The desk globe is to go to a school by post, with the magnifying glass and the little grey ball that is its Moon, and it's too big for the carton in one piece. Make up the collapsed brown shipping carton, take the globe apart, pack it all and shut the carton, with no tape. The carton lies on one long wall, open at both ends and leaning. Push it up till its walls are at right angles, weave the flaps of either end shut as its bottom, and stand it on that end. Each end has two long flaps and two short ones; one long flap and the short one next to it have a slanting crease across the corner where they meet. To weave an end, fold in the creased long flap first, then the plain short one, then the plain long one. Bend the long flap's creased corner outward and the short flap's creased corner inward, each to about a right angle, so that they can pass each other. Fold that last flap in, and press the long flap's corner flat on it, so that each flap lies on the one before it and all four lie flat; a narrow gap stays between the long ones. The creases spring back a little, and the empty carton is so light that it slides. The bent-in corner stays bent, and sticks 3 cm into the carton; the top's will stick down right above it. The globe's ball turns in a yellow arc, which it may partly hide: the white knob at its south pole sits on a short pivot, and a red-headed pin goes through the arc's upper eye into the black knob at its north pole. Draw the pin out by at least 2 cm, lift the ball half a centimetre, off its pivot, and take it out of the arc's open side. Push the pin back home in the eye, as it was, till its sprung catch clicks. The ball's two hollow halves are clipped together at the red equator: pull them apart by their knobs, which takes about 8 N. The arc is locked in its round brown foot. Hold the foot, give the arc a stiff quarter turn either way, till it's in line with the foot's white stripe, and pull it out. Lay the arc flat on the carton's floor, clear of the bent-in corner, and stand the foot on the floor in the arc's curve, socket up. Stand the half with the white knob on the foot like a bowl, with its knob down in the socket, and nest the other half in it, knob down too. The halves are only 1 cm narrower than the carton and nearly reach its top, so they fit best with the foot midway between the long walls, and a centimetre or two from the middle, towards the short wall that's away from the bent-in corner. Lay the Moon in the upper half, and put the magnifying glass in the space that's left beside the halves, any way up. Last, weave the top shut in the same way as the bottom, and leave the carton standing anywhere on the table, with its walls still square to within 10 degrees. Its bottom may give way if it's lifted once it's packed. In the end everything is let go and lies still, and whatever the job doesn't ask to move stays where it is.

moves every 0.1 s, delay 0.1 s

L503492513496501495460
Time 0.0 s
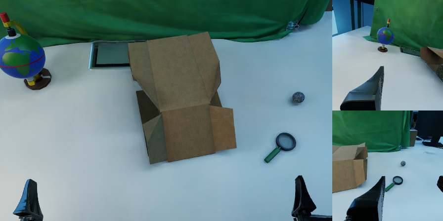C562 R577626283506524597600500494100 L421625278490518598596477514100

L507483525493503490460
L514477540492505486460
L521477549493506484478
L528487558492507482491
L534494563491508481500
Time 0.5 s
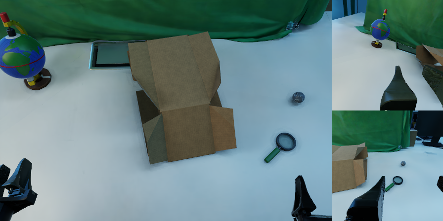C562 R577626283506524597600500494100 L426621291499532595593466512045

L539500565492508480500
L542503566494509480500
L546506565495511479500
L549507564496512477500
L549508563496511475500
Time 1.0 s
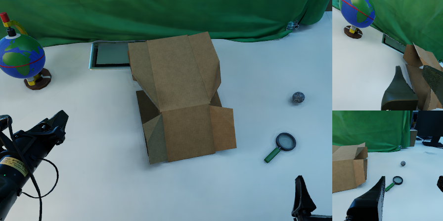C562 R577626283506524597600500494100 L440624318519542589582443510044

L548507563496510473500
L547507561496510472500
L545507558496511471500
L542511551495512471500
L540516546493513471500
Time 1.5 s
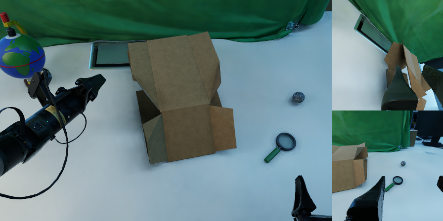C562 R577626283506524597600500494100 L458630345545536582555417505044

L537517540493510478500
L536516537495507485500
L524508523498504492500
L516502510500503496500
L508498502501502498500
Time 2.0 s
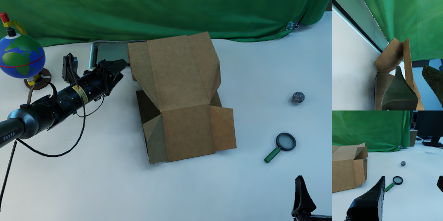C562 R577626283506524597600500494100 L469638360560529575534406509044

L506497501
L506497501
L506497501
L505497500
L503498500
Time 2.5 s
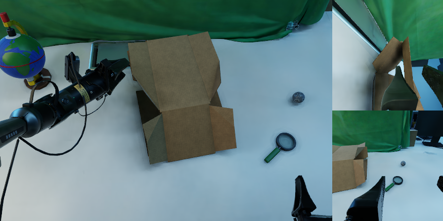C562 R577626283506524597600500494100 L470638360561528574533406508044

hold
hold
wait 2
L507501508
L514501515501500501500
L518503519
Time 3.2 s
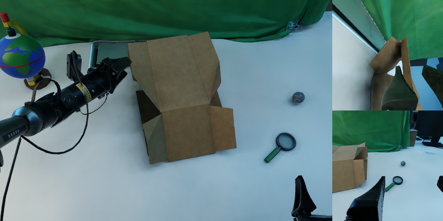C562 R577626283506524597600500494100 L472637362562526574533406506044

L516506520
L511508518
L508508516498498501500
L503506511498498501500
L499504506
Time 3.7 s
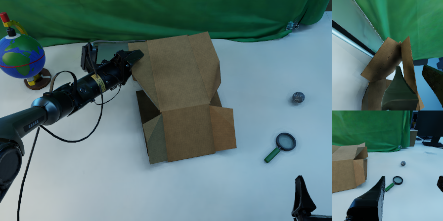C562 R577626283506524597600500494100 L479638369563526573534406504044

L498503502
L497503501
L497503501
L497503501
L498502501
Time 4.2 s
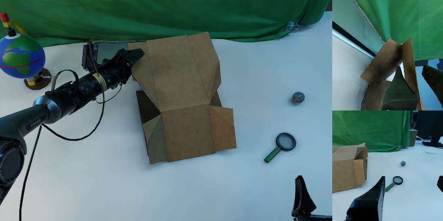C562 R577626283506524597600500494100 L479639370562527573534406506044

L498501501
hold
hold
L500499500500500500460
L500500500500500499460
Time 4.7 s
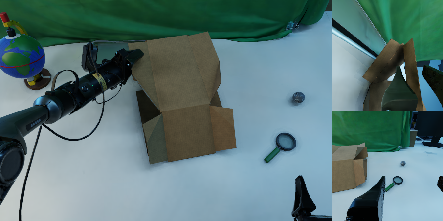C562 R577626283506524597600500494100 L479639370562528574534406507036

L500500500500500499471
L500499500500500500491
hold
hold
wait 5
R482502506497491505460 L489500492500497499498
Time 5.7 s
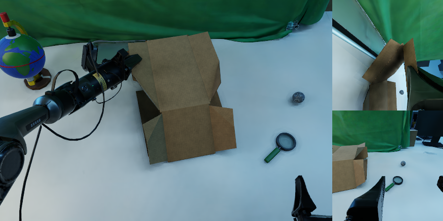C562 R577626283506524597600500494100 L479639370562528574534406507003

R465505511495483510460 L478501484500495498498
R452506514492478513460 L468501478501493498498
R447504514492477515460 L464500477501492498498
R443508513489479515460 L474498485501493498498
R441511512487481515464 L485496493501496498498
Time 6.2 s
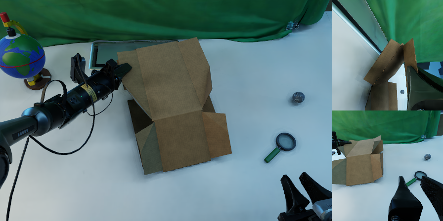C562 R561631285477536590597514519028 L471641363557528577533406510003

R440513515486486510479 L494495498502498498498
R440513518486490506500 L497494499
R444511521491495500500 L497494499
R462509517495501497500 L497494499
R463513519496504492500 L497494500
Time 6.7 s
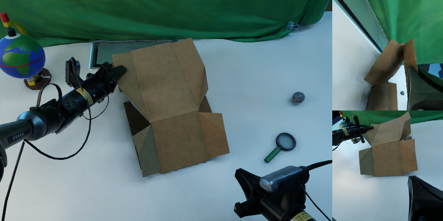C562 R535638289454551573589530535000 L469641361556528578532406510003

R455522516497504487500 L498495500
R443528514499503483500 L499496500
R446538502501504479500 L500498500
R452544493502505476500
R473531493503504483500
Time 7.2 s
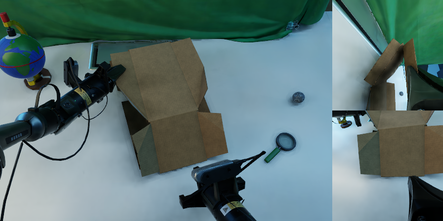C562 R513651292469563571594512530000 L468640361555526579531405509003

R492514497503503491500
R502503502502502496500
R502499503502502498500
R502499502
R502500502
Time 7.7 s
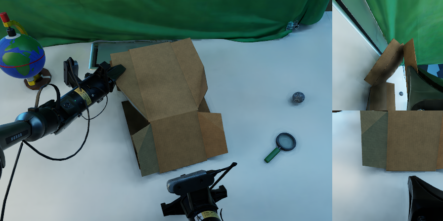C562 R509657290478565573596502528000 L468640361555526579531405509003

R501500502
hold
hold
hold
hold
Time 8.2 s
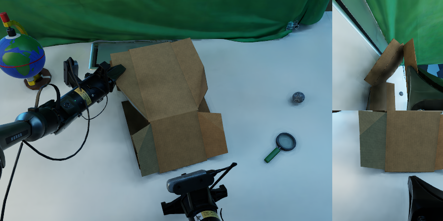C562 R509657291479564574596500527000 L468640361555526579531405509003

R497507506500500501500
R494515512500500502500
R493516515
R492514515499499503500
R493512513
R493511511
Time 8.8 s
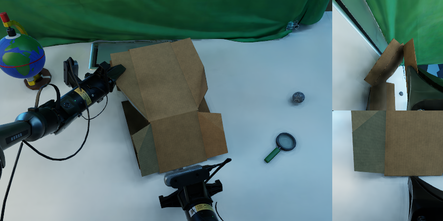C562 R507662296479563574596501526000 L468640361555526579531405509003

R495508506 L502492492
R497505502 L505483483
R498503499 L508479475
R498503499 L510481471
R499503499 L511486468497500500498
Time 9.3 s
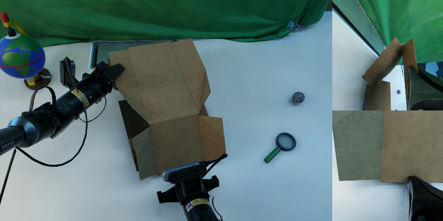C562 R506663298478563574596501527000 L469633356555524580531405506003

R499502499 L511491466496501500498
R499502499 L513495464496501500498
R499502499 L514499462496501500498
L514502461496501501498
L514505461496501501498
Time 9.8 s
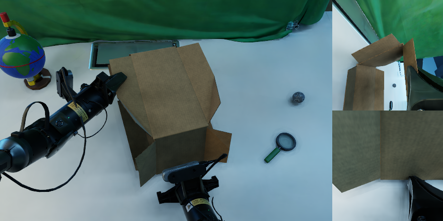C562 R506664297478564573596502527000 L472626343555523580531405506003

L511508473496501501498
L507509485496501501498
L505510493497501502498
L505510494497501502498
L505510494497501502498
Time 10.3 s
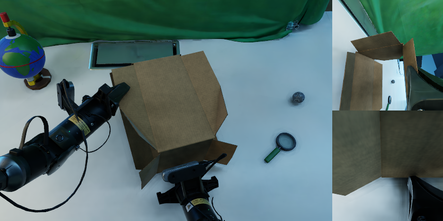C562 R506665297477565573596503528000 L474625336555523580530405507003

L505510495497501502498
L504509496497501502498
L502508497497501502498
L501507498
L500506498
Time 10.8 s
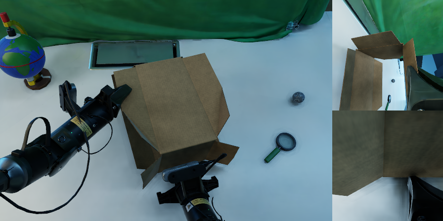C562 R506665297477565573596503528000 L475626336555525580530405509003

L501504498
L501504498
L500504499
L500503499
hold
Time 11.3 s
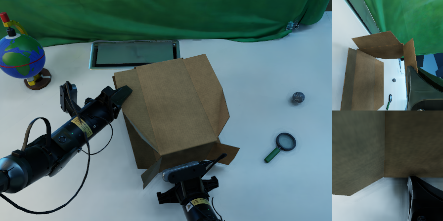C562 R506665297477565573596503528000 L476626335555526579531405509003

hold
hold
hold
R503489491501500500540
R506478481501500500540
R509466475500500502532
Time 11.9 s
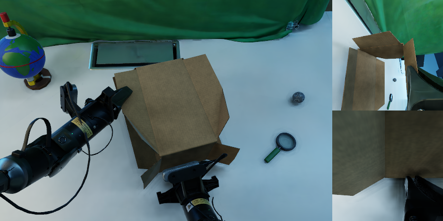C562 R505662297477564574596503528021 L476627335555526579532406510003

R512462472498501504513 L499498502
R512454482497501512500 L499497502
R510446492496501520500 L499497502
R511440497497500526500 L499497502
R512440497498499528500 L499497502
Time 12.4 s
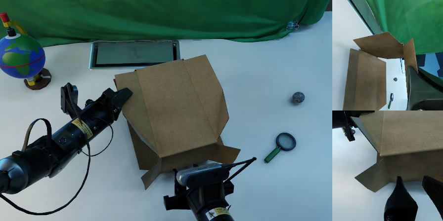C562 R509639292468557575595520525043 L476628335555527579532406510003

R513441498498498528500 L500497502
R513441500498497528500 L500497502
R510444509497495527500 L500497502
R504445516497493526500 L500498502
R499451525497490522500 L500498502
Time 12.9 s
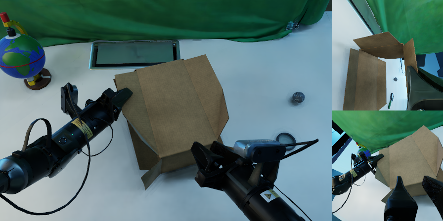C562 R516612297450540577580556522043 L476628335555527579532406510003

R497456530498489517500 L500498502
R501464535498488514500 L500498501
R505472539498488511500 L500498501
R514480542497487511500 L500498501
R521484544496487511500 L500498501
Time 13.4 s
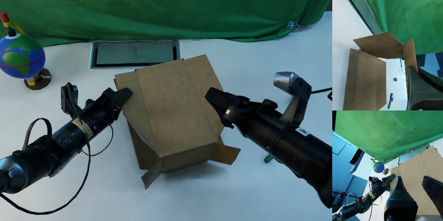C562 R522596316438530573564573524043 L476628335555527579532406510003

R526497544494486513500 L500498501
R528509542492485514500
R519530536488484514500
R510542531486484514500
R501552523484485514500
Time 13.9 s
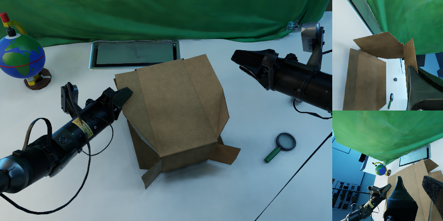C562 R534602338426530560550584519043 L476628335555527579532406510003

R497556519484486514500
R485546515488487513500
R475535514492488513500
R477514506497491510500
R482498500501493508500
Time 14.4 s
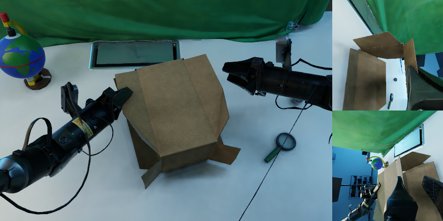C562 R533627348416532544538593504043 L476627335555527579532406510003

R487489496502495506500
R490488495503496506500
R491489495502496506500
R491489494502496506500
R493492495501497504500
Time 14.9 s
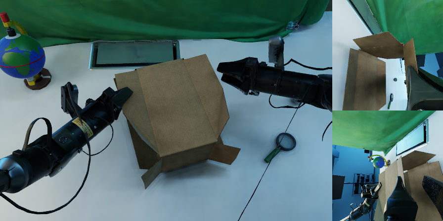C562 R531627348414529541534594506043 L476627335555527579532406510003

R496496497501498502500
R498498498
hold
hold
hold
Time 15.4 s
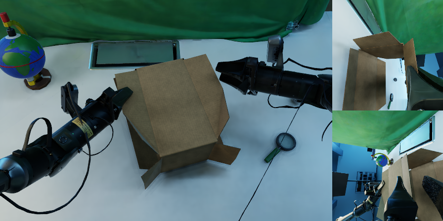C562 R530625347412526540532595507043 L476627335555527579532406510003

hold
R492502503500499501500
R484504507500498502500
R479505510500497502500
R478505512500497502500
R482504511
R486504510
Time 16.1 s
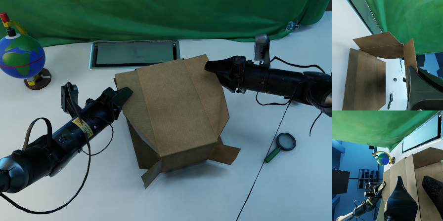C562 R522627349410524536529595509043 L476627335555527579532406510003

R493503507
R498503506
R501502505
R502502505
R503502505
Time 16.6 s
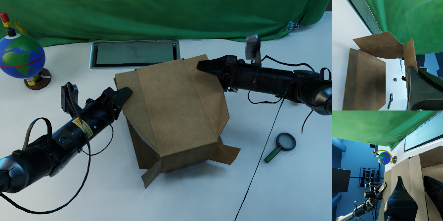C562 R518627350409523534527596509043 L476627335555527579532406510003

R503502505
R503502504
R501501502
hold
hold
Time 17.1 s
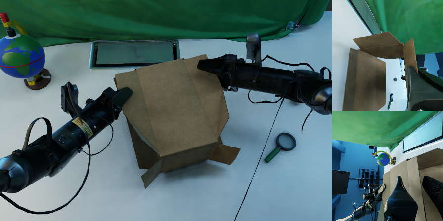C562 R519628351410524536529595508043 L476627335555527579532406510003

R500500500500500500460
R500500500501500500460
R500500500501500500472
R500500500501500500491
hold
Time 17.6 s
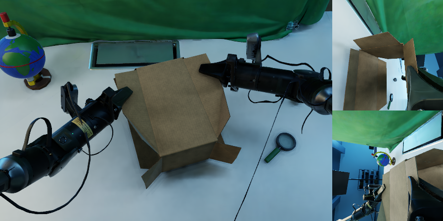C562 R519628351410524536529595508003 L476627335555527579532406510003

hold
hold
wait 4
L500501499500500500524
L500501499500500500524
L500501499500500500516
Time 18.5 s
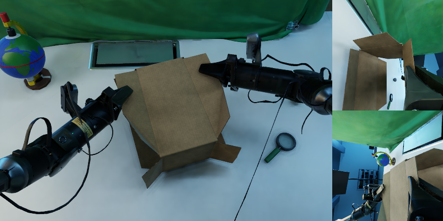C562 R519628352410524537529595509003 L476627335555526579531405510017

hold
hold
hold
hold
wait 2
R499498499501500493498 L493499490
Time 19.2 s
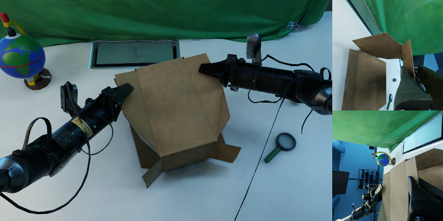C562 R519628352410524537529595509003 L476627335555526579531405509026

R498496499503500485497 L486496481
R498495499505501478498 L481492474
R497494500507501475498 L479490472
R498494500507501474498 L480491460502500500500
R499495501507501474498 L482492449503500500500
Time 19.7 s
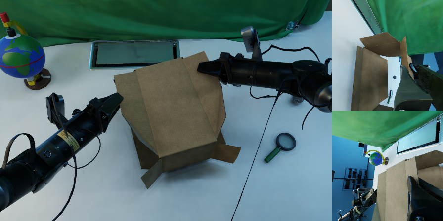C562 R518626351416539538547587514003 L470625326555526579531405510026

R501498502505501481498 L495494439506502501500
R502500502504501489498 L506494436510504501500
R503501502502501495498 L514495436512506503500
R503501502502501497498 L514497438514507503500
R502501502502501497498 L515501462511505504500
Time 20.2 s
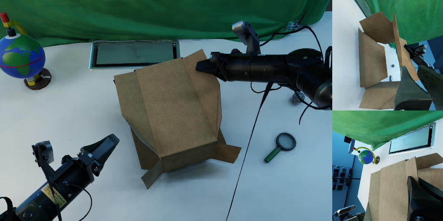C562 R517625351423550540560578518003 L472623299560519578534406497026

R502501502502501497498 L517504485509503503500
R502501502501501497498 L512502499505501502500
R502500501 L506502502
L503502501
L503502500
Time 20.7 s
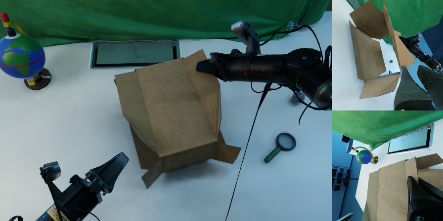C562 R517625351425552541563576519003 L476623293562514577536408487026

L503502500
L502502501
hold
hold
hold
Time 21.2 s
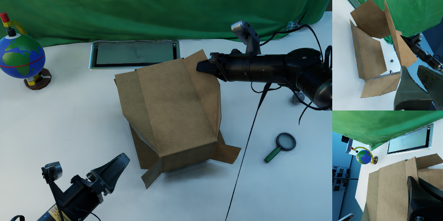C562 R518625351425552541563576519003 L477624293562515577537408488026

hold
hold
hold
hold
hold
hold
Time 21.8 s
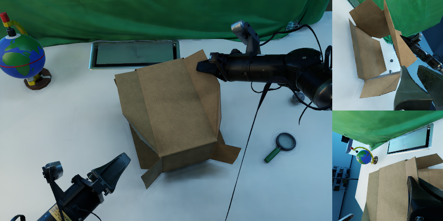C562 R518625351425552541563576518003 L477624293563514577537408487026

L502500502500499500474
L503500504501499499474
L508500511501499499488
L514500516
L521494521
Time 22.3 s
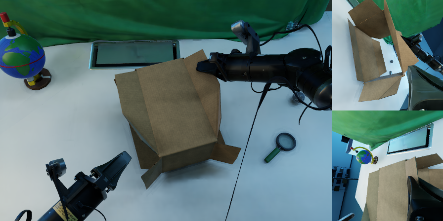C562 R518625351425552541563576518003 L479624295562514577536408487000

L525488522500501500500
L527490522
L528497521499502501500
L522504515
L516507509
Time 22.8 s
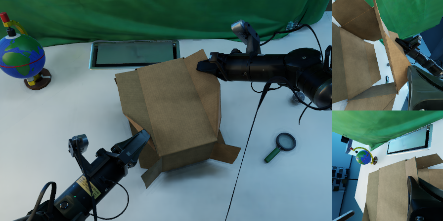C562 R518625351426552542563575518003 L489620306563512577535407486000

L499493506502499508500
L485478505506497515500
L474471516506494519500
L468470528506491519500
L472484544502489513500
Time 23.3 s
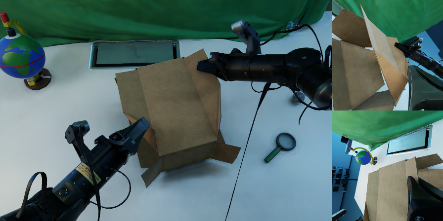C562 R518625351426552542563575519003 L486614311558516580549415482000

L477496553500488507500
L488513550499490502500
L496526542499493502500
L499534527500496501500
L498535516
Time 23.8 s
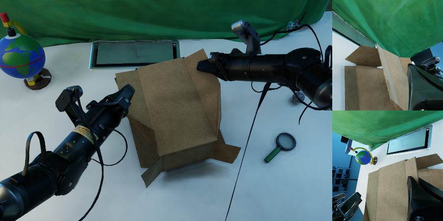C562 R518625351426552542563575519003 L479617331544521587558419490000

L493535506501498500500
L488538499
L497541497499501500500
L508542499499503500500
L519535501499505500500
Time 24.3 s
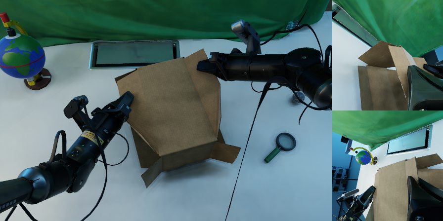C562 R518625351426552542563575519003 L477631334543519588558419489000

L525527502499506501500
L513518502499507507500
L499513501500508513500
L482513502502509522500
L469513504503510529500
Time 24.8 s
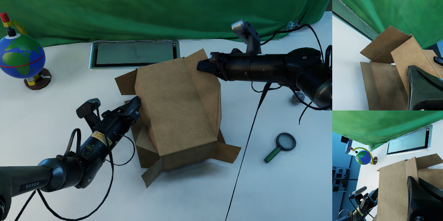C562 R518625351426552542563575519003 L480640336548521585562423484000

L459510506504509532500
L455508508505509533500
L458507523504505527500
L462507538503501521500
L473506551502497512500
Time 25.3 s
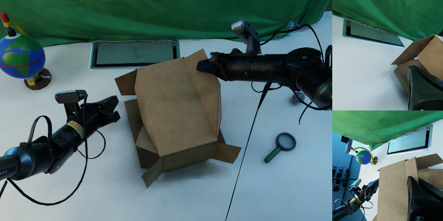C562 R518625351425552541563575519003 L464645342546537581584453474000

L481510555499495507500
L505509539498499503500
L524506522498503501500
L535505504498506501500
L539504493498508501500
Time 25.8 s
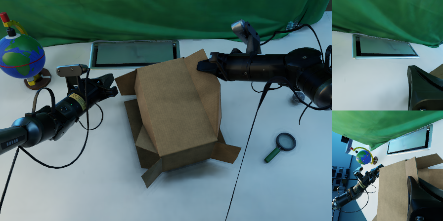C562 R518625351425552541563575519003 L462647359542539582588460473000

L526504477498507501500
L515504465499507501500
R498501499 L523501458500509501500
R498501499 L530496460501510500500
L537492472502510500500
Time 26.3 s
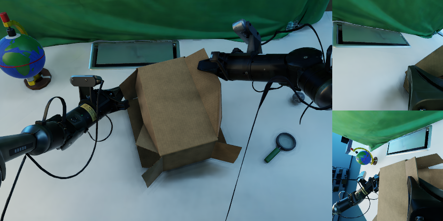C562 R518625351426552542563575519003 L471651350549542576585460466000

L539491481502509499500
L527491489502505499500
L517492493501503499500
L510493496
L508493497
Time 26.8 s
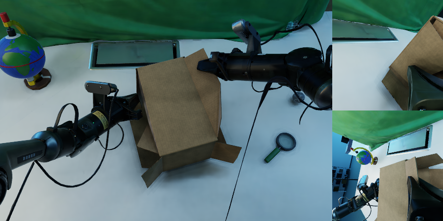C562 R518625351426552542563575519003 L480650345555541572582460460000

L508493497
L508493497
L506494497
L504494499
L502495500
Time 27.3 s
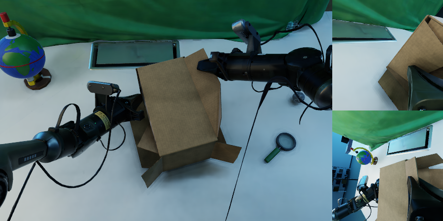C562 R518625351426552542563575519003 L482650344556541572582460459000

L500497500
L499498501
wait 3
L492499499503498504500
L485500497505496508500
L472505490506493517500
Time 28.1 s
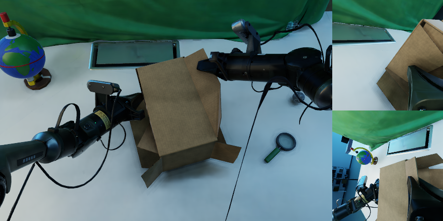C562 R518625351425552542563575519003 L481648344555540573583463458000

R502501501 L461512484505490523500
R503501502 L456525475502491528500
R503501502 L454535469499493529500
R503501501 L468548466497500522500
R502500501 L483555466496506514500
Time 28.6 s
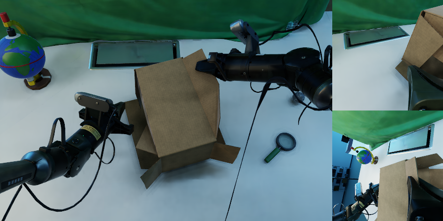C562 R517625351425552541563575519003 L469651336536547581593493463000

L502542478497507506500
L512530488497505503500
L517518496498502502500
L518513500
L513509503
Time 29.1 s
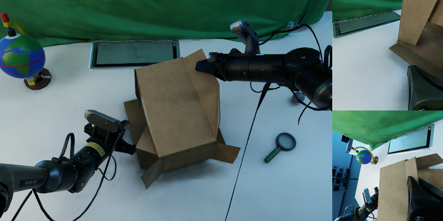C562 R517625351425552541563575519003 L472662330538551577590499457000

L511508502497500501500
R498501499 L511502499497502502500
R497501498 L513494499497504502500
R496502498 L519489500497506502500
R496502498 L525485501498507502500
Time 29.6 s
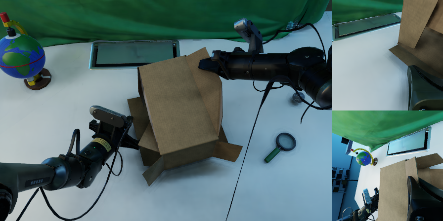C562 R519624352426552543563575518003 L475659332537551578591498458000

R496502498 L528489501499508502500
R496502497 L528496500498507503500
R499502499 L501503496497501502500
L481504494498496501500
L461505489498489497500
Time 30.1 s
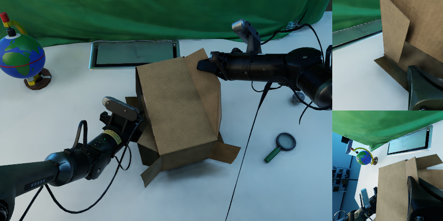C562 R518625351425552542563575519003 L482655333541552575588500452000

R502499501 L448506485497483494500
R504497502 L458506487494479486500
R504497502 L472505489492478481500
R502497501 L484503492491477477500
R502497501 L490503491491478476500
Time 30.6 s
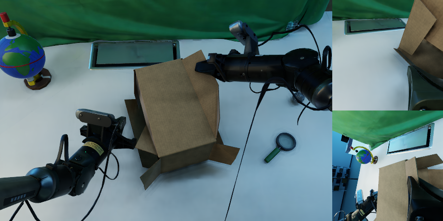C562 R517626351425552541563575519003 L470654328532549581595483473000

R502498501 L491505490492478475500
R502498501 L490506490492478475500
R502498501 L488506490492478476500
R502498501 L487507489492478476500
R501498501 L485507488493477476500
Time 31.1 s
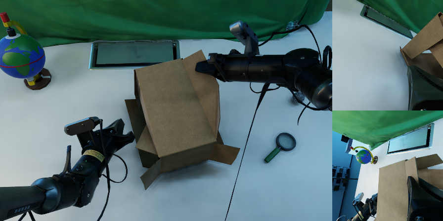C562 R517626351425552541563575519003 L468652326524545586586449503000

L484507488493477476500
L482506488494477477500
L480506487495477477500
L483503479496479477500
L487499472497481477500
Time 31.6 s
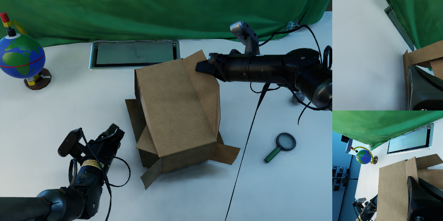C562 R517626351425552541563575519003 L464651322513543589557423529000

L499491459498492485500
L509486449500503493500
L517481445501511499500
L520479446502515502500
L524477450502516503500
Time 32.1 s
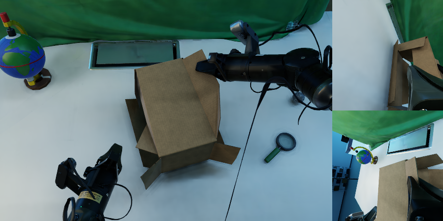C562 R517625351425552541563575519003 L470642304520538590540413527000

L527476453502517503500
L529475455502517503500
L532475456502518504500
L521486471501512504500
L509498486500506504500
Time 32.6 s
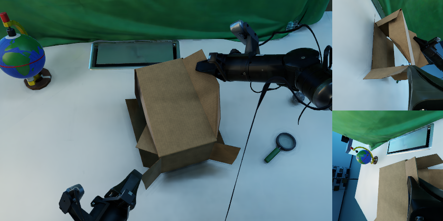C562 R517625351425552541563575519003 L484628285543532585544411512000

L501505496499502504500
L499506499499501503500
L499506499499501503500
L500506499499501503500
L500506499
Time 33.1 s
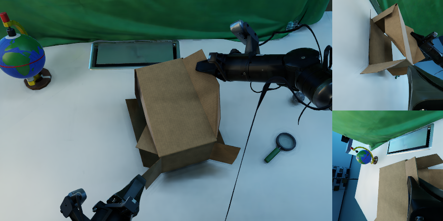C562 R517625351425552541563575519003 L486627283545532584545411510000

L500506500
L499504500
L499503501
L499503501
L499503501
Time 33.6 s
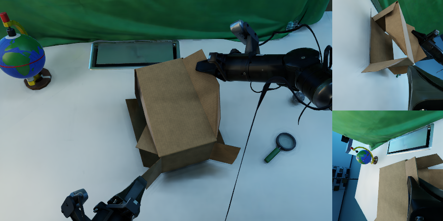C562 R517625351425552541563575519003 L486628283545533583546412510000

L499502500
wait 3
L482512512500493501500
L465523523500487501500
L458527531502486504500
L460524534504488507500
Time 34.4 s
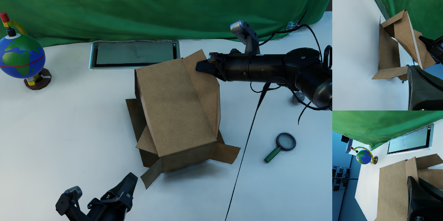C562 R517625351425552541563575519003 L478634287536536586549414516000

L480514534508498515500
L498506532510507521500
L507503531510514525500
L511503531509516527500
L508506531508516528500
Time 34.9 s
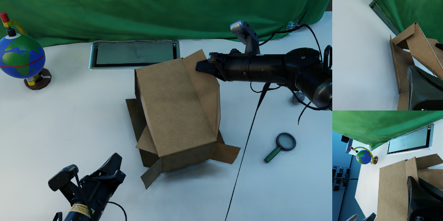C562 R517625351425552541563575519003 L470642300527537589569429509000

L505509532508516528500
L499511532507516529500
L495513531506516529500
L490515530505516529500
L486517529505517529500
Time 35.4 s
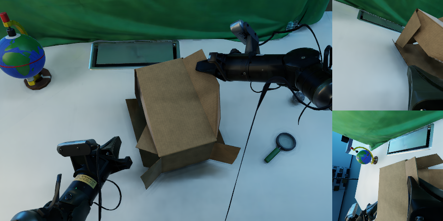C562 R517625351425552541563575519003 L468648313529544585592463488000

L486520530504518528500
L488522531504519527500
L506522530504518518500
L522521528503517510500
L529514522503512503500
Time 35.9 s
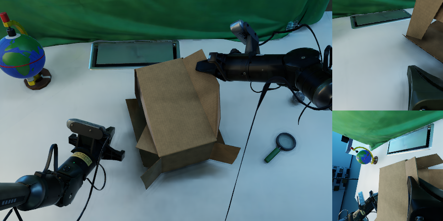C562 R517625351425552541563575519003 L464660324532554578593497464000

L529507518503508500500
L527499513503504499500
L527494511503502498500
L523489509
L518487507501501499500
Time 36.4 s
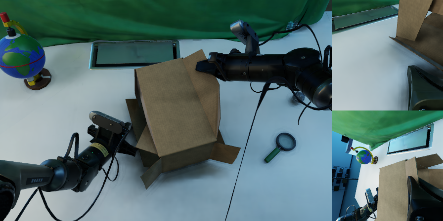C562 R517625351425552541563575519003 L474665329538554575590499455000

L518483507
L520477507502503498500
L523474508503503498500
L525473509503504497500
L524475509504503497500
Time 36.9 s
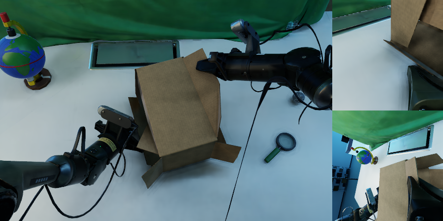C562 R517625351425552541563575519003 L479663331539556573589499454000

L519478508504503497500
R499502499 L514481506504502497500
L511483505504501497500
L511483505505501497500
L511483504505501497500
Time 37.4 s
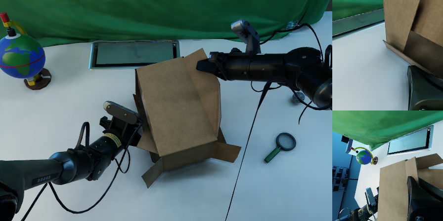C562 R517625351425552542563575519003 L481661332540557572588499452000

L511482504505501497500
L511483504505502497500
L510484504504502497500
L508485504504501498500
R498501498 L506487504504501498500
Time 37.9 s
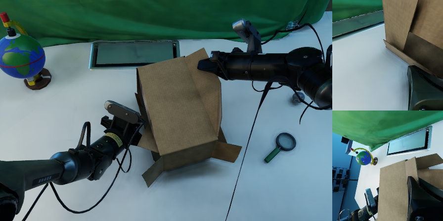C562 R518625352426552542563575518003 L483660332540556573588499452000

R498501498 L503491503503501499500
R498501498 L500496502
R498501498 L500497502
R498501499 L500497502
R498501499 L500497502
R498501499 L500497502
L500498502
R498500499 L500497502
R499500499 L500498502
R499500499 L500498501
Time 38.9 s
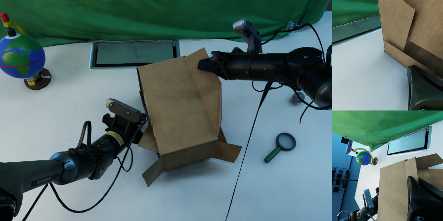C562 R518625352426552542563575518003 L484658333542554573587499451000

R498500499
R498500499
R499500499
R499500499
R499500499
hold
L478500495500495499500
L456500490499490499500
L449502485496484494500
R504500501 L451512480491480490500
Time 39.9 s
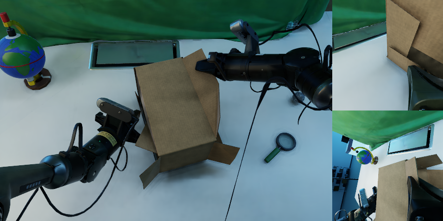C562 R516625351425552541563575519003 L478652333540548578589500455000

R507499504 L466519480487478484500
R507499504 L476522482485477480500
R506499504 L483522482484478478500
R506498504 L487523481484479478500
R504499503 L487523481484479478500
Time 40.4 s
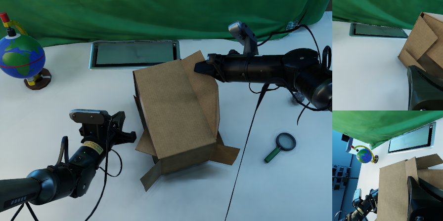C562 R516625350425552540563576519003 L470649330530542586594471481000

R502499502 L486524481484479478500
R501499502 L484524480485478478500
R501499502 L482524480485478478500
R501499502 L481525479486478479500
R501499502 L480525479486479479500
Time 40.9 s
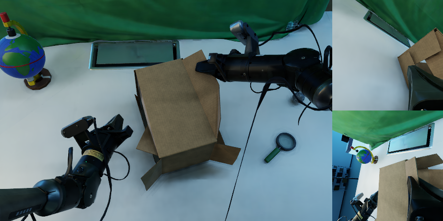C562 R517625350425552541563575519003 L468648327521539590578438509000

L478525478487479479500
L477525478488478479500
L483519468489481480500
L488513459490485481500
L499507447492496489500
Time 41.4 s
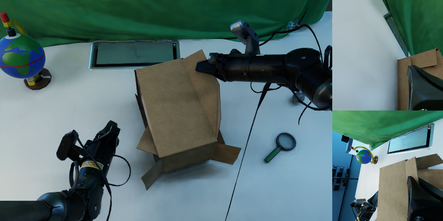C562 R517625351425552541563575519003 L464647321510537592547416528000

L506502440493505497500
L513498439494512502500
L516496441495515504500
L520494445496517506500
L524493448497517507500
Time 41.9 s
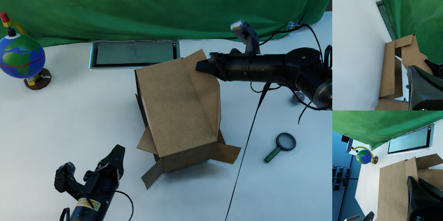C562 R517625351425552541563575519003 L473635301525531592539410520000

L526493450497518508500
L528492452497518507500
L518501468497512507500
L507511482496507507500
L499519492496503507500
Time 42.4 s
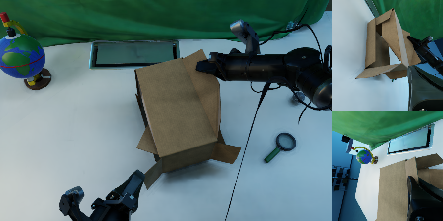C562 R517625351425552541563575519003 L485624285544528586542409508000

L498520495496502507500
L498520495496502507500
L498521495495502507500
L498520495496503507500
L499517496496502506500
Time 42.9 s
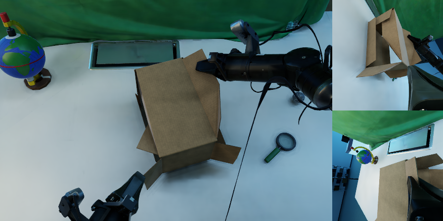C562 R517625351425552541563575519003 L485625284544529585543410509000

L499512498498501504500
L499506499
L499503500
hold
hold
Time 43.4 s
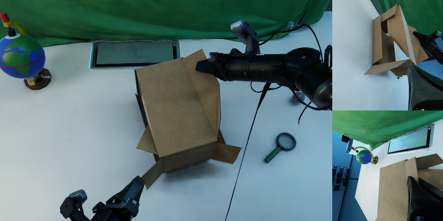C562 R517625351425552541563575519003 L485629283543533584547413510000

hold
hold
L506503509
L512507518500501499500
L511510517
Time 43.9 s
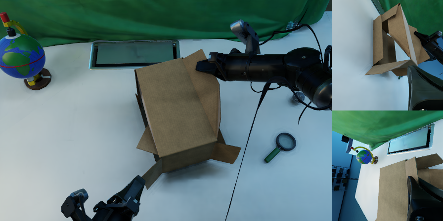C562 R517625351425552541563575519003 L485630284543534584548413511000

L510509512500502498500
L503508510500500498500
L497509511500498499500
L494509513500497499500
L494511515501496500500
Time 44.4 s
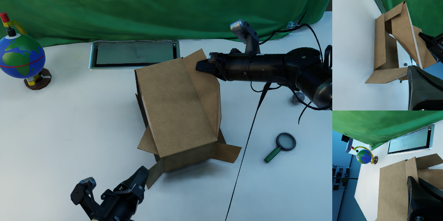C562 R517625351425552541563575520003 L486635290542534584546412512000

L497513515500497501500
L500514514500497501500
L505513513
L509510513
L511504510
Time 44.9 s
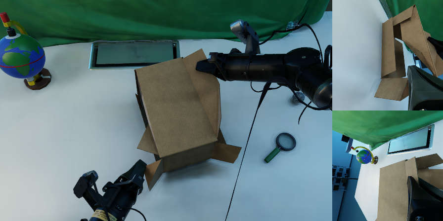C562 R517625351425552541563575520003 L485642295537536585548414516000

L510500508502501498500
L504491499502500498500
L498483491502500498500
L494481483505503505500
L489485479507505512500
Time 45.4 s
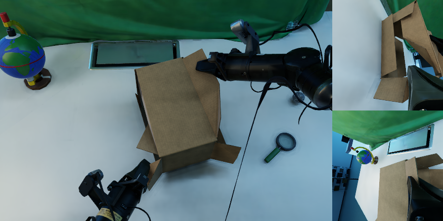C562 R517625351425552541563576519003 L486642295539535585548413514000

L488494482509508520500
L489499487510510523500
L491502490511512525500
L493503490512513525500
L493503490512513525500
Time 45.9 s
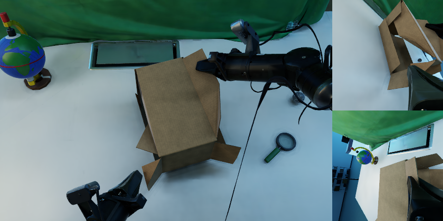C562 R517625351425552541563576518003 L482641288539537584572431497000

L493502490512513525500
L493501491512513525500
L493501492512513525500
L492502492512513524500
L492503491512514524500
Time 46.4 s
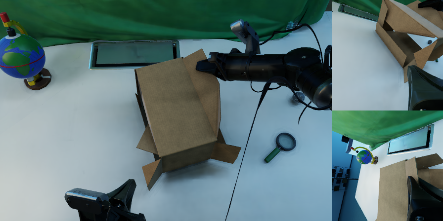C562 R517625351425552541563575519003 L480644284540540582590465473000

L492503491512514524500
L492502492512514524500
L492502492512514524500
L492503493512514524500
L495501495508509515500
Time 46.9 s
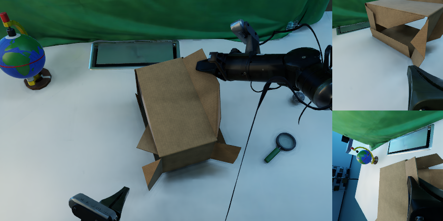C562 R517625351425552541563575519003 L477647280542543580587504452000

L498499497504505507500
L499497499
L500497500
L500497500
L500497500
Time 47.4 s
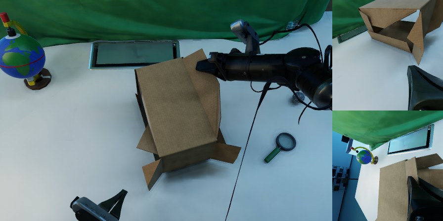C562 R517625351425552541563575519003 L476648279543544579583516446000

L500498500
hold
hold
hold
L510512486494507504500
L519523472488514508500
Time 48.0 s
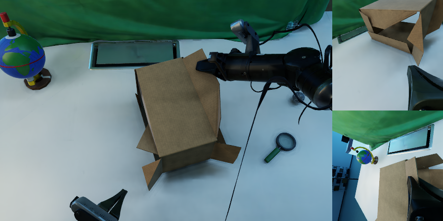C562 R517625351425552541563575519003 L476648279544544579583515446000

L530522480490513506500
L539514494496510502500
L542505511502505497500
L540501521505502495500
L539497526507500494500
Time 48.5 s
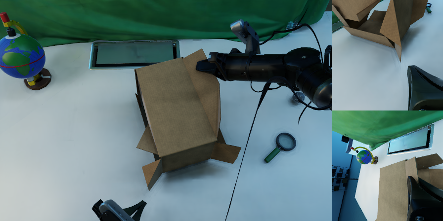C562 R517625351425552541563575519003 L488655275551553568574514434000

L538495528508500493500
L518496525506496495500
L497497522503493497500
L481498525502489498500
L475499530502487498500
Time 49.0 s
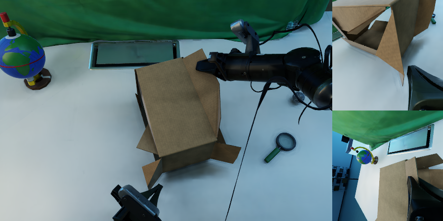C562 R517625351425552541563575519003 L495654284550546573577515438000

L478498536503487498500
L483498540504488498500
L500498541505492498500
L514497541505496497500
L520496532504499497500
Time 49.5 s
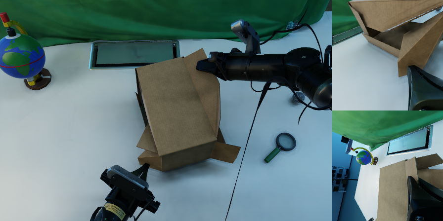C562 R517625351426552542563575519003 L488654298539543581586515451000

L520497522503502498500
R498500497 L497493509502505499500
R495500496 L475489500501507500500
R496500497 L459482492501508501500
R498500498 L453480485500507502500
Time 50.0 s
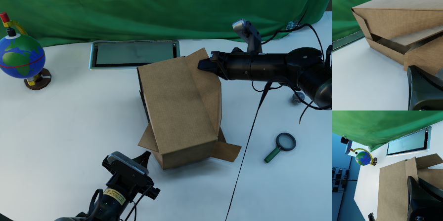C562 R518625352426552542564575519003 L486652303542541581584515448000

R500499499 L465466492502503502500
R500499500 L479453502503499501500
L490443503503499499500
L494439500502500496500
L497459499501500497500
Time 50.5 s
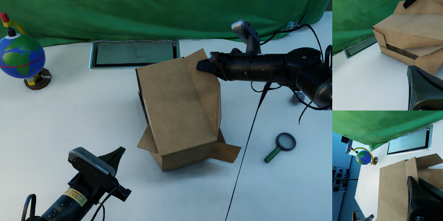C562 R518625351425552542563575519003 L474634301545538581583517446000

L499480500
L499493503
L501495503
L502494503
L502494503
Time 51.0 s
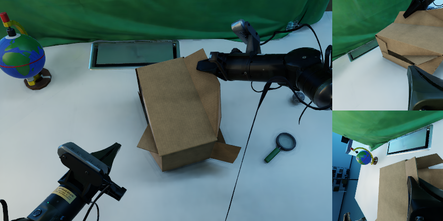C562 R518625351425552542563575518003 L474628300545538581583516446000

L501495503
L501497502
hold
hold
hold
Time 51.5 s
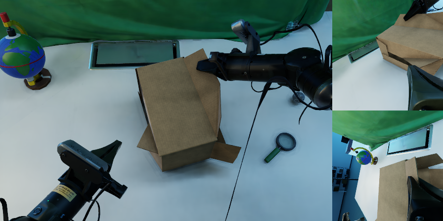C562 R518625351425552542563575518003 L474626301545537581583515446000

hold
L510503504500502500500
L521506509500504500500
L530508512500505500500
L534508513501506499500
L526513506501506499500
L516519499501506499500
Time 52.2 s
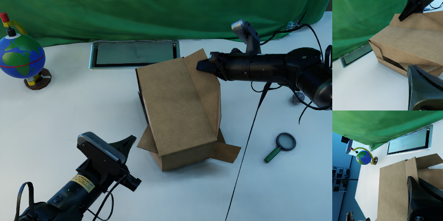C562 R518625351425552542563575518003 L482629305549538578580515442000

L510525491501506500500
L507531485500506500500
L513532486500506500500
L520529487500507500500
L521520491500506500500
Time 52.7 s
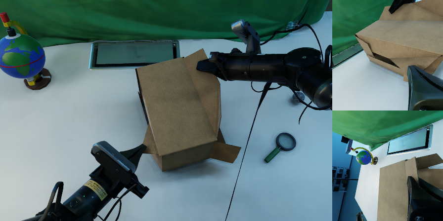C562 R518625351425552542563575518003 L487639302555537575576515437000

L518513494500505500500
L514507496500503500500
L513506497500503500500
L511505497500503500500
L509505496500503500500
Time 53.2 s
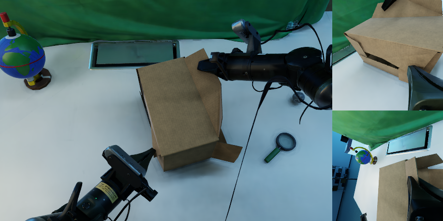C562 R518625351426552542564575520003 L492642302557536573574515435000

L499505494
L490505492
L477505488
L467504487
L475501490
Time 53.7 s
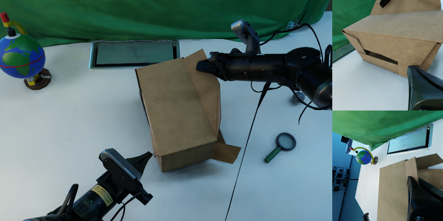C562 R517625351425552541563576518003 L488644300559538572572515433000

R502500501 L488499493
R502500501 L498498496
L499499497
L499499498
L499499498
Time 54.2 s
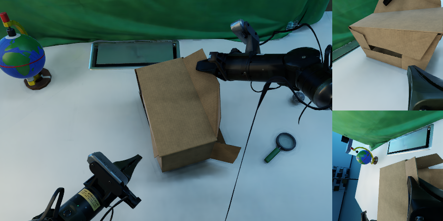C562 R517625351425552541563575519003 L483644298559537572572515433000

L499500498
hold
hold
hold
hold
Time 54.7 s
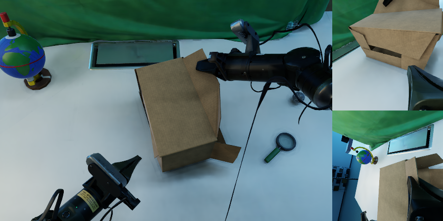C562 R517625351425552541563575519003 L483644298559537572572515433000

L483487497499500501500
L466473494
R491488496503496494497 L457469500498494506500
R482476493505491487498 L457472507497490510500
R475467489507488482497 L461472513493486511500
R472465484508487480498 L465469515491485509500
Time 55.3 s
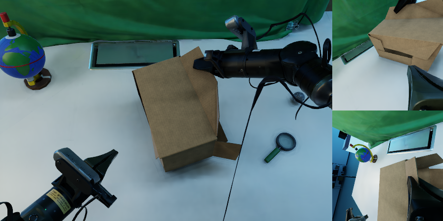C562 R514622350427556539567570525003 L470631298553538576576518438000

R472469478509486481498 L468469512487485507500
R473472476509486482498 L468470509484485505500
R474476472510486482497 L469469507480486502500
R475478470511486483497 L472469505477489500500
R475480467512486484497 L479466499476493497500
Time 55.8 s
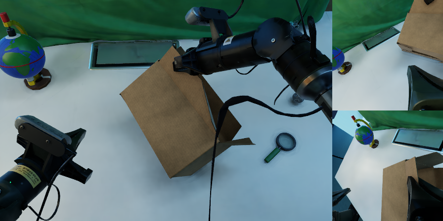C562 R501612340436570531574547548003 L455617304532555577587515454000

R475482466512486484497 L484465495476497495500
R476485463513486485497 L492480494482500496500
R478486461514485486498 L500494494489502498500
R480489459515485487497 L504503496494503500500
R481493458515485488497 L504504498496502500500
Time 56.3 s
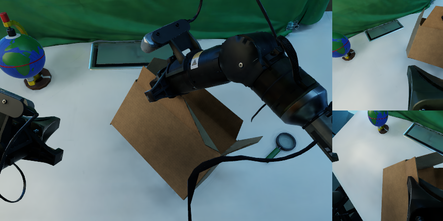C562 R490607323444577529567522571003 L449605303530568567591501458000

R483497457516485488498 L504502500497501500500
R483497458518485490498 L504502500497501500500
R485498458519485491497 L503501500
R486498459519485492497 L502501499
R487501458520486493497 L502501499
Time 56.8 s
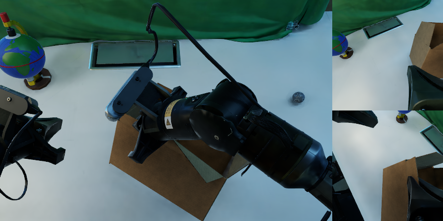C562 R483609301450581530548498588003 L449606304530571564591500458000

R489502458520486494497
R490505459521486496498
R491507459521485496497
R493509462521486497497
R494510464521486498497
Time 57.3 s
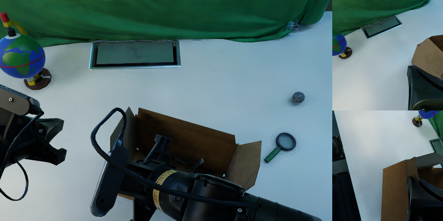C562 R481616280451579538526472592003 L450606303531571564590499457000

R495511469520488500497
R495512473519488501497
R496512477518490502497
R496512479517490502497
R496512481516491502497
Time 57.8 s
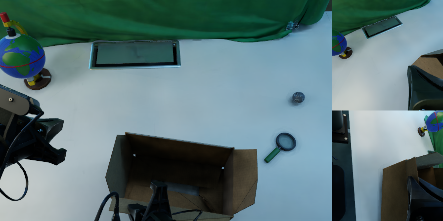C562 R482625267448571548510449585003 L450606303531571564590500457000

R496512482515491502497
R495506488510494502497
R495502495506497502497
R496499499503498501498
R497499501
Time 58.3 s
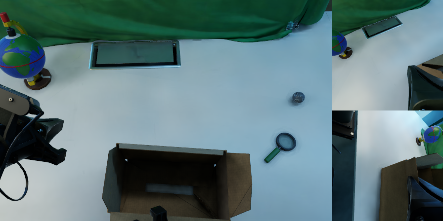C562 R481629261442563553504438578003 L450606303531571564590500457000

R498499501
R498499501
R498499500
hold
hold
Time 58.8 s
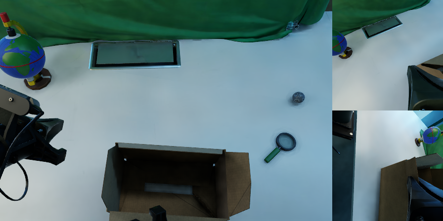C562 R481628261442562553504437577003 L450606303531571564590500457000

hold
hold
hold
L513503495497500499500
L526506490495499498500
L536508486492498498500
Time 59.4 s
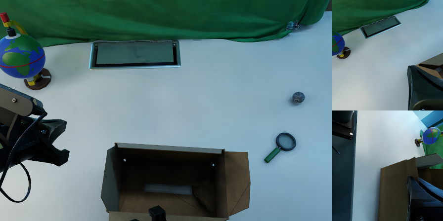C562 R481628261442562553503436577003 L453607302532572562590498456000

L539508484492497498500
L544509482490496497500
L548511480489496497500
L553513477488495497500
L556513476487495498500
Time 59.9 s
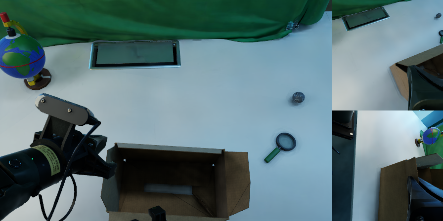C562 R481628261442561553503436577003 L473610295534578553590489459000

L545519483489496498500
L534525490492496499500
L518531499496498500500
L510533505
L503522516
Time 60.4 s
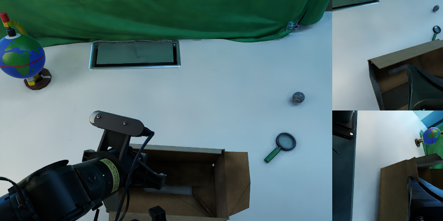C562 R481628261442561553503436577003 L489619290533583545592482465000

L500509526500498500500
L499499532501496500500
L502494534501495499500
R500500502494501501498 L502497536501495499500
R501499503488501501498 L502501537500494499500
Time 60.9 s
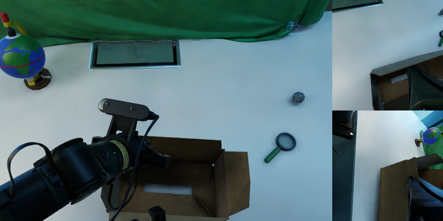C562 R481628261442562553503436577003 L490623301531583546593483469000

R500497504484500502498 L500499526500496499500
R499495501482500503498 L500495515
R499497498487500503498 L498478503
R499499497492500502497 L497465496501501499500
R500499498496500502498 L496472494
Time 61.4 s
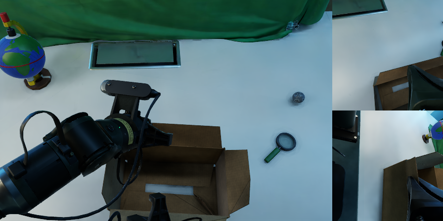C562 R481628263443570543503449586003 L490620309529583548595482473000

R500498499 L497483494
R500498499498501502498 L497493495
R500498499498501502498 L498496496
R500498499 L498495497
L498495497
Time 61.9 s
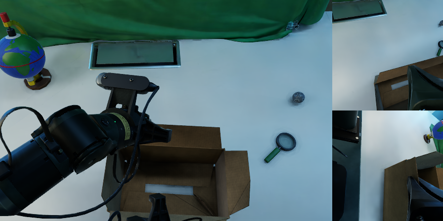C562 R481628262442570542503450587003 L490616308529583548594483472000

L499496497
L499497498
hold
hold
hold
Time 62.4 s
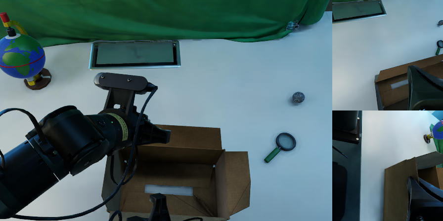C562 R481628262442570542504451587003 L489614307530583548594482472000

hold
R499500500500500501528 L489497520502494503540
R500500500500500501528 L477493540505488507540
R500500500500500500518 L464496558507482510528
R501501502 L455503566507478512509
R503492497 L450506566507477512500
R504483492 L447506564507477512500
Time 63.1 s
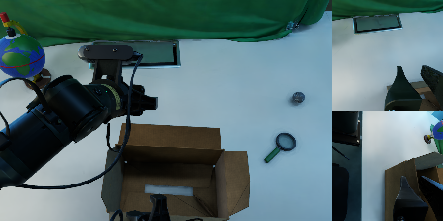C562 R481627262441569541505452588029 L479611324513580558599492488039

R504468490501501501500 L443504560508478512500
R502457489500502504500 L441504557508478512500
R500443495500502511500 L437503554508478512500
R500433500500502516500 L435502551508478512500
R503427504500502519500 L431501547508478513500
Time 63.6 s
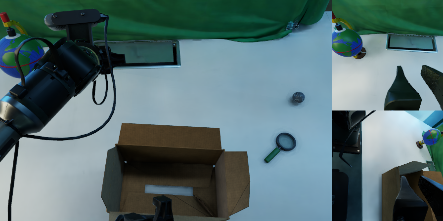C562 R481611259436564542510452587029 L455611347483573566598507518040

R506425505500503520500 L429501544508478513500
R515428509500504520500 L427500540509478513500
R522431513500505519500 L426499536509479513500
R536445523498509517500 L424498532509479513500
R545458530496512514500 L423498528509480513500
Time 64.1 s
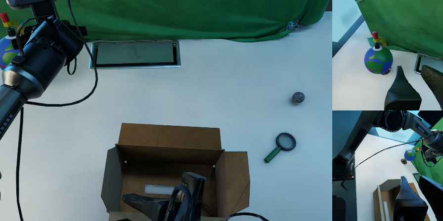C562 R485580263421542545528458587029 L427609364452559565587518547040

R550486539493516508500 L434505527506485510500
R550508543492518503500 L444513527504489507500
R549527544490520499500 L466513519501494505500
R546535542489520498500 L483510510501497503500
R547538539488520498500 L494505506
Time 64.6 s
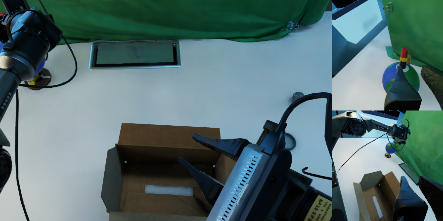C562 R507578282433541561554470579029 L405611372436549559575524562040

R547539537488520499500 L496502504
R550539532488521500500 L497503504
R552538529488522501500 L497503504
R555537525489523503500 L497503503
R557536521489523505500 L497503502
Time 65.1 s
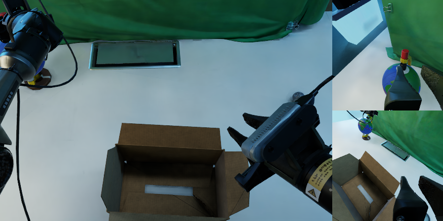C562 R529595298457555572577481561029 L404612373435548559575524562040

R559535516490524507500 L498501501
R560534512490525507500
R559533506491526508500
R559531502492526509500
R537519500496516507500
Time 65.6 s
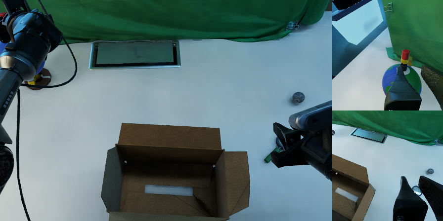C562 R556611305481564574596495528029 L404612374435548559574524562040

R515508501499507504500
R501500502
R499498502
R499499501
hold
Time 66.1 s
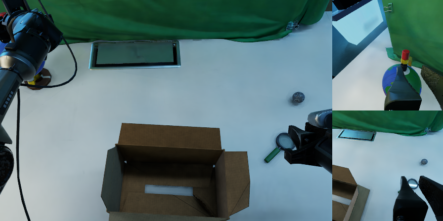C562 R563614305486565574598500518029 L404612374435548559574524562040

hold
hold
hold
hold
L494505506
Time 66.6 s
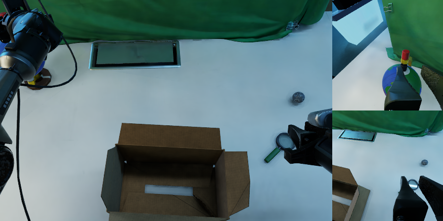C562 R563614305486565575598501518029 L404612374435548559574524562040

L487510512
L483514516499499500500
L481515517
L485513515
L489512513
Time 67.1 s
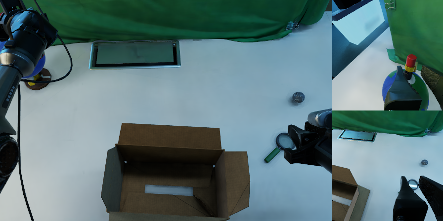C562 R563614305486565575598501518029 L397616378433547558573524564040

L495507508
L499503504
hold
hold
hold
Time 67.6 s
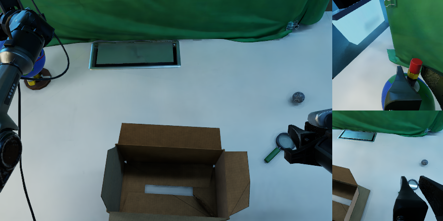C562 R563614305486565575598501518029 L395618381434548558573525564040

hold
hold
L500500500500500499460
L500500500500500499460
L499500500500500500476
L500500500500500500480
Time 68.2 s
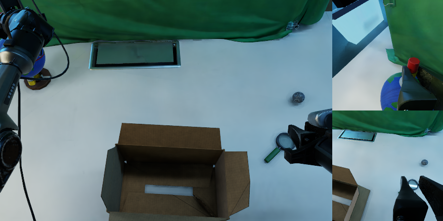C562 R563614305486565575598501518029 L395619381435548558574524563020

L499500499500500500481
L499500499500500500481
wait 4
L502489500
L503477500501501500490
L522476496501506500490
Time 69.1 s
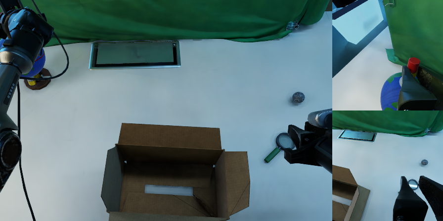C562 R563614305486565575598501518029 L395619381435549558574524563020

L542475492502511501490
L559476490503515501490
L571476491504518501490
L574475493506519500490
L574474493506519500490
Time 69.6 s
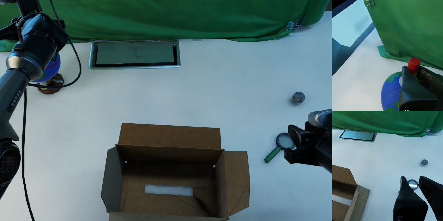C562 R563614305486565575598501518029 L412618378444552565582527550019

L573474493506519500490
L571473492506519500490
L571472491506519500490
L571472491506519499490
L571473490506519499490
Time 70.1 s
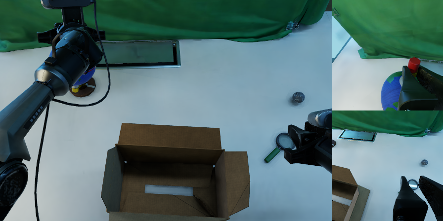C562 R563614305486565575598501518029 L440618375461553576592526529019

L571473488506520499490
L571473487506520499490
L571473486506520499490
L571474486506520499490
L571474487506520499490
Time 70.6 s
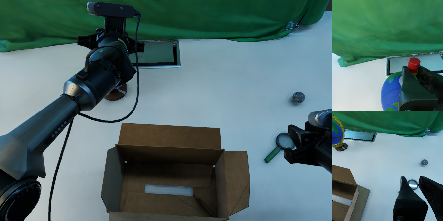C562 R563614305486565575598501518029 L467618370481553583597525506019

L571475487506520499490
L571475488506519498490
L573475487506519498490
L575476486506520497490
L554476490506515497490
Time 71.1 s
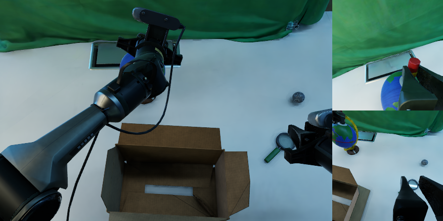C562 R563614305486565575598501518029 L493618365501553585595526483019

L533476494505509496490
L516476498505505497490
L509476500505503497490
L509477500505503497490
L509476500505503497490
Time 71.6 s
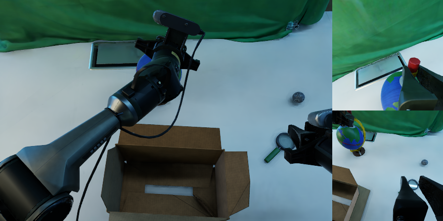C562 R563614305486565575598501518029 L502618364508553585594525475019

L508478500505502498490
L507480499505502498490
L504485500504502499490
L500489500
L497491501
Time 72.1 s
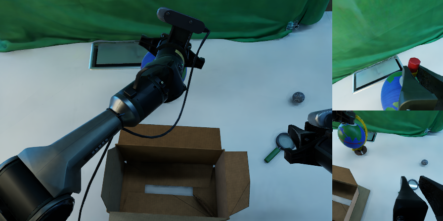C562 R563614305486565575598501518029 L505615363512550586593524473019

L497492501
L497494501
L498496500
L498498500
hold
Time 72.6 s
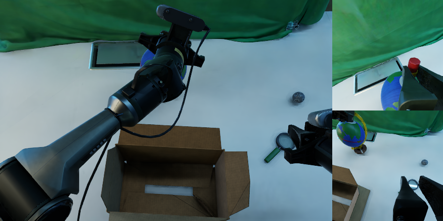C562 R563614305486565575598501518029 L505613363512549587593524474019

hold
hold
L499502501
L499507498498502500490
L498513496498505499490
L498515496498505499490
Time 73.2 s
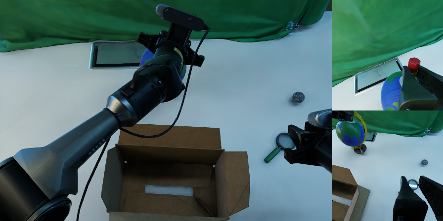C562 R563614305486565575598501518029 L504613363513549586593524473019

L500515496498504499490
L501512498
L501509499
L501505500
L500503500
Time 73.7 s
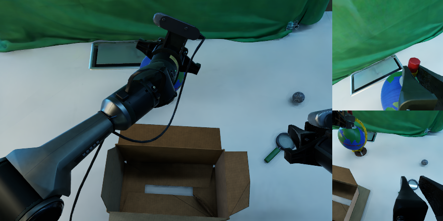C562 R563614305486565575598501518029 L504618362517550585592523468019

L500504500
L499504500
L499504500
L499504500
L500504500
L500504500
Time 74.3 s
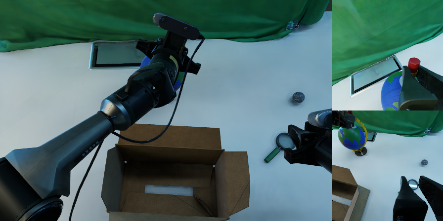C562 R563614305486565575598501518029 L504618362517549585592523468019

L500503500
R499497524507503499505 L500503500499500500522
R499494548514505498505 L499503500499500500522
R483489561519501500500 L500504500499500501516
R468488562521494502500 L499516499496499502500
R453484556520488507500 L497519493494498503500
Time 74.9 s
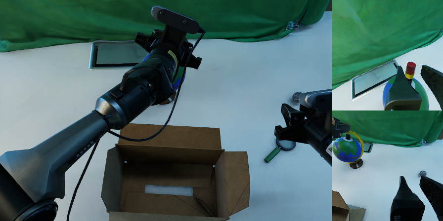C562 R561613319489554583599498515033 L505612362520546587592522468039

R445478552520484510500 L495516487494498503500
R441476548517481514500 L493510478494498503500
R438478545514478516500 L493500471495499502500
R438481540511475516500 L491498474492502502500
R442484538508475517500 L487502481488505502500
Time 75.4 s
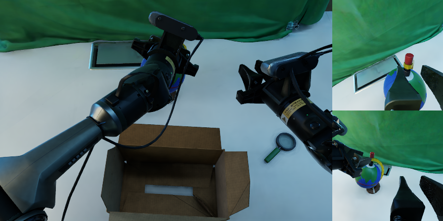C562 R536606342459528587591511539033 L502611356519550585592523467039

R450491534504475517500 L488507488487508502500
R457498531500474516500 L489509493487510501500
R464508523495474515500 L492508496489512500500
R468515516492474513500 L496504497490514499500
R467517515492479509500 L500503496492515497500
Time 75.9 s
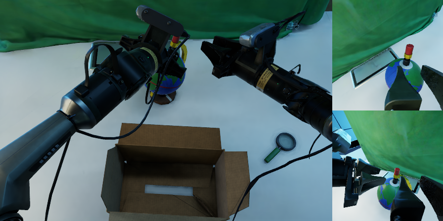C562 R520606353430516569570530565033 L498612353528561574586518453039

R465516518494484506500 L502504496493515495500
R475509512496491503500 L501508496494515494500
R485504505498496501500 L501510496495515494500
R492500500 L500512497497514493500
R495499499 L499515497498513493500
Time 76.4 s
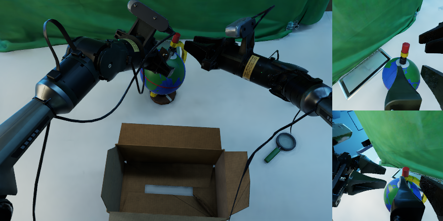C562 R511612359419515556557540572033 L497613353546563562575509435039

R496499499 L497513501500511491500
R496499500 L495509504502510490500
R497499500 L497506504501506492500
L500506501500503496500
L503508498498501498500
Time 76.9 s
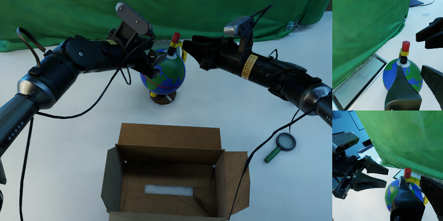C562 R510611358418515556556540572033 L495614354561555557566504425039

L503511498497500499500
L502510498497500499500
L502510498497500499500
L502509498497500499500
L502507499
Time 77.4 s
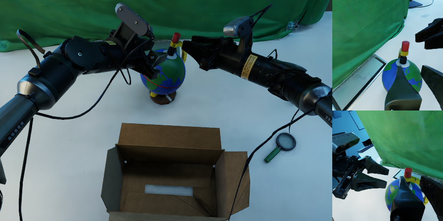C562 R510611358418515555556540573033 L495615354562555556566503425039

L501505500
L501503500
hold
hold
hold
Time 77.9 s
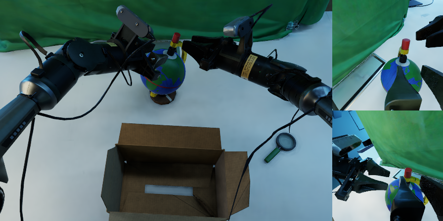C562 R510611358418515555556540573033 L495616354562556556566502425039

hold
R493502506 L507505506
R486503512501500499500 L513511512
R482504515 L518513516
R481504516 L520512517
R484503514 L518508516502500499500
R486502512 L516506514
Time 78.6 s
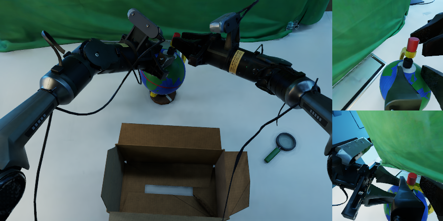C562 R503613363418516555556538574033 L500623359562556555566500425039

R493501508 L510501509
R497499504 L506497504
R500499502 L503497501
R501498502 L502497500
R502499502 L503496500
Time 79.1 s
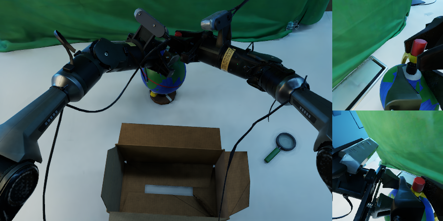C562 R500614365418516555556538573033 L503625361562555555566501425039

R502499501 L502497500
L502497500
L501497501
L500497501
L500499500
hold
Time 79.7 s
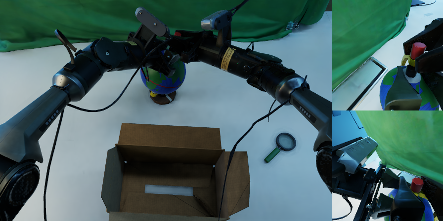C562 R500613365418516555556538573033 L503624362562555556566501425039

R500500500500499500466 L500500499500500500460
R500500500500499500466 L500500500500500500460
R500500500500499500481 L500500500500500500476
R500499500500499500484 L499500500500500500482
R500499499500499500484 L499500500500500500482
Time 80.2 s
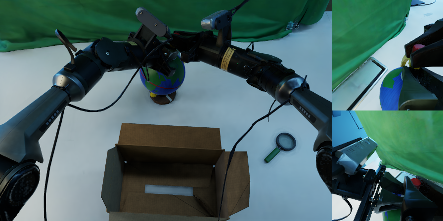C562 R500613365418516555556539573016 L504624362562555556566501425019

R500499499501499500484 L500500500500500500482
R500499500
R499499500
R500500499
R500499499
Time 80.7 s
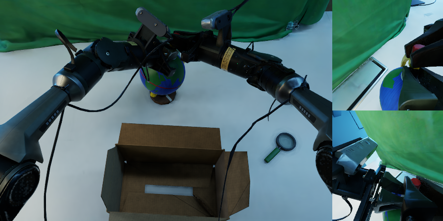C562 R500614365418515555556539573016 L504624362562555556566502425019

hold
R501496500
R502492501
R503489502
R504486503
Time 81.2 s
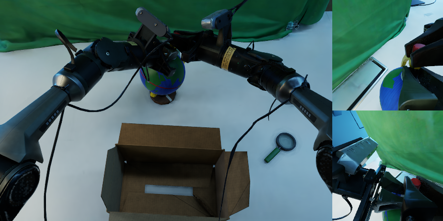C562 R500613365417516554556538574016 L504624362562555556566502425019

R505483504
R506481504
R506485503
R504488501
R503489501 L501497500
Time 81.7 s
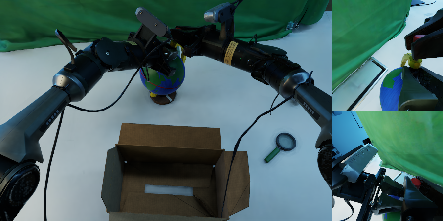C562 R501611366417516554555538574016 L504624362562555556566502425019

R503490501 L501493501
R503490501 L502491502
R503490500 L503489502
R502491500 L503489501
R501493500 L503490500
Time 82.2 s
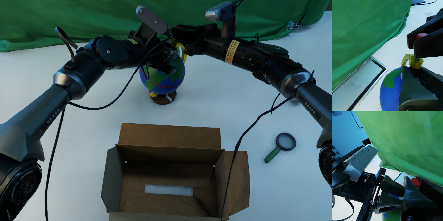C562 R502610367417516554556538574016 L503623362562556555566501425019

R500496500 L498489496
L493487492
L488484488
R499504500 L483483486
R499504500 L476479484
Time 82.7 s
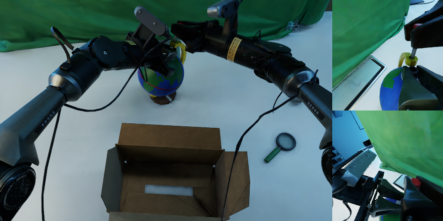C562 R502607366417515554555538574016 L502622359562557554566501425019

R499504500 L472473481502499498490
R498508499 L470469478503499498490
R496512498 L469468476502499498490
R495516497 L479475483
R495519497 L489483491
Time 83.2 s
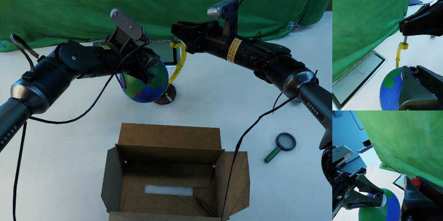C562 R502608366418514555556537574016 L491616351561557555566501425019

R493520496 L496489497
R492523496 L498491499
R492522496 L498490499
R494518497497499499490 L498490499
R496513498 L498491499
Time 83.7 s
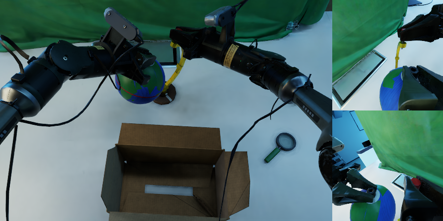C562 R501611366418513556556537574016 L490614349562556555566501425019

R497509498 L498494500
R497509498 L499497500
R497509498
R497510498
R497509498
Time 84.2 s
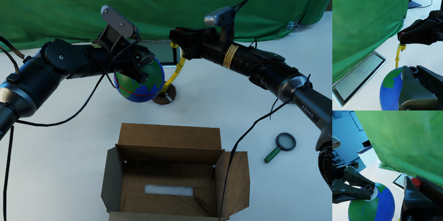C562 R501611366418514556556538573016 L490612349562555556567501425019

R497509498
R497509498
R498507499
R499505500
R500502500
hold
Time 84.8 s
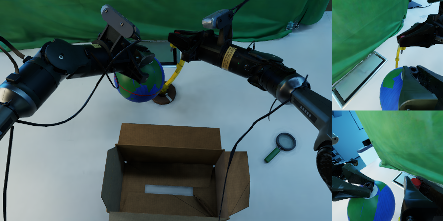C562 R501613365418515555556539573016 L490612349562555556567501425019

hold
hold
hold
R500499500501500500519 L500498499498493494490
R500499500501500500519 L500495498495485488490
R500499500501500500514 L499494498493479483490
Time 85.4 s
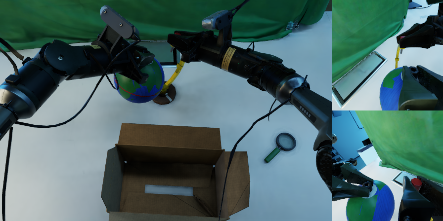C562 R500614365418515555556539573026 L489612349562554557569498427019

R501498501 L498492499493476481490
R511497494 L495494498493476480490
R521495487 L492495498493476480490
R526491475496505503500 L490496497493476480490
R528484469492510505500 L488497496493475480490
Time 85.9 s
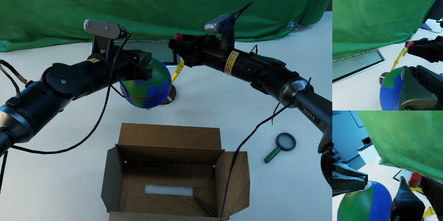C562 R503615362418517555557539572033 L487610347554546570584473453019

R522480472488516509500 L487497496494475480490
R519479481486521511500 L486498496494476480490
R517480492484524513500 L485498496495476480490
R516481497484525515500 L484499496495476480490
R516482500484524516500 L483499495496476479490
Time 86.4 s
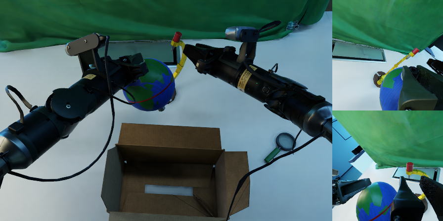C562 R512610353431521569566557549033 L482609345540540583584447486019

R517484501483524517500 L483499495497476479490
R516486499482522518500 L484499494498476479490
R514489496482521518500 L484498494498476480490
R510491492481519519500 L484498494499476479490
R507492489480518519500 L483499493500477479490
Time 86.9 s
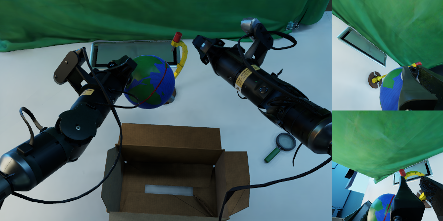C562 R518606353450528582562578511033 L475609342521535591565425514019

R504493485479516520500 L483499491501477479490
R501493482479515520500 L483499489502477479490
R497495478478513520500 L481499487502476479490
R494497476478512520500 L479499486503476480490
R489498473477509520500 L485499490503483487490
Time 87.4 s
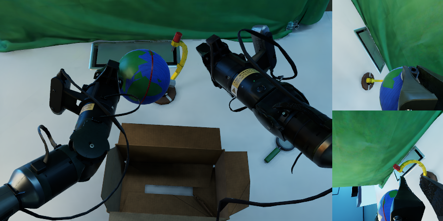C562 R518608344461546580536587467033 L467610337498531595529409531019

R486498471476508519500 L492498495502491493490
R483496470476507519500 L498498498502497498490
R481496470475506520500 L500498499
R481494478476507519500 L501498500
R480492486475507520500 L501498500
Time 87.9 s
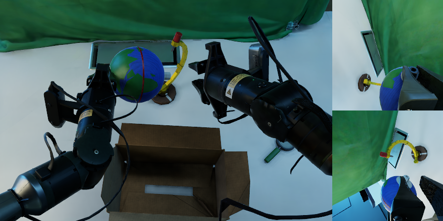C562 R513609333456561566515577438033 L464610335492531595520407532019

R477499501480506516500 L501498500
R474511512484504512500
R483512512491503508500
R491506507495502504500
R497499503498502503500
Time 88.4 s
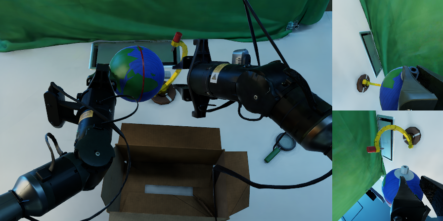C562 R504612333450568553499562421033 L465609335492529595521407530019

R499495503
R500496502
R500496502
R500497501
hold
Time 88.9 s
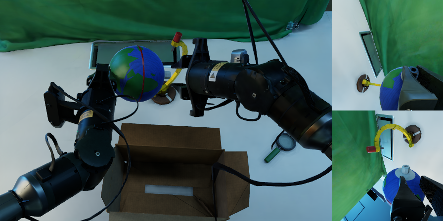C562 R503612334449567553498561421033 L465609335492529595521407530019

hold
hold
hold
R496508507
R491516513
R488520517
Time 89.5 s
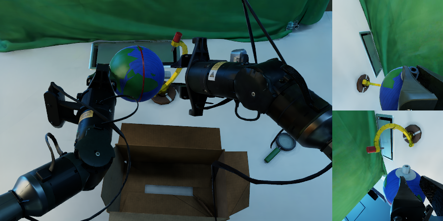C562 R503613334449568553497560420033 L465609335492529595521407530019

R486519518
R486514516
R487510514
R490504509
R493499504
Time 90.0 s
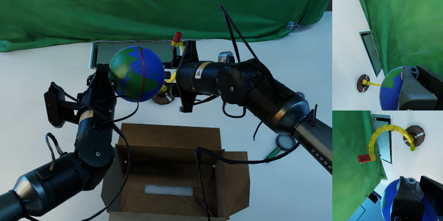C562 R499621340450569552496558419033 L465609335492529595521407530019

R495497502
R496496501
R496496501
R496496501
R497497501
R498498501
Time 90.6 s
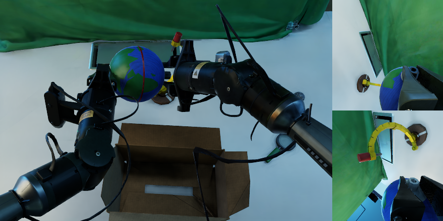C562 R498621341450568553496560420033 L465609335492529595521407530019

hold
hold
R500500500500501501466
R500500500500501500466
R501500500500501500482
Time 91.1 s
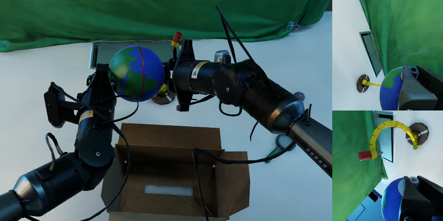C562 R497621341449567554497561420018 L464609335492529595521407530019

R501500500500501501482
R501500500499500501482
hold
hold
hold
hold
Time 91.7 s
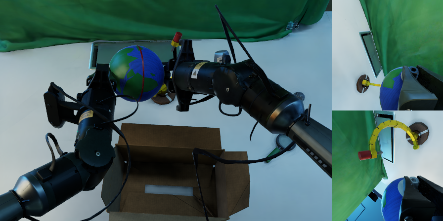C562 R497621341449567554497561421018 L464609335491529595521407530019

hold
R502501500 L498499500
R505501500 L495499499
R508502500 L492498499
R511503501 L488497499
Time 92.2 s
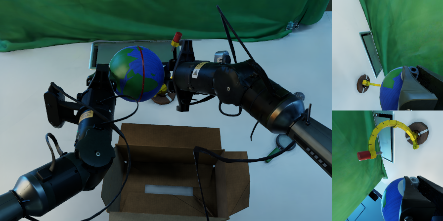C562 R497621341448567553496560420018 L464609335492529595521407530019

R520504503 L481494498
R528504506 L473490497
R526503507502502498490 L474490498
R515499504502501499490 L484493499
R506495502 L495496499
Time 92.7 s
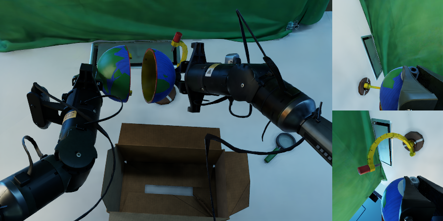C562 R504625342449568552496558419018 L458608334492530595520407531019

R502494501 L497498499
R502495501 L497498500
R502495501 L498499500
R502496501
R502498501
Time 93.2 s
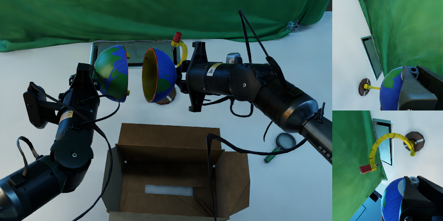C562 R504624342448568552496559419018 L457607334492529595521407530019

hold
hold
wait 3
R511505506508498492490 L497502509502502510490
R522510512516495486490 L494505517504504519490
R531512515522493480490 L494510523505506526490
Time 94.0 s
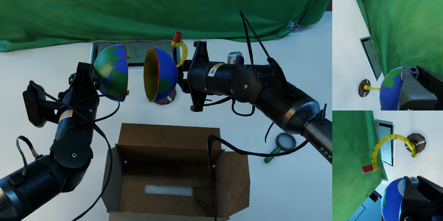C562 R506624343450567555499563422018 L457606335492527596525408529019

R534512516523493478490 L496516525505508529490
R532509514523492477490 L498520524504509530490
R531507512522492476490 L500521523503510529490
R531506512522492475490 L501521523503510529490
R530505512521492475490 L501522524503511529490
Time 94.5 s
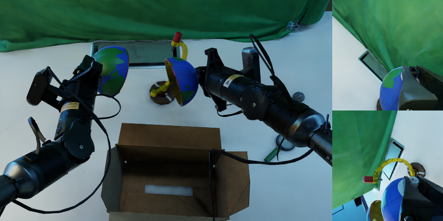C562 R520629349462560570528580447018 L454612345494519598562424518019

R529504513521492474490 L501523524503512528490
R528503514520492474490 L501522524503512527490
R527503516519493473490 L502522525504513527490
R526505517518494472490 L502520527504513527490
R526509519517495471490 L501520528505514526490
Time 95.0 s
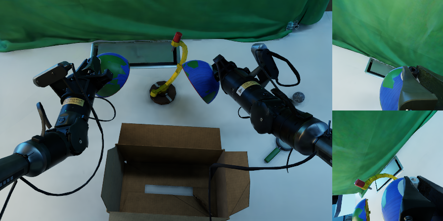C562 R533630355474547584564574479018 L454623355507517598591458501019

R526511520516496472490 L500519528506515525490
R526510521516496472490 L498524526505515525490
R525510522516496472490 L497527524505516525490
R524510522515496470490 L497531519504513519490
R523510522515497470490 L498534514504510513490
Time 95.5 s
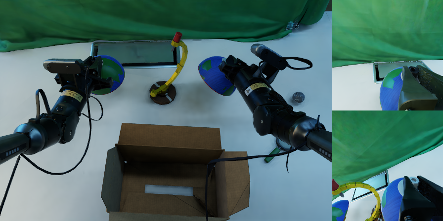C562 R543632363484535592586551496018 L452634363521520596598490481019

R523510520514497470490 L500530509504505506490
R523509519515497470490 L501525506504502501490
R519515517513498472490 L501516505504500499490
R515521515512498475490 L500510504504499498490
R508526510508499484490 L499503504503499498490
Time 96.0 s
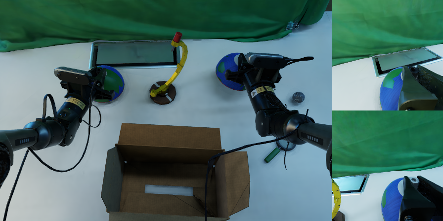C562 R553638371492522597599513505018 L452647365526522594596499473019

R503529506505499492490 L499500504503499498490
R499523504503499497490 L499500504502499498490
R497517503 L499499504
R497508503 L498499504
R497502503 L498499504
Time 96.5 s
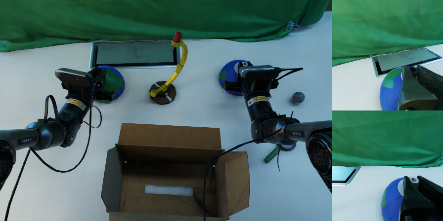C562 R555649372494518598600502506018 L452648365526520594596500473019

R497500503 L499500503
R497500503
R497501502
R497501502
R497501501
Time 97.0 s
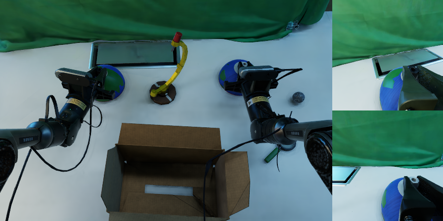C562 R554649372493517598600502506018 L452648366526519595596499473019

R498500501
hold
hold
hold
hold
R499501500499500501522 L500499500500500500540
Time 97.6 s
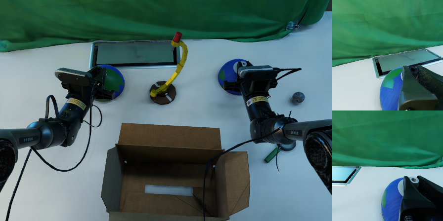C562 R554649372493516598600502507018 L452648366526519595596499474019

R500501500499500501522 L500499500500500500540
R500501500500500500517 L500500500500500500540
L500501499500500500540
L500501499499500500538
R500502499 L500501499499500500523
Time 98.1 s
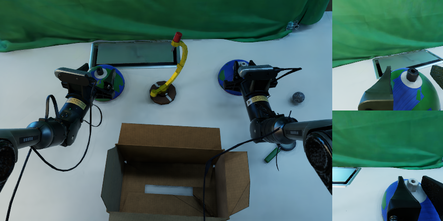C562 R554648373493516599600502507039 L452647366526518595596499474084

R500502499 L500502499499500500507
R500502499
R500502499
R500502499
R501502499
hold
R501494489 L497493489
R501486478499499500500 L495484479
R492469476502495503500 L506466476498502500500
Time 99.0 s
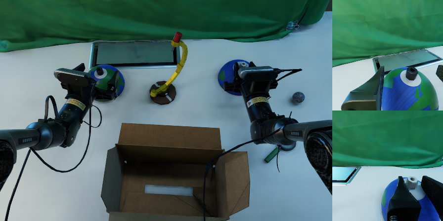C562 R554649371493517598600502507039 L452647364526519595597499474099

R483455479506491505500 L518453479497504500500
R466460484506483508500 L541463485490508501500
R453471485504477509500 L559480489483512502500
R445485484501473509500 L566498489477511505500
R443492482499471509500 L565505486475510508500
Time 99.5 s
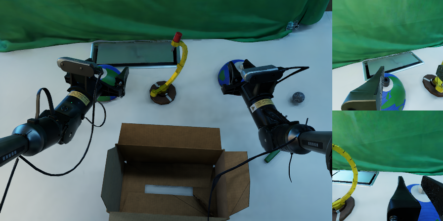C562 R544637363473512596596510526039 L464634358533531589594495467099

R442500482496471508500 L559509481475507511500
R443505482495471508500 L553510478475505512500
R449507497495478506500 L546526479476502515500
R454508510496484504500 L541543481475500516500
R471504512498492502500 L529552494482499514500
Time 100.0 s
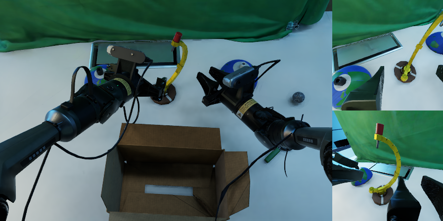C562 R521638357439513578578523558039 L488638352533564570592494462099

R487503508498497500500 L521552506488500511500
R497503503 L511533509495500506500
R501502502 L506515506499501503500
R501501502 L503503502
R501501502 L503499501
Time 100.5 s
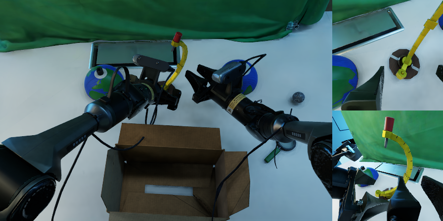C562 R515639359434513574575525562039 L494654352525576560593498463099

R501501502 L504499501
L503499501
L503500501
L502501500
hold
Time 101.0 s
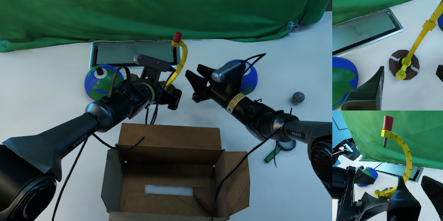C562 R515639359435514575575525561039 L495654353525576560593499462099

hold
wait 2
R496501508500501501500 L503507506
R492503515499501502500 L505515511
R489503519 L505518512
R487503519 L503518512
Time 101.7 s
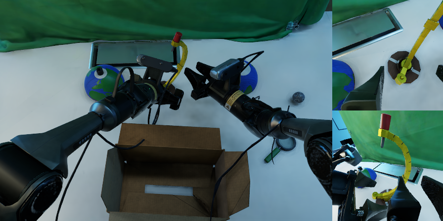C562 R514640362435513575575525561039 L496657354525576560592499462099

R487502517 L502514511
R487502515500501502500 L500512511
R488501513 L499511511
R490501512 L499511511
R494500507 L497507509
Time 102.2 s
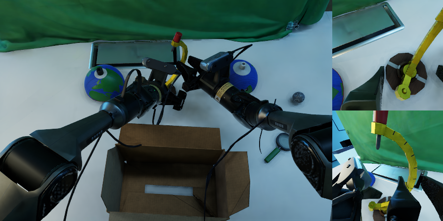C562 R509641369435513575575526561039 L499663357526576560592499461099

R497499504 L496503506
R499498501 L495500504
R499498501 L496499504
R499498501 L495499503
R499498501 L495499503
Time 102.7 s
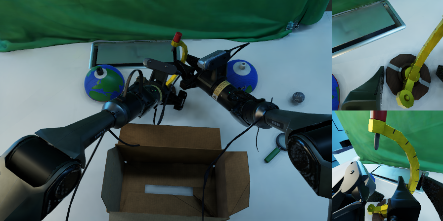C562 R508642370435513575575526561039 L499665359526576560592499461099

L496500503
L497500501
hold
hold
hold
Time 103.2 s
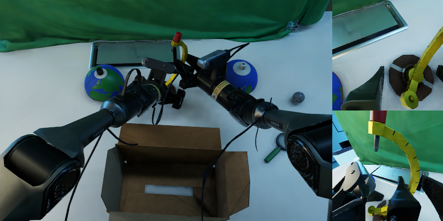C562 R508641370435513575575527560039 L498665359525576560592499462099

R500500500500500500461 L500500500500500500460
R500500500500500500461 L500500500500500500460
R500500499500500500476 L500500500500500500460
R500500499500500500489 L500500500500500500460
R500500500500500500489 L500500500500500500460
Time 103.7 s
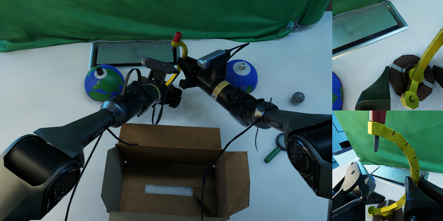C562 R508641370436513575575527560011 L498665359525576560592499462080

R500500500500500500489 L500500500500500500460
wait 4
R498499502500495499490 L501500499500510500490
R495499504500489499490 L501501499500517501490
R495499503500490500490 L501500499501518501490
R494499502501488499490 L502501498501522501490
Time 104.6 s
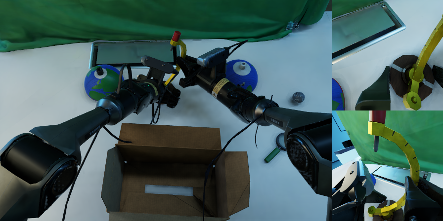C562 R507641371432513572572527564011 L498665359531576557588499453080

R494499502501487499490 L503501497500525501490
R493499503501484500490 L504501496500530501490
R492499503501483500490 L504501495500532501490
R492499502501482500490 L505501494500533501490
R492499501500482499490 L505501493500534501490
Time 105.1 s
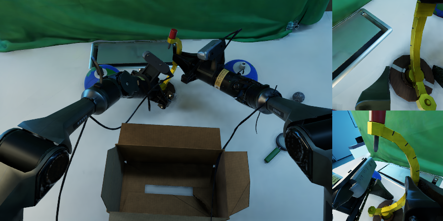C562 R503641373420513559560527575011 L498665359549576544567499426080

R492499500500482499490 L505500492499534501490
R492500499500482499490 L504501491499534500490
R491500498500482500490 L503501490499534500490
R491501497499482500490 L502500490499534500490
R494501496499487500490 L502500490499525500490
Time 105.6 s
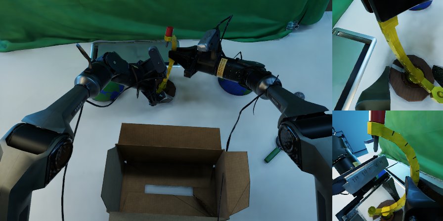C562 R500641376409513540542525587011 L499665359563575520530500405080

R496501495499492500490 L500501490499515501490
R499500495500496500490 L500501492499507501490
R499500495 L500500494500504500490
R499497495 L501501494500504500490
R499494495 L501501494499504500490
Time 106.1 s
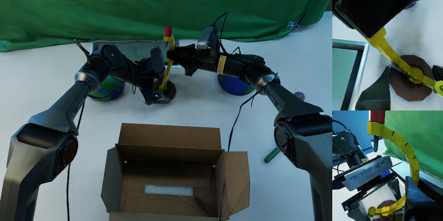C562 R499641376407513534536526590011 L499665358565576511517500401080

R499491495 L500501494499504500490
R499489496 L500501495499503500490
R500483497 L501500497
R500478497
R501471498
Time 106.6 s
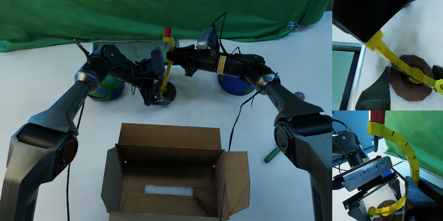C562 R498641375406514532535527590011 L499665356565576508513499401080

R501465499
R502467500 L500500502
R502468501501501503490 L499500503
R502468501502501504490 L498501504
R502468501502501504490 L498501503
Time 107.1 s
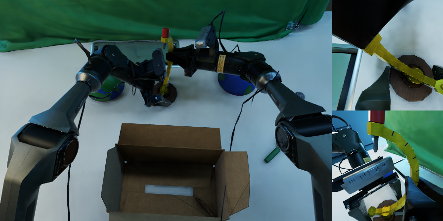C562 R498641374407518531535526590011 L500665355565576507512499401080

R502468501502501505490 L499500502
R502468501502500505490
R502473501502500504490
R502484501501500503490
R502503501
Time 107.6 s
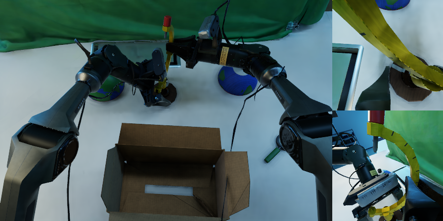C562 R498630374406513531534526591011 L500665356565576507512499401080

R499511500
R498511500
R499511500
R499509500
R499506500
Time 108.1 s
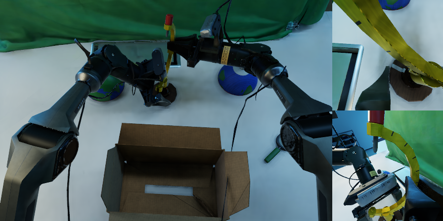C562 R499631374406513532534527590011 L500665356565576507512499401080

R499503500
hold
hold
hold
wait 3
L500500500500500500521
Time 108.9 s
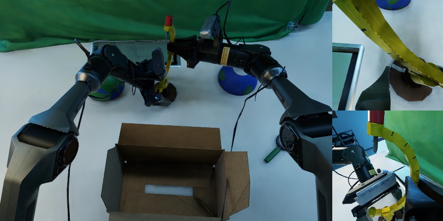C562 R499632375406513532534527590011 L500665356565576508512499401080

L500500500500500500521
L500500499500500500516
L501500498
L503500496
L503499496
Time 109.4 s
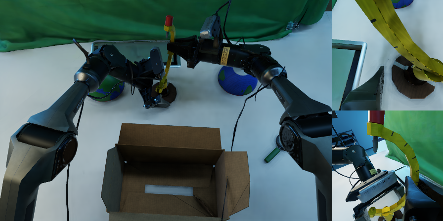C562 R499632375406513532534527590011 L499665357565576509515499401099

L502499497
L502499497
L502499497
R499479498502502499490 L496487497
R498457497504503499490 L489474497
R497438492509507498490 L481460496500499501500
R495425486512510497490 L474452496499497502500
R492425480516513495490 L464453490496487505500
R490427478517515495490 L457457484493479507500
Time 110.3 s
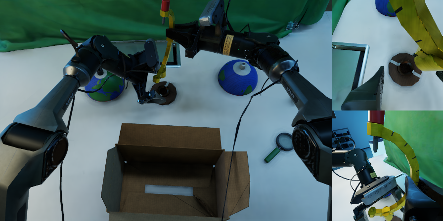C562 R498613371409513539541517590011 L494654355564576509516498401099

R486432474519517494490 L453463476493473509500
R483436472520519492490 L450465474494470509500
R481443467520520489490 L447468470497468508500
R482448462519521487490 L445469466499467507500
R487459455515521483490 L444469464502467505500
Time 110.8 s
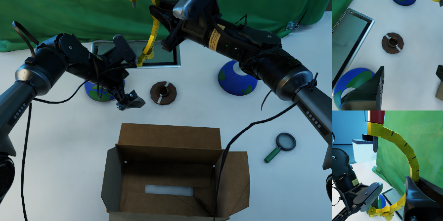C562 R489586359421509561559485579011 L476639341549585520550492414099

R492467449512520481490 L444468464504467504500
R500481442507518477490 L444468464507468502500
R507492437503516474490 L445469465510468500500
R514507436498512472490 L447470466513469498500
R518520436494508470490 L448470467514470497500
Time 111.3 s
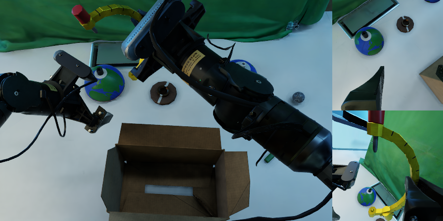C562 R485574334441517579566454560011 L456626323531585542582498443099

R519532441491504470490 L451472468516471495500
R520538446491501469490 L453473468518472494500
R517544452490499470490 L457478467519473493500
R515548457489497470490 L459481466520474492500
R511552464489496470490 L472486479514482495500
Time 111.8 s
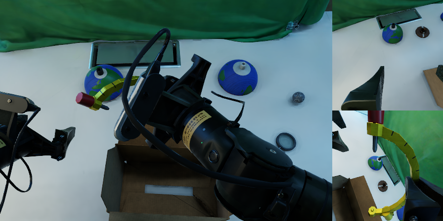C562 R492587311456547577545438564011 L438617306515572568598500478099

R508555469488496470490 L485490492509490497500
R507558475489496471490 L493493501505496499500
R506561479489496471490 L496494503504498500500
R506559487490497474490 L497494503503499500500
R506556493491499477490 L497494503503499500500
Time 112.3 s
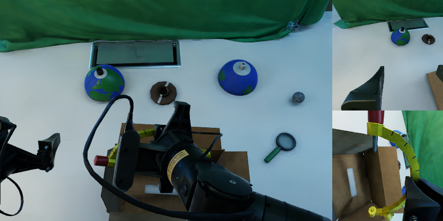C562 R494609299475571565515436575011 L433615302509566575599498489099

R506538497494500485490 L498495503
R506521498497500491490 L499497502
R505509499499500495490 L499498501
R505506500500500496490
R505506500500500497490
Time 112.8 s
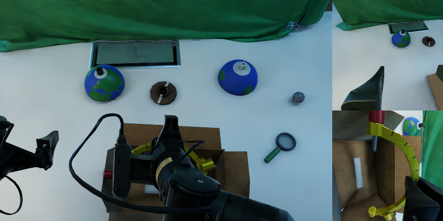C562 R494619297484578561507439579011 L432614302508564576600499490099

R505506500500500497490
R505505500500500497490
R504505500500500497490
R503504500
R502503500
R502503500
R502503500
R501502500
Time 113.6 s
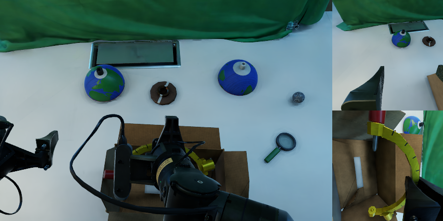C562 R495620297486578561506439579011 L432614302508564576600499490099

hold
R497494501
R496493501501500503490
R496493501501500503490
R496494501
R497495501
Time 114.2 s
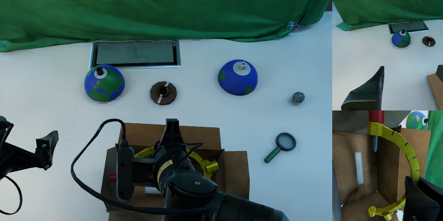C562 R496622297488579560503440580011 L432614302508564576600499490099

R498496501
R498497501
R499498500
hold
hold
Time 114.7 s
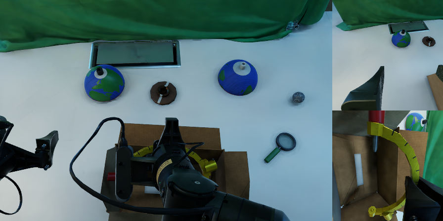C562 R496621297487579561504439579011 L432614302508564576600499490099

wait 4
R500513500497500495490
R500525501495500491490
R500535500494500488490
R502542499492500486490
R504543498492501485490
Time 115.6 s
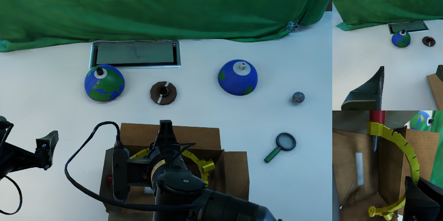C562 R495627297491580559499441581011 L432614302508564576600499490099

R505543498492501485490
R505542498492501485490
R506541498492502485490
R506539498493502487490
R507536498494502489490
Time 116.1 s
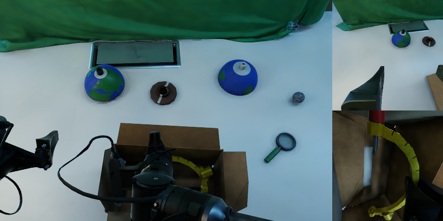C562 R494643297505585553488448585011 L432614302508564576600499490099

R507532498495502492490
R506528499497502494490
R506525499498502496490
R506523499498502497490
R506517499498501498490
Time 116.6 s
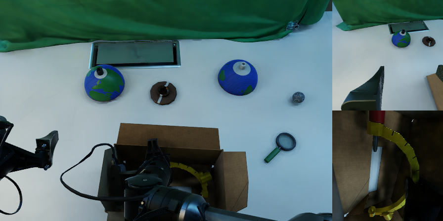C562 R495653296512586550486452587011 L432614302508564576600499490099

R506512500499501498490
R506508500499501497490
R507507500499501497490
R507507500499501497490
R507507500499501497490
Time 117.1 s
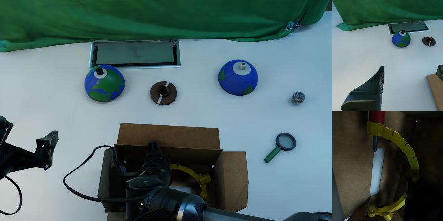C562 R495655296511586549486452587011 L432614302508564576600499490099

R506506500499501497490
R504504500
R502502500
hold
hold
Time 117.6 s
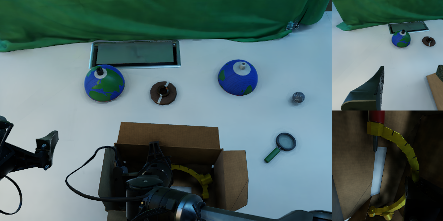C562 R496657296513586549485453587011 L432614302508564576600499490099

hold
R501500500500500500515 L517503518492506501460
R501500500500500500515 L533507535484511503460
R501500500500500500511 L547516544479515504472
L551525543478516506491
R501489500 L553531540479515507500
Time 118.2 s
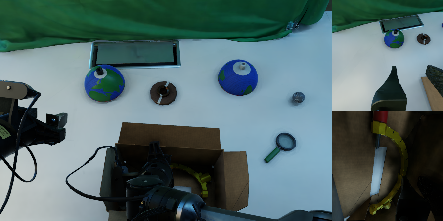C562 R496657296513586549485453587025 L443615314515575565598498479057

R501477500 L553531538481514507500
R500462500502500504500 L554531537484513507500
R498452499503501510500 L554531537486513507500
R497443498506501516500 L554530536488512506500
R496437498507501520500 L553530536490511506500
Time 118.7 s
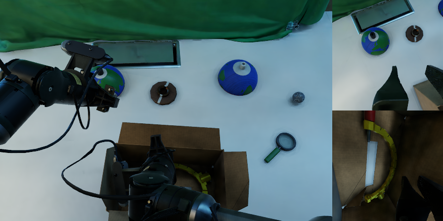C562 R496645297509585552487450585025 L465627332520588543592497462057

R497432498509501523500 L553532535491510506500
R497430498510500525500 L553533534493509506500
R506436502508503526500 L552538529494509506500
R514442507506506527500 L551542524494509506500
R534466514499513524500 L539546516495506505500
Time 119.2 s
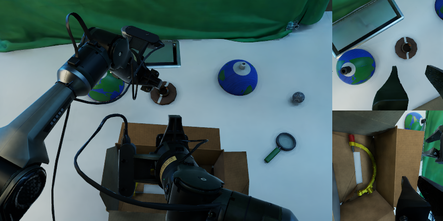C562 R498617298485578561507439579025 L487639350520592532587498451057

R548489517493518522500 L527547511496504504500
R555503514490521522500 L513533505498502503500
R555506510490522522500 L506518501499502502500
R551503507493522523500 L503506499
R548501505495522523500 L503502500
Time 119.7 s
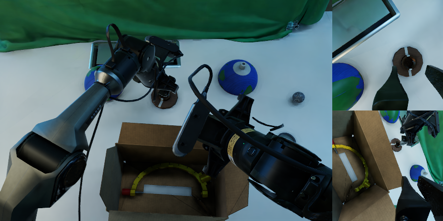C562 R521614306482579559546454576025 L495653354519594527585498448057

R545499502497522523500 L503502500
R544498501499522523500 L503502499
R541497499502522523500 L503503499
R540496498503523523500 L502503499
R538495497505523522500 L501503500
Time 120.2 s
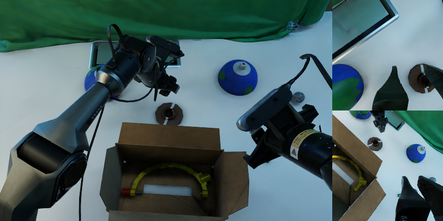C562 R544616307482577561580475555025 L495652354519594528585498447057

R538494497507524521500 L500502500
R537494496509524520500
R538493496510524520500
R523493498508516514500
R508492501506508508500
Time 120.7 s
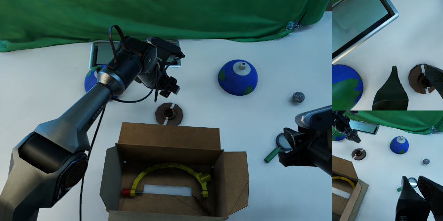C562 R562616305486569571597496522025 L495653354519594527585499447057

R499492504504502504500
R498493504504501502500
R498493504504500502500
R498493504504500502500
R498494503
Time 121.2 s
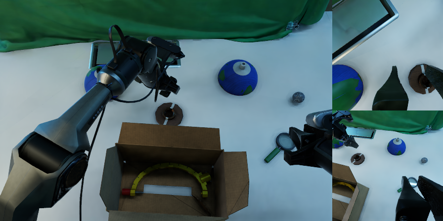C562 R563615305487567573598500518025 L495653354519594527585499447057

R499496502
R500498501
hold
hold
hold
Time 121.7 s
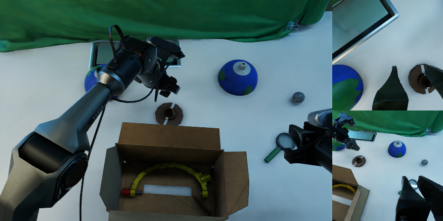C562 R563614305486565575598500519025 L495653354519594527585499447057

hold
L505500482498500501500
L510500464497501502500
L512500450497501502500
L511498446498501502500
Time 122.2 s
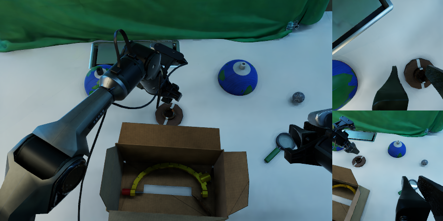C562 R563614305486565575598501519025 L497654346517596524583499445057

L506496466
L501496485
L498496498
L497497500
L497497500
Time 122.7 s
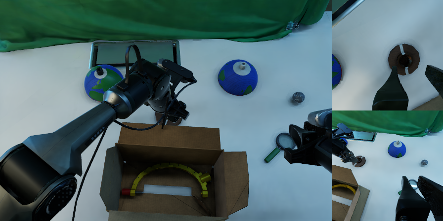C562 R563614305486565575598500519025 L500654335516596523582500443057

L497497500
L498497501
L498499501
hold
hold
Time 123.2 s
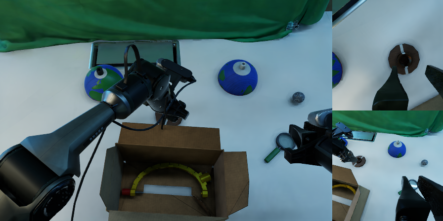C562 R563614305486565575598500519025 L500653335516596523583500444057

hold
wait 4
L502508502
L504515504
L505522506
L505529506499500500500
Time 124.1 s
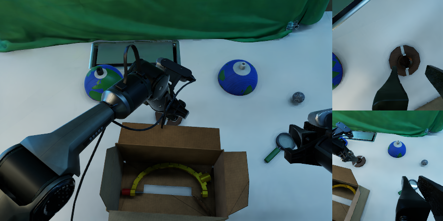C562 R563614305486565575598501519025 L500654336517596524583500445057

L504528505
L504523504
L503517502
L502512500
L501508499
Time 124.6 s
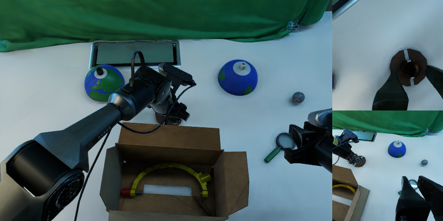C562 R563614305486565575598501519025 L501661338517596525583500445057

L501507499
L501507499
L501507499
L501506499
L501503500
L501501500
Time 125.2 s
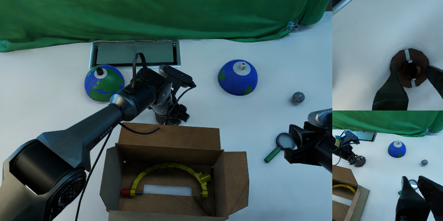C562 R563614305486565575598501519025 L501663338516596524583500445057

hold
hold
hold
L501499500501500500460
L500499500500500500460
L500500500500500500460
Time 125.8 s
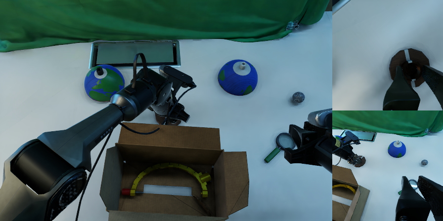C562 R563614305486565575598501519025 L502663338516596524583500445040

L500500500500500500462
L500500500500500500461
L500500500500500500461
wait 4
L499483500501500499490
L499467499502500499490
L500446497504498496490
L502426496508497493490
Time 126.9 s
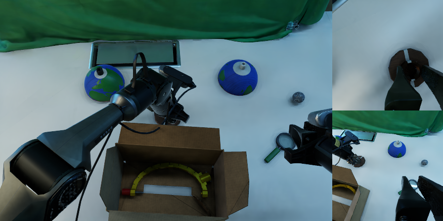C562 R563614305486565575598501519025 L501662337515596522583500445039

L505411494512495489490
L506407489513493488490
L504411479512491487490
L502417472510490487490
L502424464508487485490
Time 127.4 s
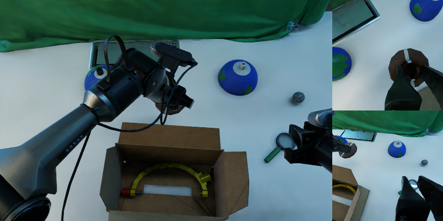C562 R563614305486565575598501519025 L502632333524590536588496452039

L502427458507485483490
L501432451505483481490
L500435447503482479490
L497442444501480477490
L493448442499480475490
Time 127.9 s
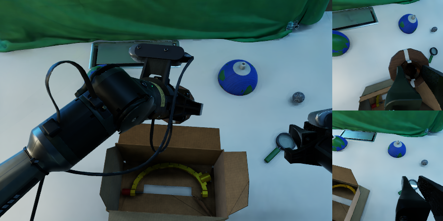C562 R563614305486565575598501519025 L503608315532582547594479473039

L490466442496480477490
L489480444494480479490
L491511454492483488490
L493535464491487497490
L495547476491492506490
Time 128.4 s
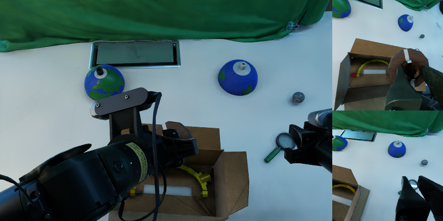C562 R563614305486565575598501519025 L499604291535580548591459503039

L497548484493495509490
L500544493494498511490
L500543497494500513490
L501525500497501509490
L500510501499501504490
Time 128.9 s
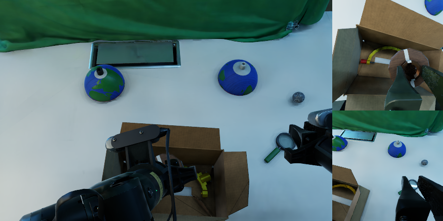C562 R563614305486565575598501519025 L498626285518590539596475514039

hold
L499496501
L499496501
L499496501
L499496501
L500497501
L500497501
L500497501
L500497501
L500497501
L500497501
L501497501
L501498500
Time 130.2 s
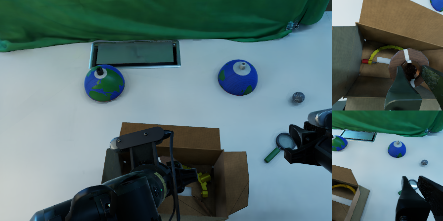C562 R563614305486565575598501519025 L498627285516591538596477513039

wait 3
L499514500498500505490
L499527499496500510490
L499539499494500513490
L499546499493500515490
L498546499494500514490
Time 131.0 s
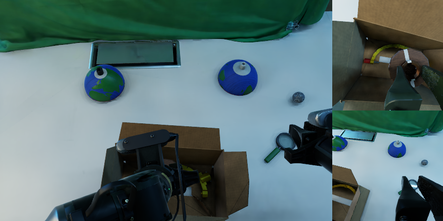C562 R563614305486565575598501519025 L498634285509593535598486514039

L498546499495499512490
L498544499496499509490
L498544500497499506490
L498542499498500504490
L497540499498500503490
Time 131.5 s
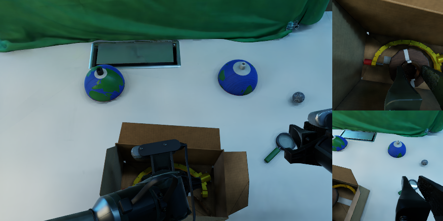C562 R563614305486565575598501519025 L498650285498596530599498514039

L497533499
L496528499
L496524499
L496522498
L495518498
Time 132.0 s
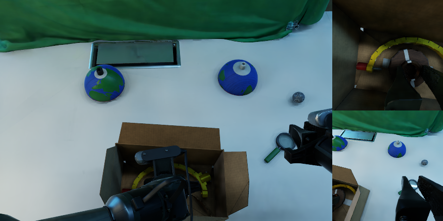C562 R563614305486565575598501519025 L498659286497596529599499513039

L495513497
L495510497
L494510497
L494510497
L494510497
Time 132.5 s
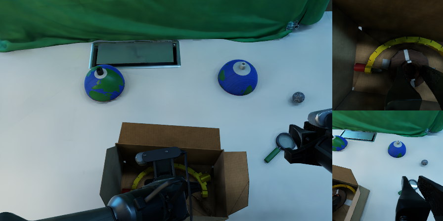C562 R563614305486565575598501519025 L498661286497596529599498513039

L495508498
L497505499
L498503499
L498503499
L498503500
L499502500
L499502499
L499502499
L499502500
L499502500
L499502499
L499502499
L499502499
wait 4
R500510523504502499515 L499501500500499500514
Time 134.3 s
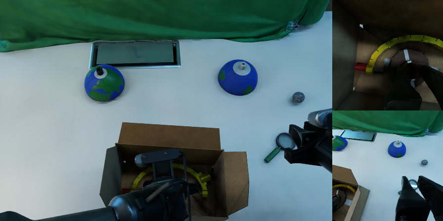C562 R563614305486565575598501519025 L497662285496596528599500514039

R501521546508504499515 L499501500500500500513
R499529560512504499507 L499501500500500501511
R496533561513503498500 L501497500
R493531560515501499500 L502485500
R491528559517500499500 L502474500
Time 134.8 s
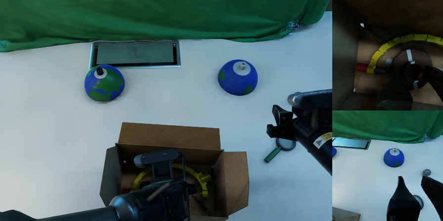C562 R563626326491554583599498512039 L497663285495596528599501514051

R489528559518499501500 L502460499501500498500
R488528558519499502500 L502449498501500497500
R488531554520498504500 L503439497503500493500
R487530552522497505500 L502433496504501489500
R487526550518496504500 L502427496508501483500
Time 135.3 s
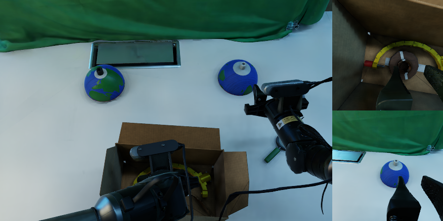C562 R560639347491536593599498511039 L497648286498595531599497515051

R486520549513496503500 L503422496510501478500
R489510533508497502500 L497422500512502476500
R493503516504498502500 L490423504513503476500
R495500505 L467442514514507483500
R495500503 L447461522515511491500
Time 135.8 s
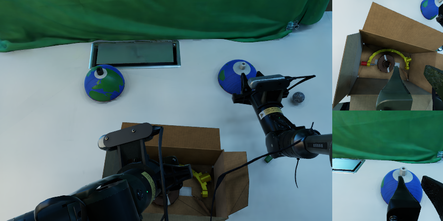C562 R557646361488523597599500512039 L493616287527585546593465509051

R495500502 L434476523517512498500
R495500502 L432481519518512501500
R496500502 L433487518520509505500
R497500501 L434491518521507508500
R498500500 L433496519520503512500
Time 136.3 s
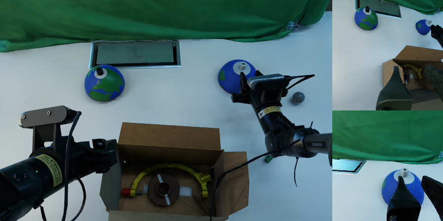C562 R556646362487522597599501514039 L466612296529575559595469493051

L432499520519501515500
L430501517517498518500
L428501513516496520500
L454497507512498514500
L480493503508500507500
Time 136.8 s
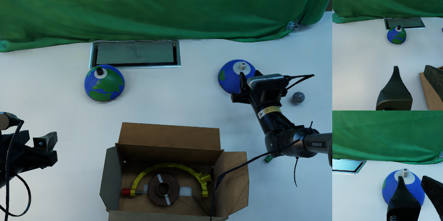C562 R556646362486522597599501514039 L435616302510568573600496491051

L497491502505501501500
L501491501504500499500
L502491501504500498500
L502491501504500498500
L501493501503500499500
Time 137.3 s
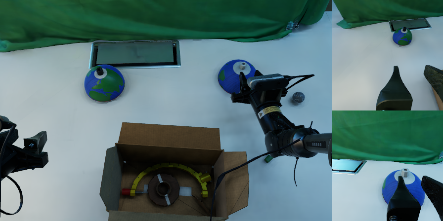C562 R556646362486522597599501514039 L432615302507566575600500491051

L501496500
L500497500
L500498500
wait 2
R498503509
R495506519
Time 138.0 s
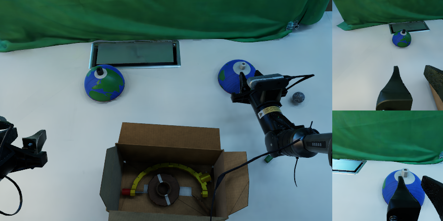C562 R556646362486522597599501514039 L432614302507564576600499491051

R495507525
R496509525
R498509521
R499509517
R500507510
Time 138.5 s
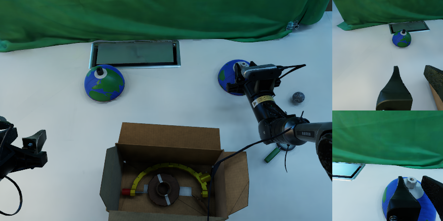C562 R554648371486520597599501514039 L432614302507564576600499491051

R500506505
R501505502
R501504501
R501504500
R501504500
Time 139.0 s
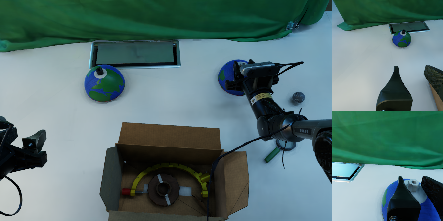C562 R554648373486520597599501514039 L432614302507564576600499491051

R501503500
R500502500
hold
R500500500501500500461
R501500500501500500461
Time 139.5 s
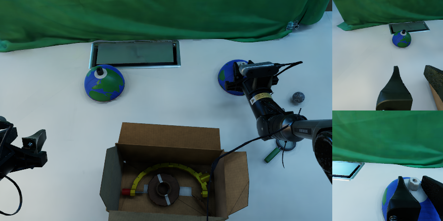C562 R553649373486522597599501515031 L432614302507564576600499491051

R501500500501501500476
R501499500501500500482
R501499500501500500482
R500499500501500500482
hold
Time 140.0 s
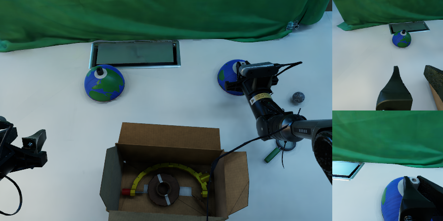C562 R553650373486522597599501514018 L432614302507564576600499491051

hold
hold
hold
R500481500499501501490 L521487511500502490476
R500462500 L542474521499503479476
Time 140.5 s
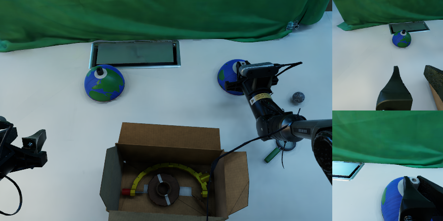C562 R553649373486522597599501514018 L433613303508563577600499491046

R497455496495505510490 L560466526497504471488
R494456494491509519490 L567469525493505469500
R487467490488511526490 L570472520490506469500
R484476487486511528490 L572473516489507470500
R479481484486509529490 L574474511487507471500
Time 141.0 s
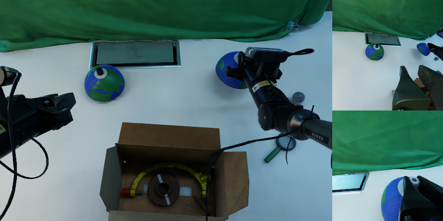C562 R551637371491530595598520503018 L456597314535556575591462485028

R476483482486507530490 L575473507487508471500
R473484480486506530490 L575474502485509472500
R472485479485505530490 L576475499484510474500
R470487478485504530490 L567490504487508481500
R470488478485504531490 L557505511490505488500
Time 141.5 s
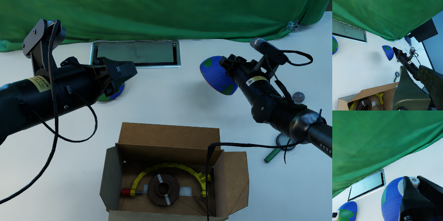C562 R542633363486547587582555484018 L485583318563546563567428485028

R469488478484503530490 L535512510494503495500
R468487477484502530490 L518509507496501497500
R467486477484501530490 L508504502
R466485477484501530490 L506502501
R467483478484500530490 L505503501
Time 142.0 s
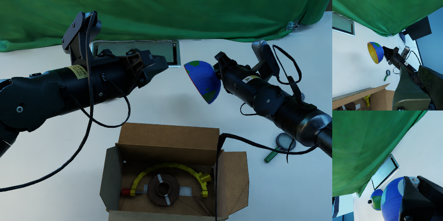C562 R531632354470558576554576463018 L495585321568544558561422487028

R467481478484500531490 L505504500
R466478478484499531490 L504504500
R466475479484498531490 L503503500
R467469479485497531490 L501502500
R468465479485497531490
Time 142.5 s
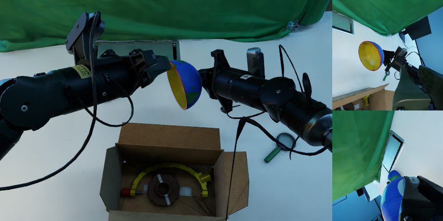C562 R518627345448559562521579442018 L497585321569544557561422488028

R468458479486496532490
R468454478487495533490
R477464483492495523490
R487475489496496513490
R495483494499497506490
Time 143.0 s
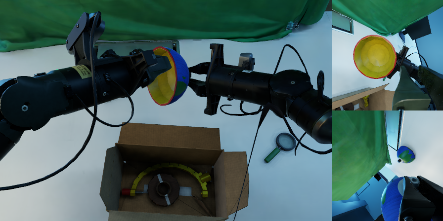C562 R508617339428547551495569428018 L497585321569544557561421488028

R497486496501498504490
R498487496501498503490
R497488496501498503490
R498489496501498502490
R498493498
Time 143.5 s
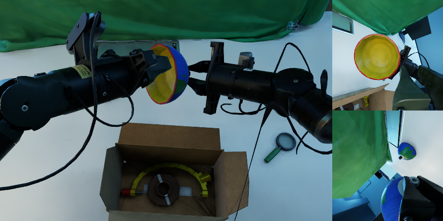C562 R507614338426545549494569428018 L497585321569544557561421488028

R499496499
hold
hold
hold
L506506507
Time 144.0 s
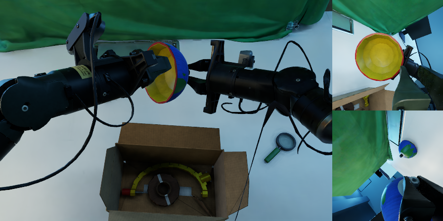C562 R506613337425544549494569428018 L497586321569545557561421488028

L513511513501499500500
L518513517
L520511518
L517506516
L515502513
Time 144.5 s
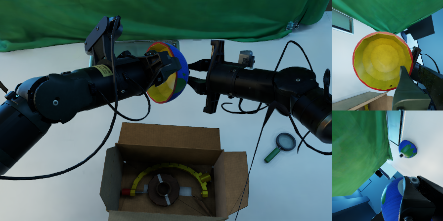C562 R506613337425544549494569428018 L502592326568546557562422489028

L509498508
L505495504
L502494502
L502494502
L501494502
L501494502
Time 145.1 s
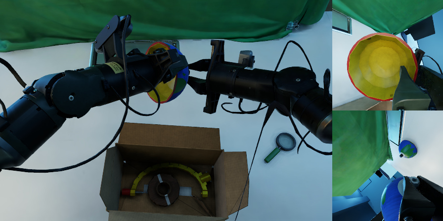C562 R506613338425544549494569428018 L505593329568545558561422489028

L501495501
L501497501
hold
hold
L500501500500500500472
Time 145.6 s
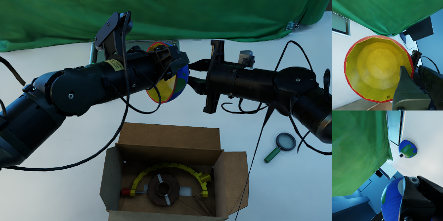C562 R506613338425544549494569428018 L505592329568544558561422488028

L500501500500500500472
L500501500500500500487
L500500499500500500495
L500500499500500500495
L500500499500500500495
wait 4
R500501500500500500522
R500501500500500500522
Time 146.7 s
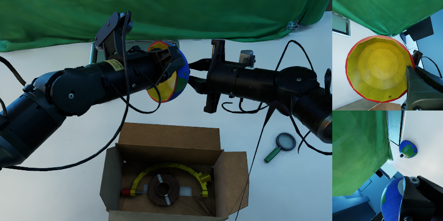C562 R507613338425544549493569428020 L505592329568544558561422488006

R500501500500500500517
L498499501
L498499501
L498499501
L498499501
L498498501
L499499501
R510495492 L499499501
R521489485 L499499501
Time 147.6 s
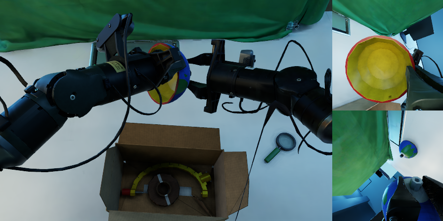C562 R507613337425544549494569428039 L505593329569544558561422488006

R530489477504498494500 L499499501
R536493474508496487500 L499499501
R533501475512493480500 L505495478500505505495
R530507478514492476500 L512491455500511510495
R528510480515491474500 L514491434499514515495
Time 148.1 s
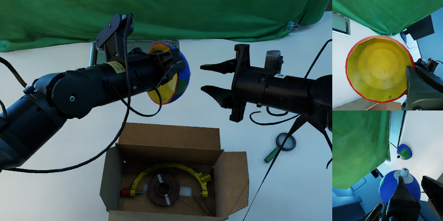C562 R518608329429548551506577436039 L506592326568546557563423486006

R528511482516492474500 L511494425499514519495
R529510483516492473500 L506502425500512522495
R530510484516492473500 L502509428500510524495
R532509487516492472500 L499517431503508525495
R533508488516493472500 L497521434505506526495
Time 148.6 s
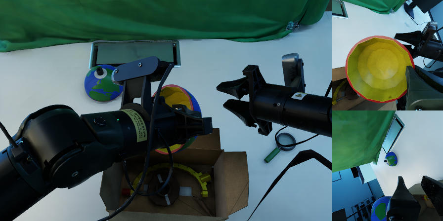C562 R528611321439558553541581458039 L512592296563565544578443472006

R533507488515493472500 L495531454504503525495
R534507488515493472500 L494541473501500523495
R534506489515492472500 L495548489497499521495
R534505489515492472500 L498553495494499520495
R534504489515492472500 L499539497495499514495
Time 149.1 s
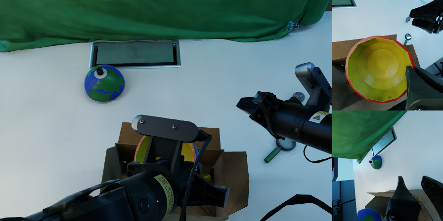C562 R540613315453565559572567482039 L512604281544579542589469467006

R533504490514492472500 L498523498497500509495
R533503490514492471500 L498511498499500505495
R533502490513492471500 L498508498499500504495
R533501490513492470500 L498508498499499504495
R533501490512492470500 L497508498499499504495
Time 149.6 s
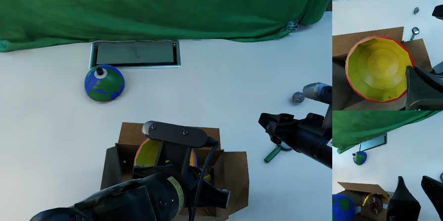C562 R551614309469568567592538504039 L512610281538583540591474467006

R532500490512492470500 L498507498499500503495
R532499490511492470500 L499504499
R522498495508495479500 L500502499
R513498500505498489500
R507498503504500495500
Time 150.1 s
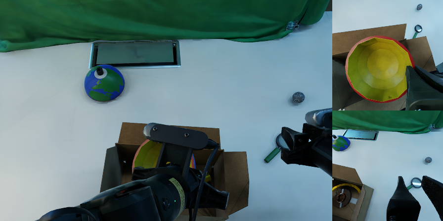C562 R561615304484567573598504518039 L511611280536585540592476468006

R505498503503501498500
R504498503503501499500
R504498503502501498500
R504498502
R502499502
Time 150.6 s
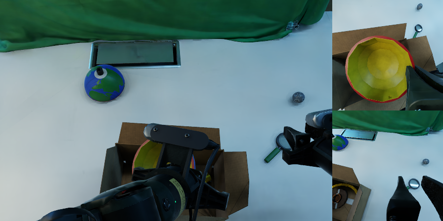C562 R562614305486566574598501519039 L511611280536585540592476468006

R501499501
hold
hold
hold
L501513500498500504495
L502527500496500508495
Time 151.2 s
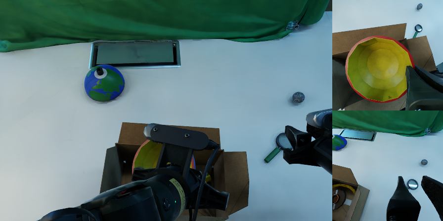C562 R563614305486565574598500518039 L511612280535585539592477468006

L501537500495499512495
L500541500494499513495
L498541499493499515495
L496540499492499516495
L496536500492499515495
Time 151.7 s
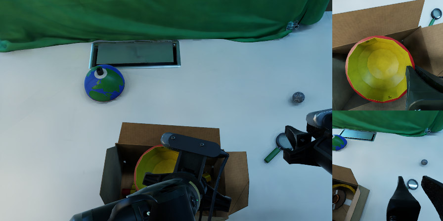C562 R563614305486565574598500518039 L512627280520592533595491469006

L497530501493499513495
L499526501494499510495
L501524502495499509495
L501517502496499506495
L500512502497499504495
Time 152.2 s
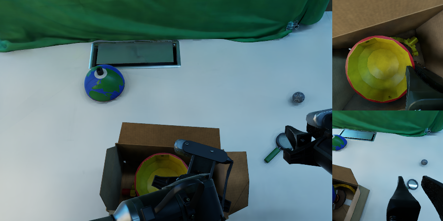C562 R563614305486565575598500518039 L512641280503597526595505469006

L499508501
L499506501
L500508501
L500512501
L499515502
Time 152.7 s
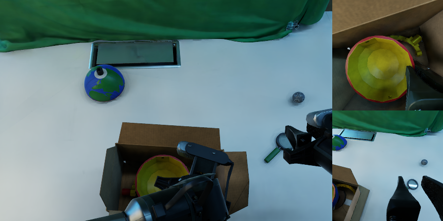C562 R563614305486565575598500518039 L511644280500597524595508468006

L500515502
L500511502
L500506502
L499502502
L499501502
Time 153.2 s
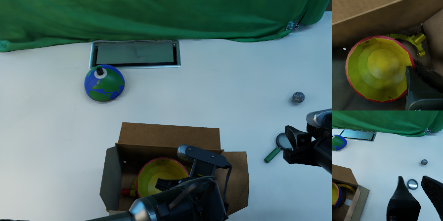C562 R563614305486565575598500518039 L512649280500597524594508468006

L499501502
L499501502
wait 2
L500500500500500500514
L500500500500500500512
L500500500500500500508
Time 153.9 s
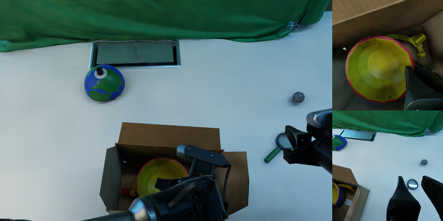C562 R563614305486565575598500518039 L511649280500597524595508469013

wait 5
L500489499
L500477499500500499500
L500462499503500493500
L500451498505501488500
L501444498507501482500
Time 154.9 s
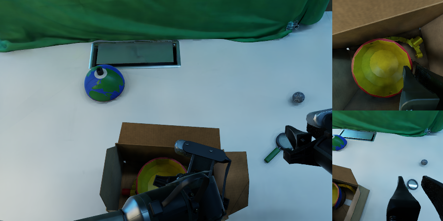C562 R563614305486565575598500518039 L511642281504597525595504470017

L500443498508501480500
L500439498509501478500
L501435499510501477500
L500431499511501477500
L499430499511501478500
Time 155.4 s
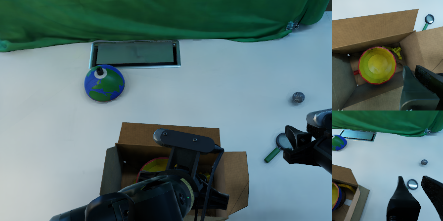C562 R563614305486565575598500518039 L511617280530588536593481469017

L495431506512501477500
L492430514513501475500
L486440530518501474500
L480453543521501476500
L482481556523500483500
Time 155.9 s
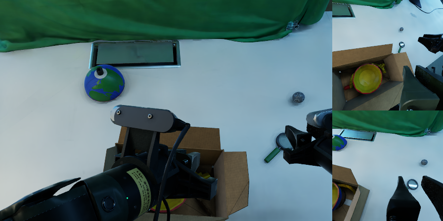C562 R563614305486565575598500518039 L508592285556566550583458463017

L487500563524500488500
L487516564522498493500
L484523563521496496500
L476528560519494498500
L469530558519492500500
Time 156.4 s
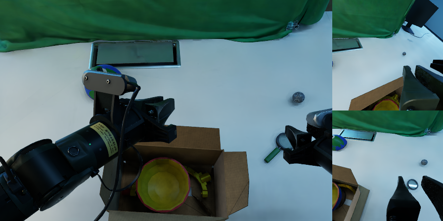C562 R563614305486565575598500518039 L497598313559540570580460455017

L460528553519491502500
L454526549519489503500
L447525544518487504500
L442524540518485505500
L440527536517485506500
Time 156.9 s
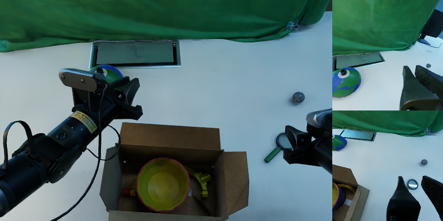C562 R563614305486565575598500518039 L479610331547527584587473460017

L440530533515484508500
L446538530512485509500
L451545528509486510500
L460553526505489511500
L467558524502491511500
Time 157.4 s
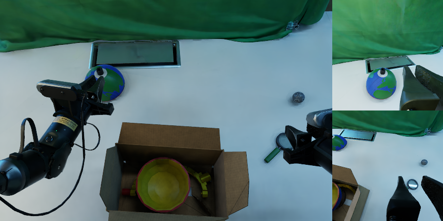C562 R563614305486565575598500518039 L457628343527518595596489475017

L480547529501494508500
L490533536502496506500
L496512529503497503500
L497501516503498501500
L497496507
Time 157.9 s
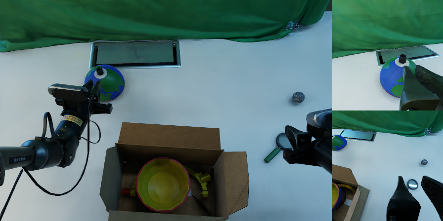C562 R563614305486565575598500518039 L450646353519522596598498481017

L497496504
L497496504
L497496504
L498497503
L499498502
hold
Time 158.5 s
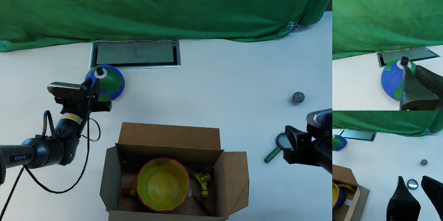C562 R563614305486565575598500518039 L450645354518521596598498482017

hold
hold
hold
L502502509500500500523
L504504518500500500523
L505506523499500501511
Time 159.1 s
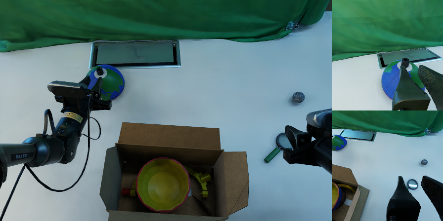C562 R563614305486565575598500518039 L450645356518519597598499482033

L505509524
L504510521
L504509517
L502507510
L502506504
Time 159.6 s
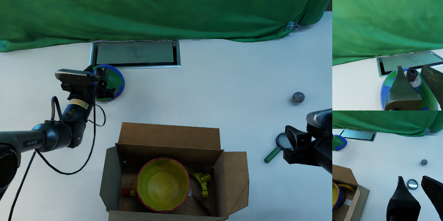C562 R563614305486565575598500518039 L451646366517519597598499482039

L501505500
L501505499
L501504499
L500504499
L501503499
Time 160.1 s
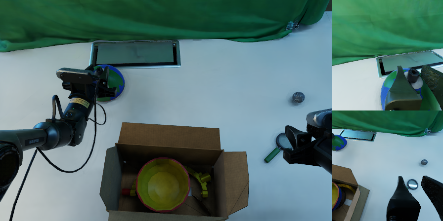C562 R563614305486565575598500518039 L451647366517520596598499482039

hold
hold
hold
L501500500500500500461
L501500500500500500461
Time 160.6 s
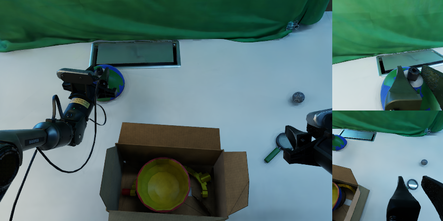C562 R563614305486565575598500518039 L451648366517521596598499482032

L501499500500500500476
L501500500500501500482
L501500500500501500482
L500500500500500500482
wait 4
R491499503497503509488 L501481499500500499490
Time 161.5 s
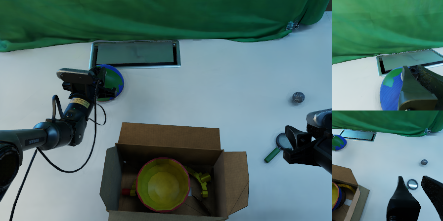C562 R563614305486565575598500518039 L451648366517521596598499483019

R483499505493506518488 L501463499500500498490
R475498506490508525494 L502452496497496489490
R470499506488508528500 L505446493495493481490
R468499506487507528500 L508453489493490474490
R467498505487507528500 L510461487491490471490
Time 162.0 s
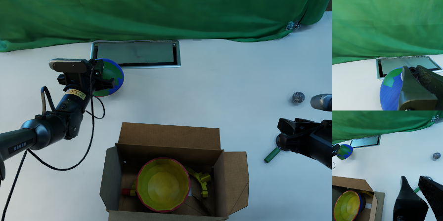C562 R556612307476568570596526507028 L452636365515526595598488487019

R466497505486507527500 L512468484490491470490
R465496504485507527500 L513470483490492469490
R465494504484506527500 L514472481490492469490
R464493504484506526500 L515473481490493469490
R463492503483505526500 L516475480489493469490
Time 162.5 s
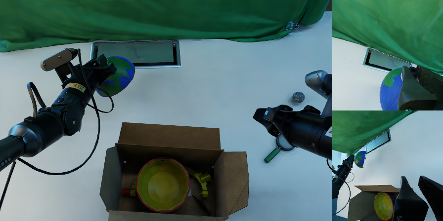C562 R544610310458569559580559488028 L457627358515535592586450505019

R463491502483505526500 L516477480489494469490
R462489502482504526500 L516480479488494470490
R462488501481504526500 L516481479488495470490
R462487501481503525500 L517482479487495470490
R462486500480503525500 L518483480486495470490
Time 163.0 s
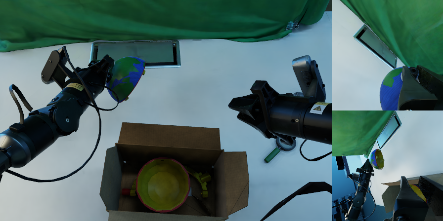C562 R530606312439564547554577465028 L463622350523544587558422524019

R462485500480502524500 L518483480486496471490
R461483500479502524500 L518484480486496471490
R459493503483501519500 L518484480485496471490
R457504507488500514500 L518483480485496471490
R469507505493499508500 L519482480485497471490
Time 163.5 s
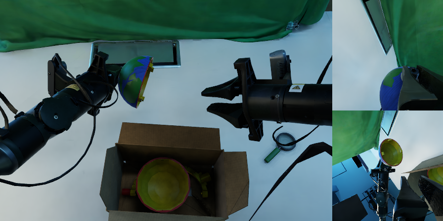C562 R515601313423555534529576442028 L470619342535551578523414546019

R484504505497500504500 L520480480485497471490
R494500503 L520478480485498471490
R497499502 L520476480484498471490
R497499502 L520472480485499471490
R498499502 L520469480485499471490
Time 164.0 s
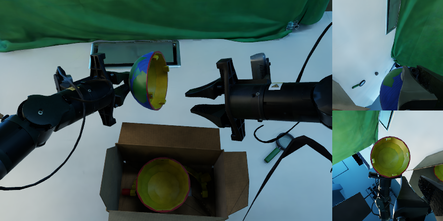C562 R509603313421553531527575439028 L479614334553551568489425565019

R498499501 L513476486490499479490
L506483493495500488490
L501488498499500495490
L499490499501499497490
L498491500
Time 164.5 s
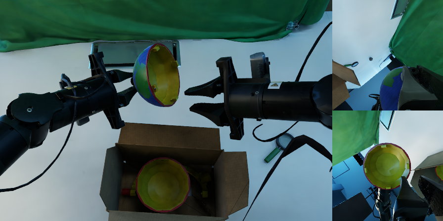C562 R509602314421552531525575439028 L483610330562547563474436572019

L499492499
L499494499
L499497500
hold
hold
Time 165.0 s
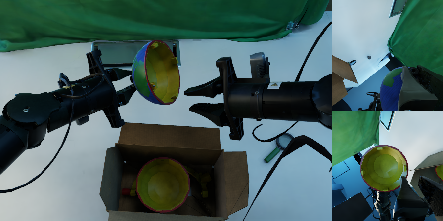C562 R509602314421552531525575439028 L483607330562545564472436572019

hold
hold
hold
R493506504
R485511507501501500500
R480514509
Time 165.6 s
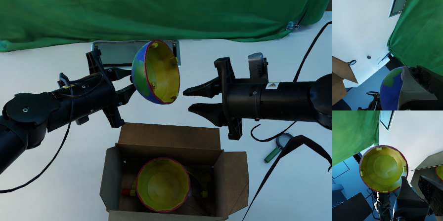C562 R508603314421552531525575439028 L483607330562544564472436571019

R479514510
R482514508
R485511508
R491505505
R496501503
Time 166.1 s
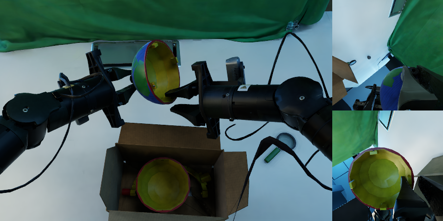C562 R500609317421553532525575438028 L483607330562544564472436571019

R499499501
R500498501
hold
R500498500502500501471
R500499500501500501471
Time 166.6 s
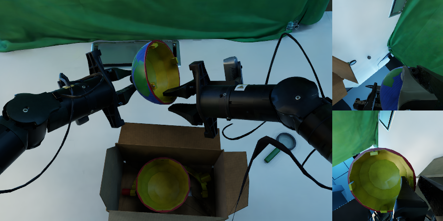C562 R499610318421552532525575439021 L483608330562545564472436572019

R500500500500500500486
R501500499500500500488
R501500499500500500488
R500501499500500500488
R500501499
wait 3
L500499500500500500521
L500499500500500500521
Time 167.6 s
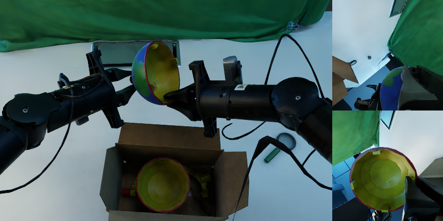C562 R499609318421551533524576440012 L483608330562545564472436572021

L500499500500500500516
R500497501
R500496501
R500497501
R500497501500500500489
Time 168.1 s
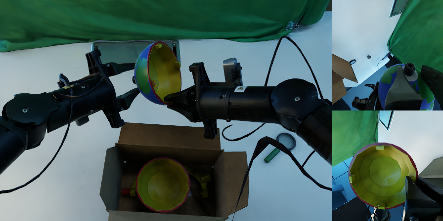C562 R499610317421552532525575439011 L483607330562545564471437572039

R500497501500500500489
R500497501500500500489
hold
hold
L490494490
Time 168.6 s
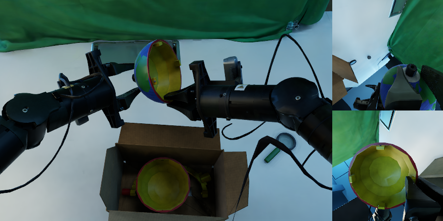C562 R499609318421552533524576439011 L483607330562545564472436572039

L480488481
L472491476504503508500
L469499474508506516500
R494503482503492493490 L472508479511509523500
R489505465507485487490 L475514483513510526500
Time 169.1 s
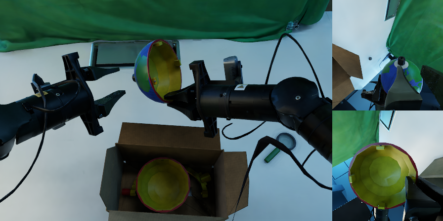C562 R499610318421552533525576439011 L474601323560545566480428566039

R489506453510479481490 L477516487513510527500
R493506450511478478490 L477516488514510527500
R500506454511480477490 L476515488514511528500
R506505459513481477490 L476516488513511528500
R511503467515483477490 L475516488512511529500
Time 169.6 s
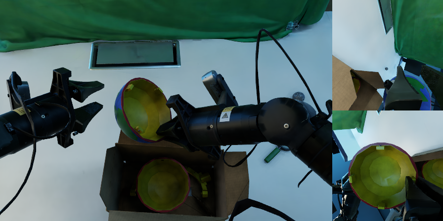C562 R496612299430569519560571462011 L465604318551552568519416550039

R515501471517484478490 L475515488512511529500
R519497477519486478490 L474515488512511529500
R521494482520488478490 L474515489511511529500
R524493489521490478490 L474515489510511530500
R525492495522491477490 L474514488510511530500
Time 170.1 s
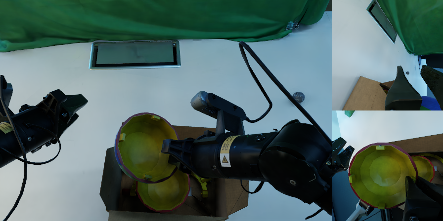C562 R503611288449582525584554495011 L455607313540558571558424529039

R520511498512493479490 L473514488509511530500
R514530500502496480490 L473514488508511530500
R508528501497499487490 L473513488507511530500
R504521500497500492490 L472513488507511531500
R502511500499500496490 L472513488506511531500
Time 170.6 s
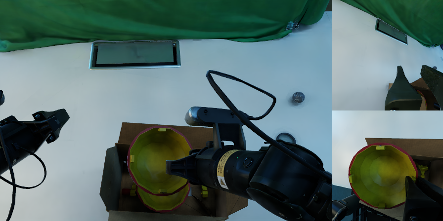C562 R509616287467589531594532508011 L445610308526561574587452509039

R502507500 L472512488505511531500
R502507500 L472512488504510531500
R501507500 L472511488504510531500
R501505500 L481510492502507521500
R500503500 L490508495500504511500
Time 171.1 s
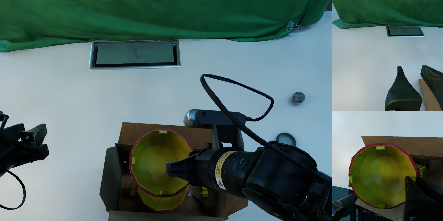C562 R509617287469590531595530508011 L434612304511563577599493492039

L497507497499501504500
L498507498
L498507498
L500506499
L500505499
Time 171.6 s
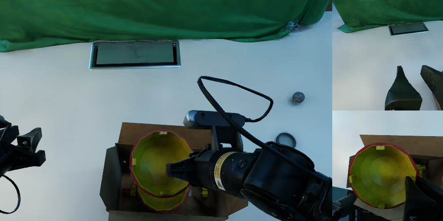C562 R509618287470590531595529508011 L432613303508563577599500490039

L500503500
hold
hold
hold
R499513498496500496490
R499526495493500492490
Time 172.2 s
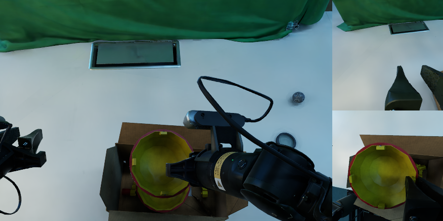C562 R509618287470590531595528508011 L432614302508564577600499490039

R500534493491500489490
R502536491490500488490
R504532492490500488490
R504529494491500489490
R504525495492501491490
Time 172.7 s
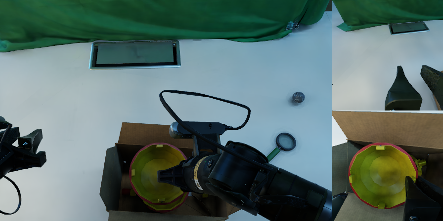C562 R509631285483596521599516507011 L432614302508564577600499490039

R503523496494501493490
R503519497496501496490
R503517497497500497490
R501515498
R500514499
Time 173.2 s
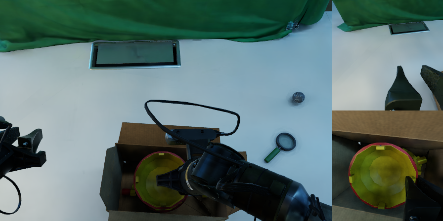C562 R510640284491598515600508506011 L432614302508564577600499490039

R500509499
R500504499
hold
hold
hold
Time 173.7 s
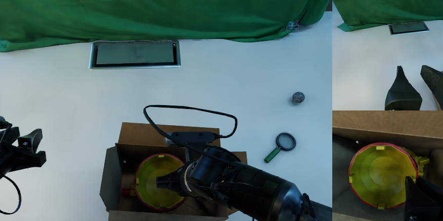C562 R510643284491599515600508506011 L432614302508564577600499490039

R501500499499501500514
R501500499499501500506
hold
hold
hold
hold
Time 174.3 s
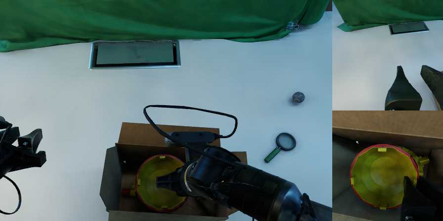C562 R510643284491599515600508506017 L432614302508564577600499490039

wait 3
R501489499500500501500
R501477499
R500460500505500507500
R500449500509500512500
R498439501513500518500
R497433503516500520500
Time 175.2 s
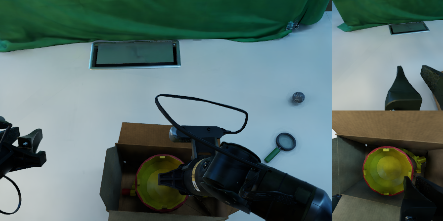C562 R509631283483597520599516505017 L432614302508564577600499490039

R503439513517501519500
R509447523517502518500
R525476537514505508500
R538502546511506500500
R550520547507507494500
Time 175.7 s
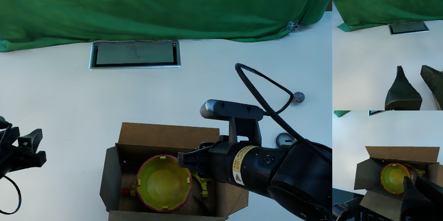C562 R514613292465586538593535506017 L432614302508564577600499490039

R555525544506508493500
R557525541505508492500
R559525539504507492500
R560525539504506491500
R560526539504506491500
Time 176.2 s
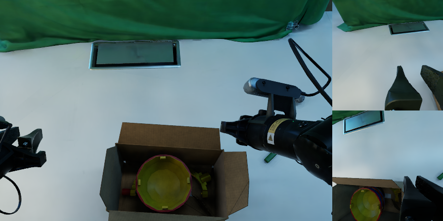C562 R538623309480586547597525495017 L432614302508564577600499490039

R560525540503505491500
R560525541503505491500
R559525542503503491500
R559524544503502491500
R560522543503502491500
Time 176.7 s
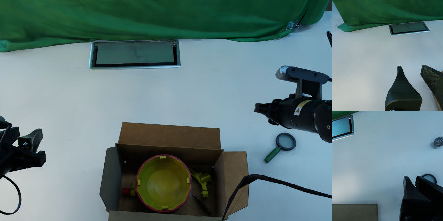C562 R563635326495587549598513487017 L432614302508564577600499490039

R562522541503502491500
R564523535503502492500
R565525531502502492500
R551528529502501493500
R536531528503501495500
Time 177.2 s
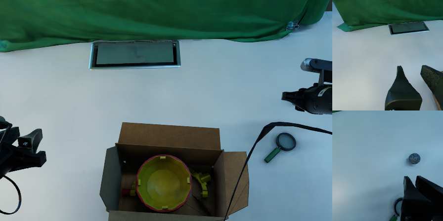C562 R588648340506587548598503482017 L432614302508564577600499490039

R519519521503500497500
R509507513503500498500
R505497508503499498500
R504495507503499499500
R504496506503499499500
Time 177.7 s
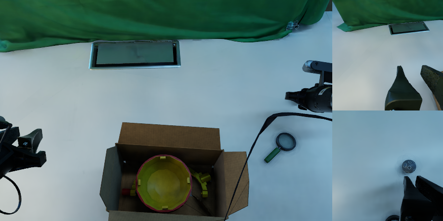C562 R594655344508587548598501482017 L432614302508564577600499490039

R504496506503500499500
R503497504
R502498502
hold
hold
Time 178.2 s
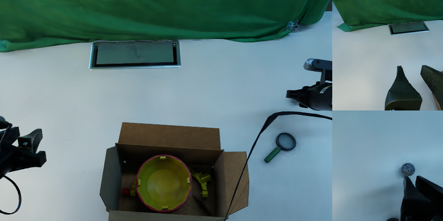C562 R594654346508586550598501482017 L432614302508564577600499490039

hold
hold
R500500500500500500540
R500500500500500500540
R500500500500500500526
R500500500500500500507
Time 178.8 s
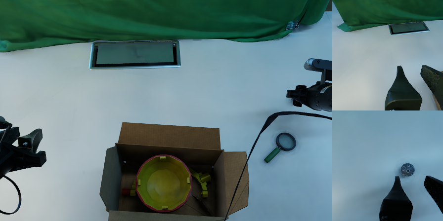C562 R594654346508586550598501482053 L432614302508564577600499490039

hold
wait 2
R503509506
R505517513
R506523516
R505524516
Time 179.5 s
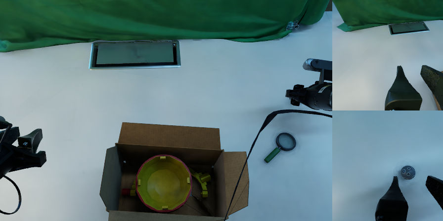C562 R595657348509586550598500482057 L432614302508564577600499490039

R503520514
R502516512
R501509507
R500504503
hold
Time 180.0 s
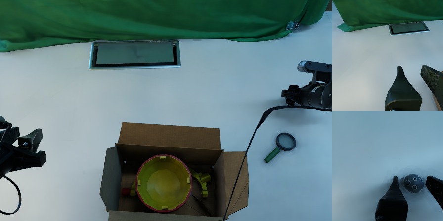C562 R597665353509586550598500482057 L432614302508564577600499490039

hold
R499500501500500500460
R499501500500500500460
R499501500500500500460
R499500500500500500467
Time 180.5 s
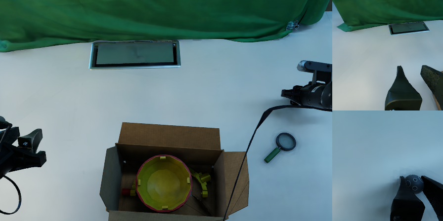C562 R597665353509586550598500482033 L432614302508564577600499490039

R499500500500500500467
R499501500500500500467
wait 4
R498481499
R498462498
R486446492501498500490
R474437486503496500490
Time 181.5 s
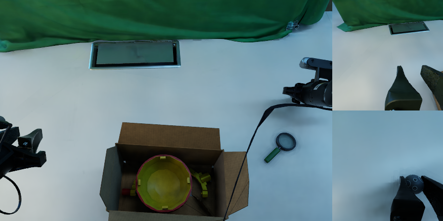C562 R596659353509586551598501481033 L432614302508564577600499490039

R459442480504494500490
R451450475503492501490
R443461473501490502490
R439467474500488502490
R435472475499487502490
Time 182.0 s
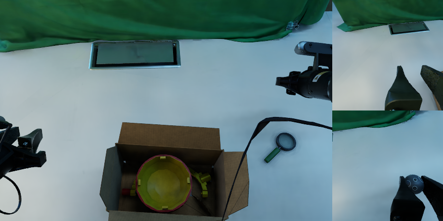C562 R578637346501582557600505491033 L432614302508564577600499490039

R434475475498487502490
R435478472498486502490
R436479470498486502490
R438478466498486502490
R439478463498485502490
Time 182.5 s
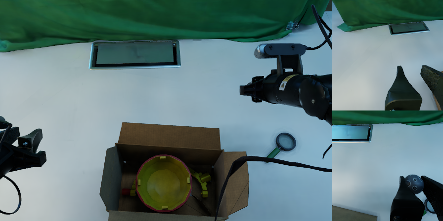C562 R549627336486582555599509512033 L432614302508564577600499490039

R442477459498485502490
R445476457498485502490
R449476453498485502490
R451476450498485502490
R454478446498485501490
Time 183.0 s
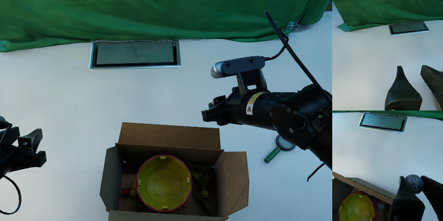C562 R524619318471583548593514533033 L432614302508564577600499490039

R456479444497485500490
R456487444495484498490
R456494445494484497490
R457509453491486493490
R459523461490488490490
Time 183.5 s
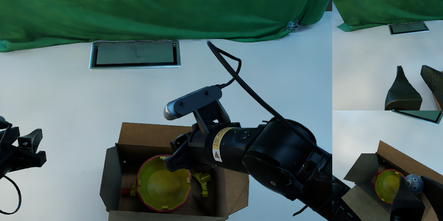C562 R503613294460585535583517553033 L432614302508564577600499490039

R474537476489492486490
R490544487489496484490
R500530495493499488490
R504514498497499493490
R504502499499500497490
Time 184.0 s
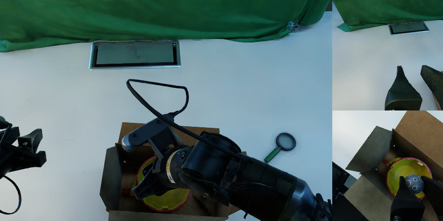C562 R494627286472594520580512558033 L432614302508564577600499490039

R503498500
R503499500
R504499499
R503500499
R502500500
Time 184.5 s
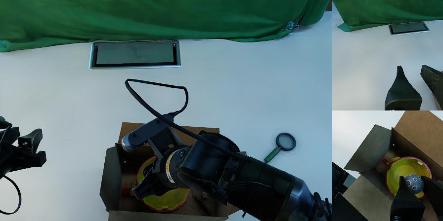C562 R494627285473594519580511558033 L432614302508564577600499490039

hold
hold
hold
R501513499498499496490
R502526499495499492490
R502535498493500490490
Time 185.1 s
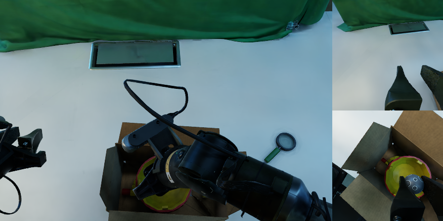C562 R494629285475595518581510558033 L432614302508564577600499490039

R503538497492500489490
R502536498493500490490
R502533498493500491490
R501528498494499492490
R501525499495499494490
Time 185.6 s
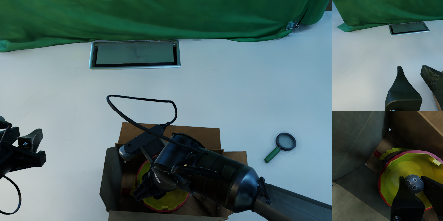C562 R495644285490599509582503558033 L432614302508564577600499490039

R501520499496500495490
R501517499497500496490
R500510499
R500505499
hold
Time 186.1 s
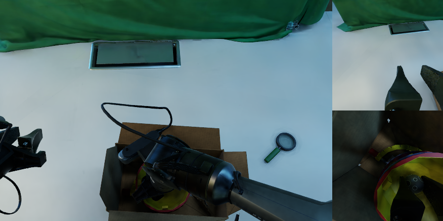C562 R496651285496600505581500558033 L432614302508564577600499490039

hold
hold
R500501499499500500514
R500501499499500500513
R500501499500500500511
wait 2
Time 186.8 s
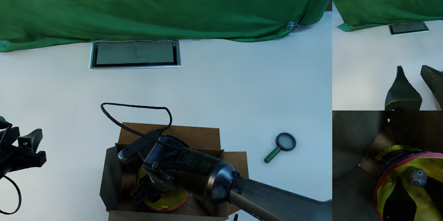C562 R496651285497600505581500558045 L432614302508564577600499490039

hold
hold
hold
hold
R501489500501500503500
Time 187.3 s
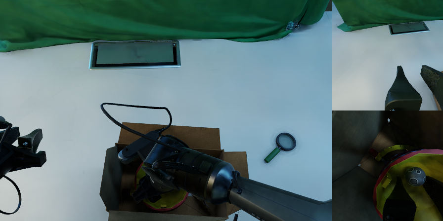C562 R496651285497600505581500558045 L432614302508564577600499490039

R501478500503500505500
R500463500506500509500
R499454500508500512500
R500446500510500515500
R500441500511500517500
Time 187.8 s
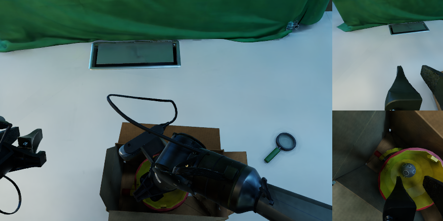C562 R496640285487598511581504558045 L432614302508564577600499490039

R505439506514498517500
R510439512517496516500
R531457524520491506500
R551474536522488495500
R565487539522486486500
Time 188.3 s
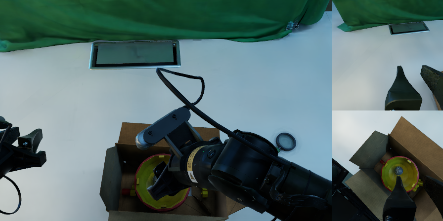C562 R501618288468591528576507564045 L432614302508564577600499490039

R570490537522486482500
R573491531521485479500
R574491527520485477500
R574491520517485475500
R573492515515485474500
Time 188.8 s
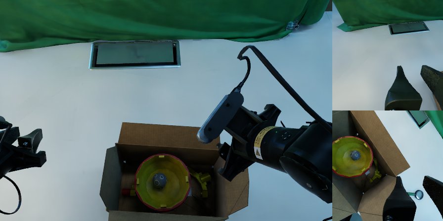C562 R531616301484587546559471575045 L432614302508564577600499490039

R572493508513485473500
R571494503511486472500
R568494498509486471500
R567495494507487470500
R564496489504487469500
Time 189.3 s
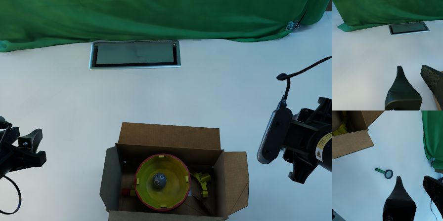C562 R561615302506582557527444578045 L432614302508564577600499490039

R562496485502488469500
R554499485498488470500
R548502486495488471500
R522514501490484477500
R500525514485482483500
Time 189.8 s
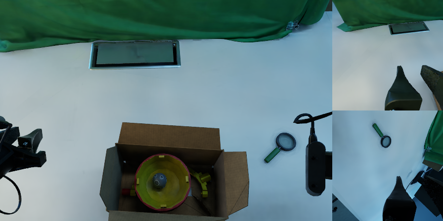C562 R584617296528577558489443581045 L432614302508564577600499490039

R484532522482481487500
R477539525479480488500
R474540523480479489500
R472541521480479489500
R472541517481479489500
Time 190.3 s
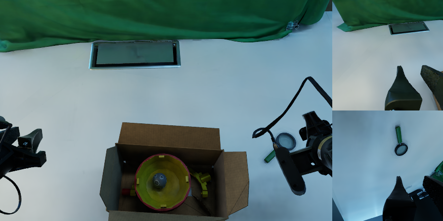C562 R577633302530586540458474587045 L432614302508564577600499490039

R471543514481478489500
R479546510486483491500
R485547508492488494500
R492531506497493497500
R497516504499497499500
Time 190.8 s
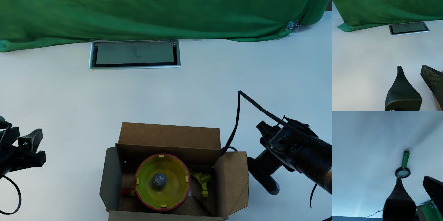C562 R568652304533590528437499578045 L432614302508564577600499490039

R499505504
R500502503
R500501502
R500501502
R501501502
hold
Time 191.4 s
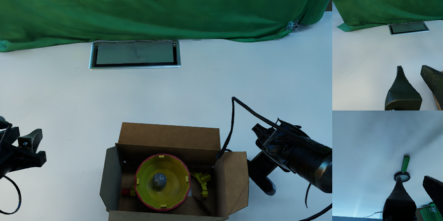C562 R568654305533590528436500577045 L432614302508564577600499490039

hold
hold
hold
hold
R501511499500499500490
R502522498500498500490
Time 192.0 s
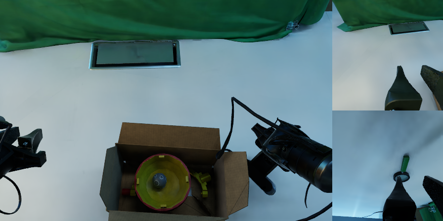C562 R567655305533590528435500576043 L432614302508564577600499490039

R503528497500498500495
R503529498
R502525499
R501521500
R502512500
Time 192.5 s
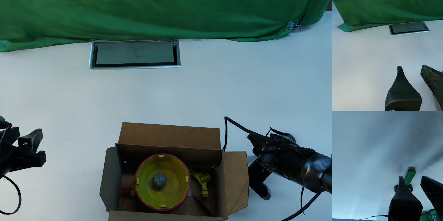C562 R568665305533590529433500574036 L432614302508564577600499490039

R502506499
R502502498
R502501498
R502501498
R502501498
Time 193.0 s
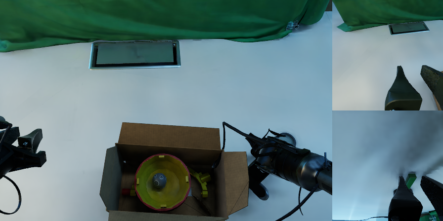C562 R568667305532590530433499574036 L432614302508564577600499490039

R502501498
R502500499
hold
hold
R500500499500500500463
R500500499500500500463
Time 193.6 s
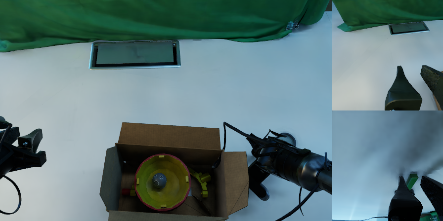C562 R568667305532590529434499575029 L432614302508564577600499490039

R500500500500500500479
R500500500500500500487
R500500500500500500487
R500500500500500500487
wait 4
R501480500500501500490
R502459500501503501490
R512451502503512505490
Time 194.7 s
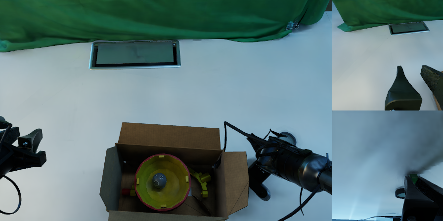C562 R568665305532590530433500575014 L432614302508564577600499490039

R521453503505521509490
R528463503506526512490
R530469504507527513490
R529471503509527514490
R528471503510527514490
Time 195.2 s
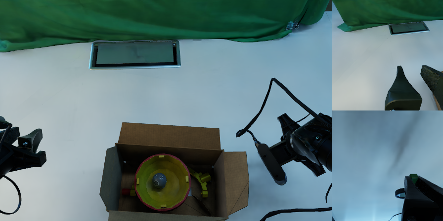C562 R578650307529592527461486591014 L432614302508564577600499490039

R525468503511527514490
R521466503512526515490
R512463503514524517490
R504461504516522519490
R487456506517517522490
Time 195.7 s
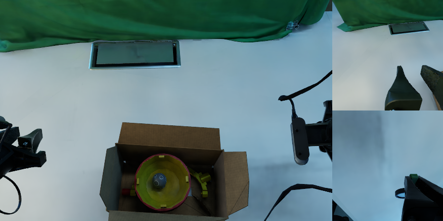C562 R588638308521593531501468595014 L432614302508564577600499490039

R474452508518513525490
R455448509519507527490
R442446508518502528490
R435443504517497528490
R432441500517494528490
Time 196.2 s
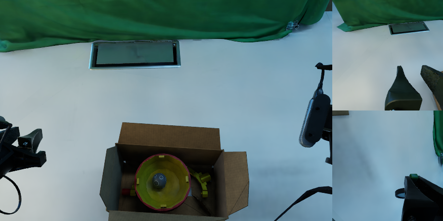C562 R575621310495587549529454584014 L432614302508564577600499490039

R431442493515491527490
R430443487514488526490
R428450479510484523490
R427456472508481520490
R427469463504477516490
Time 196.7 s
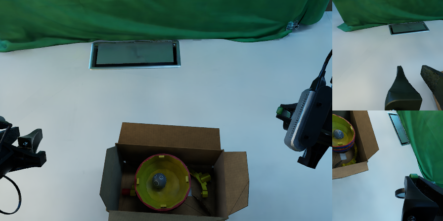C562 R547601306459570558534453581014 L432614302508564577600499490039

R429479456502474512490
R434492449499472508490
R438503443497470504490
R448513443494472501490
R456519444492474499490
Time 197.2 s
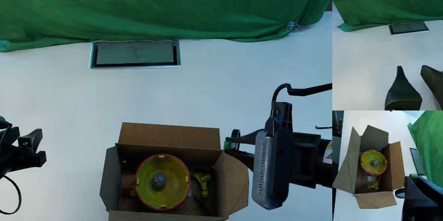C562 R520598286434565537507457590014 L432614302508564577600499490039

R472529461487483496490
R485539477483491493490
R494528490487497495490
R497514495493498497490
R498502496
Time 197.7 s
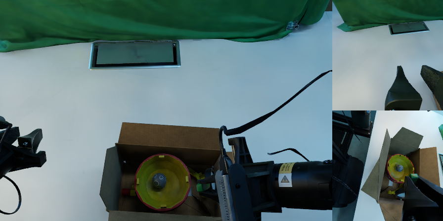C562 R512611274434574513488472595014 L432614302508564577600499490039

R498498497
R497498497
R497497497
R498497498
R499497500
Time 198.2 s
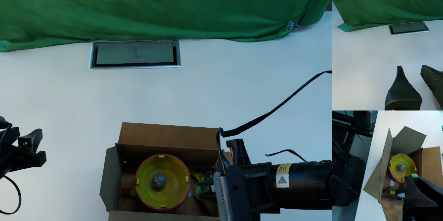C562 R512611273434575511487474596014 L432614302508564577600499490039

R499498500
hold
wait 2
R500512500495500497490
R500525499489500494490
R500535498485500492490
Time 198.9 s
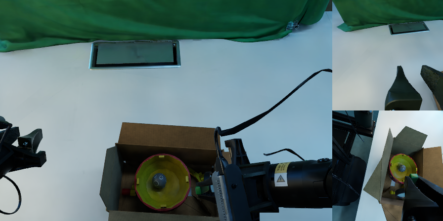C562 R512613273435576509486477596014 L432614302508564577600499490039

R502539497484501490490
R503541496484501490490
R503542496485500490490
R503542496489500493490
R503541496492499495490
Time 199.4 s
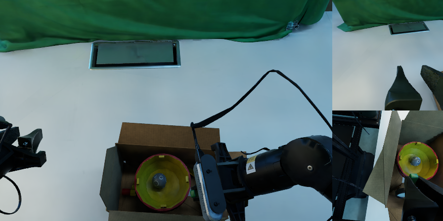C562 R512628273445584493485498599014 L432614302508564577600499490039

R503536497495499497490
R500530500
R499524501
R499520501
R500512500
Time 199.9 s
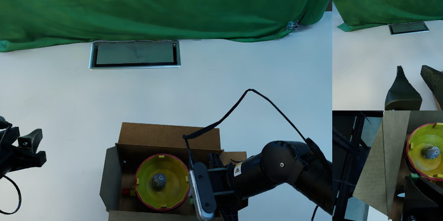C562 R512641272450585487484506599014 L432614302508564577600499490039

R500507500
R501503500
R501503500
R501503499
R500503499
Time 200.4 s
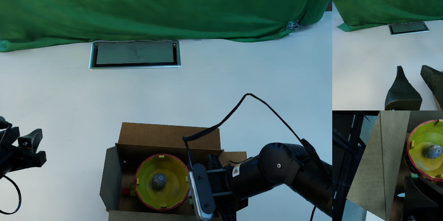C562 R512642272449585487484505599014 L432614302508564577600499490039

R500502499
hold
hold
hold
hold
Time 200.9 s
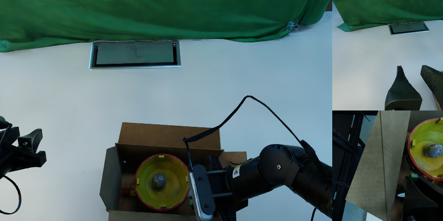C562 R512643272449585487484505599014 L432614302508564577600499490039

R500500500500500500514 L526499492496506495461
R500500500500500500511 L553498484493511490461
R500500500500500500508 L567496474490514486476
L568495467488513486500
R501489500 L564494459487512488500
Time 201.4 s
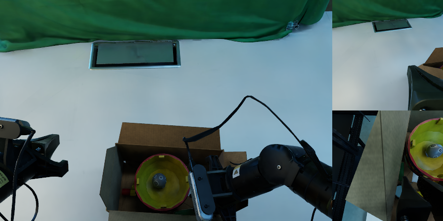C562 R512643272449585487484505599024 L449612297526566570596487477000

R501477500 L561493454487511489500
R500461501504501501500 L554492449487510490500
R501450499506500502500 L550491445486509491500
R502442498513499507500 L545490441486507493500
R502438498519499510500 L542491439486506494500
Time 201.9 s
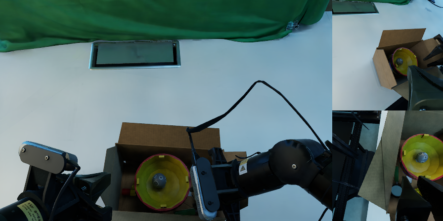C562 R511631273446584493486499599024 L476608276550570551586466463000

R502434498524499513500 L542499441487502499500
R502431499525499514500 L544506444489499503500
R507442507521506512500 L536519458493496509500
R512453515517513510500 L526529471497495513500
R520475525507522507500 L512523487499496510500
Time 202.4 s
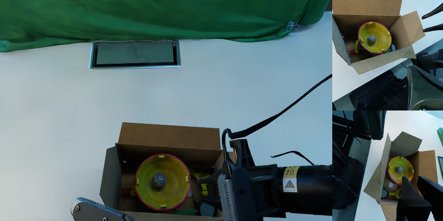C562 R512606273431571516490469595024 L495611253551578537585461465000

R527493531500527504500 L504511496500497506500
R532504533495530502500 L499502501501498502500
R534510531494531502500 L498499502
R536510530494532503500 L498500503
R537509529495532504500 L498500503
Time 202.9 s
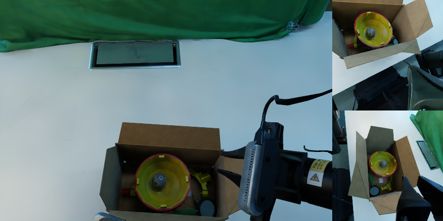C562 R522605285438568539527472592024 L498616250545581537588466466000

R539508527495532504500 L498500502
R540507525496531505500
R541507523497531506500
R542506521498531506500
R542505519499531507500
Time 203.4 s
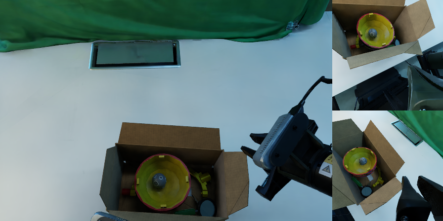C562 R537610295454570555565484574024 L497616251544581538589468467000

R543504518500531507500
R544503516501531508500
R544503514501531508500
R545502512502531509500
R545501510503530509500
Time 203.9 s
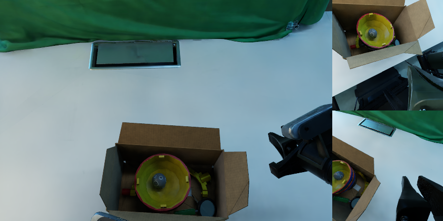C562 R555614303476568569593496536024 L498616251544581538589468467000

R531498507504520506500
R517496504503511502500
R508495502503504500500
R505494502503502499500
R504494502503501499500
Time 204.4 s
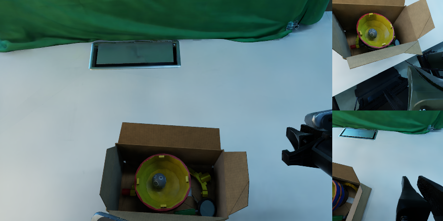C562 R562615304485567573598502519024 L498616251544581538589468467000

R504494502503501499500
R503496501
R502497501
hold
hold
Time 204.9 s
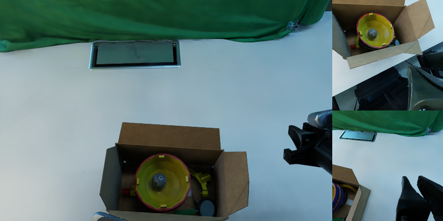C562 R563614305485565575598501518024 L498616251544581538589468467000

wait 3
L503512504
L506524508
L507534511
L507537513
L504520522500498499500
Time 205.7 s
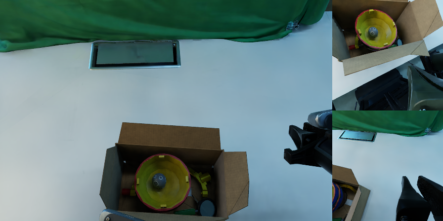C562 R563614305486565575598501518024 L499623253543582538589469467000

L501502530500497498500
L500496537500494499500
L501496539500491499500
L501503540499490498500
L500510541500489498500
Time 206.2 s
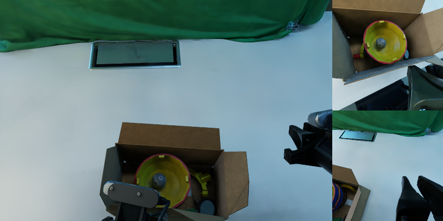C562 R563614305486565575598501518024 L498626267539582542592469475000

L501520534500492499500
L502529527500494499500
L501514517500497499500
L500496509
L498472504
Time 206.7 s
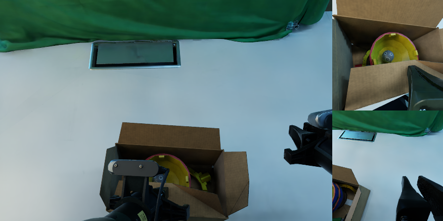C562 R563614305486565575598501518024 L499632278536581546593468484000

L497454502
L483457506502506503500
L469466509504512506500
L461481513505517508500
L459488514506518508500
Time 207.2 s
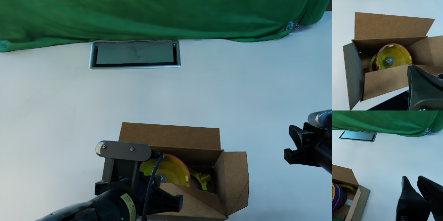C562 R563614305486565575598501518024 L493618281535582546594474476000

L461492513506518507500
L462496511506518508500
L464496510505517507500
L465496509505517507500
L466496509505517507500
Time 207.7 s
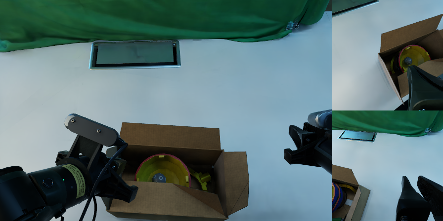C562 R563614305486565575598501518024 L477615287535583543587487453000

L466496509505517507500
L468499509505517506500
L470501509505517506500
L483513506503513504500
L494525503500508502500
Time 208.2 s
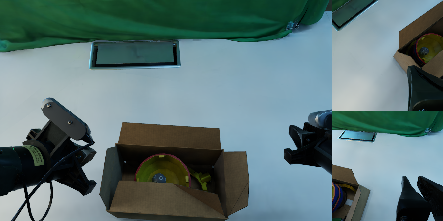C562 R563614305486565575598501518024 L463616292535585539575500434000

L509526500498503500500
L520522500498501499500
L531514498499503498500
L536510496500505498500
L537514495501507499500
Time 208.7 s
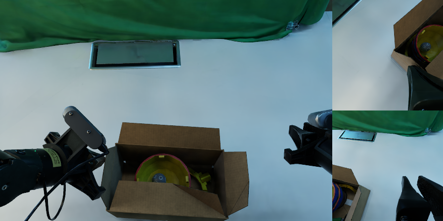C562 R563614305486565575598501518024 L468625290536587534569500428000

L537519495501508498500
L525514497501505498500
L513508498501502498500
L505502499
L503502500
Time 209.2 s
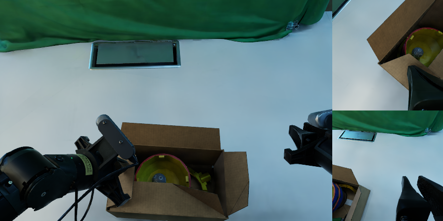C562 R563614305486565575598501518024 L479629289538587531563500422000

L502502500
L502502500
L502502500
hold
L505510499500501499500
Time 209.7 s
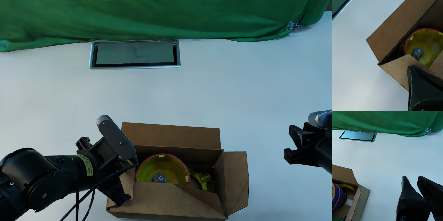C562 R563614305486565575598501518024 L479630289539586532563500422000

L508520498
L507505498
L504485499
L507465508
L510452518
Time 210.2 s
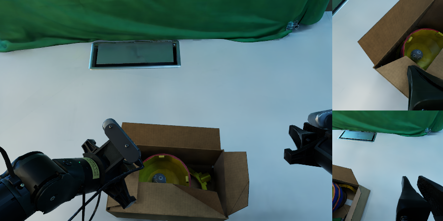C562 R563614305486565575598501518024 L482631289540586531562499422000

L518455535502499499500
L523465547502498499500
L526471556502497499500
L526472559503497500500
L523486549501497500500
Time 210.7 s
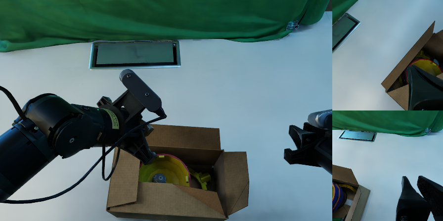C562 R563614305486565575598501518024 L492615306542584535564500423000

L519500538
L509518521498498503500
L503527510497498504500
L500526496498499503500
L500525487499499502500
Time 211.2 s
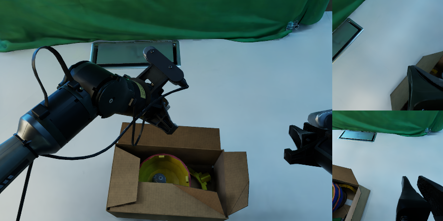C562 R563614305486565575598501518024 L499620318540586533566499425000

L499512475500502501500
L497496469501504500500
L494497459500506500500
L492505454499507501500
L490514455498507502500
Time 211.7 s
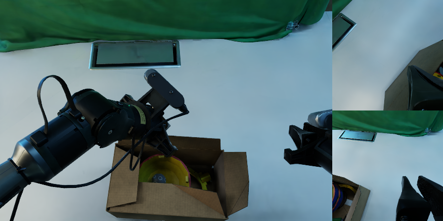C562 R563614305486565575598501518024 L499624307541585533563500422000

L490517458499506502500
L492523469500504501500
L495527477501503500500
L496511486
L496494491
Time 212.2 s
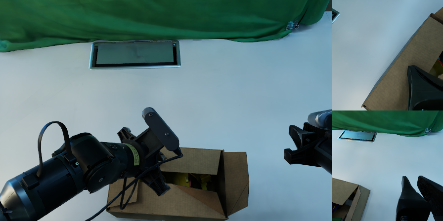C562 R563614305486565575598501518024 L497633293543585530557500418000

L499471493
L501454494
L519455490501501499500
L534466485
L544479481501501498500
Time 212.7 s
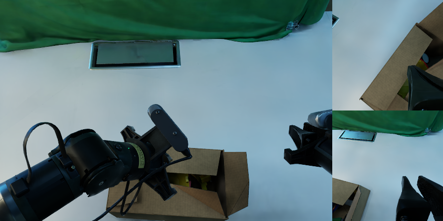C562 R563614305486565575598501518024 L502623290543586528556499417000

L548488481
L549491482501500499500
L549490482
L531492490
L513494497
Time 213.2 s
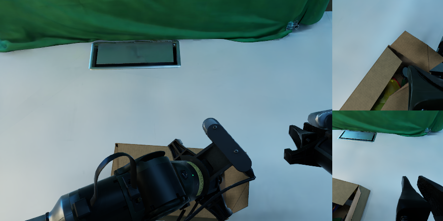C562 R563614305486565575598501518024 L524619282546585528554498416000

L500495502
L498495503
L498495503
L498496502
L499497501
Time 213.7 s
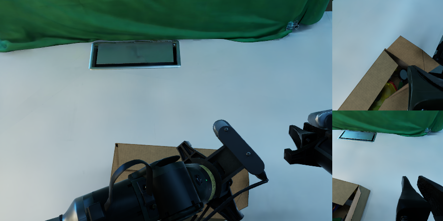C562 R563614305486565575598501518024 L526618281545585528555499417000

L499498501
hold
hold
hold
L500511500501500499500
L501521499
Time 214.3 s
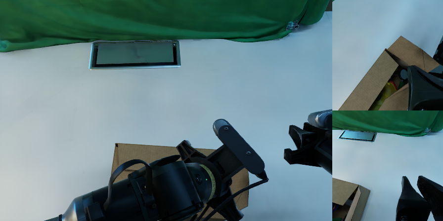C562 R563614305486565575598501518024 L525618281544585529555499417000

L501525494
L502522489
L499512482500501498500
L495503478500502498500
L492497477500504498500
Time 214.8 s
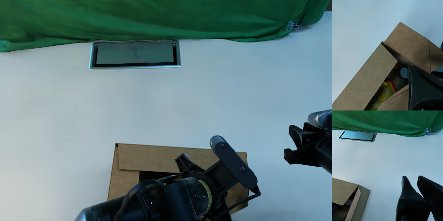C562 R563614305486565575598501518024 L525626278544585529555500417000

L490498474499505499500
L489504473499505499500
L490508474499505500500
L495499485499502500500
L501488496
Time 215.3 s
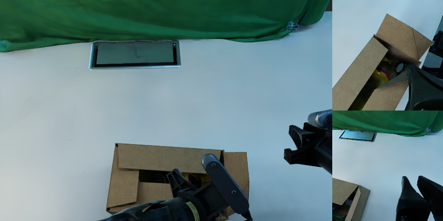C562 R563614305486565575598501518024 L521625270547584528551500414000

L509477499499499499500
L516470498500498498500
L529482485500498498500
L539496474500497498500
L540511477500497498500
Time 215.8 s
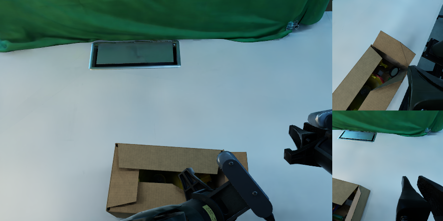C562 R563614305486565575598501518024 L528616268549582529552499415000

L536518484501497498500
L529523497
L525524504
L515518510
L506510514
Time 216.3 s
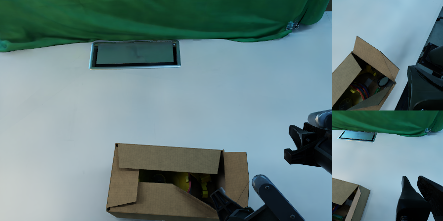C562 R563614305486565575598501518024 L540624264548582531555500416000

L500504514
L496503511
L494503508
L492500507
L487498509499498499500
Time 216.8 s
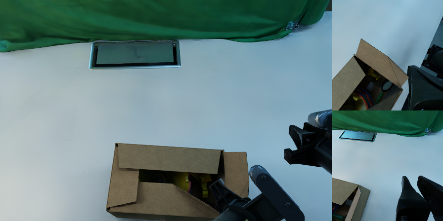C562 R563614305486565575598501518024 L540626268549581532555500416000

L483496511499497499500
L481497513499496499500
L481498514500496499500
L483502515500495499500
L486504516500495499500
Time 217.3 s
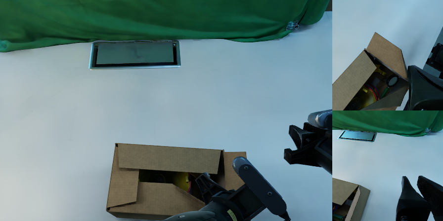C562 R563614305486565575598501518024 L534625271547582533558500418000

L490505514500495499500
L493506513500496499500
L493497504
L493488496
L492472491500500499500
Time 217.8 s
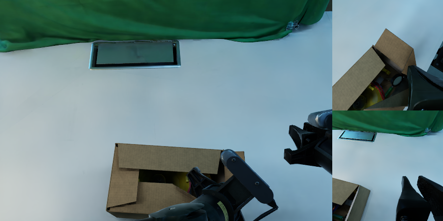C562 R563614305486565575598501518024 L531626275546582535562499421000

L491459487
L494466490
L496481493
L498494496
L499498497
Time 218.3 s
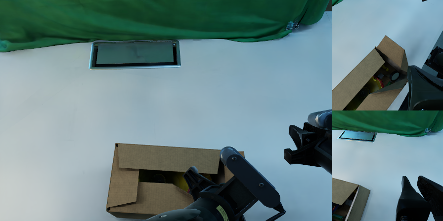C562 R563614305486565575598501518024 L529616272546581536562499422000

L500497497
L500497497
L500497497
L500498498
hold
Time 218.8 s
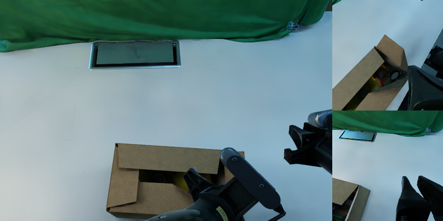C562 R563614305486565575598501518024 L529616271546581535562499421000

hold
hold
hold
R490503494495492496476 L479496507
R481505489491484493476 L458492514
R474507483488477492490 L442491529500495500500
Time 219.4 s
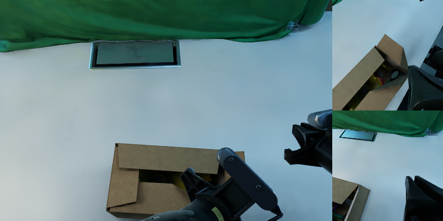C562 R562613304485566574598499521005 L526614271547581535561499421000

R470510479486474492500 L438494541501490499500
R467509477486472494500 L435497544501487499500
R467508476487472494500 L434498543501486499500
R467506474488471495500 L432498537502486498500
R468504473489471496500 L430499533503486497500
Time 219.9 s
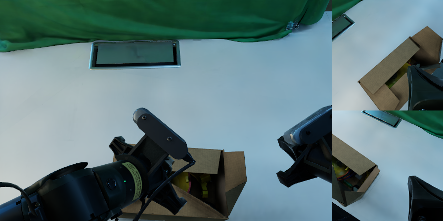C562 R550614295469578555581491558000 L495610288542580544574498433000

R477504480491480498500 L427501526504485497500
R486504488494489500500 L426502520504484497500
R492504493495495501500 L425504512505483498500
R494504495496497501500 L424505507506482498500
R495504496496498501500 L451505504505488499500
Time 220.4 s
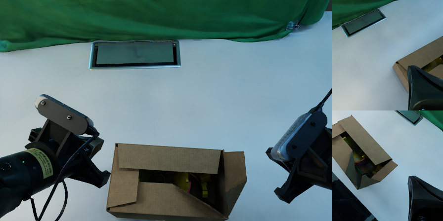C562 R546614291463581546570492571000 L466609295533576556587499450000

R495504496496498502500 L477504503503494499500
R496503497497499501500 L495503503
R497501498 L498503503
L499502503
L499503502
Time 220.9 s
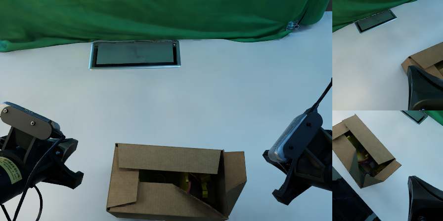C562 R544615290462582543569495572000 L457610295530574560590499456000

L499502502
L499502501
hold
hold
hold
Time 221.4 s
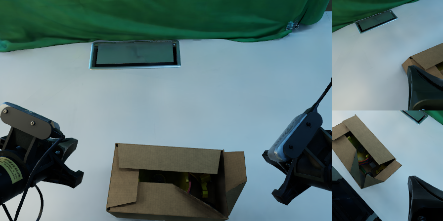C562 R544615290462582543569495572000 L456610295530573561590499457000

hold
R498514501498500500500
R494528501496499500500
R491537502495500500500
R489538504495500500500
R479519503498499500500
R470502502500498501500
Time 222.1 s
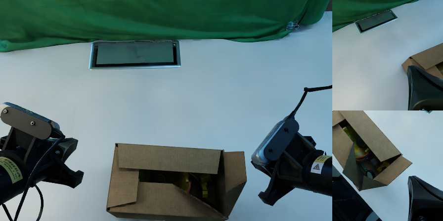C562 R541626290462586535568500574000 L456610295530573561590499457000

R464495501501495501500
R462494502502492501500
R460501503502491501500
R458507502502490501500
R465518504502493501500
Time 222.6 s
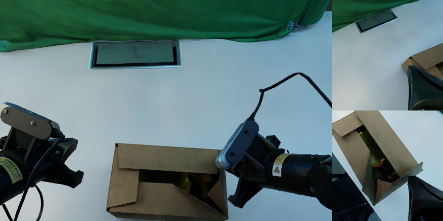C562 R526628288459587529559501581000 L456610295530573561590499457000

R473527505503495501500
R485512505503498501500
R493496503
R498472501
R499454500
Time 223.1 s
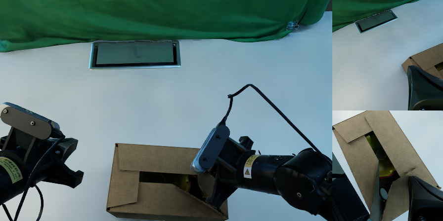C562 R517631289457586528554500584000 L456610295530573561590499457000

R501463499
R502479497
R503494497
R502497498
R502496499
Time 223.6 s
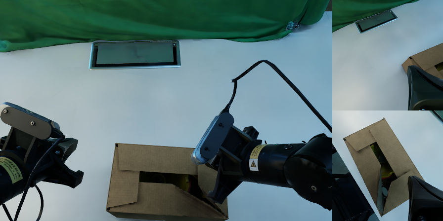C562 R517622289457586528554500584000 L456610295530573561590499457000

R501496499
R501497500
hold
hold
hold
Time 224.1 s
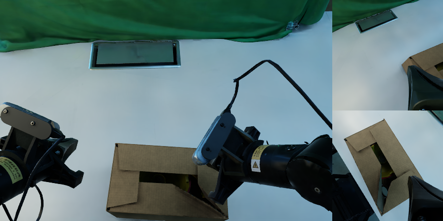C562 R517621289457586528554500584000 L456610295530573561590499457000

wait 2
R498496482499497500500
R496492464499495499500
R494496447498492499500
R495503440497491498500
R496513447497492497500
R496518457498494497500
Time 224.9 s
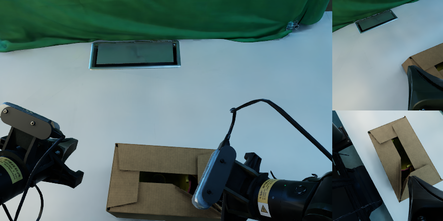C562 R515618272454586523545500589000 L456610295530573561590499457000

R499524479499497498500
R501526497
R505518514501502501500
R508509524501505501500
R512506526500508501500
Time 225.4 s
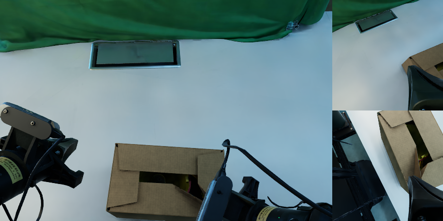C562 R517626266457588522543499590000 L456610295530573561590499457000

R514508526499510501500
R512516522499508501500
R509523519499507501500
R504524513499504501500
R501522509
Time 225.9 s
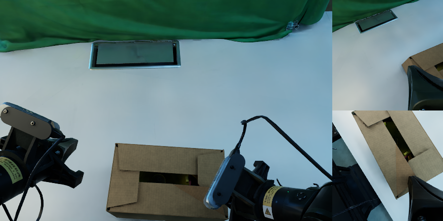C562 R522630276459587526552499585000 L456610295530573561590499457000

R500520506
R500520504499502500500
R500518503
R500515502
R501511500
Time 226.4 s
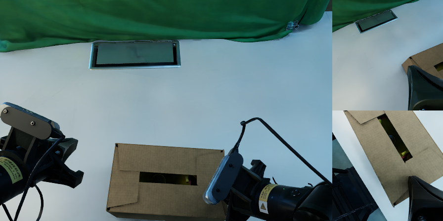C562 R522634278457586529554498584000 L456610295530573561590499457000

R502507499
R502487498497501499500
R502468498497501499500
R502473499
R502485500
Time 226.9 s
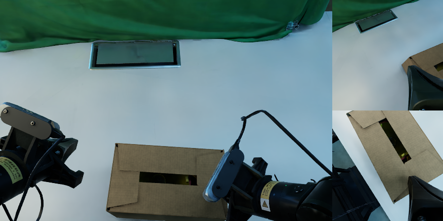C562 R522629278458587527554500584000 L456610295530573561590499457000

R502498500
hold
hold
hold
R513490509502508502540 L500500500500500500540
R525480518504515504540 L500500500500500500540
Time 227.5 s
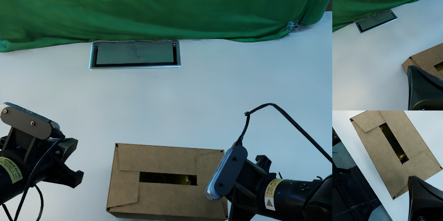C562 R523627278458587527555500584006 L456610295530573561590499457006

R536476523507522506540 L500500500500500500540
R542478524508524507538 L500500500500500500539
R546482521509526507525 L500500500500500500525
R548485519509526507510 L500500500500500500509
R548486515510526507500
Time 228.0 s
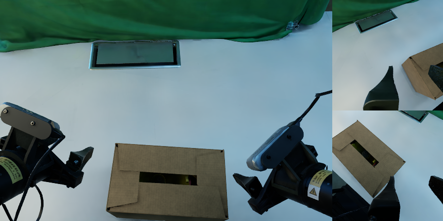C562 R539617287463580548579499562068 L456610295530573561590499457069

R548485513511526507500
R530490508508517505500
R513495505504509504500
R501499503502503503500
R499501502
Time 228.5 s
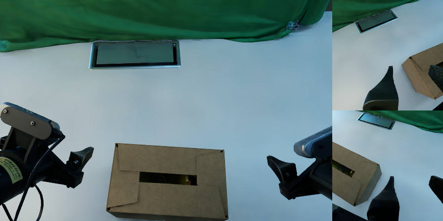C562 R554613292474573564592498539069 L456610295530573561590499457069

R498501502
R498500502
R498499501
hold
hold
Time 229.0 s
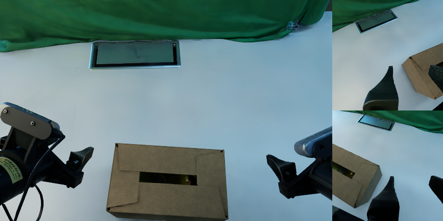C562 R553613292474572565592499538069 L456610295530573561590499457069

hold
hold
hold
hold
hold
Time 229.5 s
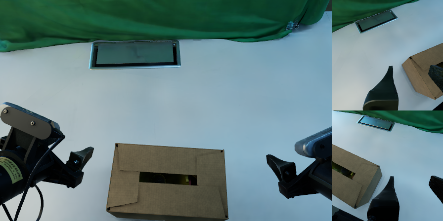C562 R553613292474571565592500538069 L456610295530573561590499457069

hold
hold
hold
hold
hold
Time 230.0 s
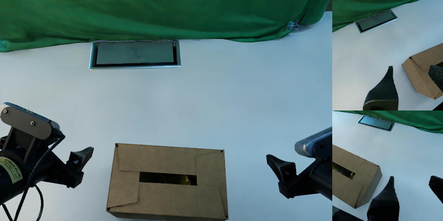C562 R553613292474571565592500538069 L456610295530573561590499457069

hold
hold
hold
hold
hold
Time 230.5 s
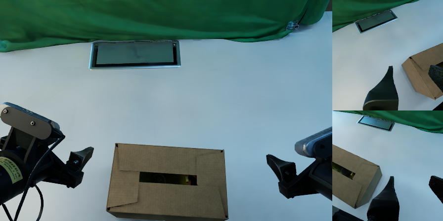C562 R553613292474571565592500538069 L456610295530573561590499457069

done
